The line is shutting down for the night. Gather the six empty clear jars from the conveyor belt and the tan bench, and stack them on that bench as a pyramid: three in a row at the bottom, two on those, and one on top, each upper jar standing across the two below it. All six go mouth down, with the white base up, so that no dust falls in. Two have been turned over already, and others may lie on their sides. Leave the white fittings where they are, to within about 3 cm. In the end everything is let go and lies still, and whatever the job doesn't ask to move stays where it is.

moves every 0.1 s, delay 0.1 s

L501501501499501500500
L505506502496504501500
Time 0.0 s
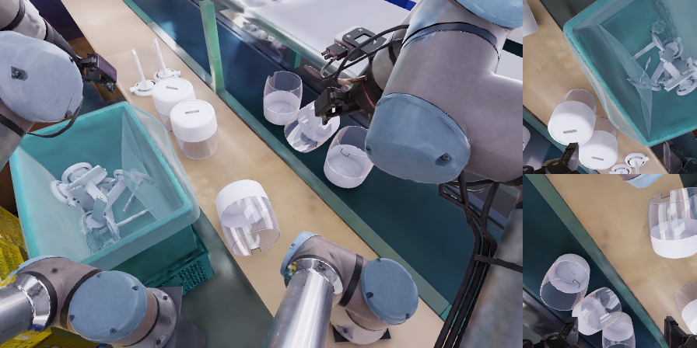C552 R539585353496587549400499495087 L410587375498588547400501493088

L511513505492508503500
L518521508487513504500
L526530511482519505500
L534538512476525506500
L541546513471531506500
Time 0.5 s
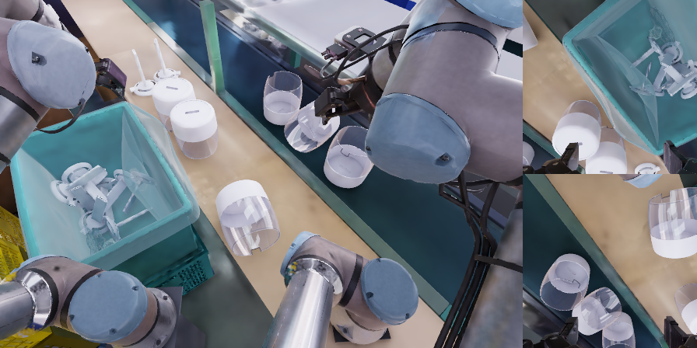C552 R539585353496587549400499495087 L413591376499591540400498501088

L547553511467536505500
L552558509463540503500
L556562505459543501500
L559564501456545498500
L561565497454546495500
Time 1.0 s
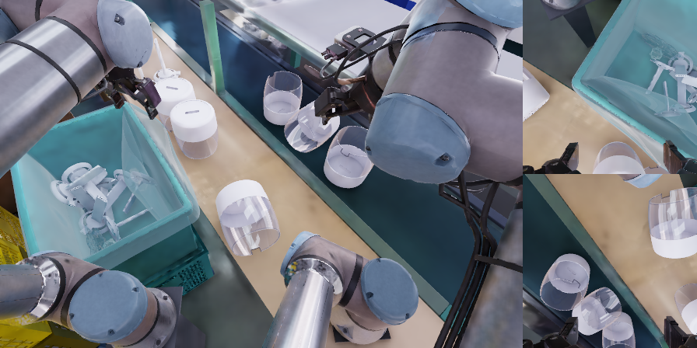C552 R539585353496587549400499495087 L428608380502600503409500541088

L563565493452546491500
L564563490450544487500
L564561487449542484500
L564559485448538481500
L563556484449534478500
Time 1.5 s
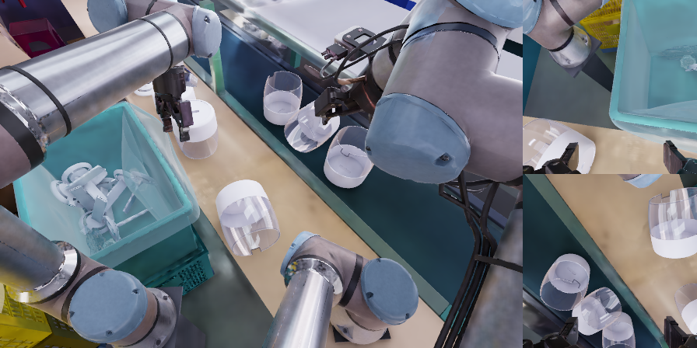C552 R539585353496587549400499495087 L447628378500588453438537569088

L562553484450529477500
L561550485451523476500
L559548485453518476500
L556545487456513477500
L553543488459509478500
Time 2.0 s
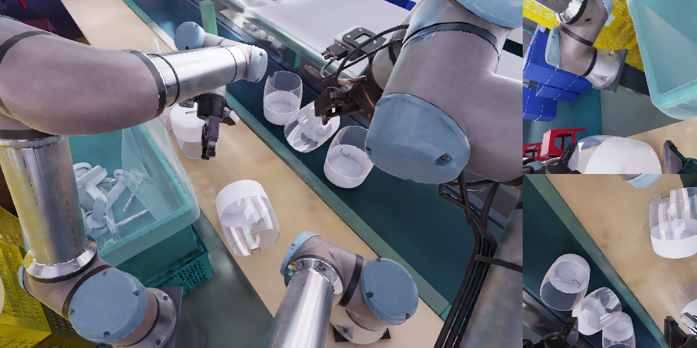C552 R539585353496587549400499495087 L465644373497553415471581552088

L549541489463506480500
L544538491467503482500
L539534492472501485500
L533530494476499488500
L527525495481498491500
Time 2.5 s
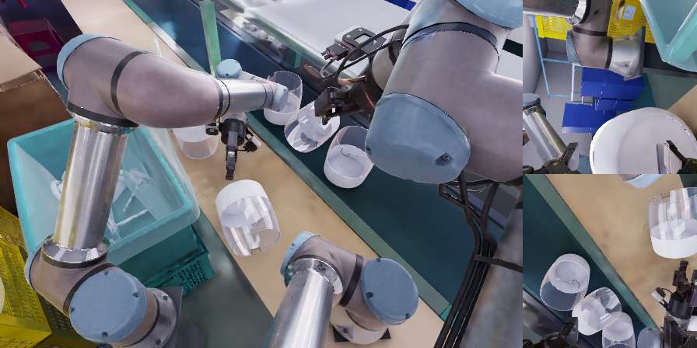C552 R539585353496587549400499495087 L480656369498518402492598518088

L519518496487498493500
L512512498492499496500
L507507499495499498500
L504504499
L502502500
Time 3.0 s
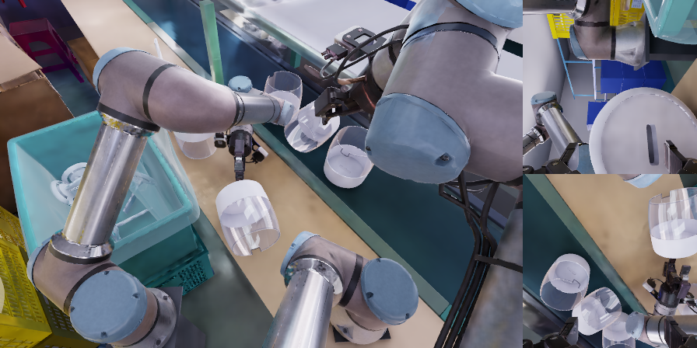C552 R539585353496587549400499495087 L485661368500505400498600505088

hold
hold
hold
hold
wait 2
L500499497500501500488
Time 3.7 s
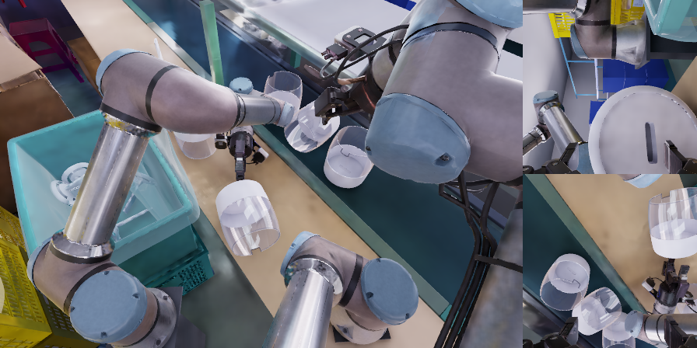C552 R539585353496587549400499495087 L485661368501504400498600503088

L501499494500501500488
L501498492500501500488
L501498490
L501498492
L501498492
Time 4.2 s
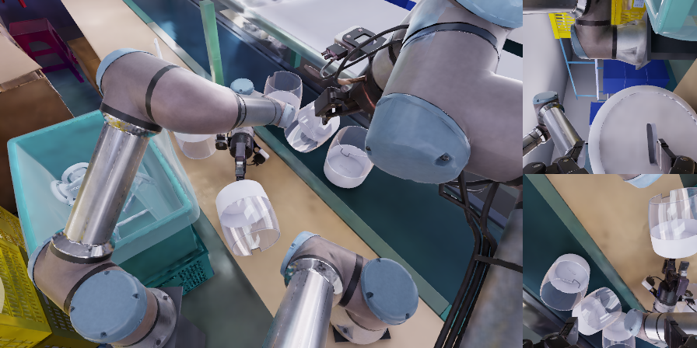C552 R539585353496587549400499495087 L486661367500503400498600503076

L501498492
L500499492
L500499493
L500499494
L500499495
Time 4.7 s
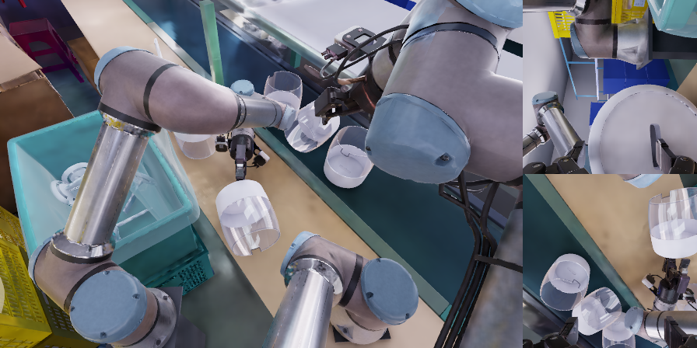C552 R539585353496587549400499495087 L486661364500503400498600503076

L500498495
L500498495
L500498495
L500498495
L500498496
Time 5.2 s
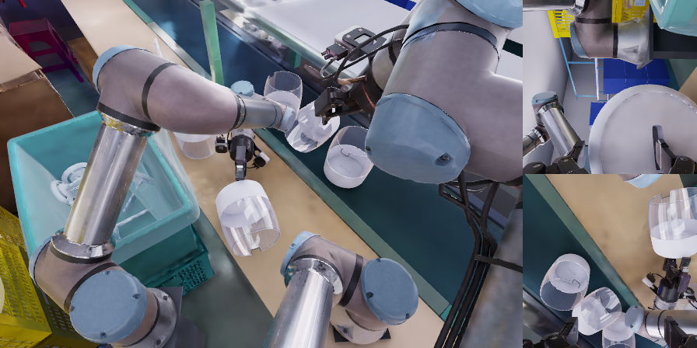C552 R539585353496587549400499495087 L486661363500503400498600503076

L500498496
L500498496
L500498497
L500498497
L500500498500500500460
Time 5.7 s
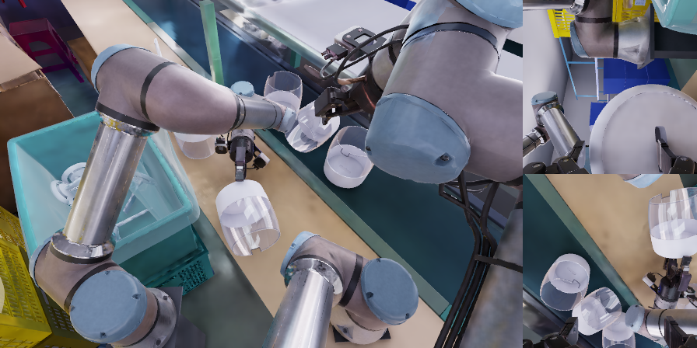C552 R539585353496587549400499495087 L486660362500503400498600503076

L500501499500500500460
L500502500500500500460
L500502500
L500502500500500500460
L500502500500500500460
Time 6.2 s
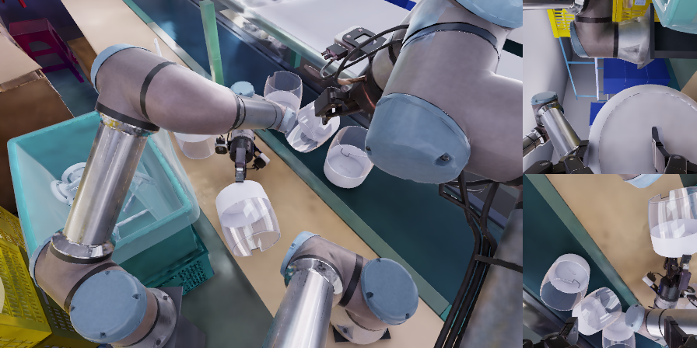C552 R539585353496587549400499495087 L486660362500503400498600503067

L500502500500500500460
L500502500
L499502500
L499502500
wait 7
L500499500
L500497500
L500492500
L500487500
R500500500496498499500 L499483503504498504490
R500500499493496498500 L498480506507496507490
R500500499490494497500 L497480510510494511490
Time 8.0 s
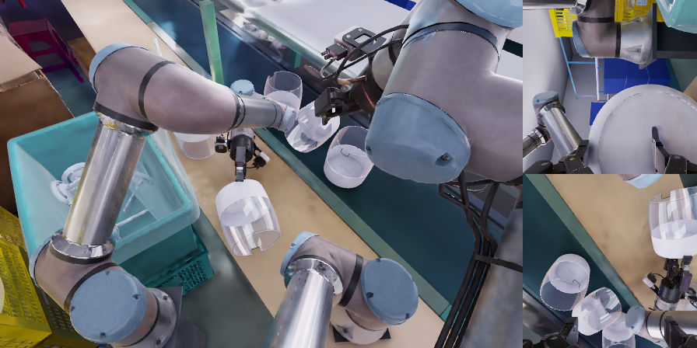C552 R539585353496587548400499494087 L486658362500504400497600504067

R500500499489493496500 L496480512512492513490
R500500499489493496500 L495481514513492514490
R500500499489493496500 L495481514513492515490
R500499499490494497500 L495481515514492515490
R500499499490494497500 L495481516514492515490
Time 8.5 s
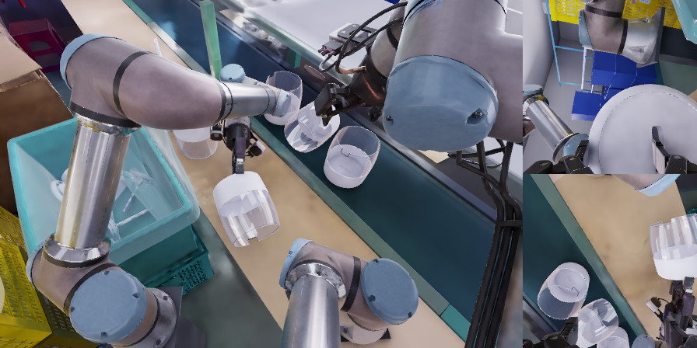C552 R539585352496592538401501487087 L485653365505516401484597515067

R500499498491495497500 L495481516514492516490
R500499498492495497500 L494482516514492516490
R501498498493495498500 L494482516514492516490
R501498498494496498500 L494483517514493516490
R501498498495496499500 L494483517515493516490
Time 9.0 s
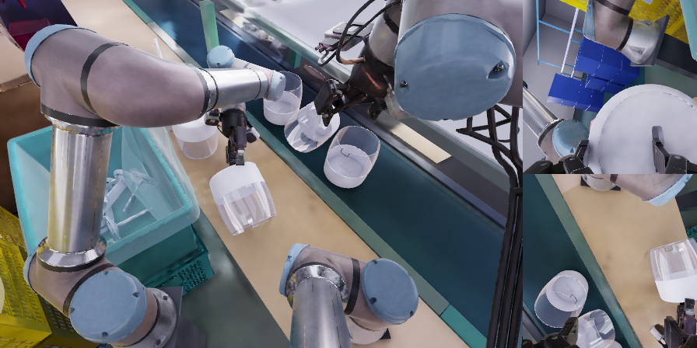C552 R539584352497595530402503482087 L484648370509530405468591526067

R501497497495496499500 L493483518516493517490
R500497497496497499500 L493483519517493518490
R500497497496497499500 L493483519518493518490
R500496496497497499500 L493484520520494520490
R501496496498498499500 L493485520522494521490
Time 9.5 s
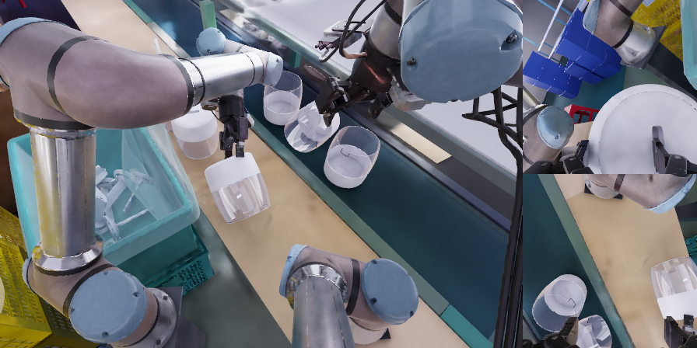C552 R540583351497597525402503478087 L482643375508548413449577538067

R501496496 L493487520524494521490
R501495496 L493489520525494522490
R501495495499499500500 L493492518526495522490
R501495495 L493494518527495521490
R501495495 L493498517527496521490
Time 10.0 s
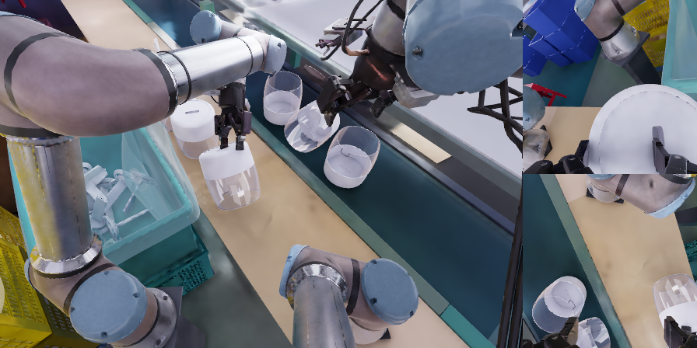C552 R540582350498597524403503477087 L480640381499569428432553551067

R501494495 L493501517528496520490
R501495495 L494504515527496518490
R501495495 L494506514525497516490
R500495496 L495507512523497514490
R500496496 L495508511520497511490
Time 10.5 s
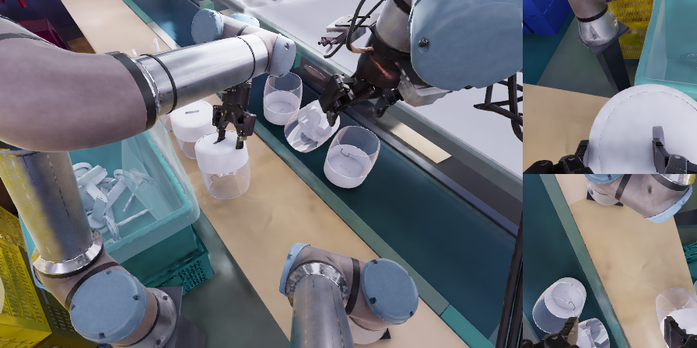C552 R540581348497597523403503476087 L478640386486585449422522559067

R500497497 L496508509517498509490
R500497498 L496508508514498507490
R500498498 L497507507512499505490
R500498498 L497507506510499504490
R500498499 L498505504508499503490
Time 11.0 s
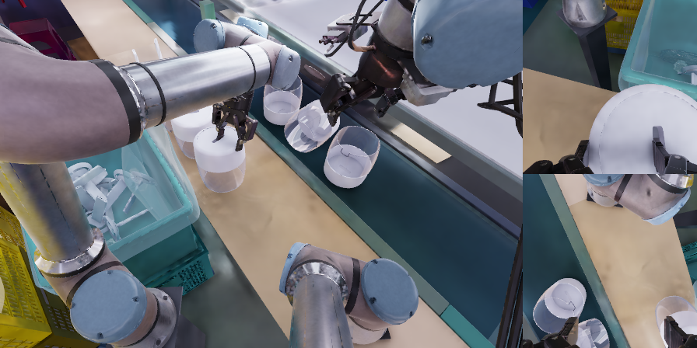C552 R540580347497597523403503476087 L477643389479591464420505559067

R500498499 L498505504507499503490
R500498499 L498504503506499502490
L498504503505499502490
L498504503505499502490
R500499499 L498504503504499501490
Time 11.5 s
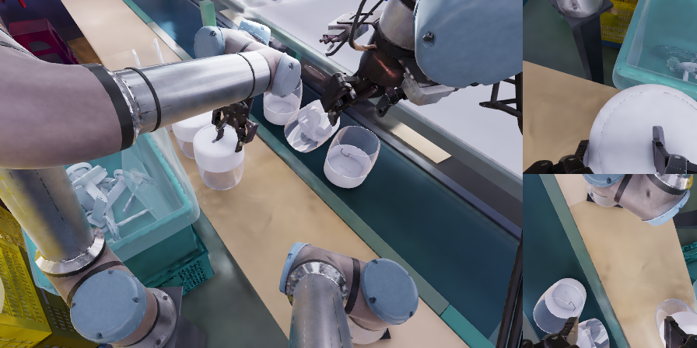C552 R540579347497597523403503476087 L476645390476592470419498559067

L498503502504499501490
L499503502504499501490
R501500499 L499503502504500501490
L499503502504500501490
R501500499 L499503502504500501490
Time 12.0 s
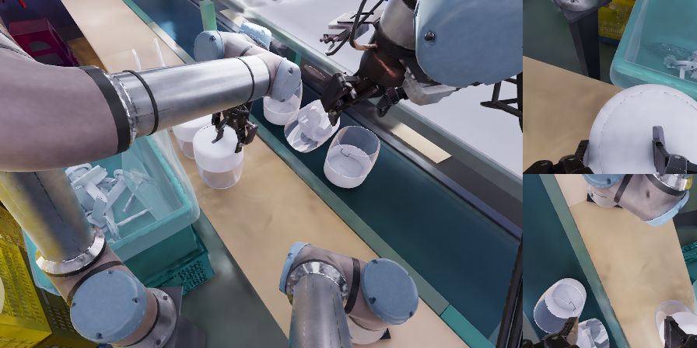C552 R540579347497597523403503476087 L476646391475593474419495558067

R500500500 L499502502503500501490
R500499500 L499502502
L499502502503499501490
L498503502
L498503502503499501490
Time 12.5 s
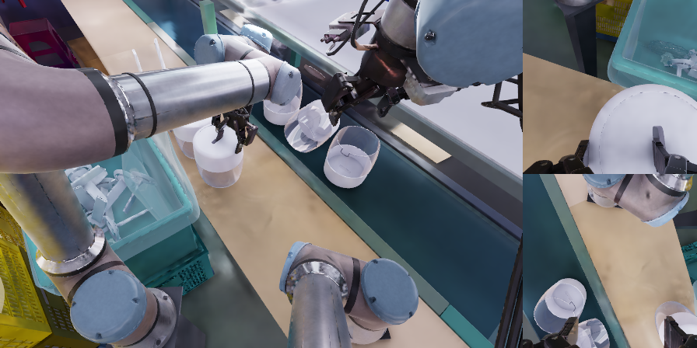C552 R540579347497597523403503476087 L476647392474594476419492558067

L498502501
hold
hold
hold
hold
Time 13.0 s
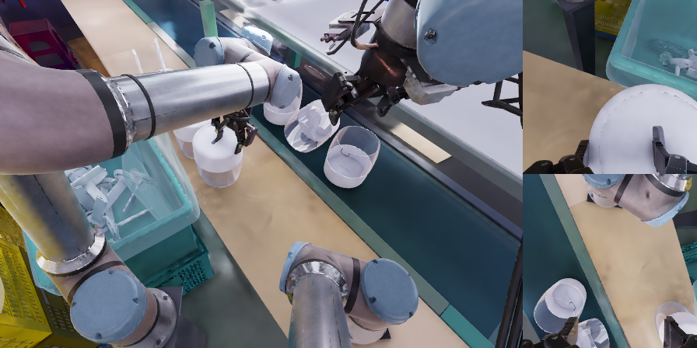C552 R540579347497597523403503476087 L475647392474594478418490557067

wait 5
L500503502499500499490
L499505504498501499490
L498507505498501498490
L497509507497501498490
L498508506498501498490
L498507504
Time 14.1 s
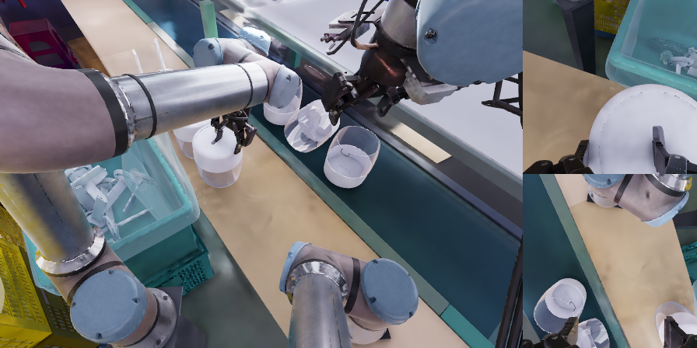C552 R540579347497597523403503476087 L475649393475594477419492558067

L499505503
L499504502
L500503501499500500514
L500502500
hold
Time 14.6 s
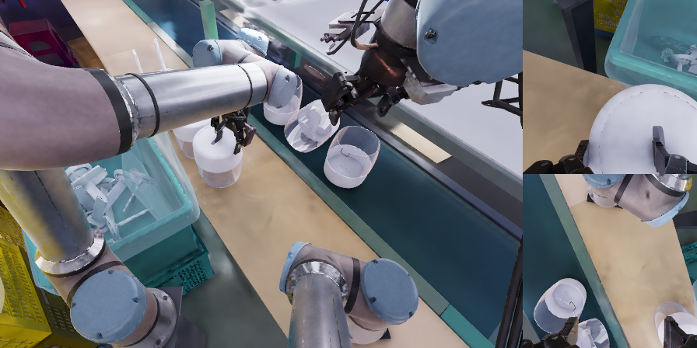C552 R540579347497597523403503476087 L475650394476594477419493558067

L500500500
L500496500
L500493500500500500488
L500487500500500500489
L500483500500500500489
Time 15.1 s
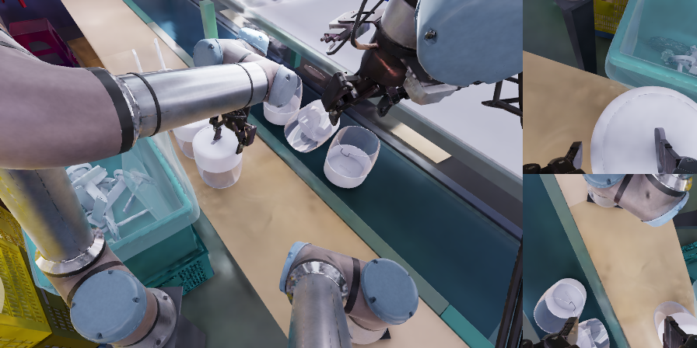C552 R540579347497597523403503476087 L475649394475594476419494558081

L505481501505501496490
L510481502509502492500
L515484503513503489500
L520487503515503487500
L522490504516503487461
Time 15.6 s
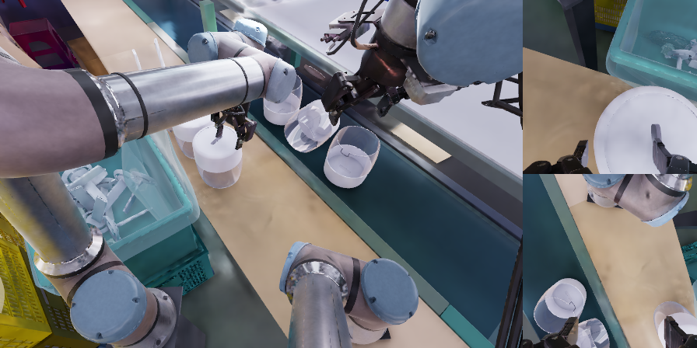C552 R540579347497597523403503476087 L476645394479596480419494559070

L524493504516503487461
L525495504516503488461
L525496504515503489490
L525497505515503490473
L525498505514503491487
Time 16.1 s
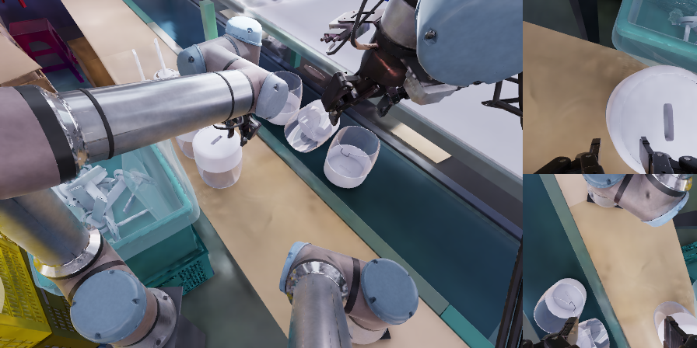C552 R540579347497597523403503476087 L484642395493600498421495561037

L525498505514502491500
L525499505514502492500
L525499504513502492500
L525499504513502492500
L525499504512502492500
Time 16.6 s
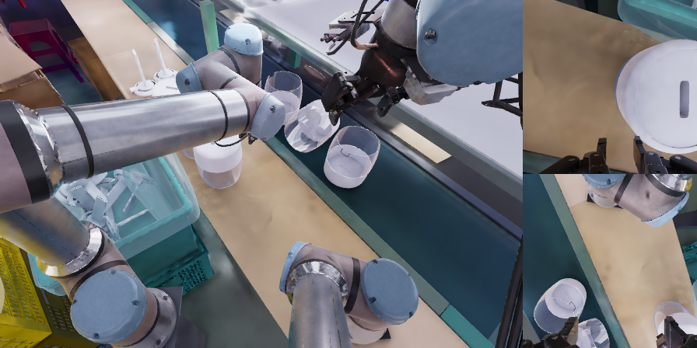C552 R540579347497597523403503476087 L491642397502599512422494562031

L525499504512502492500
L525500504512502493500
L525500504512502493500
L525500504511502493500
L525500504511502493500
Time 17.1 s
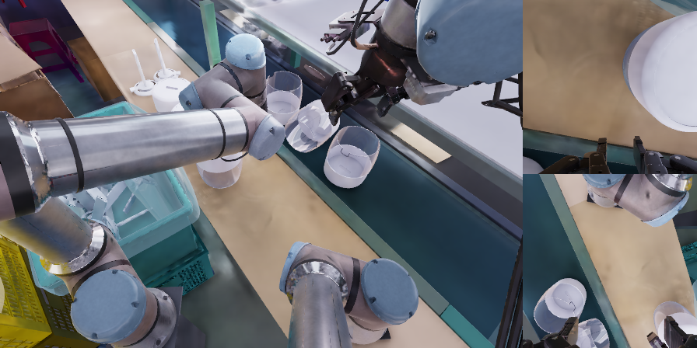C552 R540579347497597523403503476087 L499642399510596524422492563031

L525499505511502493500
L525499505511502494500
L525499504510502494500
L525500504510502494500
L525501504509501494500
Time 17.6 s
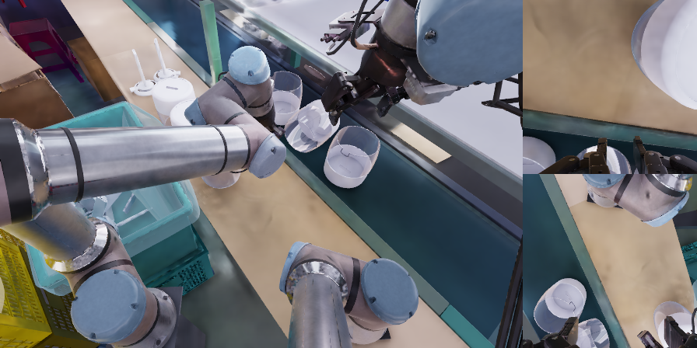C552 R540579347497597523403503476087 L506642400517592535423490563031

L525501504509501494500
L525501504509501495500
L525501504509501495500
L525501504509502495500
L524501504508502495500
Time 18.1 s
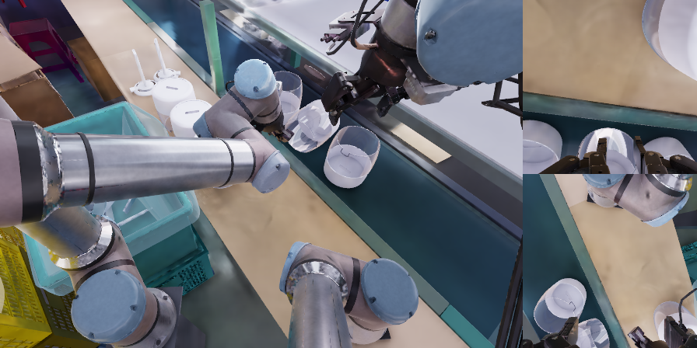C552 R540579347497597523403503476087 L514642402523587543423489563031

L524501504508502495500
L524500504508501495500
L525500504508501496500
L525500504508501496500
L525500503507501496500
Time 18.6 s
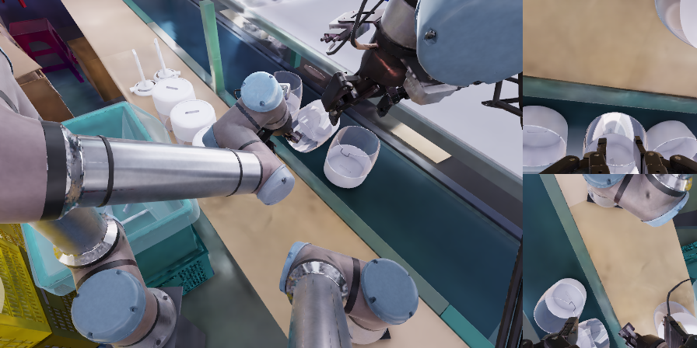C552 R540579347497597523403503476087 L521642403528582550424487564031

L525501503507501496500
L524501503506501496500
L524501504506501496500
L524501504506501496500
L525500504506501497500
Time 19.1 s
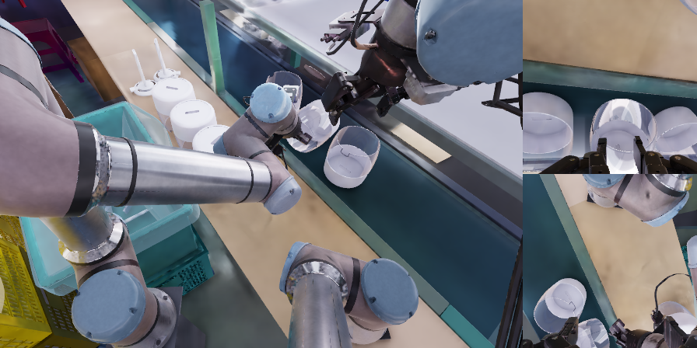C552 R540579347497597523403503476087 L528642404531578555424486563031

L525499504506501497500
L526499504505501497500
L525499504505501497500
L525499504505501497500
L525499504505501497500
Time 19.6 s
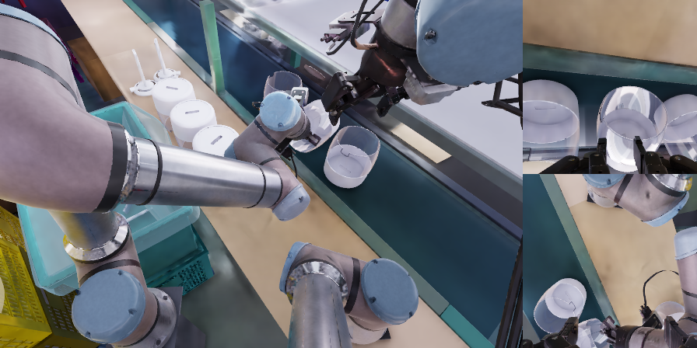C552 R540579347497597523403503476087 L535642405534573559424485563031

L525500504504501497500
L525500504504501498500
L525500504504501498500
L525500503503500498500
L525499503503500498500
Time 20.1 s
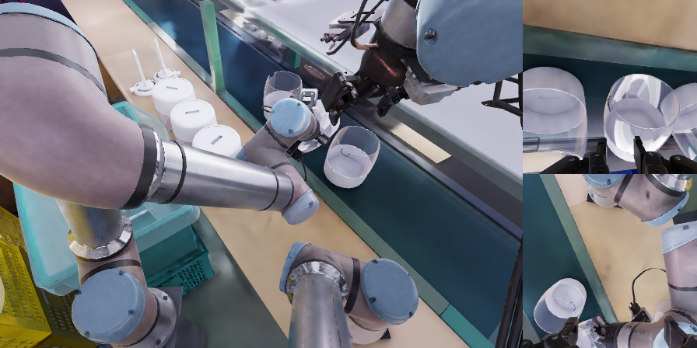C552 R540579347497597523403503476087 L543642407537570562424484563031

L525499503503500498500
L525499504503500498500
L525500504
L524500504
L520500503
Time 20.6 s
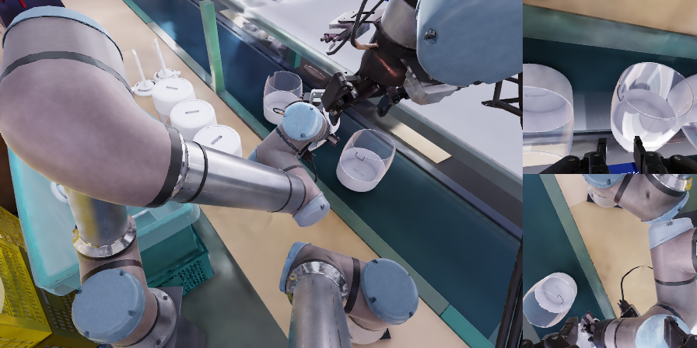C552 R540579347497597523403503476087 L550642408538567564424483563031

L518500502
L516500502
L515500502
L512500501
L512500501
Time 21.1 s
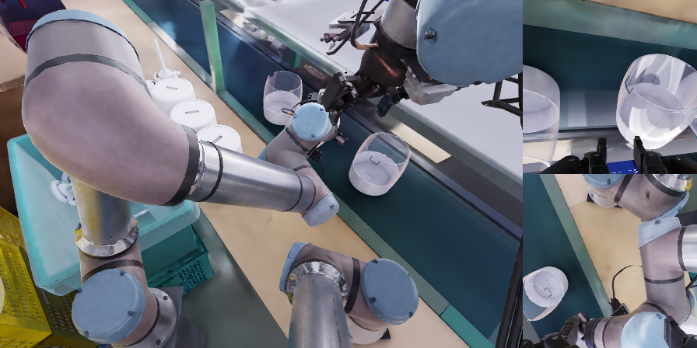C552 R540579347497597523403503476087 L556642409538567564424483563031

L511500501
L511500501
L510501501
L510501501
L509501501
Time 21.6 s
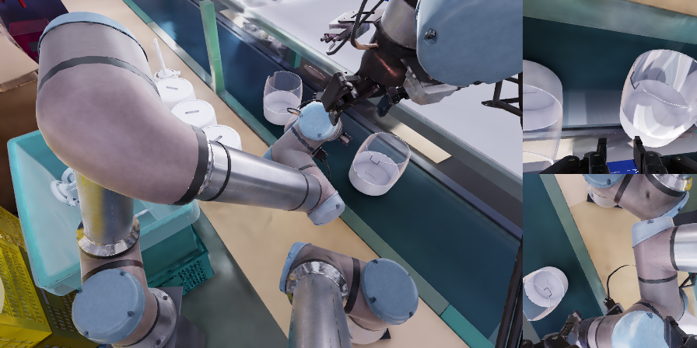C552 R540579347497597523403503476087 L559643410538567564424483563031

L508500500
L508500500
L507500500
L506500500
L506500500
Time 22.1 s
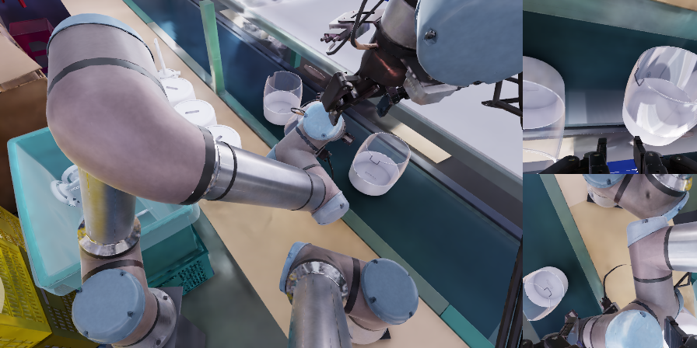C552 R540579347497597523403503476087 L561643410538567564424483563031

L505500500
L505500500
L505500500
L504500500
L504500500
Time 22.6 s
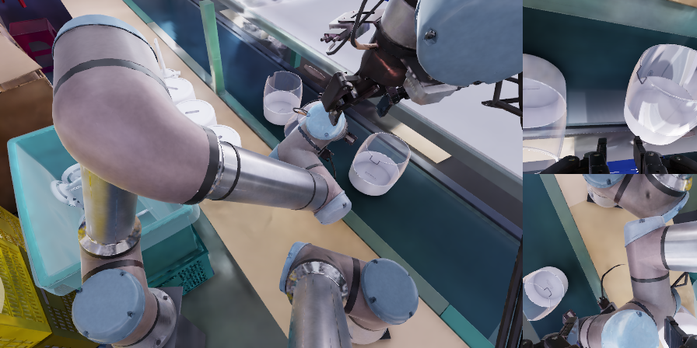C552 R540579347497597523403503476087 L562643410538567564424483563031

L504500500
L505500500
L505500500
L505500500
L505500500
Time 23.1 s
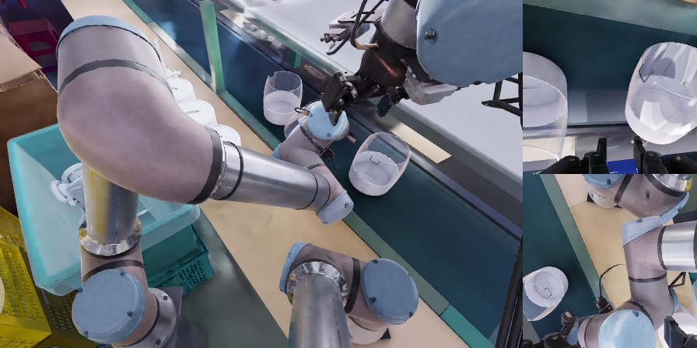C552 R540579347497597523403503476087 L564643410538567564424483563031

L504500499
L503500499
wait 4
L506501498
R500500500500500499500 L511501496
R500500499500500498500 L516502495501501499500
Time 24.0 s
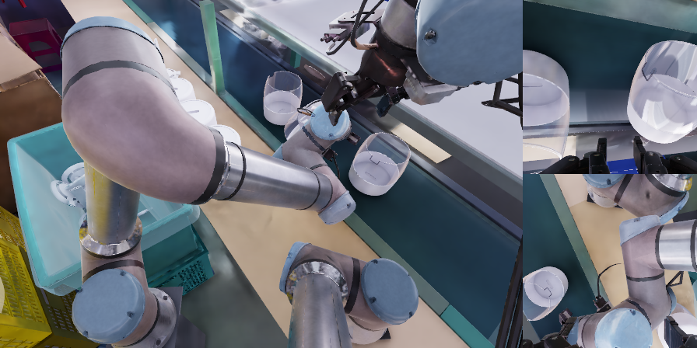C552 R540579347497597523403503476087 L565643410538567564424483563031

L520502494
R500500500501500497500 L522502493
L523501493501502498500
R500500500501501498500 L523501493502502498500
R500499500501501498500 L523500493502502497500
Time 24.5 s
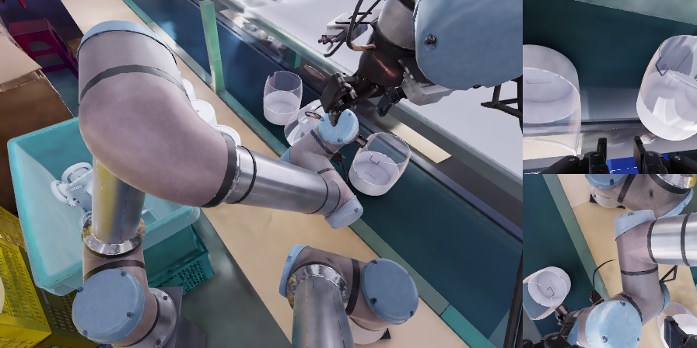C552 R540579346500597524403506476087 L571644408540566564425483564031

L518500495502501498500
R500497499501501498500 L516498495502501497500
R500496499 L515496496502501497500
R500495499501500498500 L514495496503502497500
R500492498501501496500 L515493496504502496500
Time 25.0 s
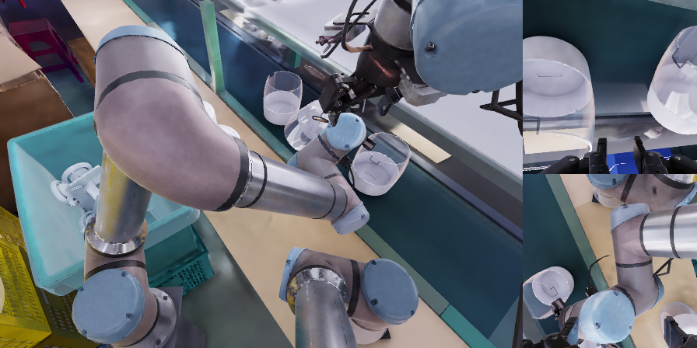C552 R540578346502597525403508477087 L576643406542563565425484564031

R500490498502501495500 L517491495504502496500
R500491498502501495500 L516493496503502498500
R500493498502501496500 L514495496
R500495499502501497500 L511498497
R500497499 L509500497
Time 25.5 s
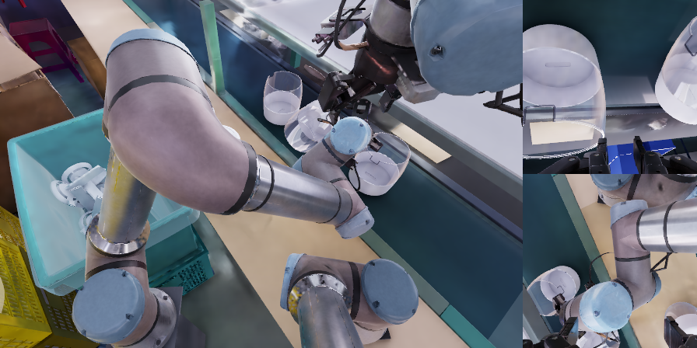C552 R540576346507596526403513479087 L581641405545560566426484565031

R500498500 L507501498500500501500
R500499500500500498500 L506502498
L505502499499500501500
L505502499
L504502499499500501500
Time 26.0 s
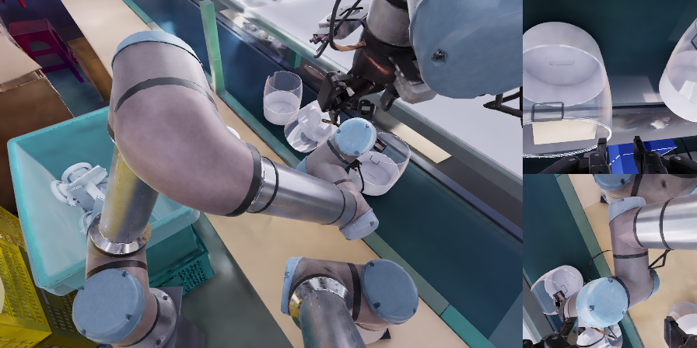C552 R540576346509596527403515479087 L583642404545560566426484565031

L504502499
L504502499499500502500
R500500500501500500500 L504502499
L504502499
L503501499499500501500
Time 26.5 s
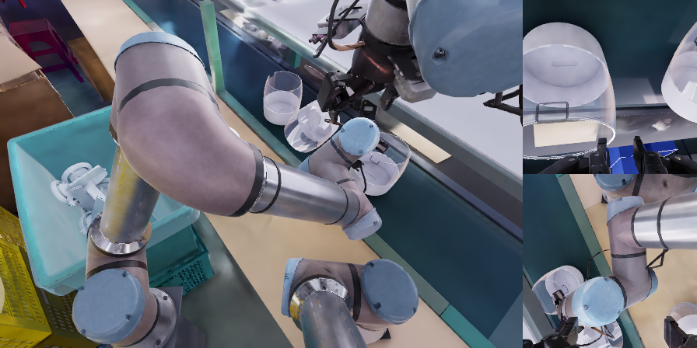C552 R540576346510596527403516479087 L585642404544561565426484566031

R500500499501501499500 L503501499
L503501499499500501500
L503502499
L504502499499501501500
L503502499
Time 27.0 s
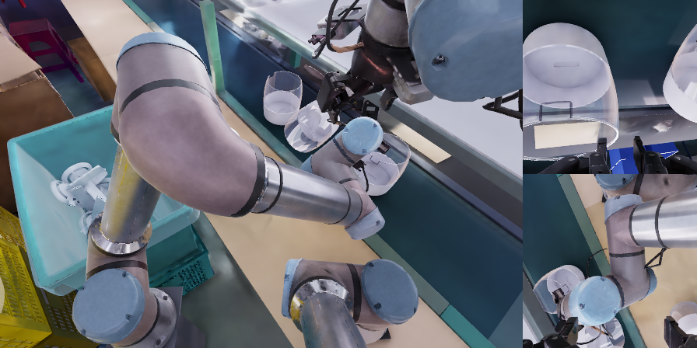C552 R540576346510595528403516480087 L586643404544562565426483566031

L502501499
hold
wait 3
L502504503
L503507507
L505510510499500501500
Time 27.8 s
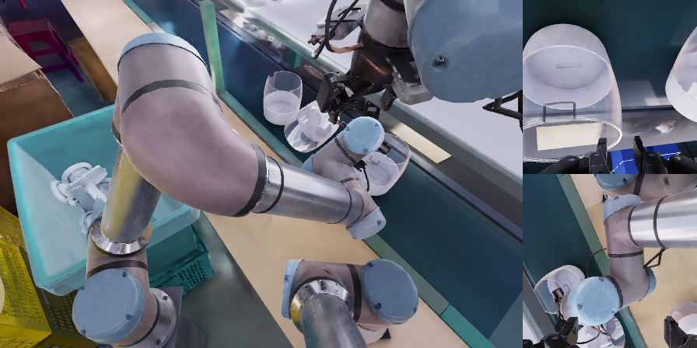C552 R540576346511595528403517480087 L587643403544563564427483566031

L505512512
L506513513
L506514513
L506515513
L506515513
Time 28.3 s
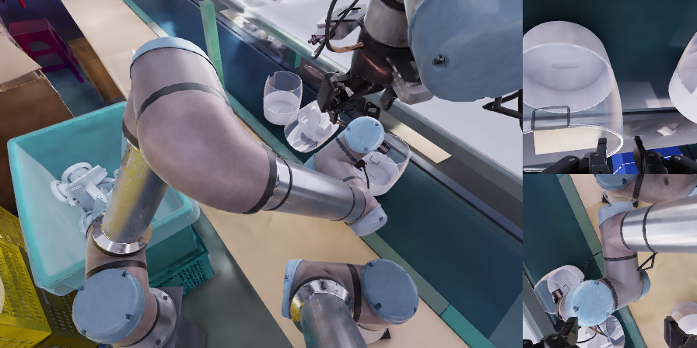C552 R540576346511595528403517480087 L588647406543564563427483567031

L507514513
L507514513
L505511510500499500469
L503507508500499500469
L501504505500499500469
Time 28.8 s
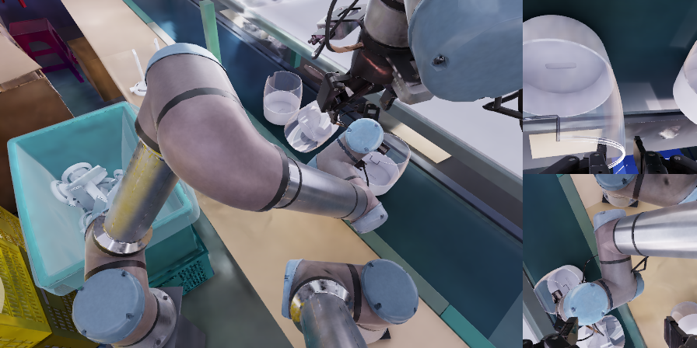C552 R540576346511595528403517480087 L590651410543564563427483567031

L500502503
L500501502500500500481
L500501501500500500493
L499501501500500500493
L499501501500500500493
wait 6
L499498500
L499496500
L498491498
L497485496
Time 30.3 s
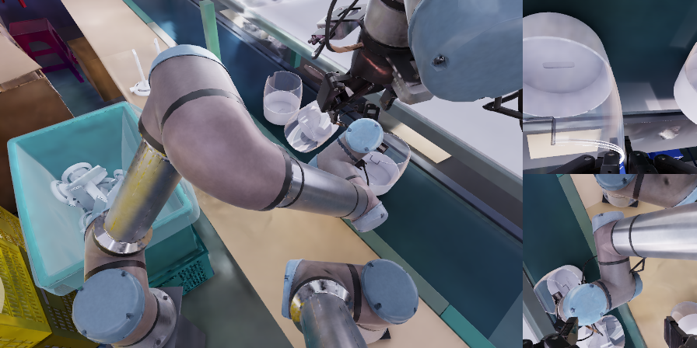C552 R540576346511595528403517480087 L591652411543564564427483566008

R497500504501502499487 L493483493501502499493
R495500508502504499487 L490481491503504497493
R492500512503506499487 L487482488504506496493
R491500514503508499490 L486483487505507495493
R489500516504509499493 L484483487505507495493
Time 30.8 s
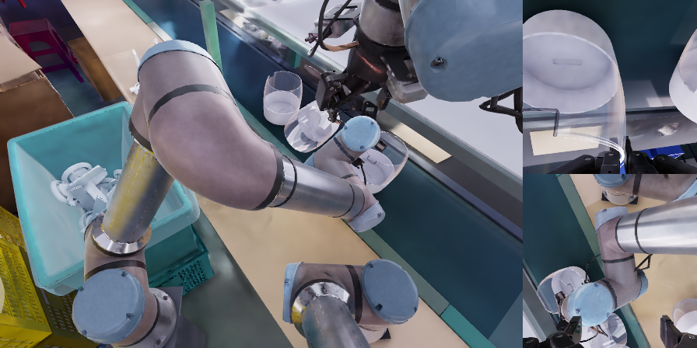C552 R539575347512595529403518483077 L588648409545563563429483568007

R489500516504509499500 L483484487505507495493
R488500516505510499500 L482484488505507497493
R488500516505510498500 L481485488505507498493
R488500516505510498500 L481485488505507498493
R488501516505510498500 L481485488505507499493
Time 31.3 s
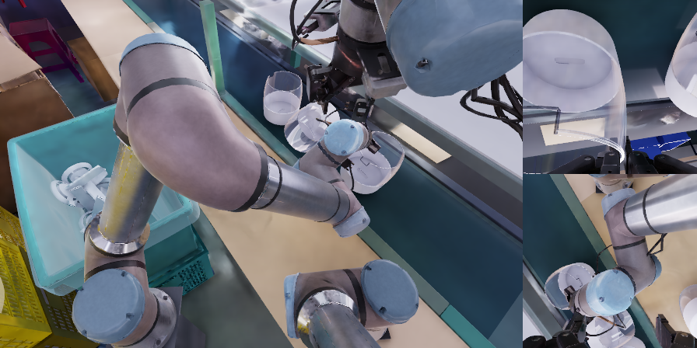C552 R536575352516593532402520493074 L583644405552558563433482572007

R488501517505510498500 L481485488506507500493
R488501516505510499500 L481486489506507501493
R488501517506510499500 L481486489506507503493
R487501516506511499500 L480487489506507504493
R487501516506511498500 L480487489505507504493
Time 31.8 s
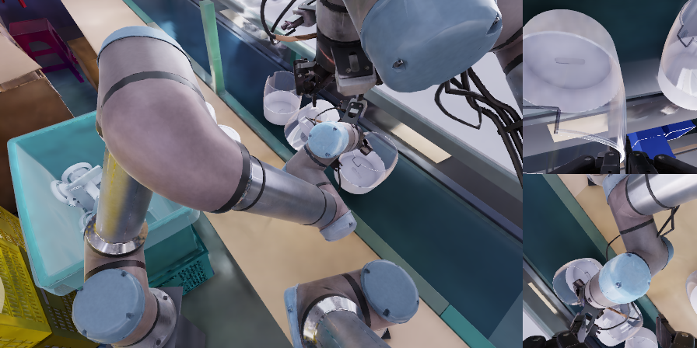C552 R533575357522591535402521505074 L578641402556555562439477576007

R487501516507511498500 L479487489506507505493
R487501516507511498500 L479488489506507506493
R487501517507512498500 L479488490506506507493
R487501517507512498500 L479488490507507508493
R487502517507512498500 L478489490507507509493
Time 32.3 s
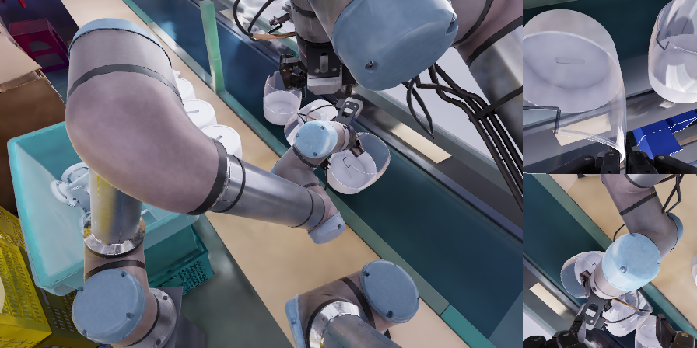C552 R529576361527589538404522516074 L572638399557555561445470578007

R487502516507512498500 L478489490508507510493
R487502516508512499500 L478490491508507511493
R487503516508513499500 L478490491509507512493
R487503516508513499500 L478490492509507513493
R486503516508513499500 L478490492510508514493
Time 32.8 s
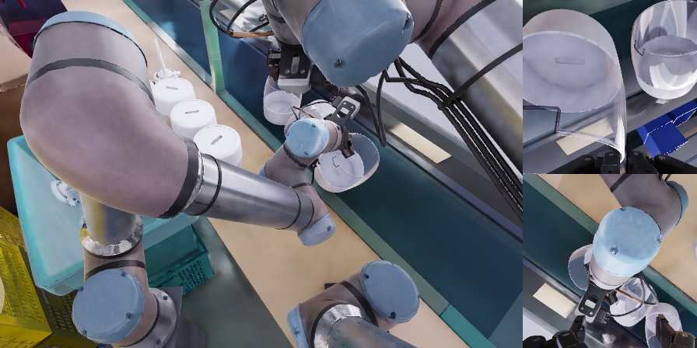C552 R525577366534585541408522531074 L565636397555556562456457579007

R486503516508513499500 L477490492511508515493
R486503516508513499500 L477491492511508515493
R486503516509513499500 L477491493512508516493
R486503516509514499500 L477491494513508516493
R486503516509514499500 L477491495514508517493
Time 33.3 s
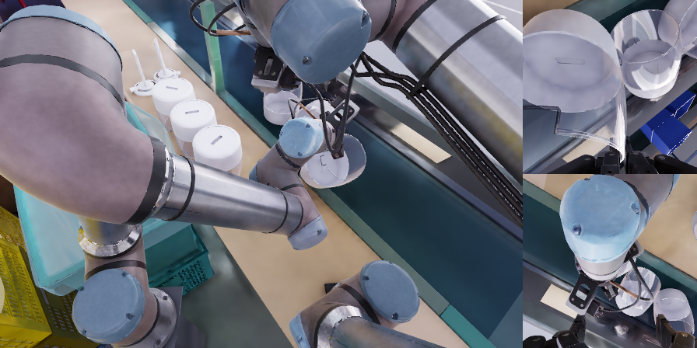C552 R522578370540581542413520544074 L558634395552557563468444577007

R486503515509514500500 L476491495515508517493
R486503515509515500500 L476491496516509518493
R486503515509515501500 L476491496517509518493
R486503515509515501500 L476491497518509518493
R487503515509515501500 L476491498519508518493
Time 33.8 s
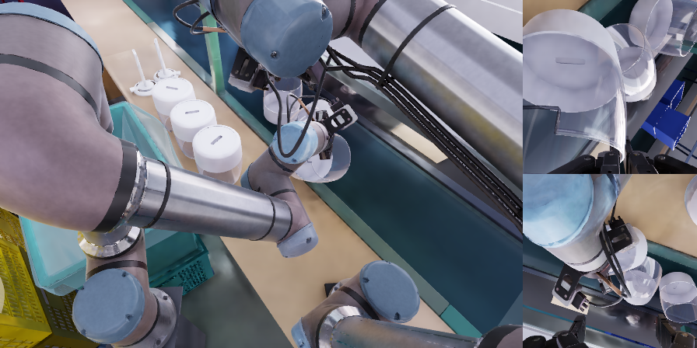C552 R517579375548577543421515560074 L551631394547556568488427568007

R487503515508515502500 L476490499520508519493
R487502515508516502500 L476490499521508519493
R486502515508516503500 L476490500522508520493
R486501515508517503500 L476490501523508520493
R486501515508517503500 L477490501525507520493
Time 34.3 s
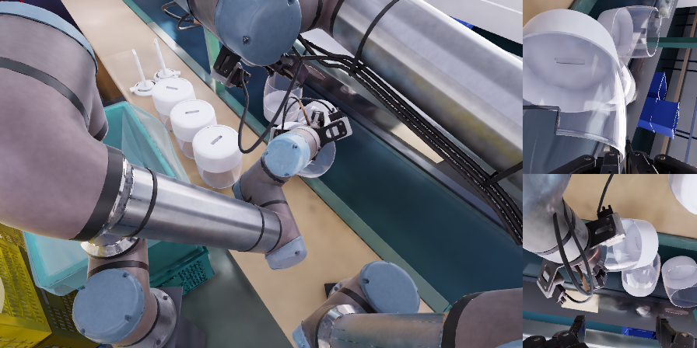C552 R513579380553574542432508573074 L543629394542550576509414551007

R486500515508517504500 L477489502526507520493
R487500515508517504500 L477490502527506520493
R487499515507517505500 L477490503527506519493
R488498514507517506500 L478490503528505519493
R488498514506517506500 L479490504528504519493
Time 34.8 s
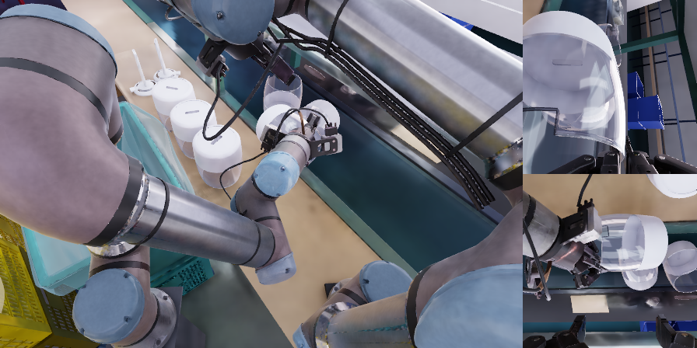C552 R509579384557573538446499584074 L537626395539536585531408525007

R488497513505518507500 L480489504528504519493
R489497513505518507500 L480489504529503519493
R489496513504518507500 L481489504529502518493
R490496513504517508500 L482489504529502518493
R490495513504517508500 L483489505529501518493
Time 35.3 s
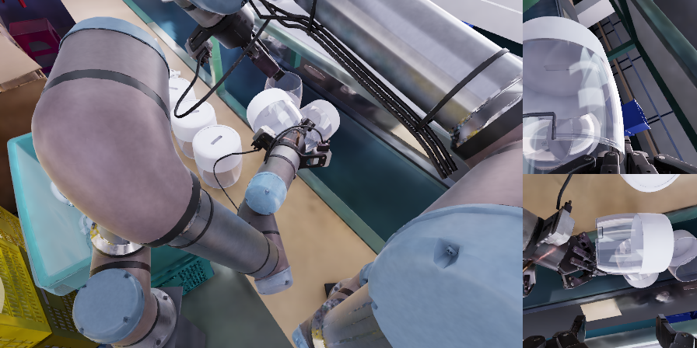C552 R506578388558575532463490592074 L531623396538517591549413496007

R490494512503517508500 L484488505530501517493
R491494512502517509500 L484488506530500517493
R491493512502517509500 L484487506530499517493
R491493512501517509500 L485487506530499517493
R491492511501517509500 L486487506530498517493
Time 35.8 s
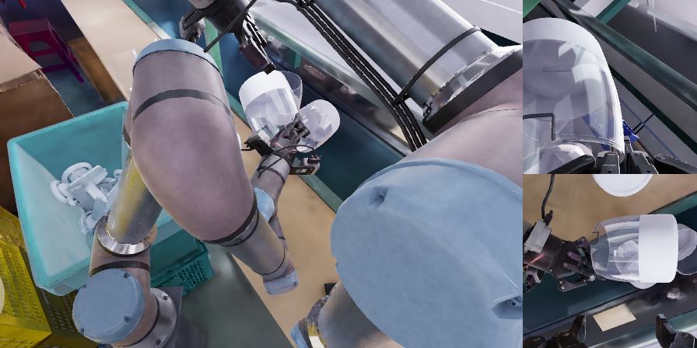C552 R503576392557579525479485596074 L527620398538497593562427472007

R492491511500517510500 L487487506530498517493
R492491511500517510500 L488486505530497516493
R492490511500517510500 L489486505531497516493
R492490511499517511500 L490485505531496516493
R492490511499517511500 L491485505531496516493
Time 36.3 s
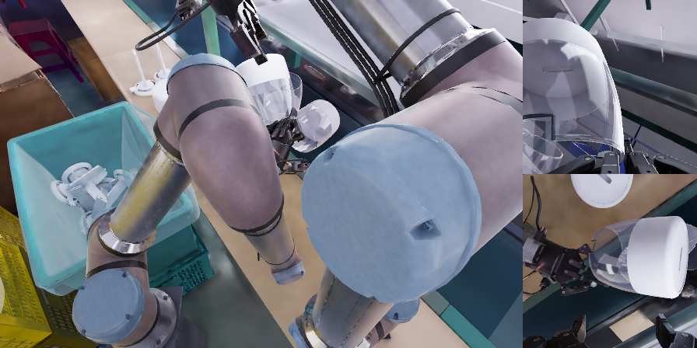C552 R500574395552584516497483598074 L523617400539475589574450454007

R493489511498517511500 L491485505530495516493
R493489510498517511500 L492484505530495516493
R493488510497517511500 L493484505530494516493
R493488510497517511500 L493484506530494516493
R493487510496518512500 L494484506530494516493
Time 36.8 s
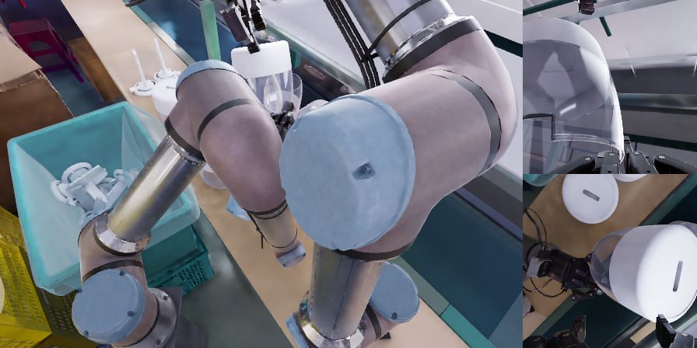C552 R498570398543590505519485597074 L520612402541453578582483446007

R494487510496517511500 L495485505529494516493
R494488509496516511500 L496485505527494515493
R496491507497511508500 L497489503520495511493
R497495505498507505500 L498492502513497507493
R499497503499504503500 L499495501507498504493
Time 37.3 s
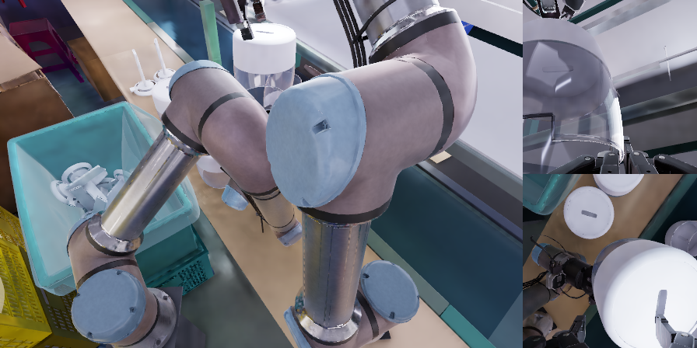C552 R496566401533594496535492593074 L519608404545440566586510450007

L499497500504499501493
L500498499
hold
hold
hold
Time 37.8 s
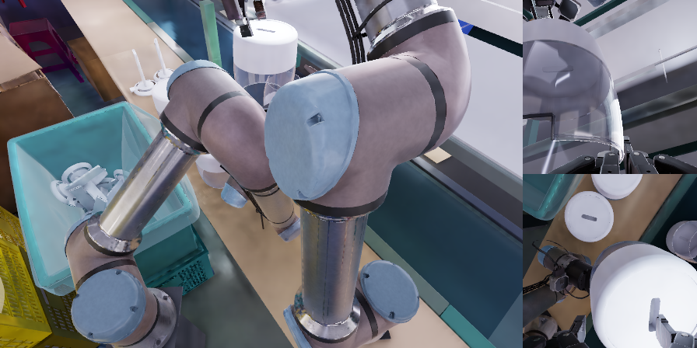C552 R496565401531595495538493592074 L519607404546437563586515452007

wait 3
R500503500499500500500
R501506500497500500500
R502508501496500500500
R502510501495500500500
R502508501496500500500
R502507500
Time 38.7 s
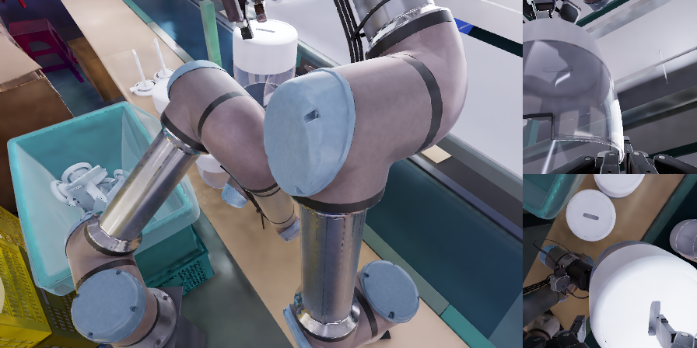C552 R496567402531595492538496592074 L519607404545437563587514452007

R502506500
R501506499
R501506499
R501504498
R501504498
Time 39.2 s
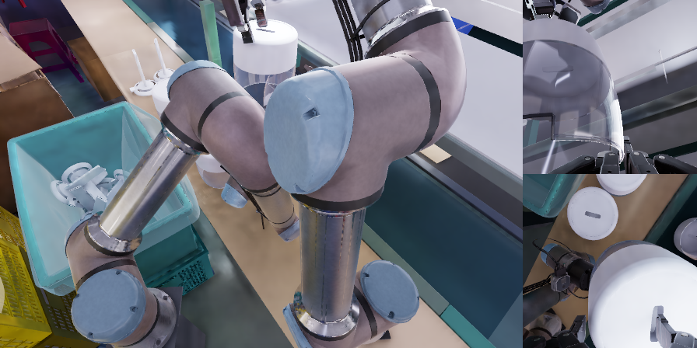C552 R497570402531595490538497592074 L519607404546437563586514452007

R501504498
R501503498
R501503498
R501503498
R501503498
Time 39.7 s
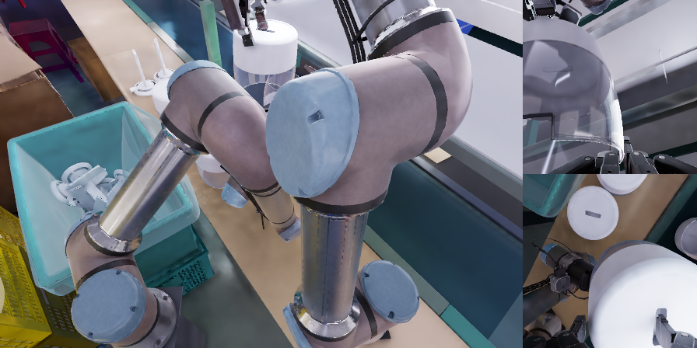C552 R497571401531595490538498592074 L519607404546437563586514452007

R501503498
R501502498
R501501498
R501500498
R501500499500500500460
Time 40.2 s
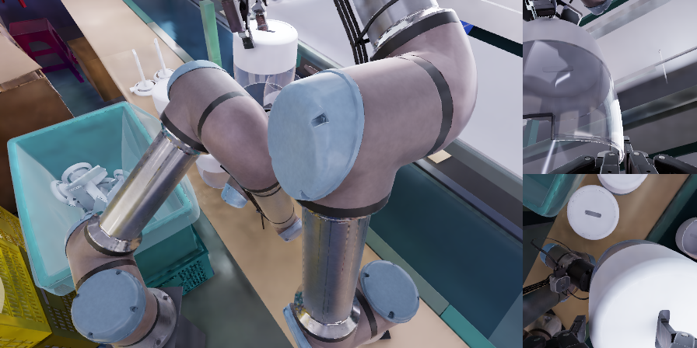C552 R497572401531595490538498592074 L519607404546437563586514452007

R501499500500500500460
R501499502500500500460
R501499502
R501499502500500500460
R501500502500500500460
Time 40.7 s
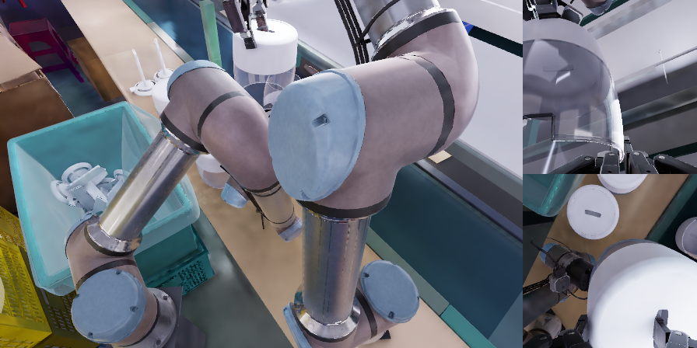C552 R497572401531595490538498592067 L519607404545437563587514452008

R501500502500500500460
hold
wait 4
L499500500500500500524
L499500500500500500524
L499500500500500500524
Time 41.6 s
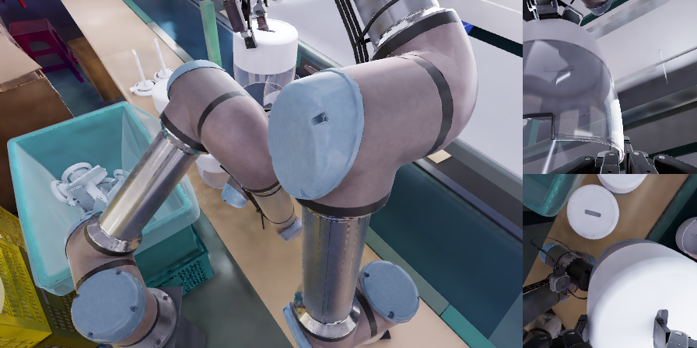C552 R498572401530595490538498592067 L519607404546437563587514452007

R500500500 L499501500500500500524
R499499499 L498504497500500500516
R499498499 L497507495
R499496499 L495511491
R499494499 L494514489
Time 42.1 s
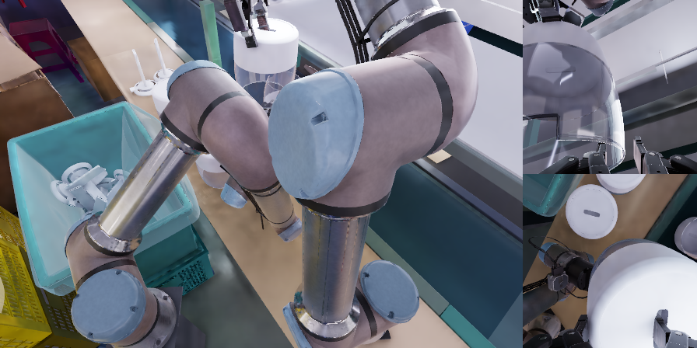C552 R498572402531595490538497592067 L518607404545437563587514452032

R494495503504493499490 L494516492492501499500
R489497507507487498490 L495518496484502496500
R485500511510482498490 L497518502478503493500
R483502512511480498490 L498517507474503490500
R482504512510479498490 L499515511474502488500
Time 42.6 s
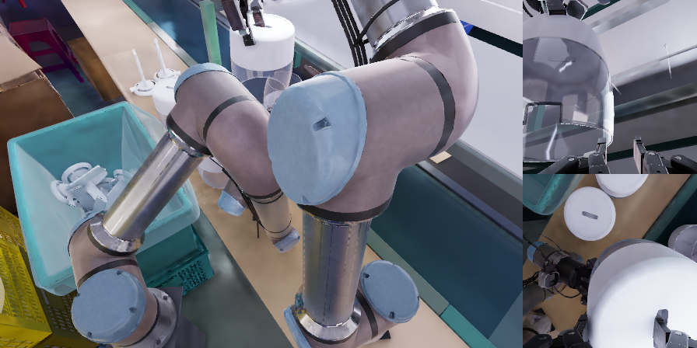C552 R496571403532595497530493595067 L516612402545443569586507450032

R481506513509480498490 L500515514475501487500
R481507512507481498490 L501514516476501486500
R481508512506482499490 L502513518478500485500
R481508512505483499490 L503513519479500484500
R482509512504484500490 L503512520480500484500
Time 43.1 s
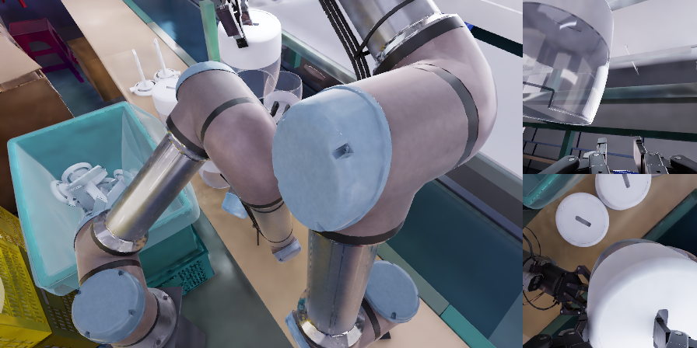C552 R490573408533594512510484598067 L516617406539457581585482450032

R482509512504485500490 L503511520480500483500
R482509512503485500490 L503511521481500483500
R482510512503486500490 L504510521481500483500
R482510512502486500490 L504510522482500483500
R482510512502487500490 L504510522482500482500
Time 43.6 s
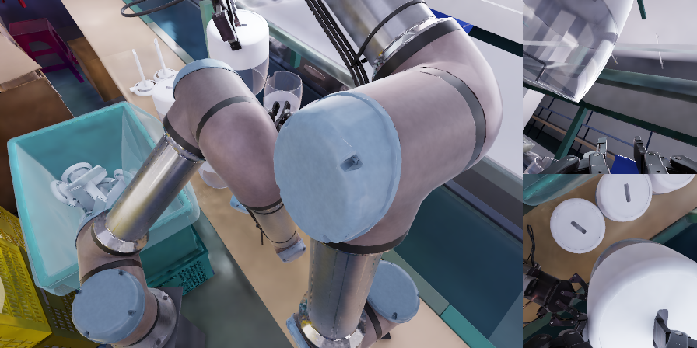C552 R485576412531593520494480598067 L517620413533469589580458456032

R482510512502487500490 L504510522482500482500
R482511512501488500490 L503510522482500482500
R481512513501488500490 L503510523482500482500
R481512513501489500490 L503509523482500482500
R481513513500489500490 L503509523482500482500
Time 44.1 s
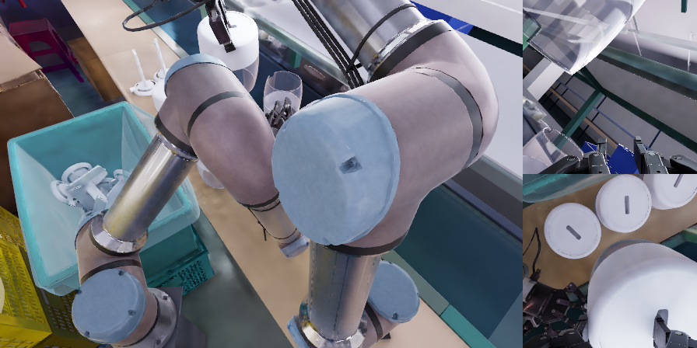C552 R479579415527593526482479596067 L518624419528481594570437466032

R481513512500489500490 L503509523482500482500
R482513512500489500490 L504509522483500482500
R482513512500489500490 L504509522482500482500
R482512512500490499490 L504509522482500482500
R481512512500490499490 L504509522482500482500
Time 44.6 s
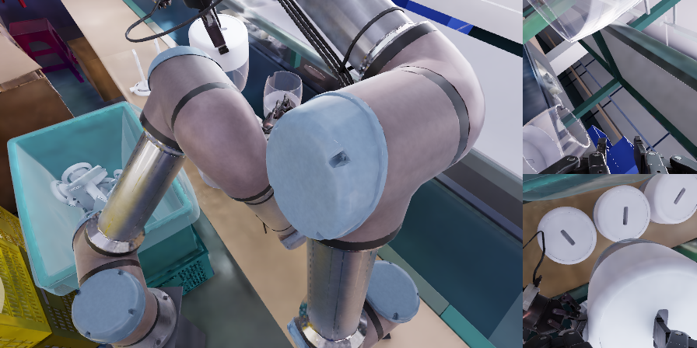C552 R474582419524593529471478593067 L519626426526494596557420480032

R481512512499490499490 L504510522482500482500
R481512512499490500490 L503510522482500482500
R481511512499491500490 L503510522481500482500
R481512512499491500490 L503509522481500482500
R481512512499491500490 L504509522481501482500
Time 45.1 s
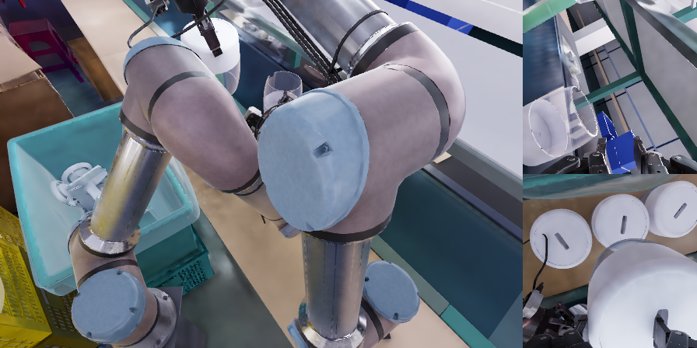C552 R468586423522593531461479590067 L520630433527508596541409496032

R481512512499491500490 L504509521480501482500
R481511513499491500490 L504509521480501482500
R481511513499491500490 L504509521480501482500
R481511513499491500490 L504509521479500482500
R481511512499491500490 L504509521479500481500
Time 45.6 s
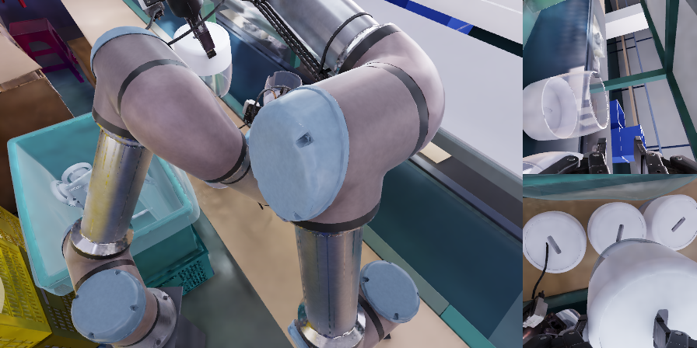C552 R463589427519593532453480586067 L522633439530522593523404516032

R481511512498491500490 L504509521478500481500
R481511512498491499490 L504508521478500481500
R481511512498491499490 L504508521477500481500
R481511512498492499490 L504508520477500481500
R481512512498492499490 L504508520476500481500
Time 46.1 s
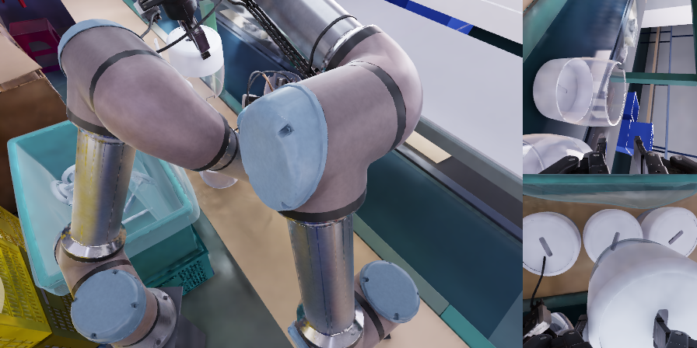C552 R458593431517593532445482582067 L523636446536537586505407537032

R481512512498492499490 L504508520475500481500
R482512512498492500490 L504508520474500481500
R482511512498492500490 L504507520474499480500
R481511513498492500490 L504507520473499480500
R481511512498492499490 L504507520472499480500
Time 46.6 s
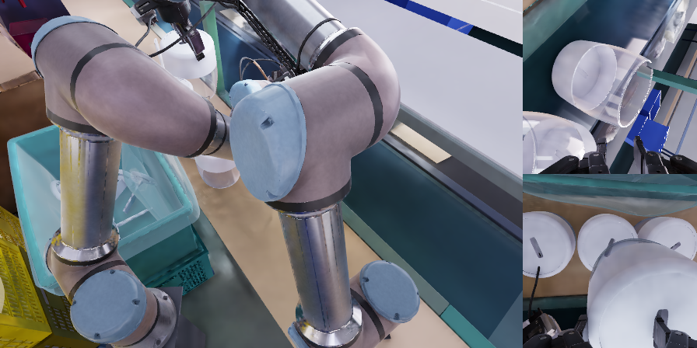C552 R453596434515594531439484578067 L524638451544549575490419558032

R482510512498492499490 L504508519472499481500
R486508509498494499490 L503507515478499486500
R487508508498494499490 L502506514478499486500
R488507507498494499490 L502506513479498487500
R489507506499495499490 L502505511482498489500
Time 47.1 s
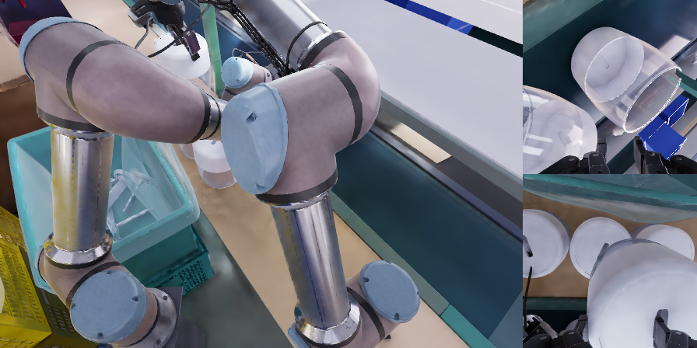C552 R447599438513594530433486573067 L525640457554559560475443578032

R489506506499495499490 L502505511481498489500
R490506506499496499490 L503504511481498489500
R490506506498496500490 L503504511481498489500
R490506506498496500490 L503504510481498489500
R491506505498496500490 L502504510482498490500
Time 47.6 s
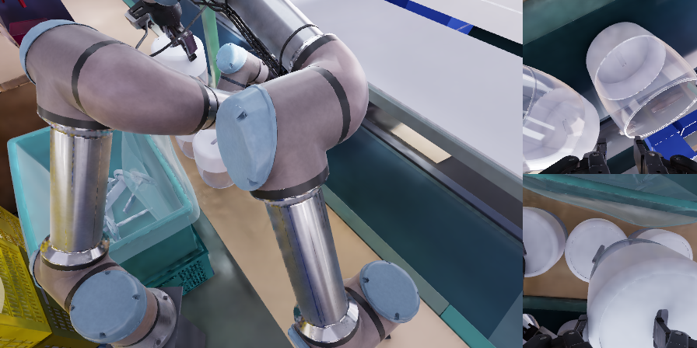C552 R444601440513595529430488570067 L526641460560563549468463587032

R492505505499496499490 L502504509483498490500
R493505504499496499490 L502503508485498491500
R493504504499497499490 L502503507486498492500
R494504503499497500490 L502502506487498493500
R494503503 L501502506487498494500
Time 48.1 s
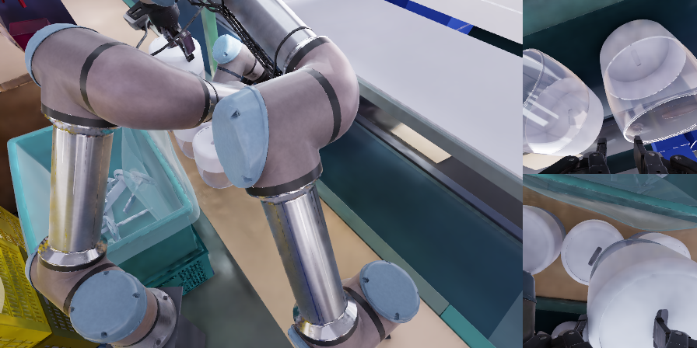C552 R442602442512595529427489567067 L527642463566564540463481591032

R495503503499498500490 L501502506488498494500
R495503503 L501502505489498495500
R496503502499498499490 L501502505490498495500
R496502502 L501502504491499496500
R496502501 L501502504492499496500
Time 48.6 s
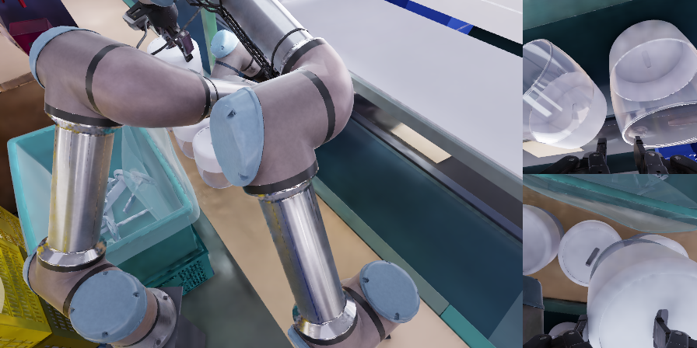C552 R441603443512595528426490566067 L527642464569565533461495592032

R496502501500498500490 L501502504492499496500
R496502502 L501502504492498496500
R496502502500498500490 L501502504491498496500
R496502502 L501502504491498496500
R496502502499498500490 L502502504491498496500
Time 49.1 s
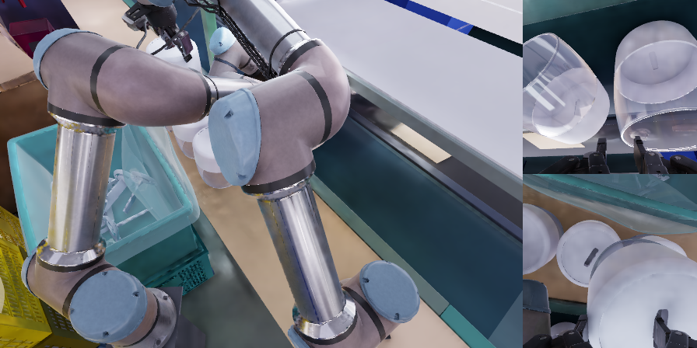C552 R440604443512595528424490565067 L527642466571564529459504591032

R497502501 L501502503493499497500
R497502501 L501502503493499497500
R497502501499498499490 L501502503492499497500
R498502501 L501501503493499497500
R498501501 L501501502495499498500
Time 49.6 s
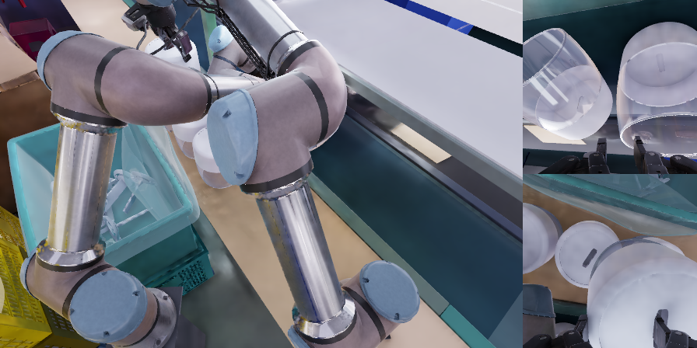C552 R439604444511595528423491564067 L527643467573564525458513590032

L501501501497499499500
hold
hold
hold
hold
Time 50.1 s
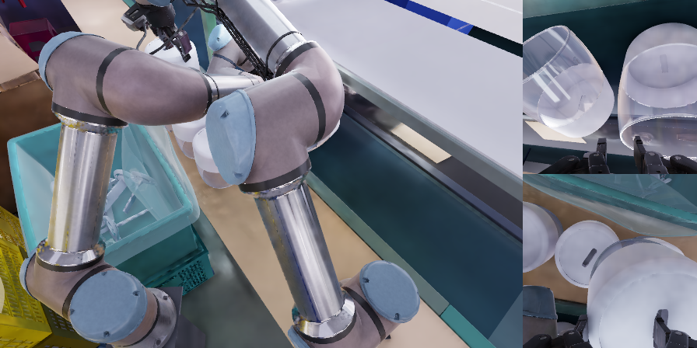C552 R439604444512595527423491563067 L527643467573564523458516589032

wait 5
L503503501
L506507502
R500503499 L509510503
R500506499 L511512504
R500508499 L512513505
R500508499 L512513505
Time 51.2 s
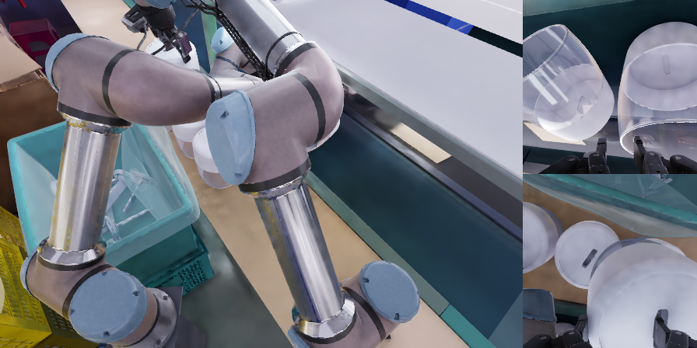C552 R438606444512596527423492563067 L529645467573564523458516589032

R500506499 L509510504
R500504499 L509510504
R500503499 L508510503499500499500
L508509503
L507509503
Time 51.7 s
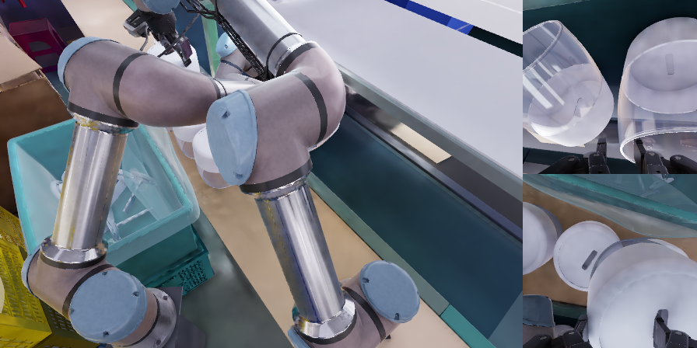C552 R438608444512596527423492563067 L532649469573564523458517589032

L507508503
L507507503
L506506502
R500500499500500500514 L505504502500500500469
R501500499 L503503501500500500469
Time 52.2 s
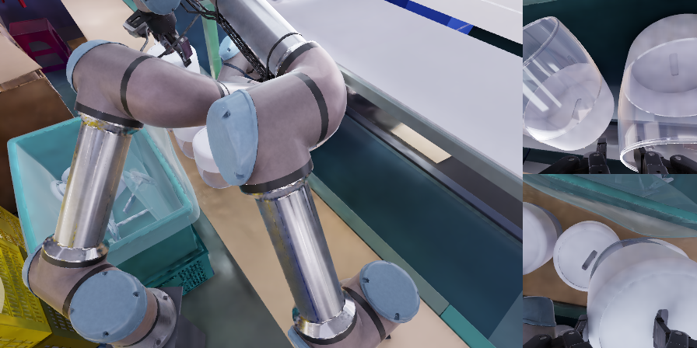C552 R439608444512595527423492563067 L534651469574564522458518589032

R501499499 L502501501500500500469
hold
R501495499 L500498500500500500480
R501492500500500500490 L500495500500500500491
R500487500500500500489 L498490499500500500491
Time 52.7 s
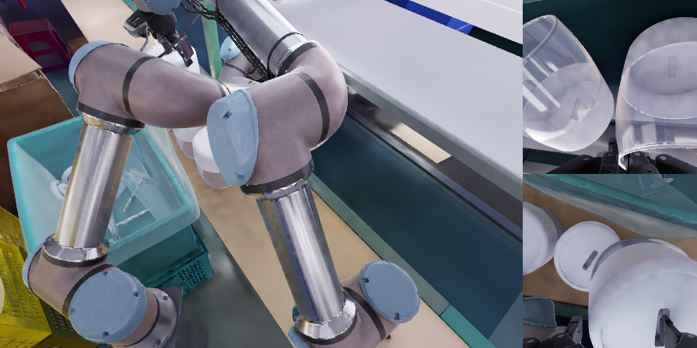C552 R439608443512595527423492563080 L535652470574564522458518589009

R500482501500500500489 L495485498500500500491
R500486501500500500489 L495485498
R500492501500500500494 L496487499
R500496501 L496492500
L497494500
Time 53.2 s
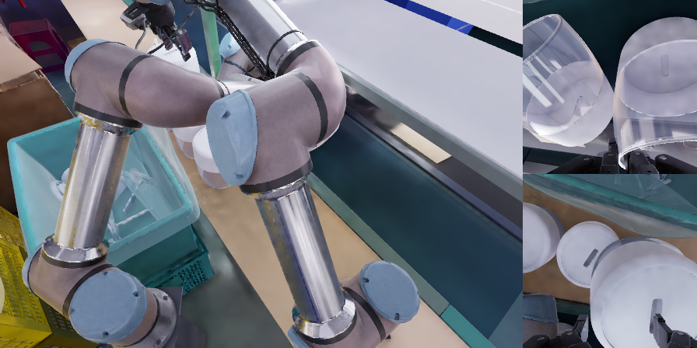C552 R439603443512595528423491563069 L535649469573564522458518589009

L498496500
L498496500
R500502501 L498497500
R500502501 L499498500
R500502501
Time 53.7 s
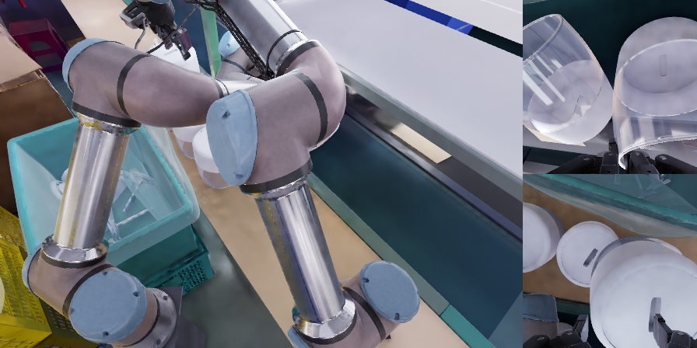C552 R439603443511595528423491563069 L534648469574564522458518589009

hold
hold
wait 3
R502496499 L496497498501494500492
R504492497 L492493496501488500492
R507489496 L488489494501482499492
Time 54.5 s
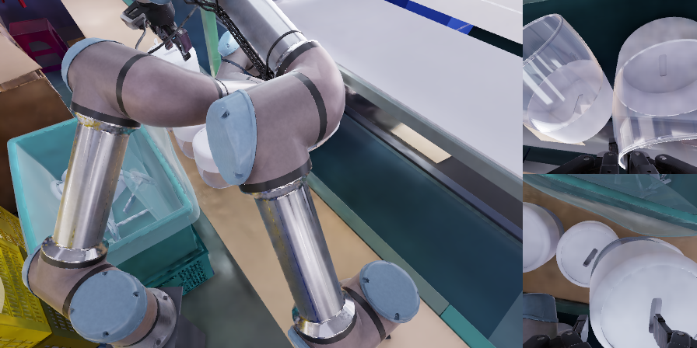C552 R439603443512595528423491563069 L533648469573564524457517588009

R509485495 L486486492502479498492
R509484494 L485485491502478498492
R510484494500500500505 L484485491501478497492
R510484494501500500505 L484484490501478496492
R510484494501500500505 L484484490501479496492
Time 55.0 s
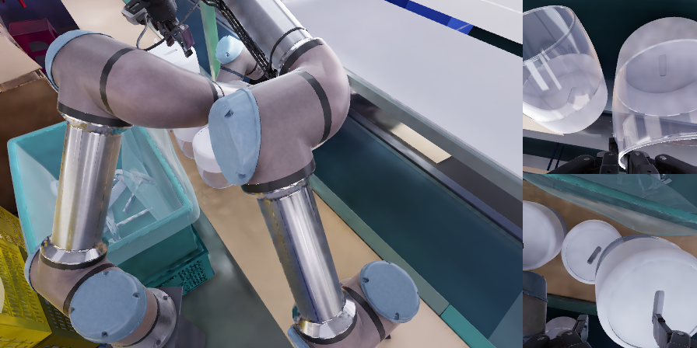C552 R441600443512595528423491563069 L530645467568563538441517579009

R511485493501500500505 L484484489501480495492
R511485493 L484484489500481495492
R512485493 L484485489500481494492
R512485493 L484485489500482493492
R512485493500500499500 L484485489499483493492
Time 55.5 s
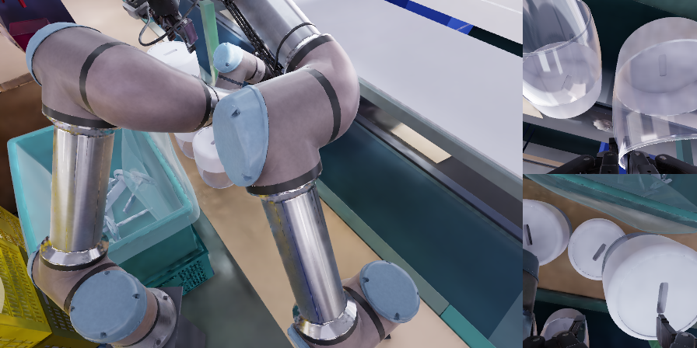C552 R444596441512595528423491563074 L525640465562559552427519565009

R512485493 L484485489499484492492
R512485493 L484485488499485492492
R512485493 L484485488499486491492
R513485492499500499500 L484485487498487491492
R513485492 L484485487498487490492
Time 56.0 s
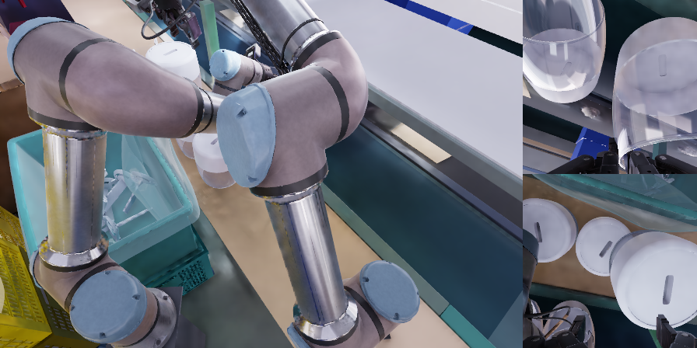C552 R447591439512595528423491563074 L519635461556555562418527550009

R513485492 L485485487498488490492
R513485492 L485485487497489489492
R513485492500501499500 L485486487497490488492
R513485492 L485486487497490488492
R513486492 L485486487497491488492
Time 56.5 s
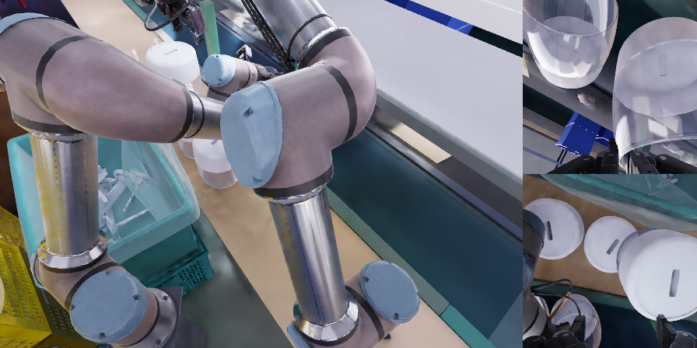C552 R451588437513595528423492563074 L514631457554550568416537539009

R514486492499501499500 L485486486496492487492
R514487491 L485486486495493486492
R514487491499501498500 L485487485495494485492
R514486491 L485487486495494485492
R514486491 L485487485494495485492
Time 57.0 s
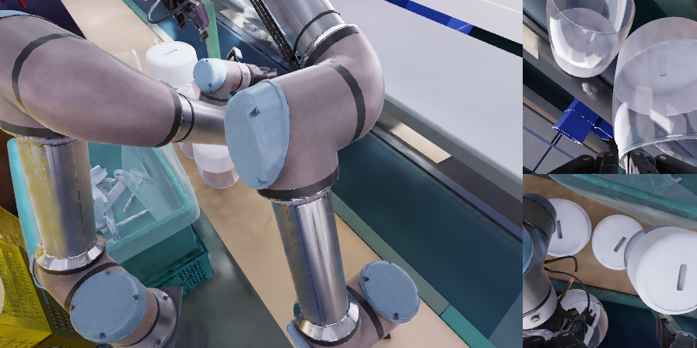C552 R454584435514595527423494564074 L510627454554546570418548531009

R515486491499501498500 L485487485494495484492
R515486491 L485487485494496484492
R515487491 L485487484493496483492
R515486491499501498500 L485488484492497482492
R515486491 L485488484492497481492
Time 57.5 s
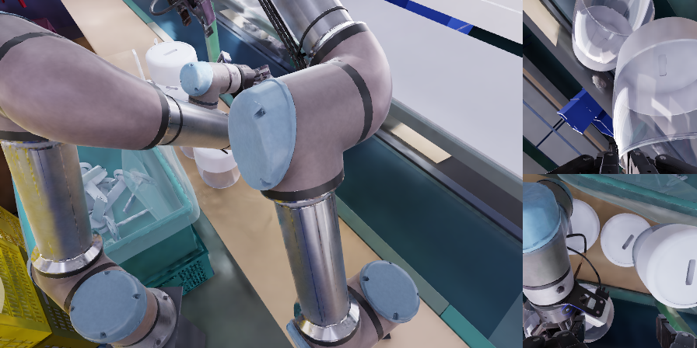C552 R459581432516595525424496564074 L506623449558541570427564523009

R515487490499502498500 L486488484491498480492
R515487490 L486488483491498480492
R515487490499502498500 L486489483491499480492
R516487490 L486489483490499479492
R516487490498501498500 L486489482490499479492
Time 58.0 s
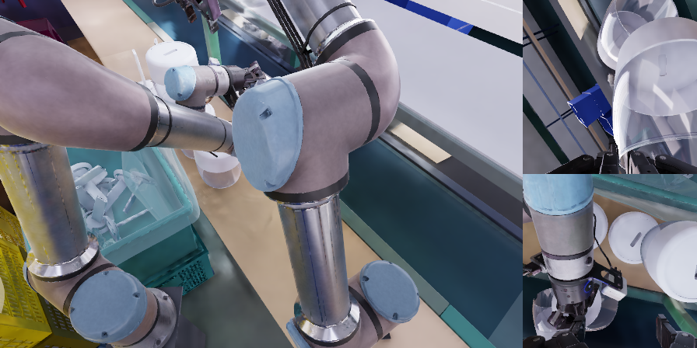C552 R463577430519595524425498566074 L501619444565535568442580515009

R516487490498501498500 L486489482489500478492
R516487490498501498500 L487490482488500477492
R516488490499502498500 L487490481487500476492
R516488490499502498500 L487491481487500475492
R516488490499502497500 L487493481486500475492
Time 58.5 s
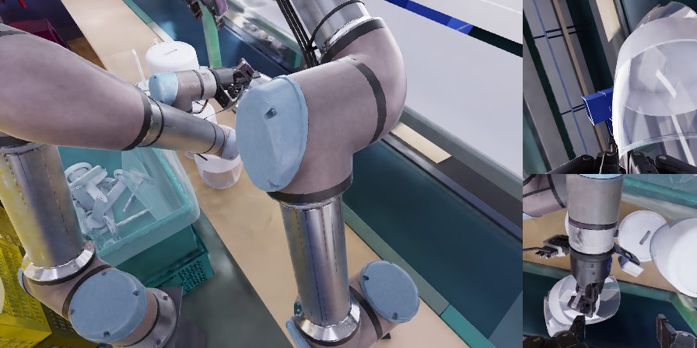C552 R468574427521595522425501567074 L497615438572526565462592505009

R517488490499502497500 L487493481485500474492
R517488489499502497500 L487493481484500474492
R517488489499502497500 L488493480483500473492
R517488489499502497500 L488494480482500472492
R517488489498502497500 L488494480482500472492
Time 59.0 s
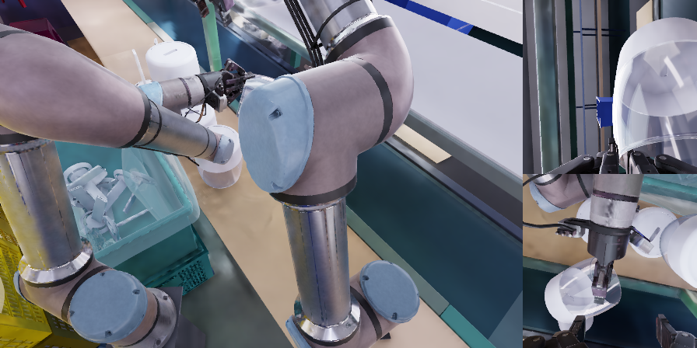C552 R472571424524595520427504568074 L493613433577516561488599490009

R517488489498502497500 L488495480481500472492
R517488489498502498500 L489496480481499472492
R517489489499502498500 L489496480480499472492
R517489489499502498500 L490497481480499472492
R516489489499502497500 L491497481479498472492
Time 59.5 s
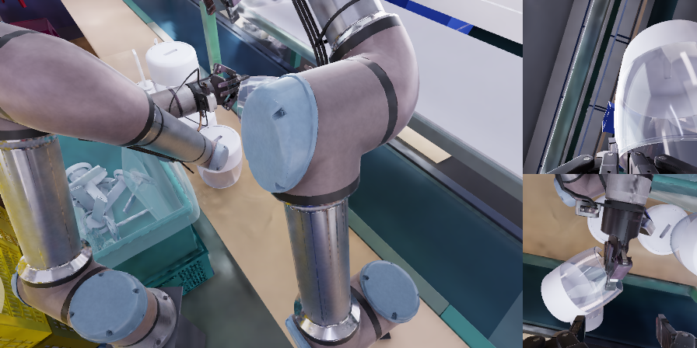C552 R477569422527595518428507569074 L490611427580505560514595473009

R516490489499502497500 L491498482479498472492
R516491490498502497500 L492498482479498472492
R516490490499502497500 L493499482479498473492
R516491490499502497500 L493499483479497473492
R516491490499502497500 L494500483478497473492
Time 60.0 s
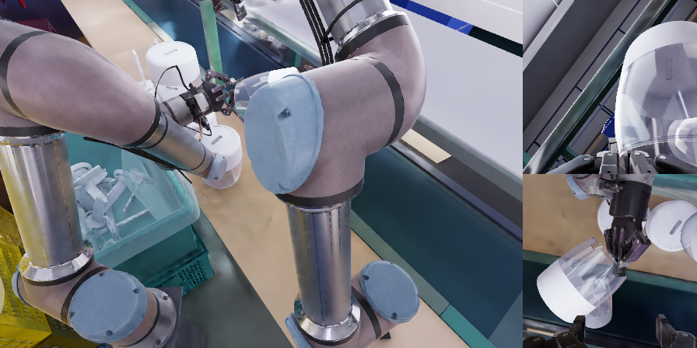C552 R482566419530594516430511571074 L487609421578494562543577453009

R515491490499502497500 L495500484478496473492
R515491490499502497500 L495501484478496473492
R515491490499502497500 L496501485478495473492
R516492490499502497500 L497502485478495474492
R516492490498503497500 L498503486478494474492
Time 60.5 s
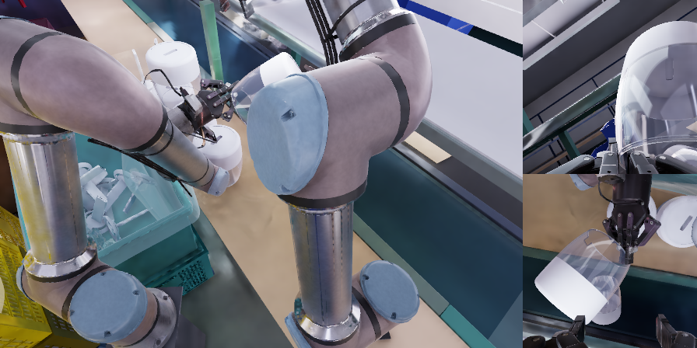C552 R486564416533593514432514572074 L485609416573488567563550440009

R516493490498503497500 L498503487478494474492
R516494490498503497500 L499503488479493473492
R516494490499503497500 L500503489480492473492
R516495490499503496500 L502504491481491472492
R516495490499503496500 L504505492482491472492
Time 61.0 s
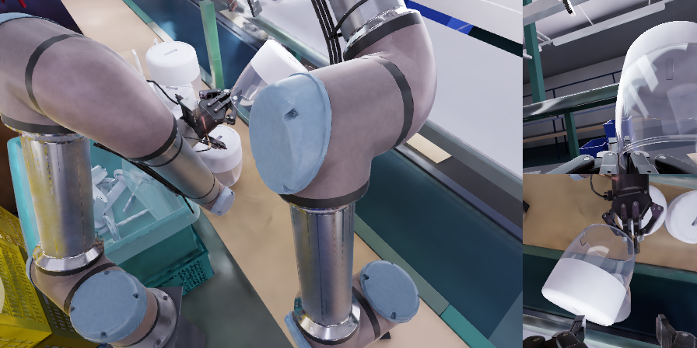C552 R490562414536592511434517573074 L485610412565485574575520437009

R517498490499503496500 L507506495485490471492
R517499490498503496500 L509508497487489470492
R517501490498503496500 L511509501491488470492
R516502491498503497500 L513509504495488471492
R513502493499502497500 L511508504497490476492
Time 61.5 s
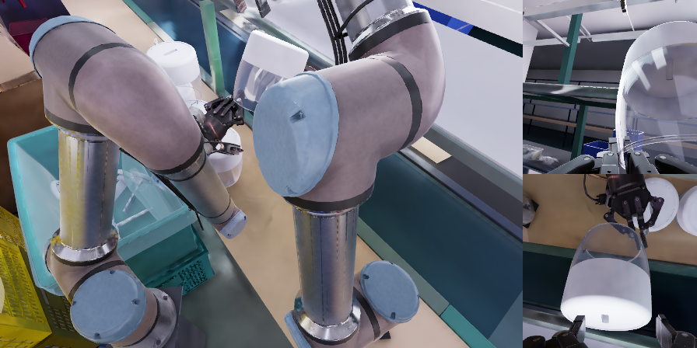C552 R495562411541591509437521575074 L487611411550479584583483446009

R511503494499502498500 L511507506500491479492
R510503495 L511506506502492482492
R508503495500502498500 L511506507503493483492
R507503496 L509505506503494487492
R506503497 L508505507504495489492
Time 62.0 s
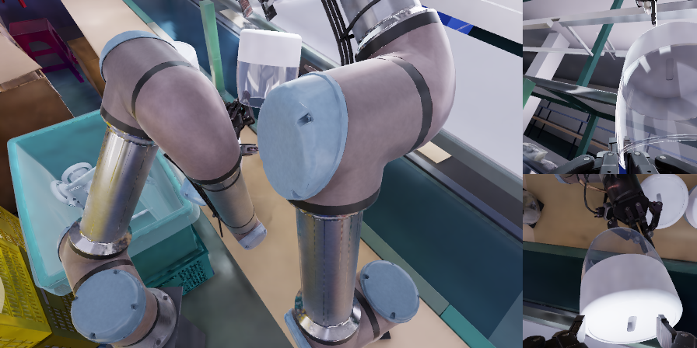C552 R498563409543590507439523576074 L490613413536470588582465454009

R505503497 L508504507504496490492
R505502497 L508504507505496491492
R504502497500501499500 L508503506505496492492
R504502498 L507503506504497492492
R503501498 L506503504503497494492
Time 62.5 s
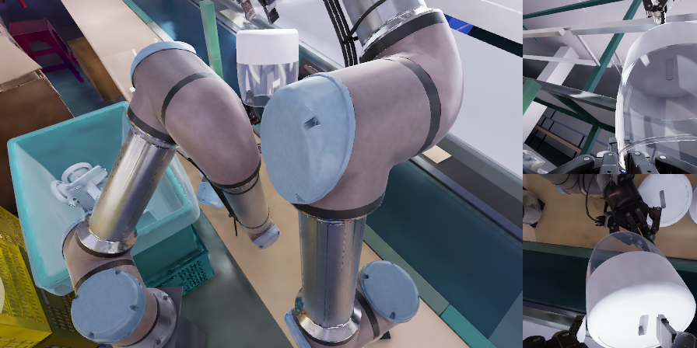C552 R500564409544590506440524577074 L492613415528462588580458456009

R503501498 L505503504503498495492
R503501498 L505503504503498495492
R503501498 L505502504503498496492
R503501498 L505502504503499496492
R503501498500501500500 L504502504503499496492
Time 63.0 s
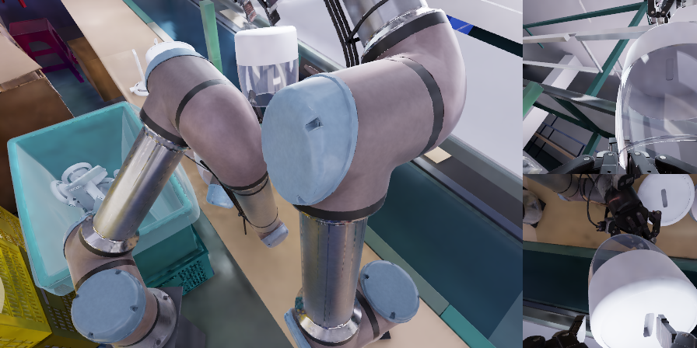C552 R501565408544589506441524577074 L494614416524457587578455457009

R502501498 L504502504503499497492
R502501499 L504502504503499497492
R502501499 L504502503503499497492
R502501499 L503502503502499497492
R502500498 L503502503502499497492
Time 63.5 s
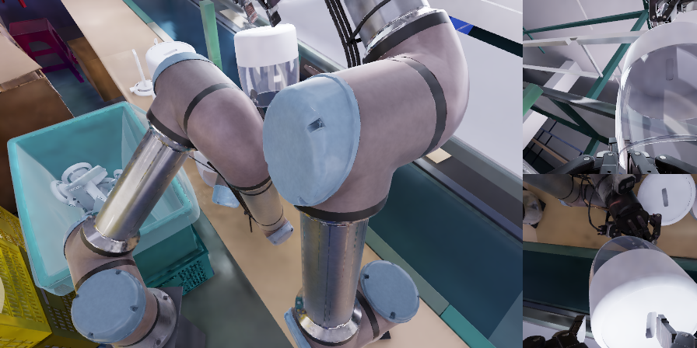C552 R501566408545589506441524577074 L495614417521454586577453456009

R502500498 L503502503502499497492
R502500498500501499500 L504502503502499497492
R502501498 L504502503502499497492
R502501498 L504502503503499497492
R502501498 L504502503502499498492
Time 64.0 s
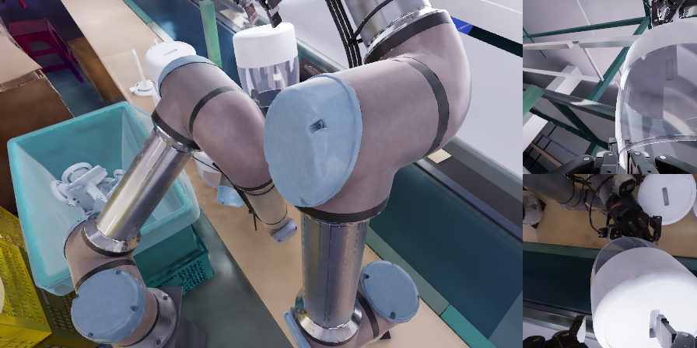C552 R502566408545589505442524578074 L495614418518451585576452456009

L503502502
L502502502
L502502501
L502502501
L501502501
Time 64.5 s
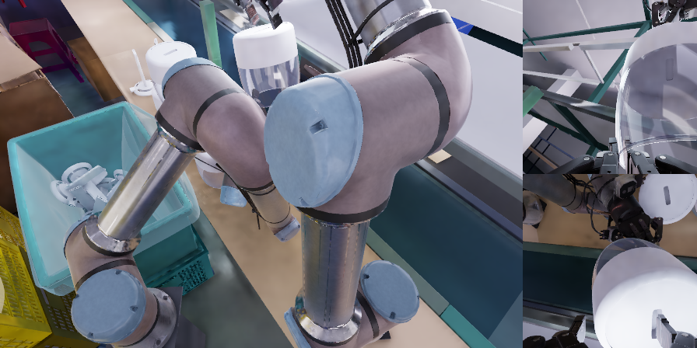C552 R502566408545589505442525578074 L496614418517449584575451456009

hold
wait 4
R501500504498498501500
R503501508496497503500
R503501508495496503500
R505503510494496503500
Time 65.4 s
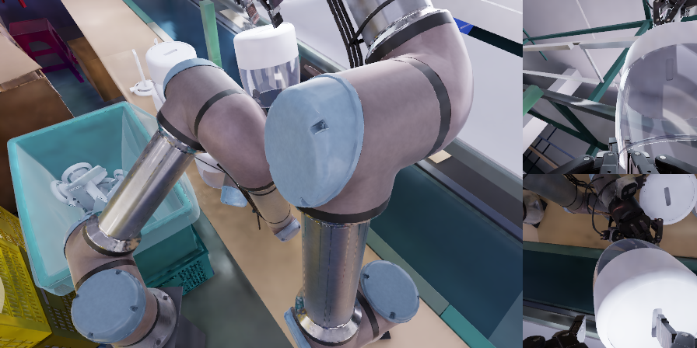C552 R502566408545589505442525577074 L496615418517449585575451456009

R505504510494496503500
R506504509495496503500
R506506507496497502500
R505507505498498501500
R505508503
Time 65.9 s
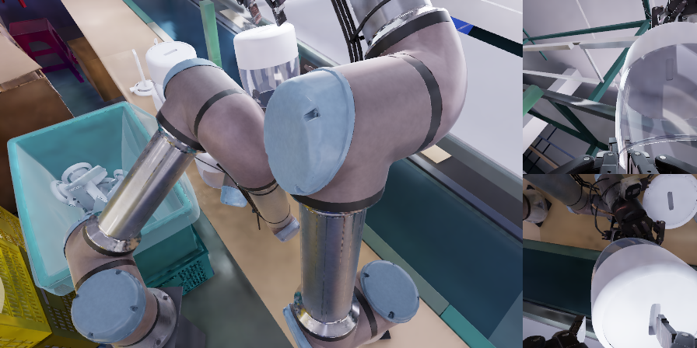C552 R504567411542591502437527573074 L496615418517449585575451456009

R504509502
R504507500
R504507500
R504506500
R504505500
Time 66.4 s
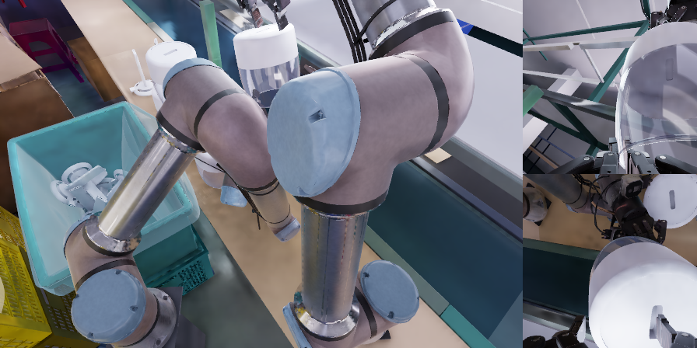C552 R505569411541591502437528572074 L496615418517449585575451456009

R504505500
R503504500
R503504500
R503504500
R503504500
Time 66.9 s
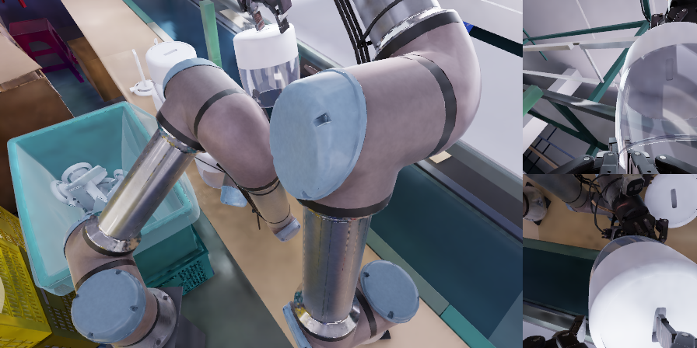C552 R506570411541591502437527572074 L496615418517449585575451456009

R503503500
R503503500
R503503499
R503502500
R502502500
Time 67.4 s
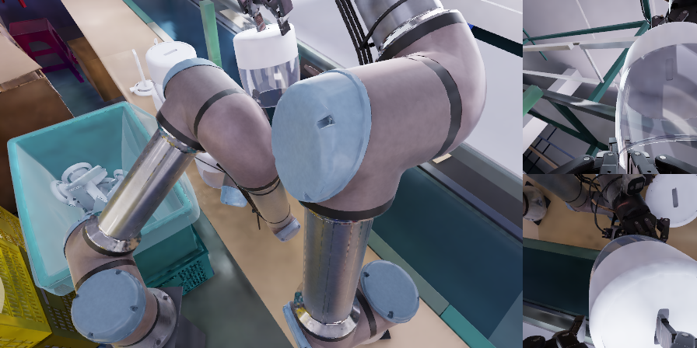C552 R506571411541591502437527572074 L496615418517449585575451456009

R502501500
R501501501500501500460
R500501501500501500460
R499501502500500500460
R498501502
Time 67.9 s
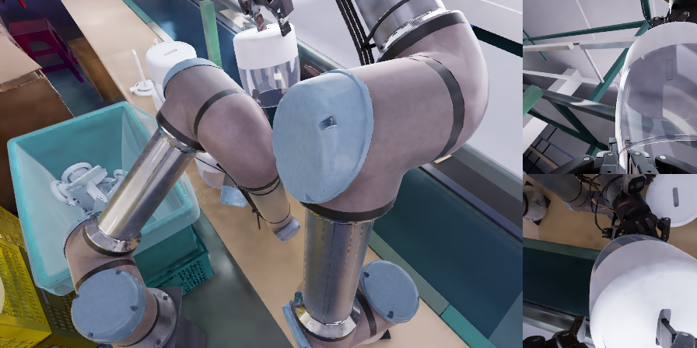C552 R507572411541591502437527573070 L496615418517449585575451456009

R498501502499500500460
R499501502499500500460
R499501502500500500460
R499501502
R499501501
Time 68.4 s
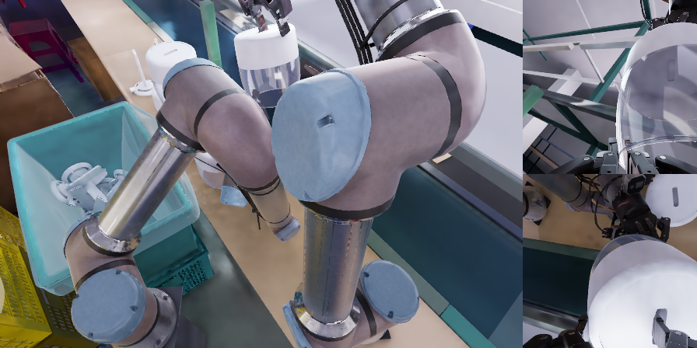C552 R507572411542591501437528573066 L496615418517449585575451456009

R499501501
R499501501
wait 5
L501500499500500500522
L501500499500500500522
L501500499500500500522
L501500499500500500522
R500500500 L500502496500500500515
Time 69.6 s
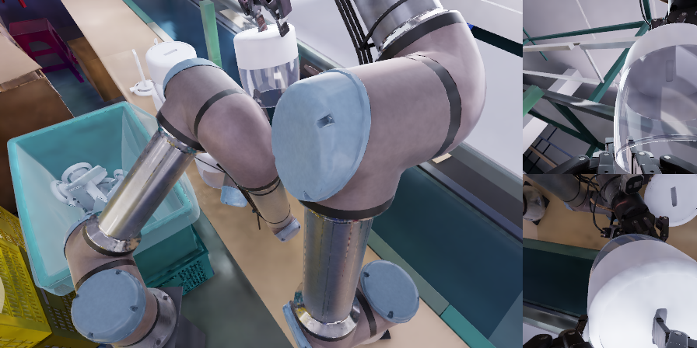C552 R506572411541591502437527573066 L496615418517449585575451456016

R500498500 L499505493
R499496501 L499508488
R498494501 L498511485
R493495502503496500490 L501516486495498505500
R488497503507493499490 L504519489490497509500
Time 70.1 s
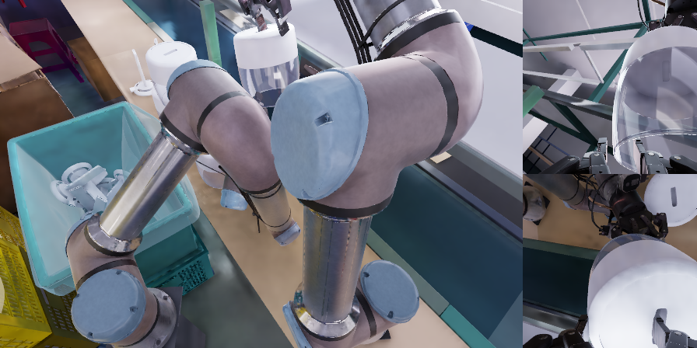C552 R506571412541591502437527573066 L496616416517449585575451456031

R484501503509490499490 L508521494486496514500
R481504503510488499490 L511521498484496517500
R480507502509488499490 L513520501484497519500
R480509502507487500490 L515519503485497520500
R480511502506488500490 L516518505486498520500
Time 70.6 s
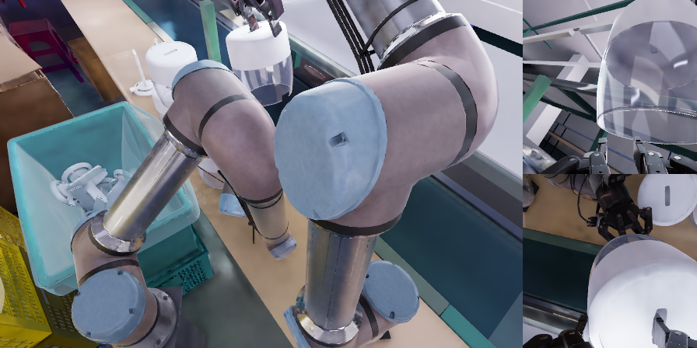C552 R501573413542590513430523568066 L499622414520463591583457465031

R481512502505488500490 L516518506487498520500
R481513502504488501490 L516517507488498520500
R482514502503488501490 L517517508488498520500
R482514502502488501490 L517517508489498520500
R482514502502488502490 L517516508489499520500
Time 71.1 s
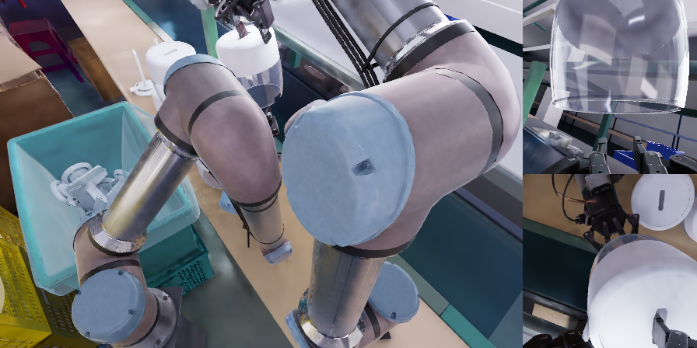C552 R495577414539589522422519560066 L504627416524481595591471471031

R482515501502488502490 L517516508489499520500
R482515501502488502490 L516516508489499521500
R482515501501488503490 L516516509490499521500
R482515502501487503490 L516516509490499521500
R482515502500487503490 L516516509490499522500
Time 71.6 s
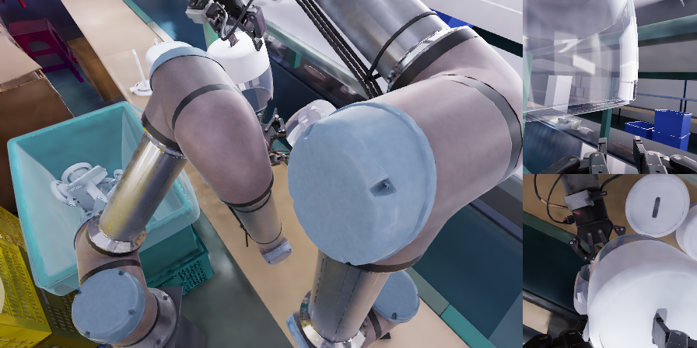C552 R491581414535590527416517551066 L508631418525495597596486474031

R482515502500487503490 L516516508490499522500
R482515502500486504490 L516516508491499522500
R481515502500486504490 L516516508491499522500
R481515502500486505490 L516516508491499523500
R481515502500486505490 L516516508491499523500
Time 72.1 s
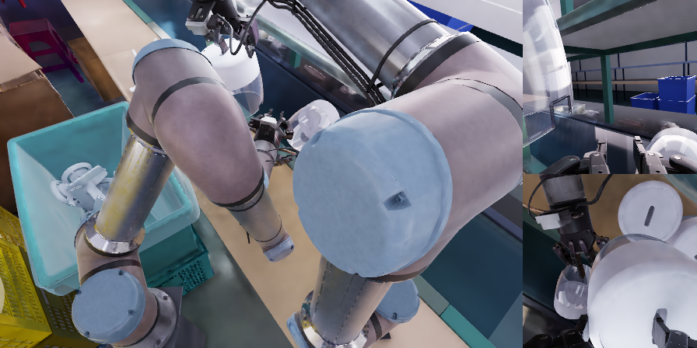C552 R484587415527591532408514538066 L514637421523512597597508476031

R482515502500485505490 L516516508492500524500
R482515502500485505490 L516516508492500524500
R482515502500484505490 L516516508493500525500
R482515502499484505490 L516516508493499525500
R482515502499483506490 L516515508493499526500
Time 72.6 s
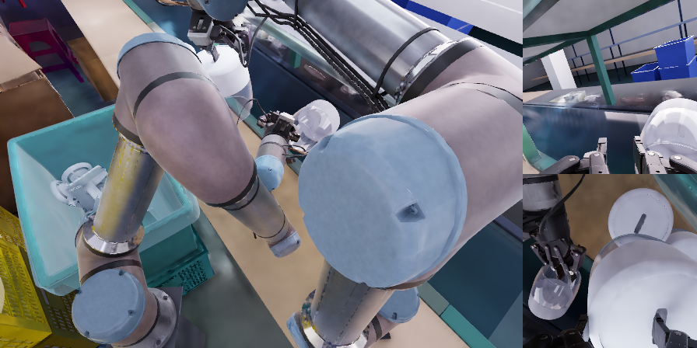C552 R479592416517592535403509523066 L519642423518525595592530474031

R482514502499483506490 L515515507494499525500
R487510502499487505490 L512511506496499520500
R488509502499488505490 L511511505496499519500
R488509502500488504490 L510510505497499518500
R489508502500489504490 L509509505497500517500
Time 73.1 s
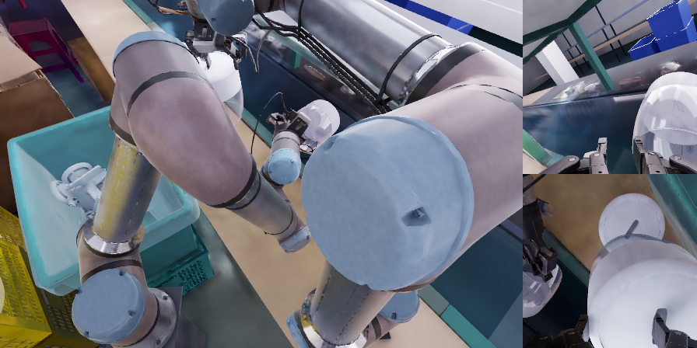C552 R474597417506593535400504507066 L523646425510534594583550473031

R489508502500489504490 L509509505498500518500
R490507501499489504490 L509509505498500517500
R490507501499489504490 L509509505499499517500
R491506501499490504490 L508509504499499515500
R492505501499491504490 L507509504499499514500
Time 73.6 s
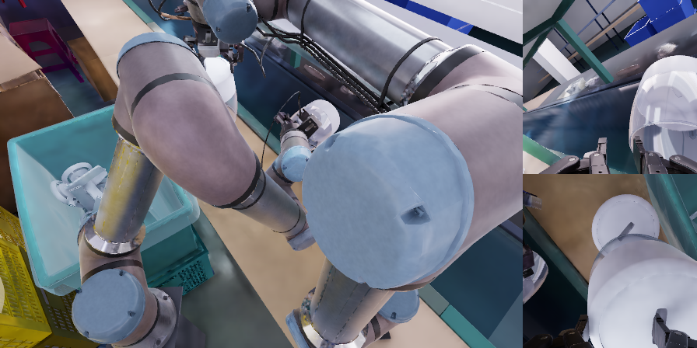C552 R470600417499594535400500496066 L526649427504537593573563472031

R493505501499491503490 L506508503500499513500
R493504501500492503490 L506507503500499512500
R494504501500493503490 L505507503500499511500
R495503501500493503490 L505506503500500511500
R495503501500494502490 L504506503500500510500
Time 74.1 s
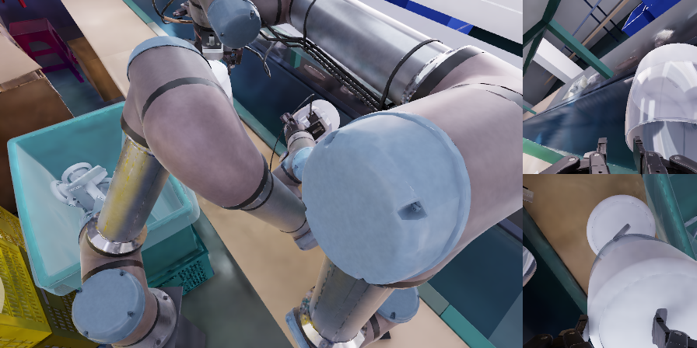C552 R468602417492594533401497487066 L528651428498537593564572473031

R496502501500495502490 L504505502500500508500
R496501501500495502490 L503505502500500507500
R497501501500496502490 L503504502500499507500
R497501501499496502490 L503504502500499506500
R497502500499496502490 L503504502500499506500
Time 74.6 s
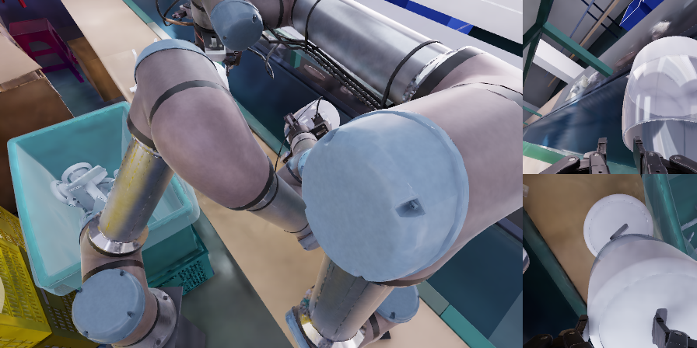C552 R467603418489594533402495482066 L529652428495537593558577473031

R497502500499496501490 L502504502501499506500
R497502500500496501490 L502504501501500506500
R497502501500496501490 L502504501501500506500
R497502501500496501490 L502504501501500506500
R497502501500496502490 L503504502500500506500
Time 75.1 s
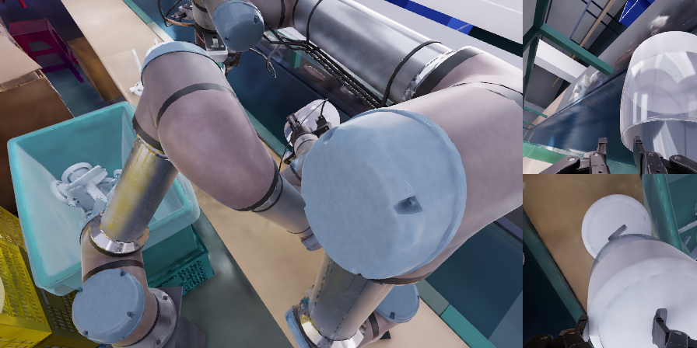C552 R466603418486594531403493478066 L530652429492535593554580474031

R497503501499496502490 L503504502500499506500
R497503501499496502490 L503504502500499506500
R498502501499497501490 L502503502500499505500
R499502501 L501502501500500504500
L501502501
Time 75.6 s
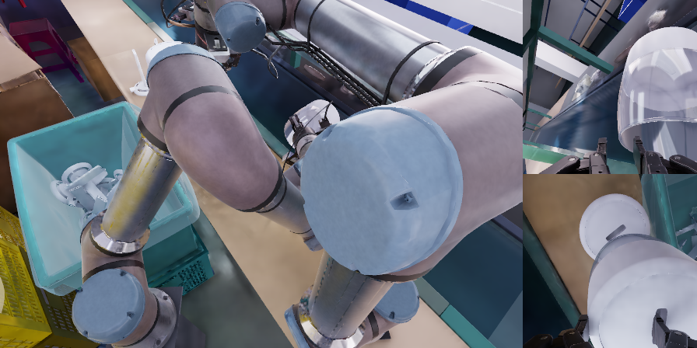C552 R465604418483594530404491474066 L531653429490535593549583475031

hold
hold
hold
hold
hold
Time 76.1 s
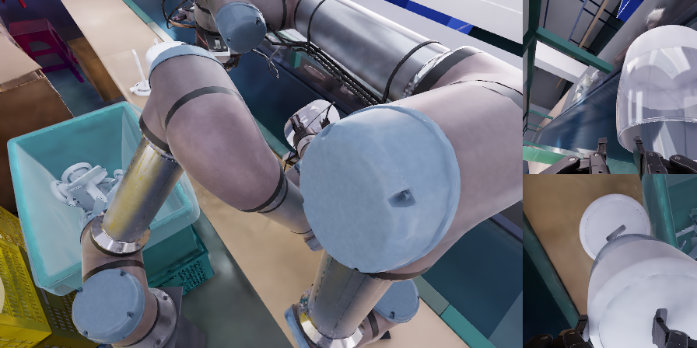C552 R465605418483594530404491473066 L531654429489534593547585474031

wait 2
L499501504
L499503509
R499502501 L499504513
R498504502501500500490 L498505517
R496506503502500500490 L499506518
R496508504 L499506519
R496509503 L499507520
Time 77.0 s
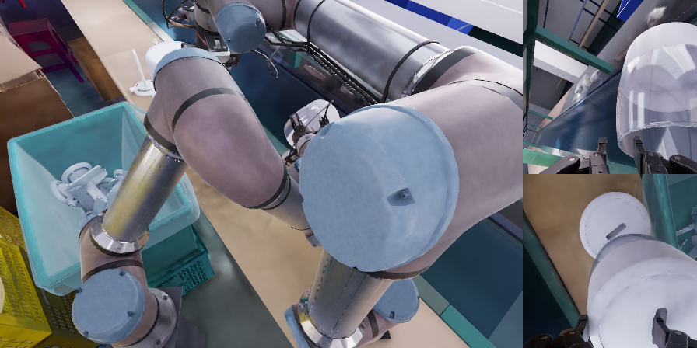C552 R464605419483594530404491473066 L531655433489534593547584474031

R497508502 L499507520
R498506501 L498507520
R499504500 L498507520
R500503500500500499514 L499505515500501500469
R500502500 L499503510500501500469
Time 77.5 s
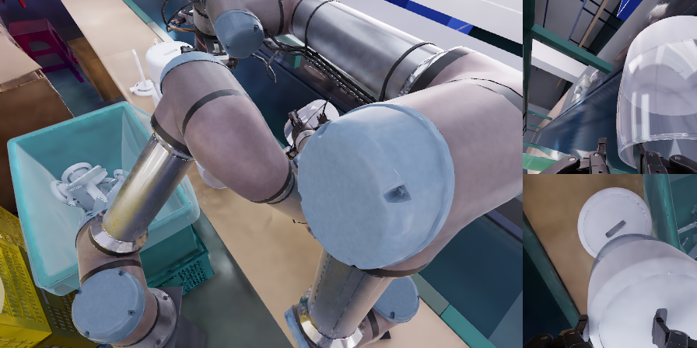C552 R464607419483593531404492473066 L531657439489534593547584474031

L499502506500501500469
R501500500 L499501503
R501496500 L499498502500500500481
R501492500500500500490 L499495501500500500493
R500487500500500500489 L499489501500500500493
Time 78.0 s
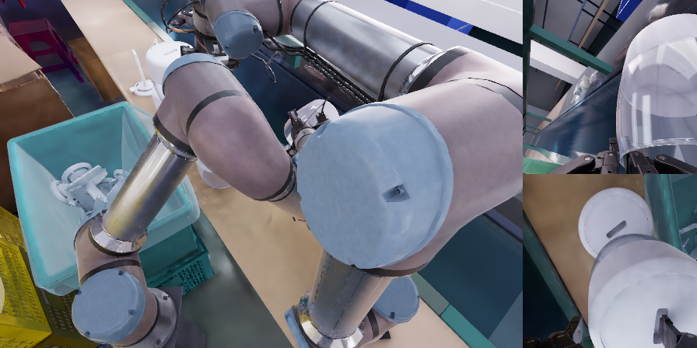C552 R464607419484594531404492473080 L531658441490534593547584474008

R500482500500500500489 L499484501500500500493
R503481499500506497489 L497480498504500496493
R506481498499512494494 L494478495508500493493
R508482497498518492500 L491478492511500490493
R510484496498521490500 L489478490513500488493
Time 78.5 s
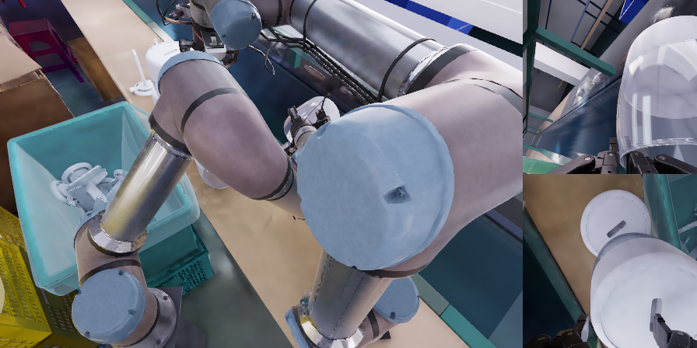C552 R464602419487594532403494477069 L530653441491532594549584476008

R511485496499522490505 L488482488513501488493
R512486495499523491505 L486483487513501487493
R513487495500522492505 L486484486513502486493
R514487495500522492505 L485484486512502486493
R514488494501521493500 L485485485511503486493
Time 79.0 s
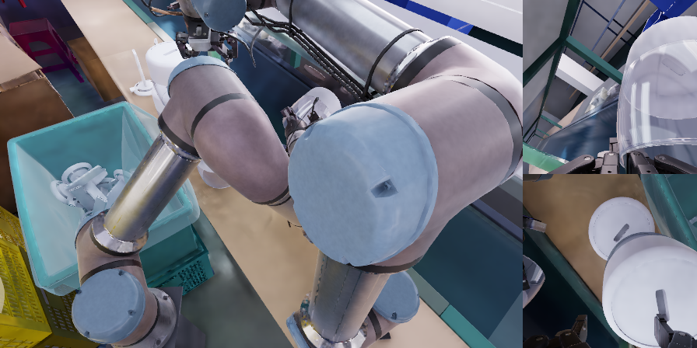C552 R468598418504595531400504499072 L526648437495520598559579487008

R514488494502521494500 L485486485511503486493
R514489494502521495500 L484487485510503486493
R515489494503520496500 L484488484509503485493
R515489494503520496500 L484488484508504485493
R515490494503519497500 L484489484507504485493
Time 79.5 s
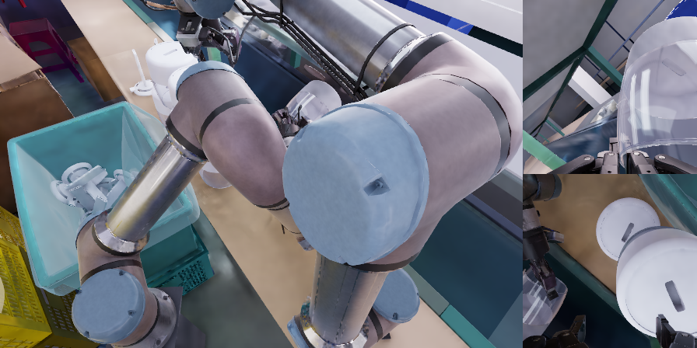C552 R472595416516594530403510521074 L522643433500509600570571493008

R515490494503519497500 L484489484507504485493
R515490494504519498500 L484490484507504485493
R515491494504518499500 L484490484506504485493
R515491494504518499500 L484491484506504485493
R515491493504518500500 L484491483505505485493
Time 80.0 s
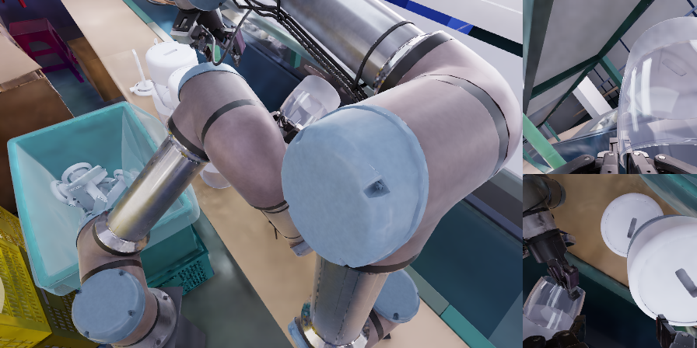C552 R476592414525592529409512541074 L517640429505502600580559495008

R515490493505518500500 L484492483505505485493
R515490493505518500500 L484492483504505485493
R515490493505517501500 L483492483504505485493
R515490493505517501500 L483492483503505485493
R515490492506517501500 L483491483503505485493
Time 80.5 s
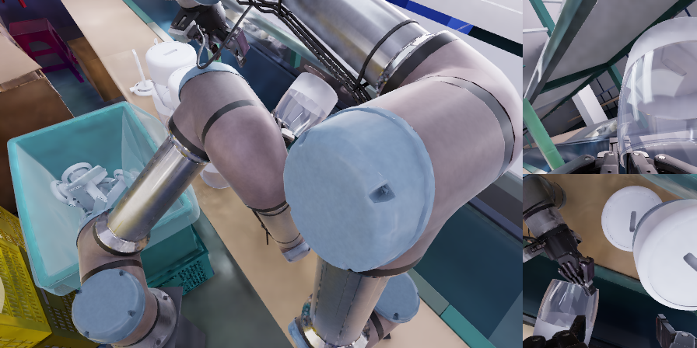C552 R481590412531591528418510557074 L512638424510496599588547493008

R515491492506517502500 L483492483503505485493
R515491493506517502500 L483492483503505484493
R515492492505517502500 L483492484503505484493
R516493493505517503500 L483492484502505484493
R516493492505517503500 L482493484502505484493
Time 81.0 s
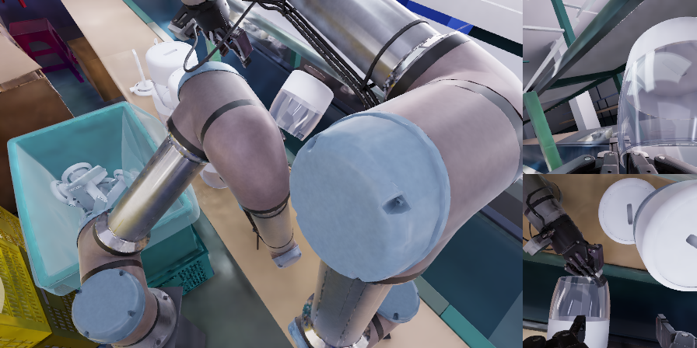C552 R485588410534590528430505571074 L506636419514491599594533490008

R516493492506517503500 L482493484501505484493
R516493492506517504500 L482493484501505484493
R515493492506517504500 L482493484501505484493
R515493492505518504500 L482493484501505484493
R515493491505518504500 L482494484501505483493
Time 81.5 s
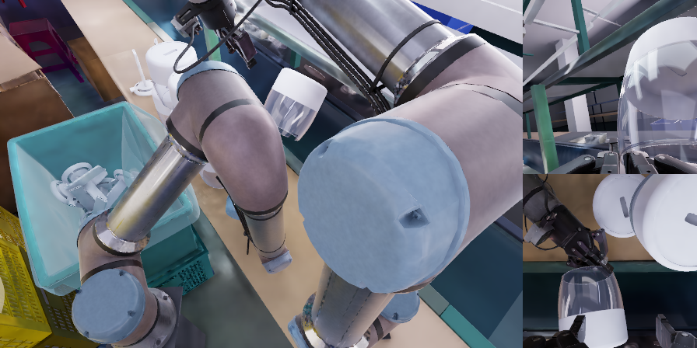C552 R488586408536589527442499581074 L501635415517488598597519486008

R516492491504518505500 L481493484501505483493
R516492491504518505500 L481493485500505482493
R516492490504519505500 L481493486500505482493
R516491489503520506500 L480492487500505481493
R516489489502520505500 L481489489501505481493
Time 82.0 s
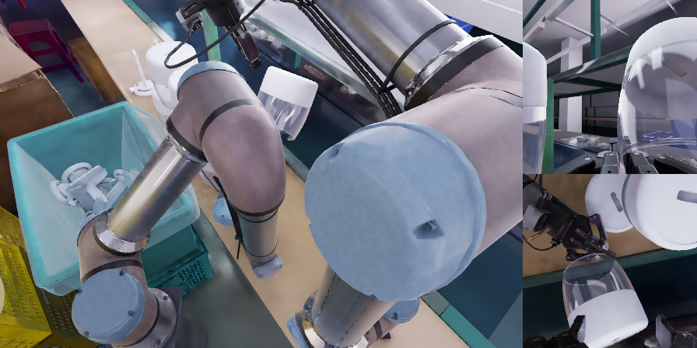C552 R493584405537590524460492591074 L495633410519484597598500481008

R517487488500520506500 L481487491503504480493
R516484489498518504500 L484483496505504481493
R516483490495516503500 L487480500507503482493
R514482492493512501500 L492479505509503484493
R512483494492509499500 L496478508510502487493
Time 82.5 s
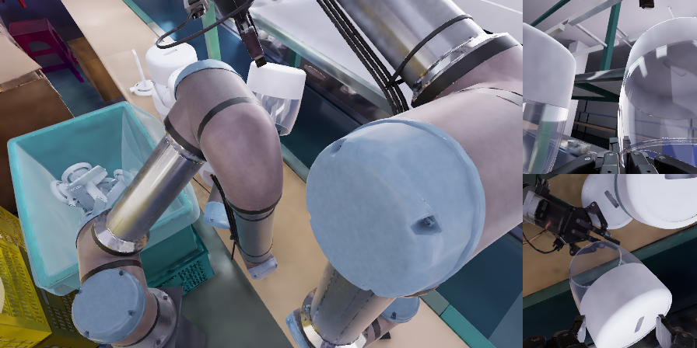C552 R498580402537591518477490597074 L490630408520478595596483476008

R510483496492505497500 L500478509511502489493
R509482497492502496500 L502477510512502491493
R508483499492500496500 L504477510512502492493
R508483500492499495500 L505477510513502493493
R508483500492498495500 L506477510513502493493
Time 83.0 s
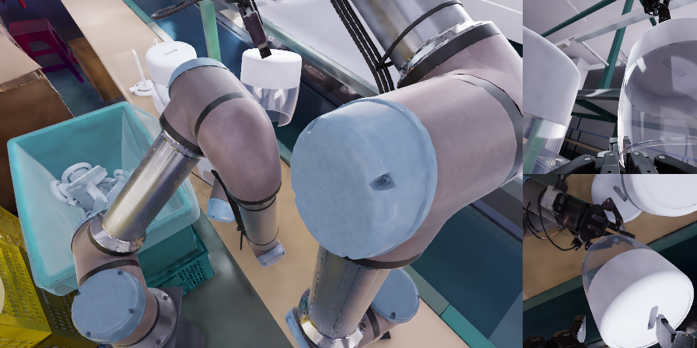C552 R501575401540591507484500599074 L490622411518464591592474471008

R508483501492497495500 L506477510513502493493
R507486501493498496500 L505481508511501495493
R506488501495498497500 L504485506509501496493
R504492501496499498500 L503490504506501497493
R503495500 L502494502504500498493
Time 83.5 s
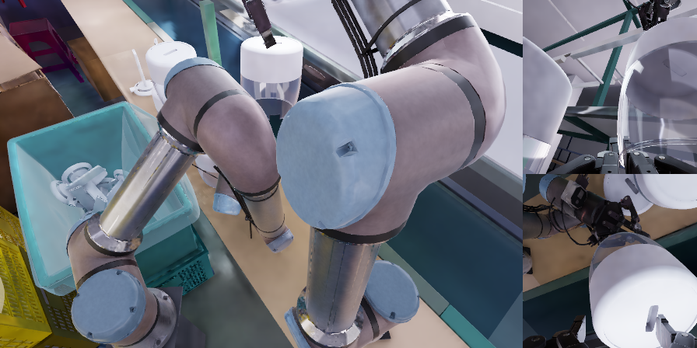C552 R503570401544590501482508598074 L492616413517452586590472466008

R502497500 L501497501
L501498501
hold
hold
hold
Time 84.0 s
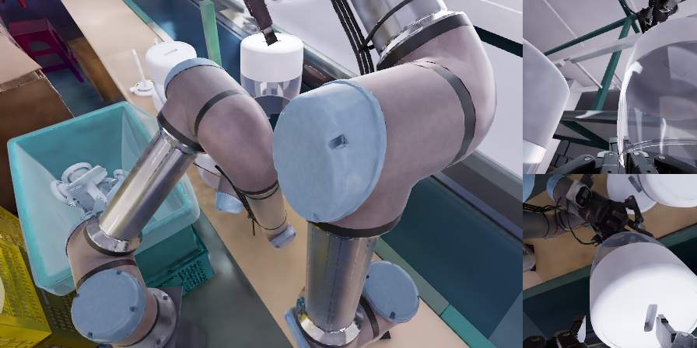C552 R503570401545589500481510598074 L492615414516449585589471466008

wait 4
R502503500
R503506500500501501500
R504506500
R505506500
R506506500500502502500
R506507500
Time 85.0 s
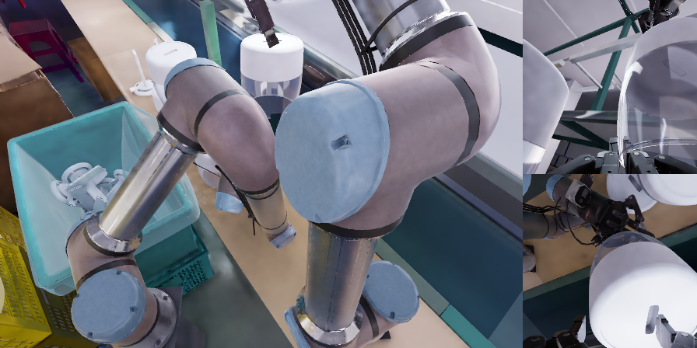C552 R504571401544590499482510598074 L492615414516449585589471466008

R505507499
R505507499
R504506499
R504506499
R503505499
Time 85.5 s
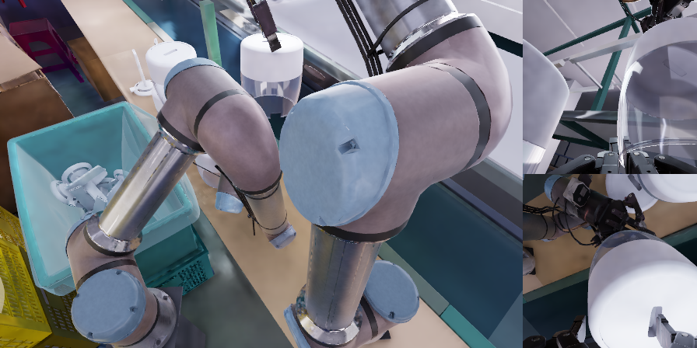C552 R506573401543590498483510598074 L492615414516449585589471466008

R503504499
R503504498
R502503498
R502503498
R502503498
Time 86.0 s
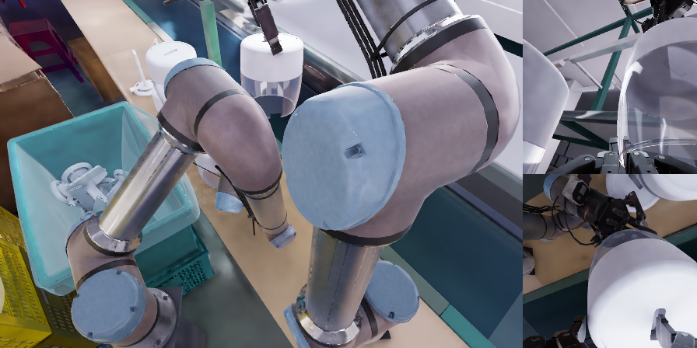C552 R507575401543590498483510598074 L492615414516449585589471466008

R502503498
R503503498
R503503498
R502502499
R502501499
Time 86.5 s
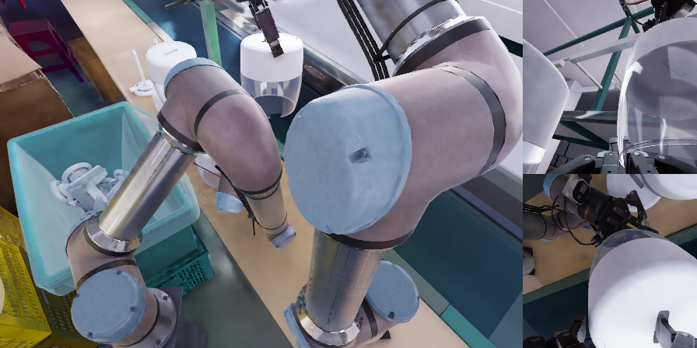C552 R507576401543590498483510598074 L492615414516449585589471466008

hold
R501500500500500500460
R500500501500500500460
R500500502500500500460
R500500502
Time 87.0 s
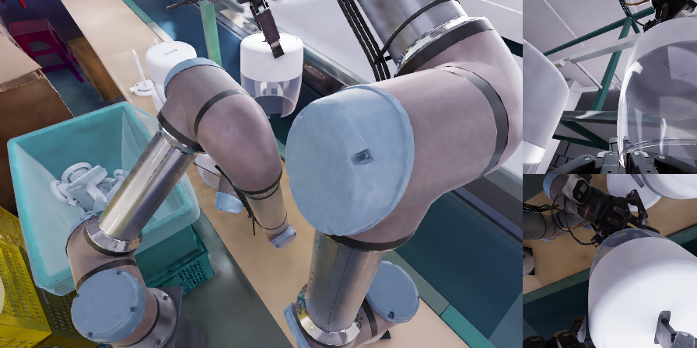C552 R507576401543590498483510598070 L492615414516449585589471466008

R499500502500500500460
R499500502500500500460
R499500502500500500460
hold
hold
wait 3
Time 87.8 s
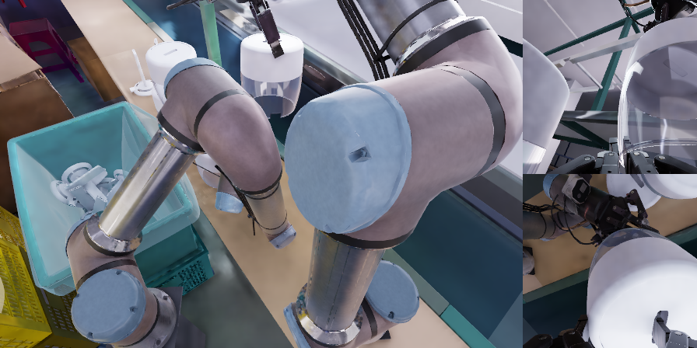C552 R507576401543590498483510598066 L492615414516449585589471466008

hold
L500500500500501500524
L500500499500501500524
L500500499500501500524
L500501499500500500524
R500499500 L499503496500500500515
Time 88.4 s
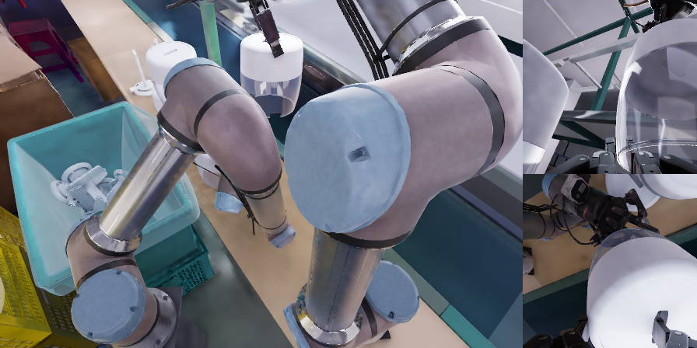C552 R507576401543590498483510598066 L492615414517449584589471465015

R500498500 L498506493
R500495500 L498509489
R500493500 L497512486
R496492503505499499490 L499513487495499501500
R491491507510497498490 L500512488491498501500
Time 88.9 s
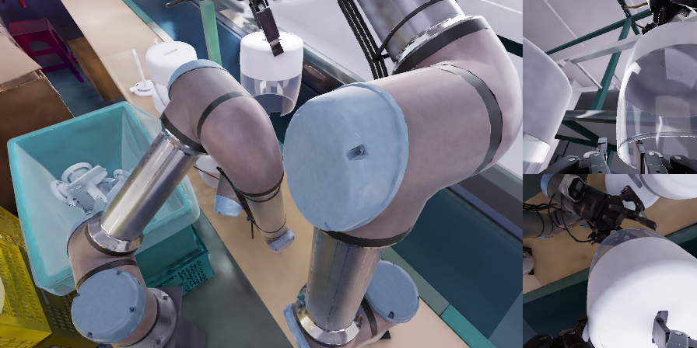C552 R507575401543590498483510598066 L492616412516449584589471465031

R487491509514496497490 L502511490488497502500
R484490510517495497490 L502509491486497502500
R482490511518494497490 L503509492485497502500
R481490511519494497490 L503508492485497502500
R481489512518494497490 L503508492485497502500
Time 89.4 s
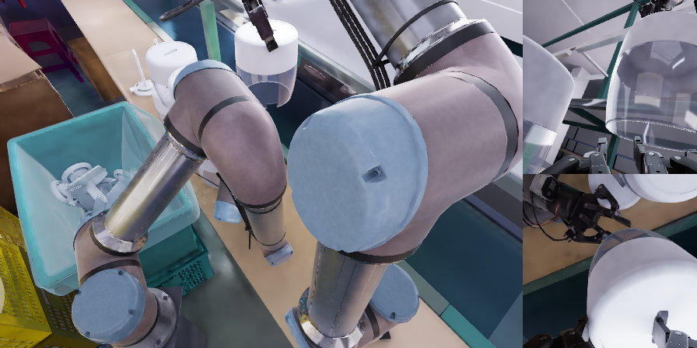C552 R503573405545588513479497598066 L492620408515460590590469471031

R480489512518495497490 L502507493485497502500
R480489512517495497490 L502507493485497502500
R480489511516495498490 L502507494486497502500
R480489511515495498490 L502507494486497502500
R481489511515495498490 L502506494487497502500
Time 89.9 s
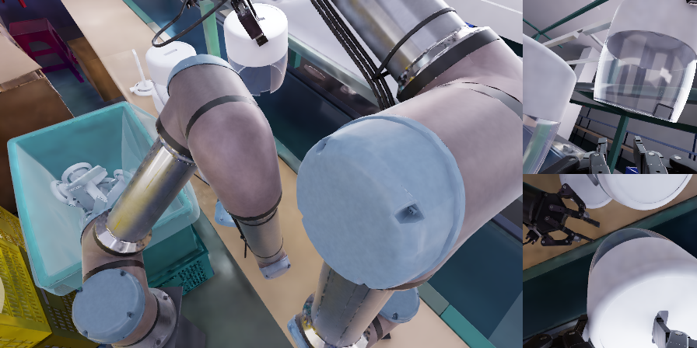C552 R497570409547583531474480594066 L493622406513475596592467479031

R481489511514495498490 L502506494487498502500
R481490511513495498490 L501506494487498501500
R480490510512495498490 L501505495488498501500
R480490510511495498490 L501505495488498501500
R480490510509495498490 L501505496489498502540
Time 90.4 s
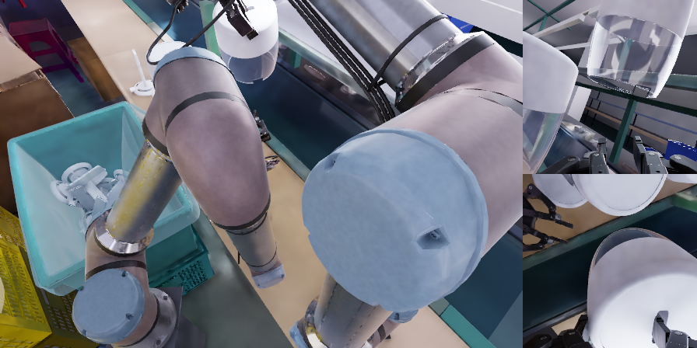C552 R492567412546577545468467589066 L493624405511488599593466485031

R480491511508494498490 L501505496489498502540
R479492511507494498490 L501505496490498502540
R479492511506494499490 L501504496490498502540
R479493511505493499490 L501504496490498502540
R478493510504493499490 L500504496490498502530
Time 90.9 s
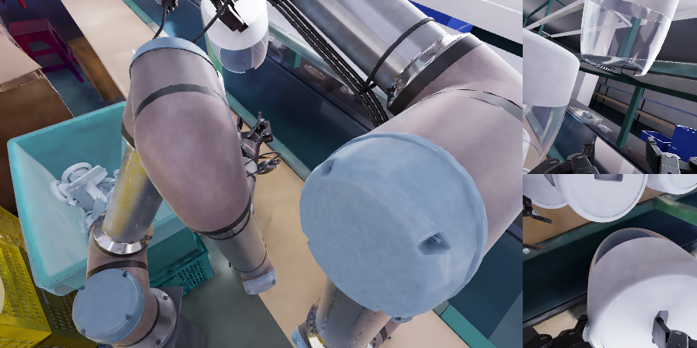C552 R486564416545572554463460584066 L493625404509500600594466491064

R478492510503492499490 L500504496491498502517
R478493510502492499490 L500504496491498502517
R478493510501491499490 L500504497492498502508
R478493510500491499490 L500504497492498502500
R477494510498490499490 L500504497493498501500
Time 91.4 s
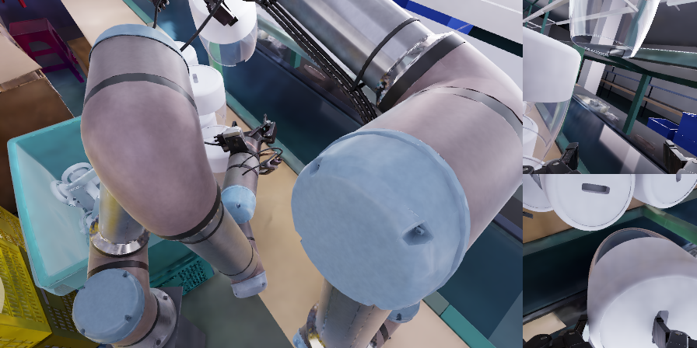C552 R479562419541570559456458580066 L494627403507510599594467496088

R477494510497489499490 L500503497493498501500
R477495510496488499490 L501503497493497501500
R477496510495488499490 L501503496493497501500
R476496509494487499490 L501503496494497502500
R476497509493486499490 L500503496494498502500
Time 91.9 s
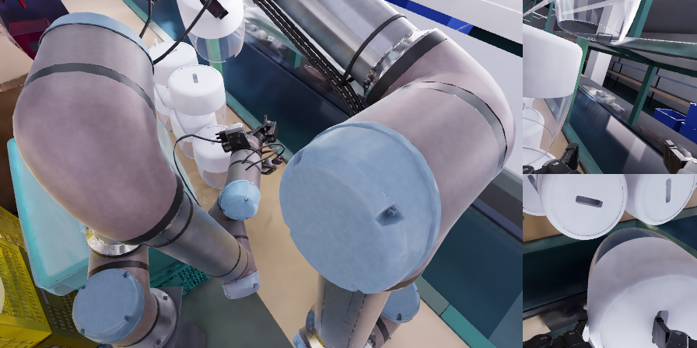C552 R473561422535571561448461576066 L494628402505516598595468500088

R476498509492486499490 L500503496494498502500
R477498509491485498490 L500503497495498502500
R478499509490484498490 L500504497495498501500
R478500508490484498490 L501503497495498501500
R483500507491487498490 L501503497496498501500
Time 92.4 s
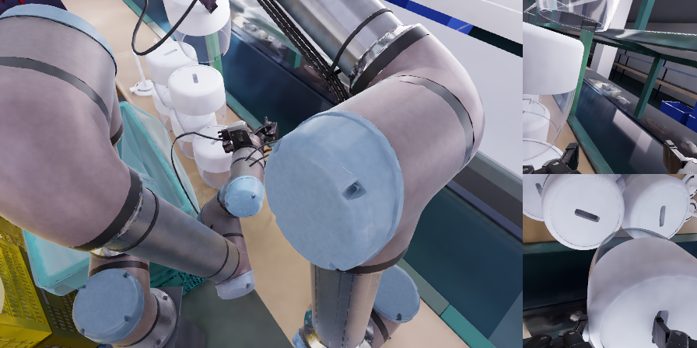C552 R466560425527575560437467570066 L494629401503523597595470504088

R484501506491487498490 L501502497497498501500
R485501505491488498490 L501502497497498501500
R485501505492488498490 L500502497497498501500
R489501504494491499490 L500502498
R490501504494491499490 L500501498
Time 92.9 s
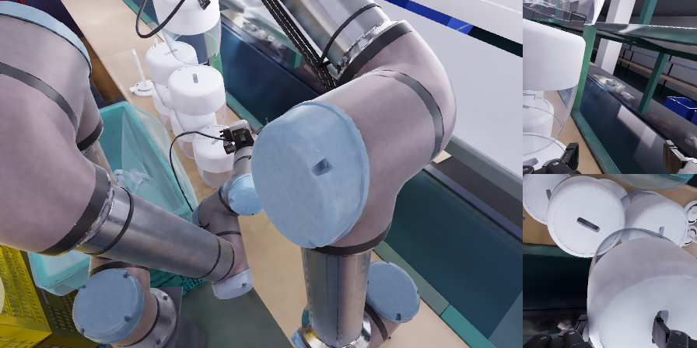C552 R461560427521580556427475563066 L494629400500526596595471508088

R490502504494491499490 L500501498
R490502503493491498490 L501501498498499500500
R490502503493491498490 L501501498
R492502503494492498490
R493502503495493499490 L501501499
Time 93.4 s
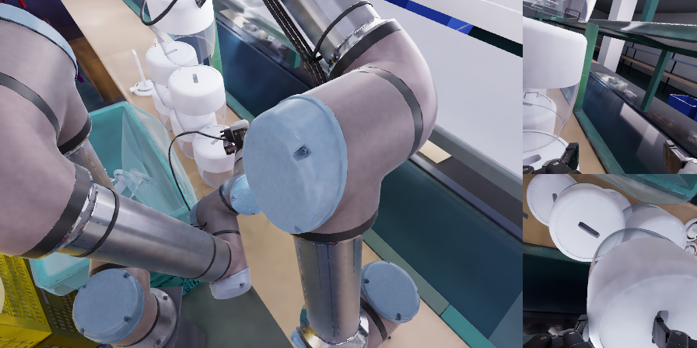C552 R457560428516584552420481557066 L494630399499529596595472510088

R493502502495493499490
R493502502495493499490 L501501499499500501500
R494501502495494499490
R494501502496494499490
R495501502496495499490 L500500499499499500500
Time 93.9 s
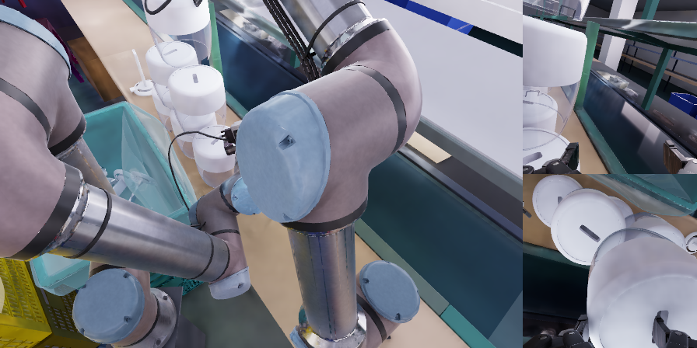C552 R455561429514587548416484552066 L494630399498530596596472510088

R495501501496495499490 L500500499
R496501501497496499490
R496501501497496499490 L500500499
R497501501497496499490 L500500500
R497502501497496499490 L500501500
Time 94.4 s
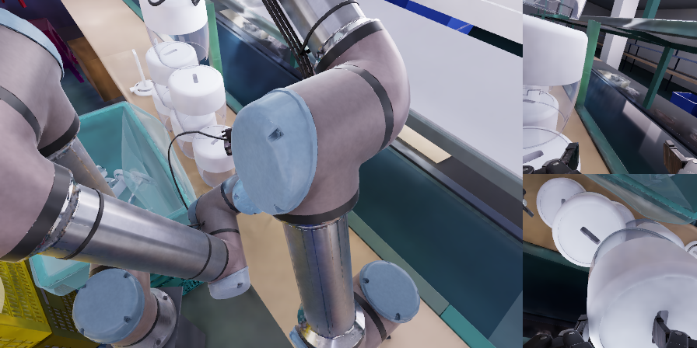C552 R453561429512588546413487548066 L494631399498530595595472511088

R497502501497496499490 L500501500499500500500
R496502501497496499490
R496502501497496499490 L500501499
R496501501497496499490
R496501501497496499490 L500501499
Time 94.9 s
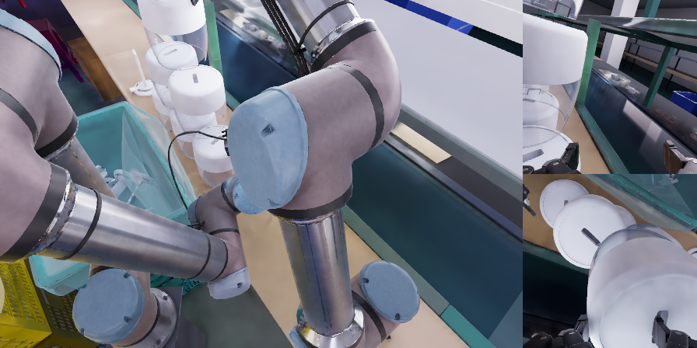C552 R452561430511589544411489545066 L494631399498531595595472511088

R497501501497496499490 L500501499499499501500
R498501501498497499490
hold
hold
hold
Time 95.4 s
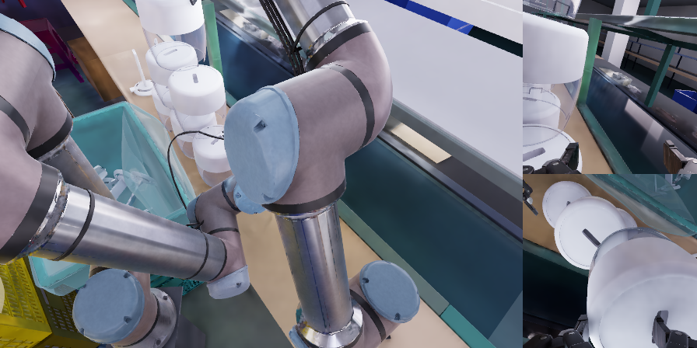C552 R451562430511590542410491542066 L494631398497532595596473512088

hold
hold
hold
R500503499
R500505499
R500508499
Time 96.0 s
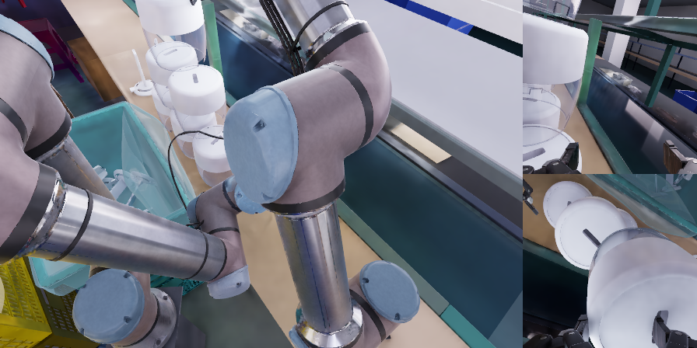C552 R451562430511590541410492542066 L494631398496532595596473513088

R500508498
R500506498
R500505498
R500503499
hold
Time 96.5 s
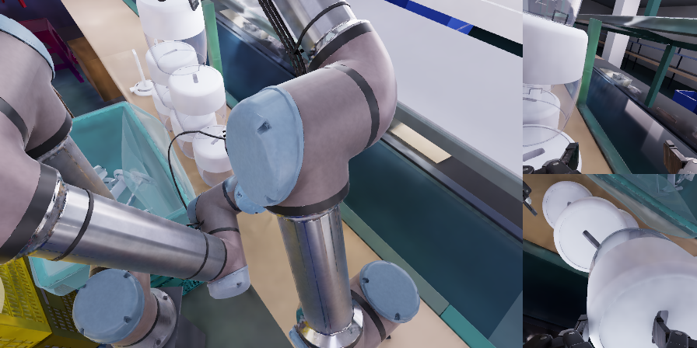C552 R451565430511590541410492542066 L494631398497532595596473512088

R501500499500500500514
hold
R501499498
R501499498
R501495499
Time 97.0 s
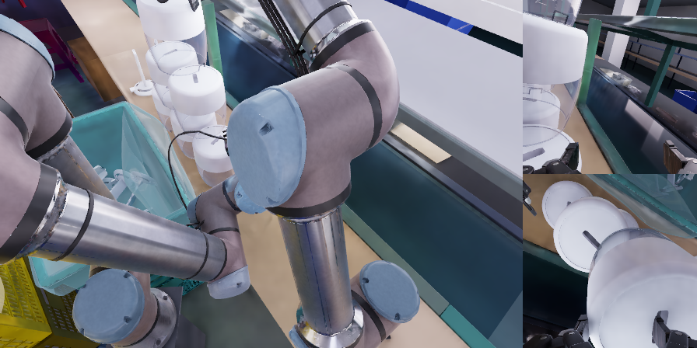C552 R452565430511590541410492542073 L494631398497532595596473512088

R501492499500500500489
R500486500500500500489
R500483500500500500489
R500481501502500501490
R500478501504500501494
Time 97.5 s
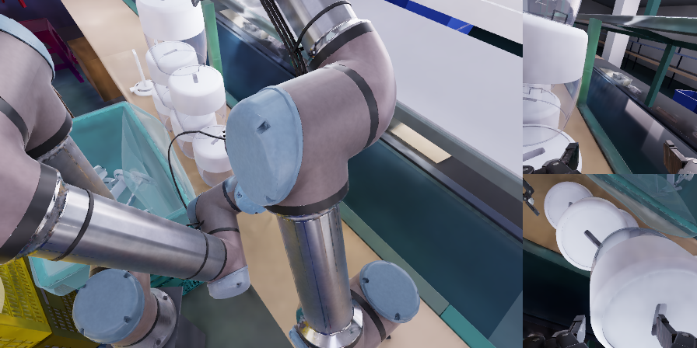C552 R452562430511590542410491542071 L494631398497532595596473512088

R500477501506499501500
R500476501507499501500
R501475501507499501500
R501473500508499502500
R501473500508498502518
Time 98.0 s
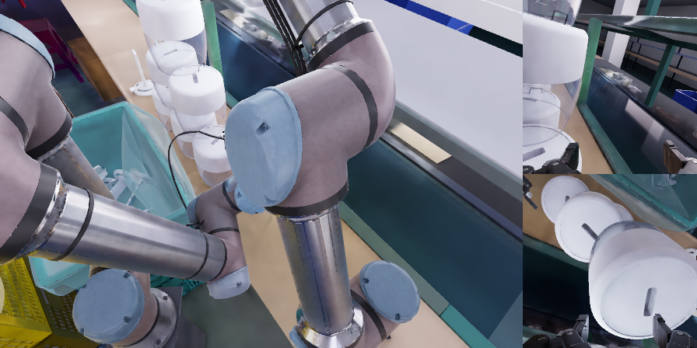C552 R452556430510588546409489541069 L494631398497532595596473513087

R501473500508498502518
R501474501508498501518
R501475501507499501518
R501481501505499501510
R501486500504499501500
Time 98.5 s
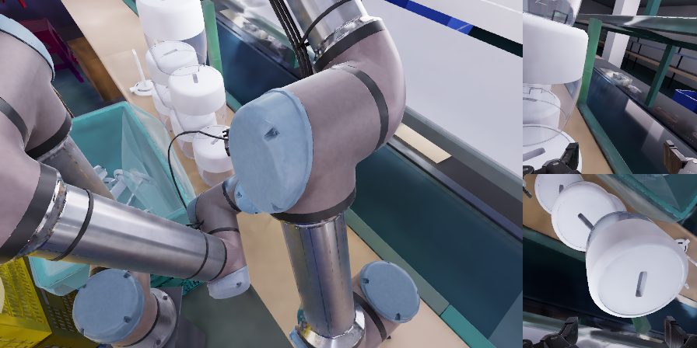C552 R452548430507584553409484538087 L494631398497532595596473513087

R501491500
R500494500
R500497500
hold
hold
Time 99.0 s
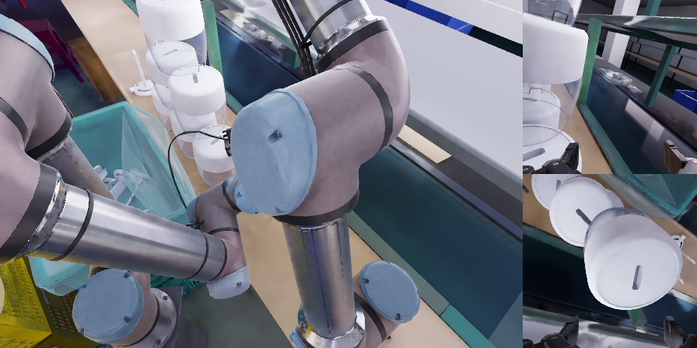C552 R452545430506583556409482537087 L494631398497532595596473513087

hold
hold
hold
hold
hold
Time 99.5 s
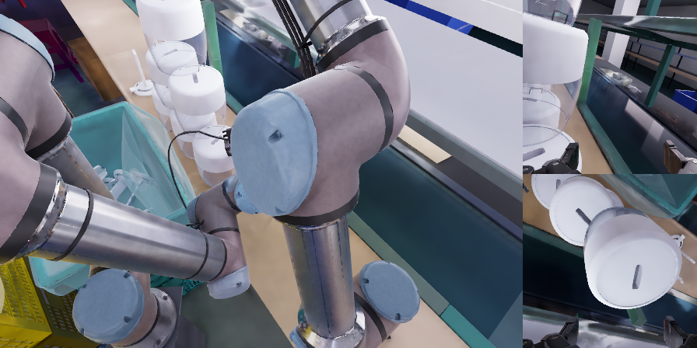C552 R452545430506583556409482537087 L494631398497532595596473513087

hold
hold
hold
hold
hold
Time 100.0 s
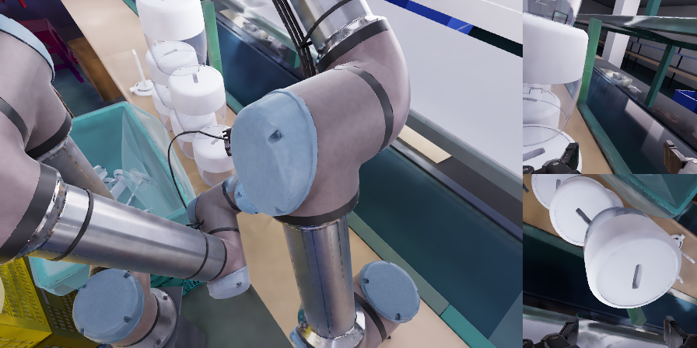C552 R452545430506583556409482537087 L494631398497532595596473513087

hold
hold
hold
hold
hold
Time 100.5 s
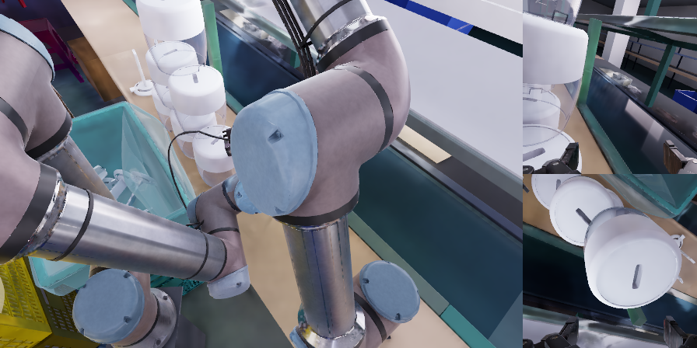C552 R452545430506583556409482537087 L494631398497532595596473513087

done
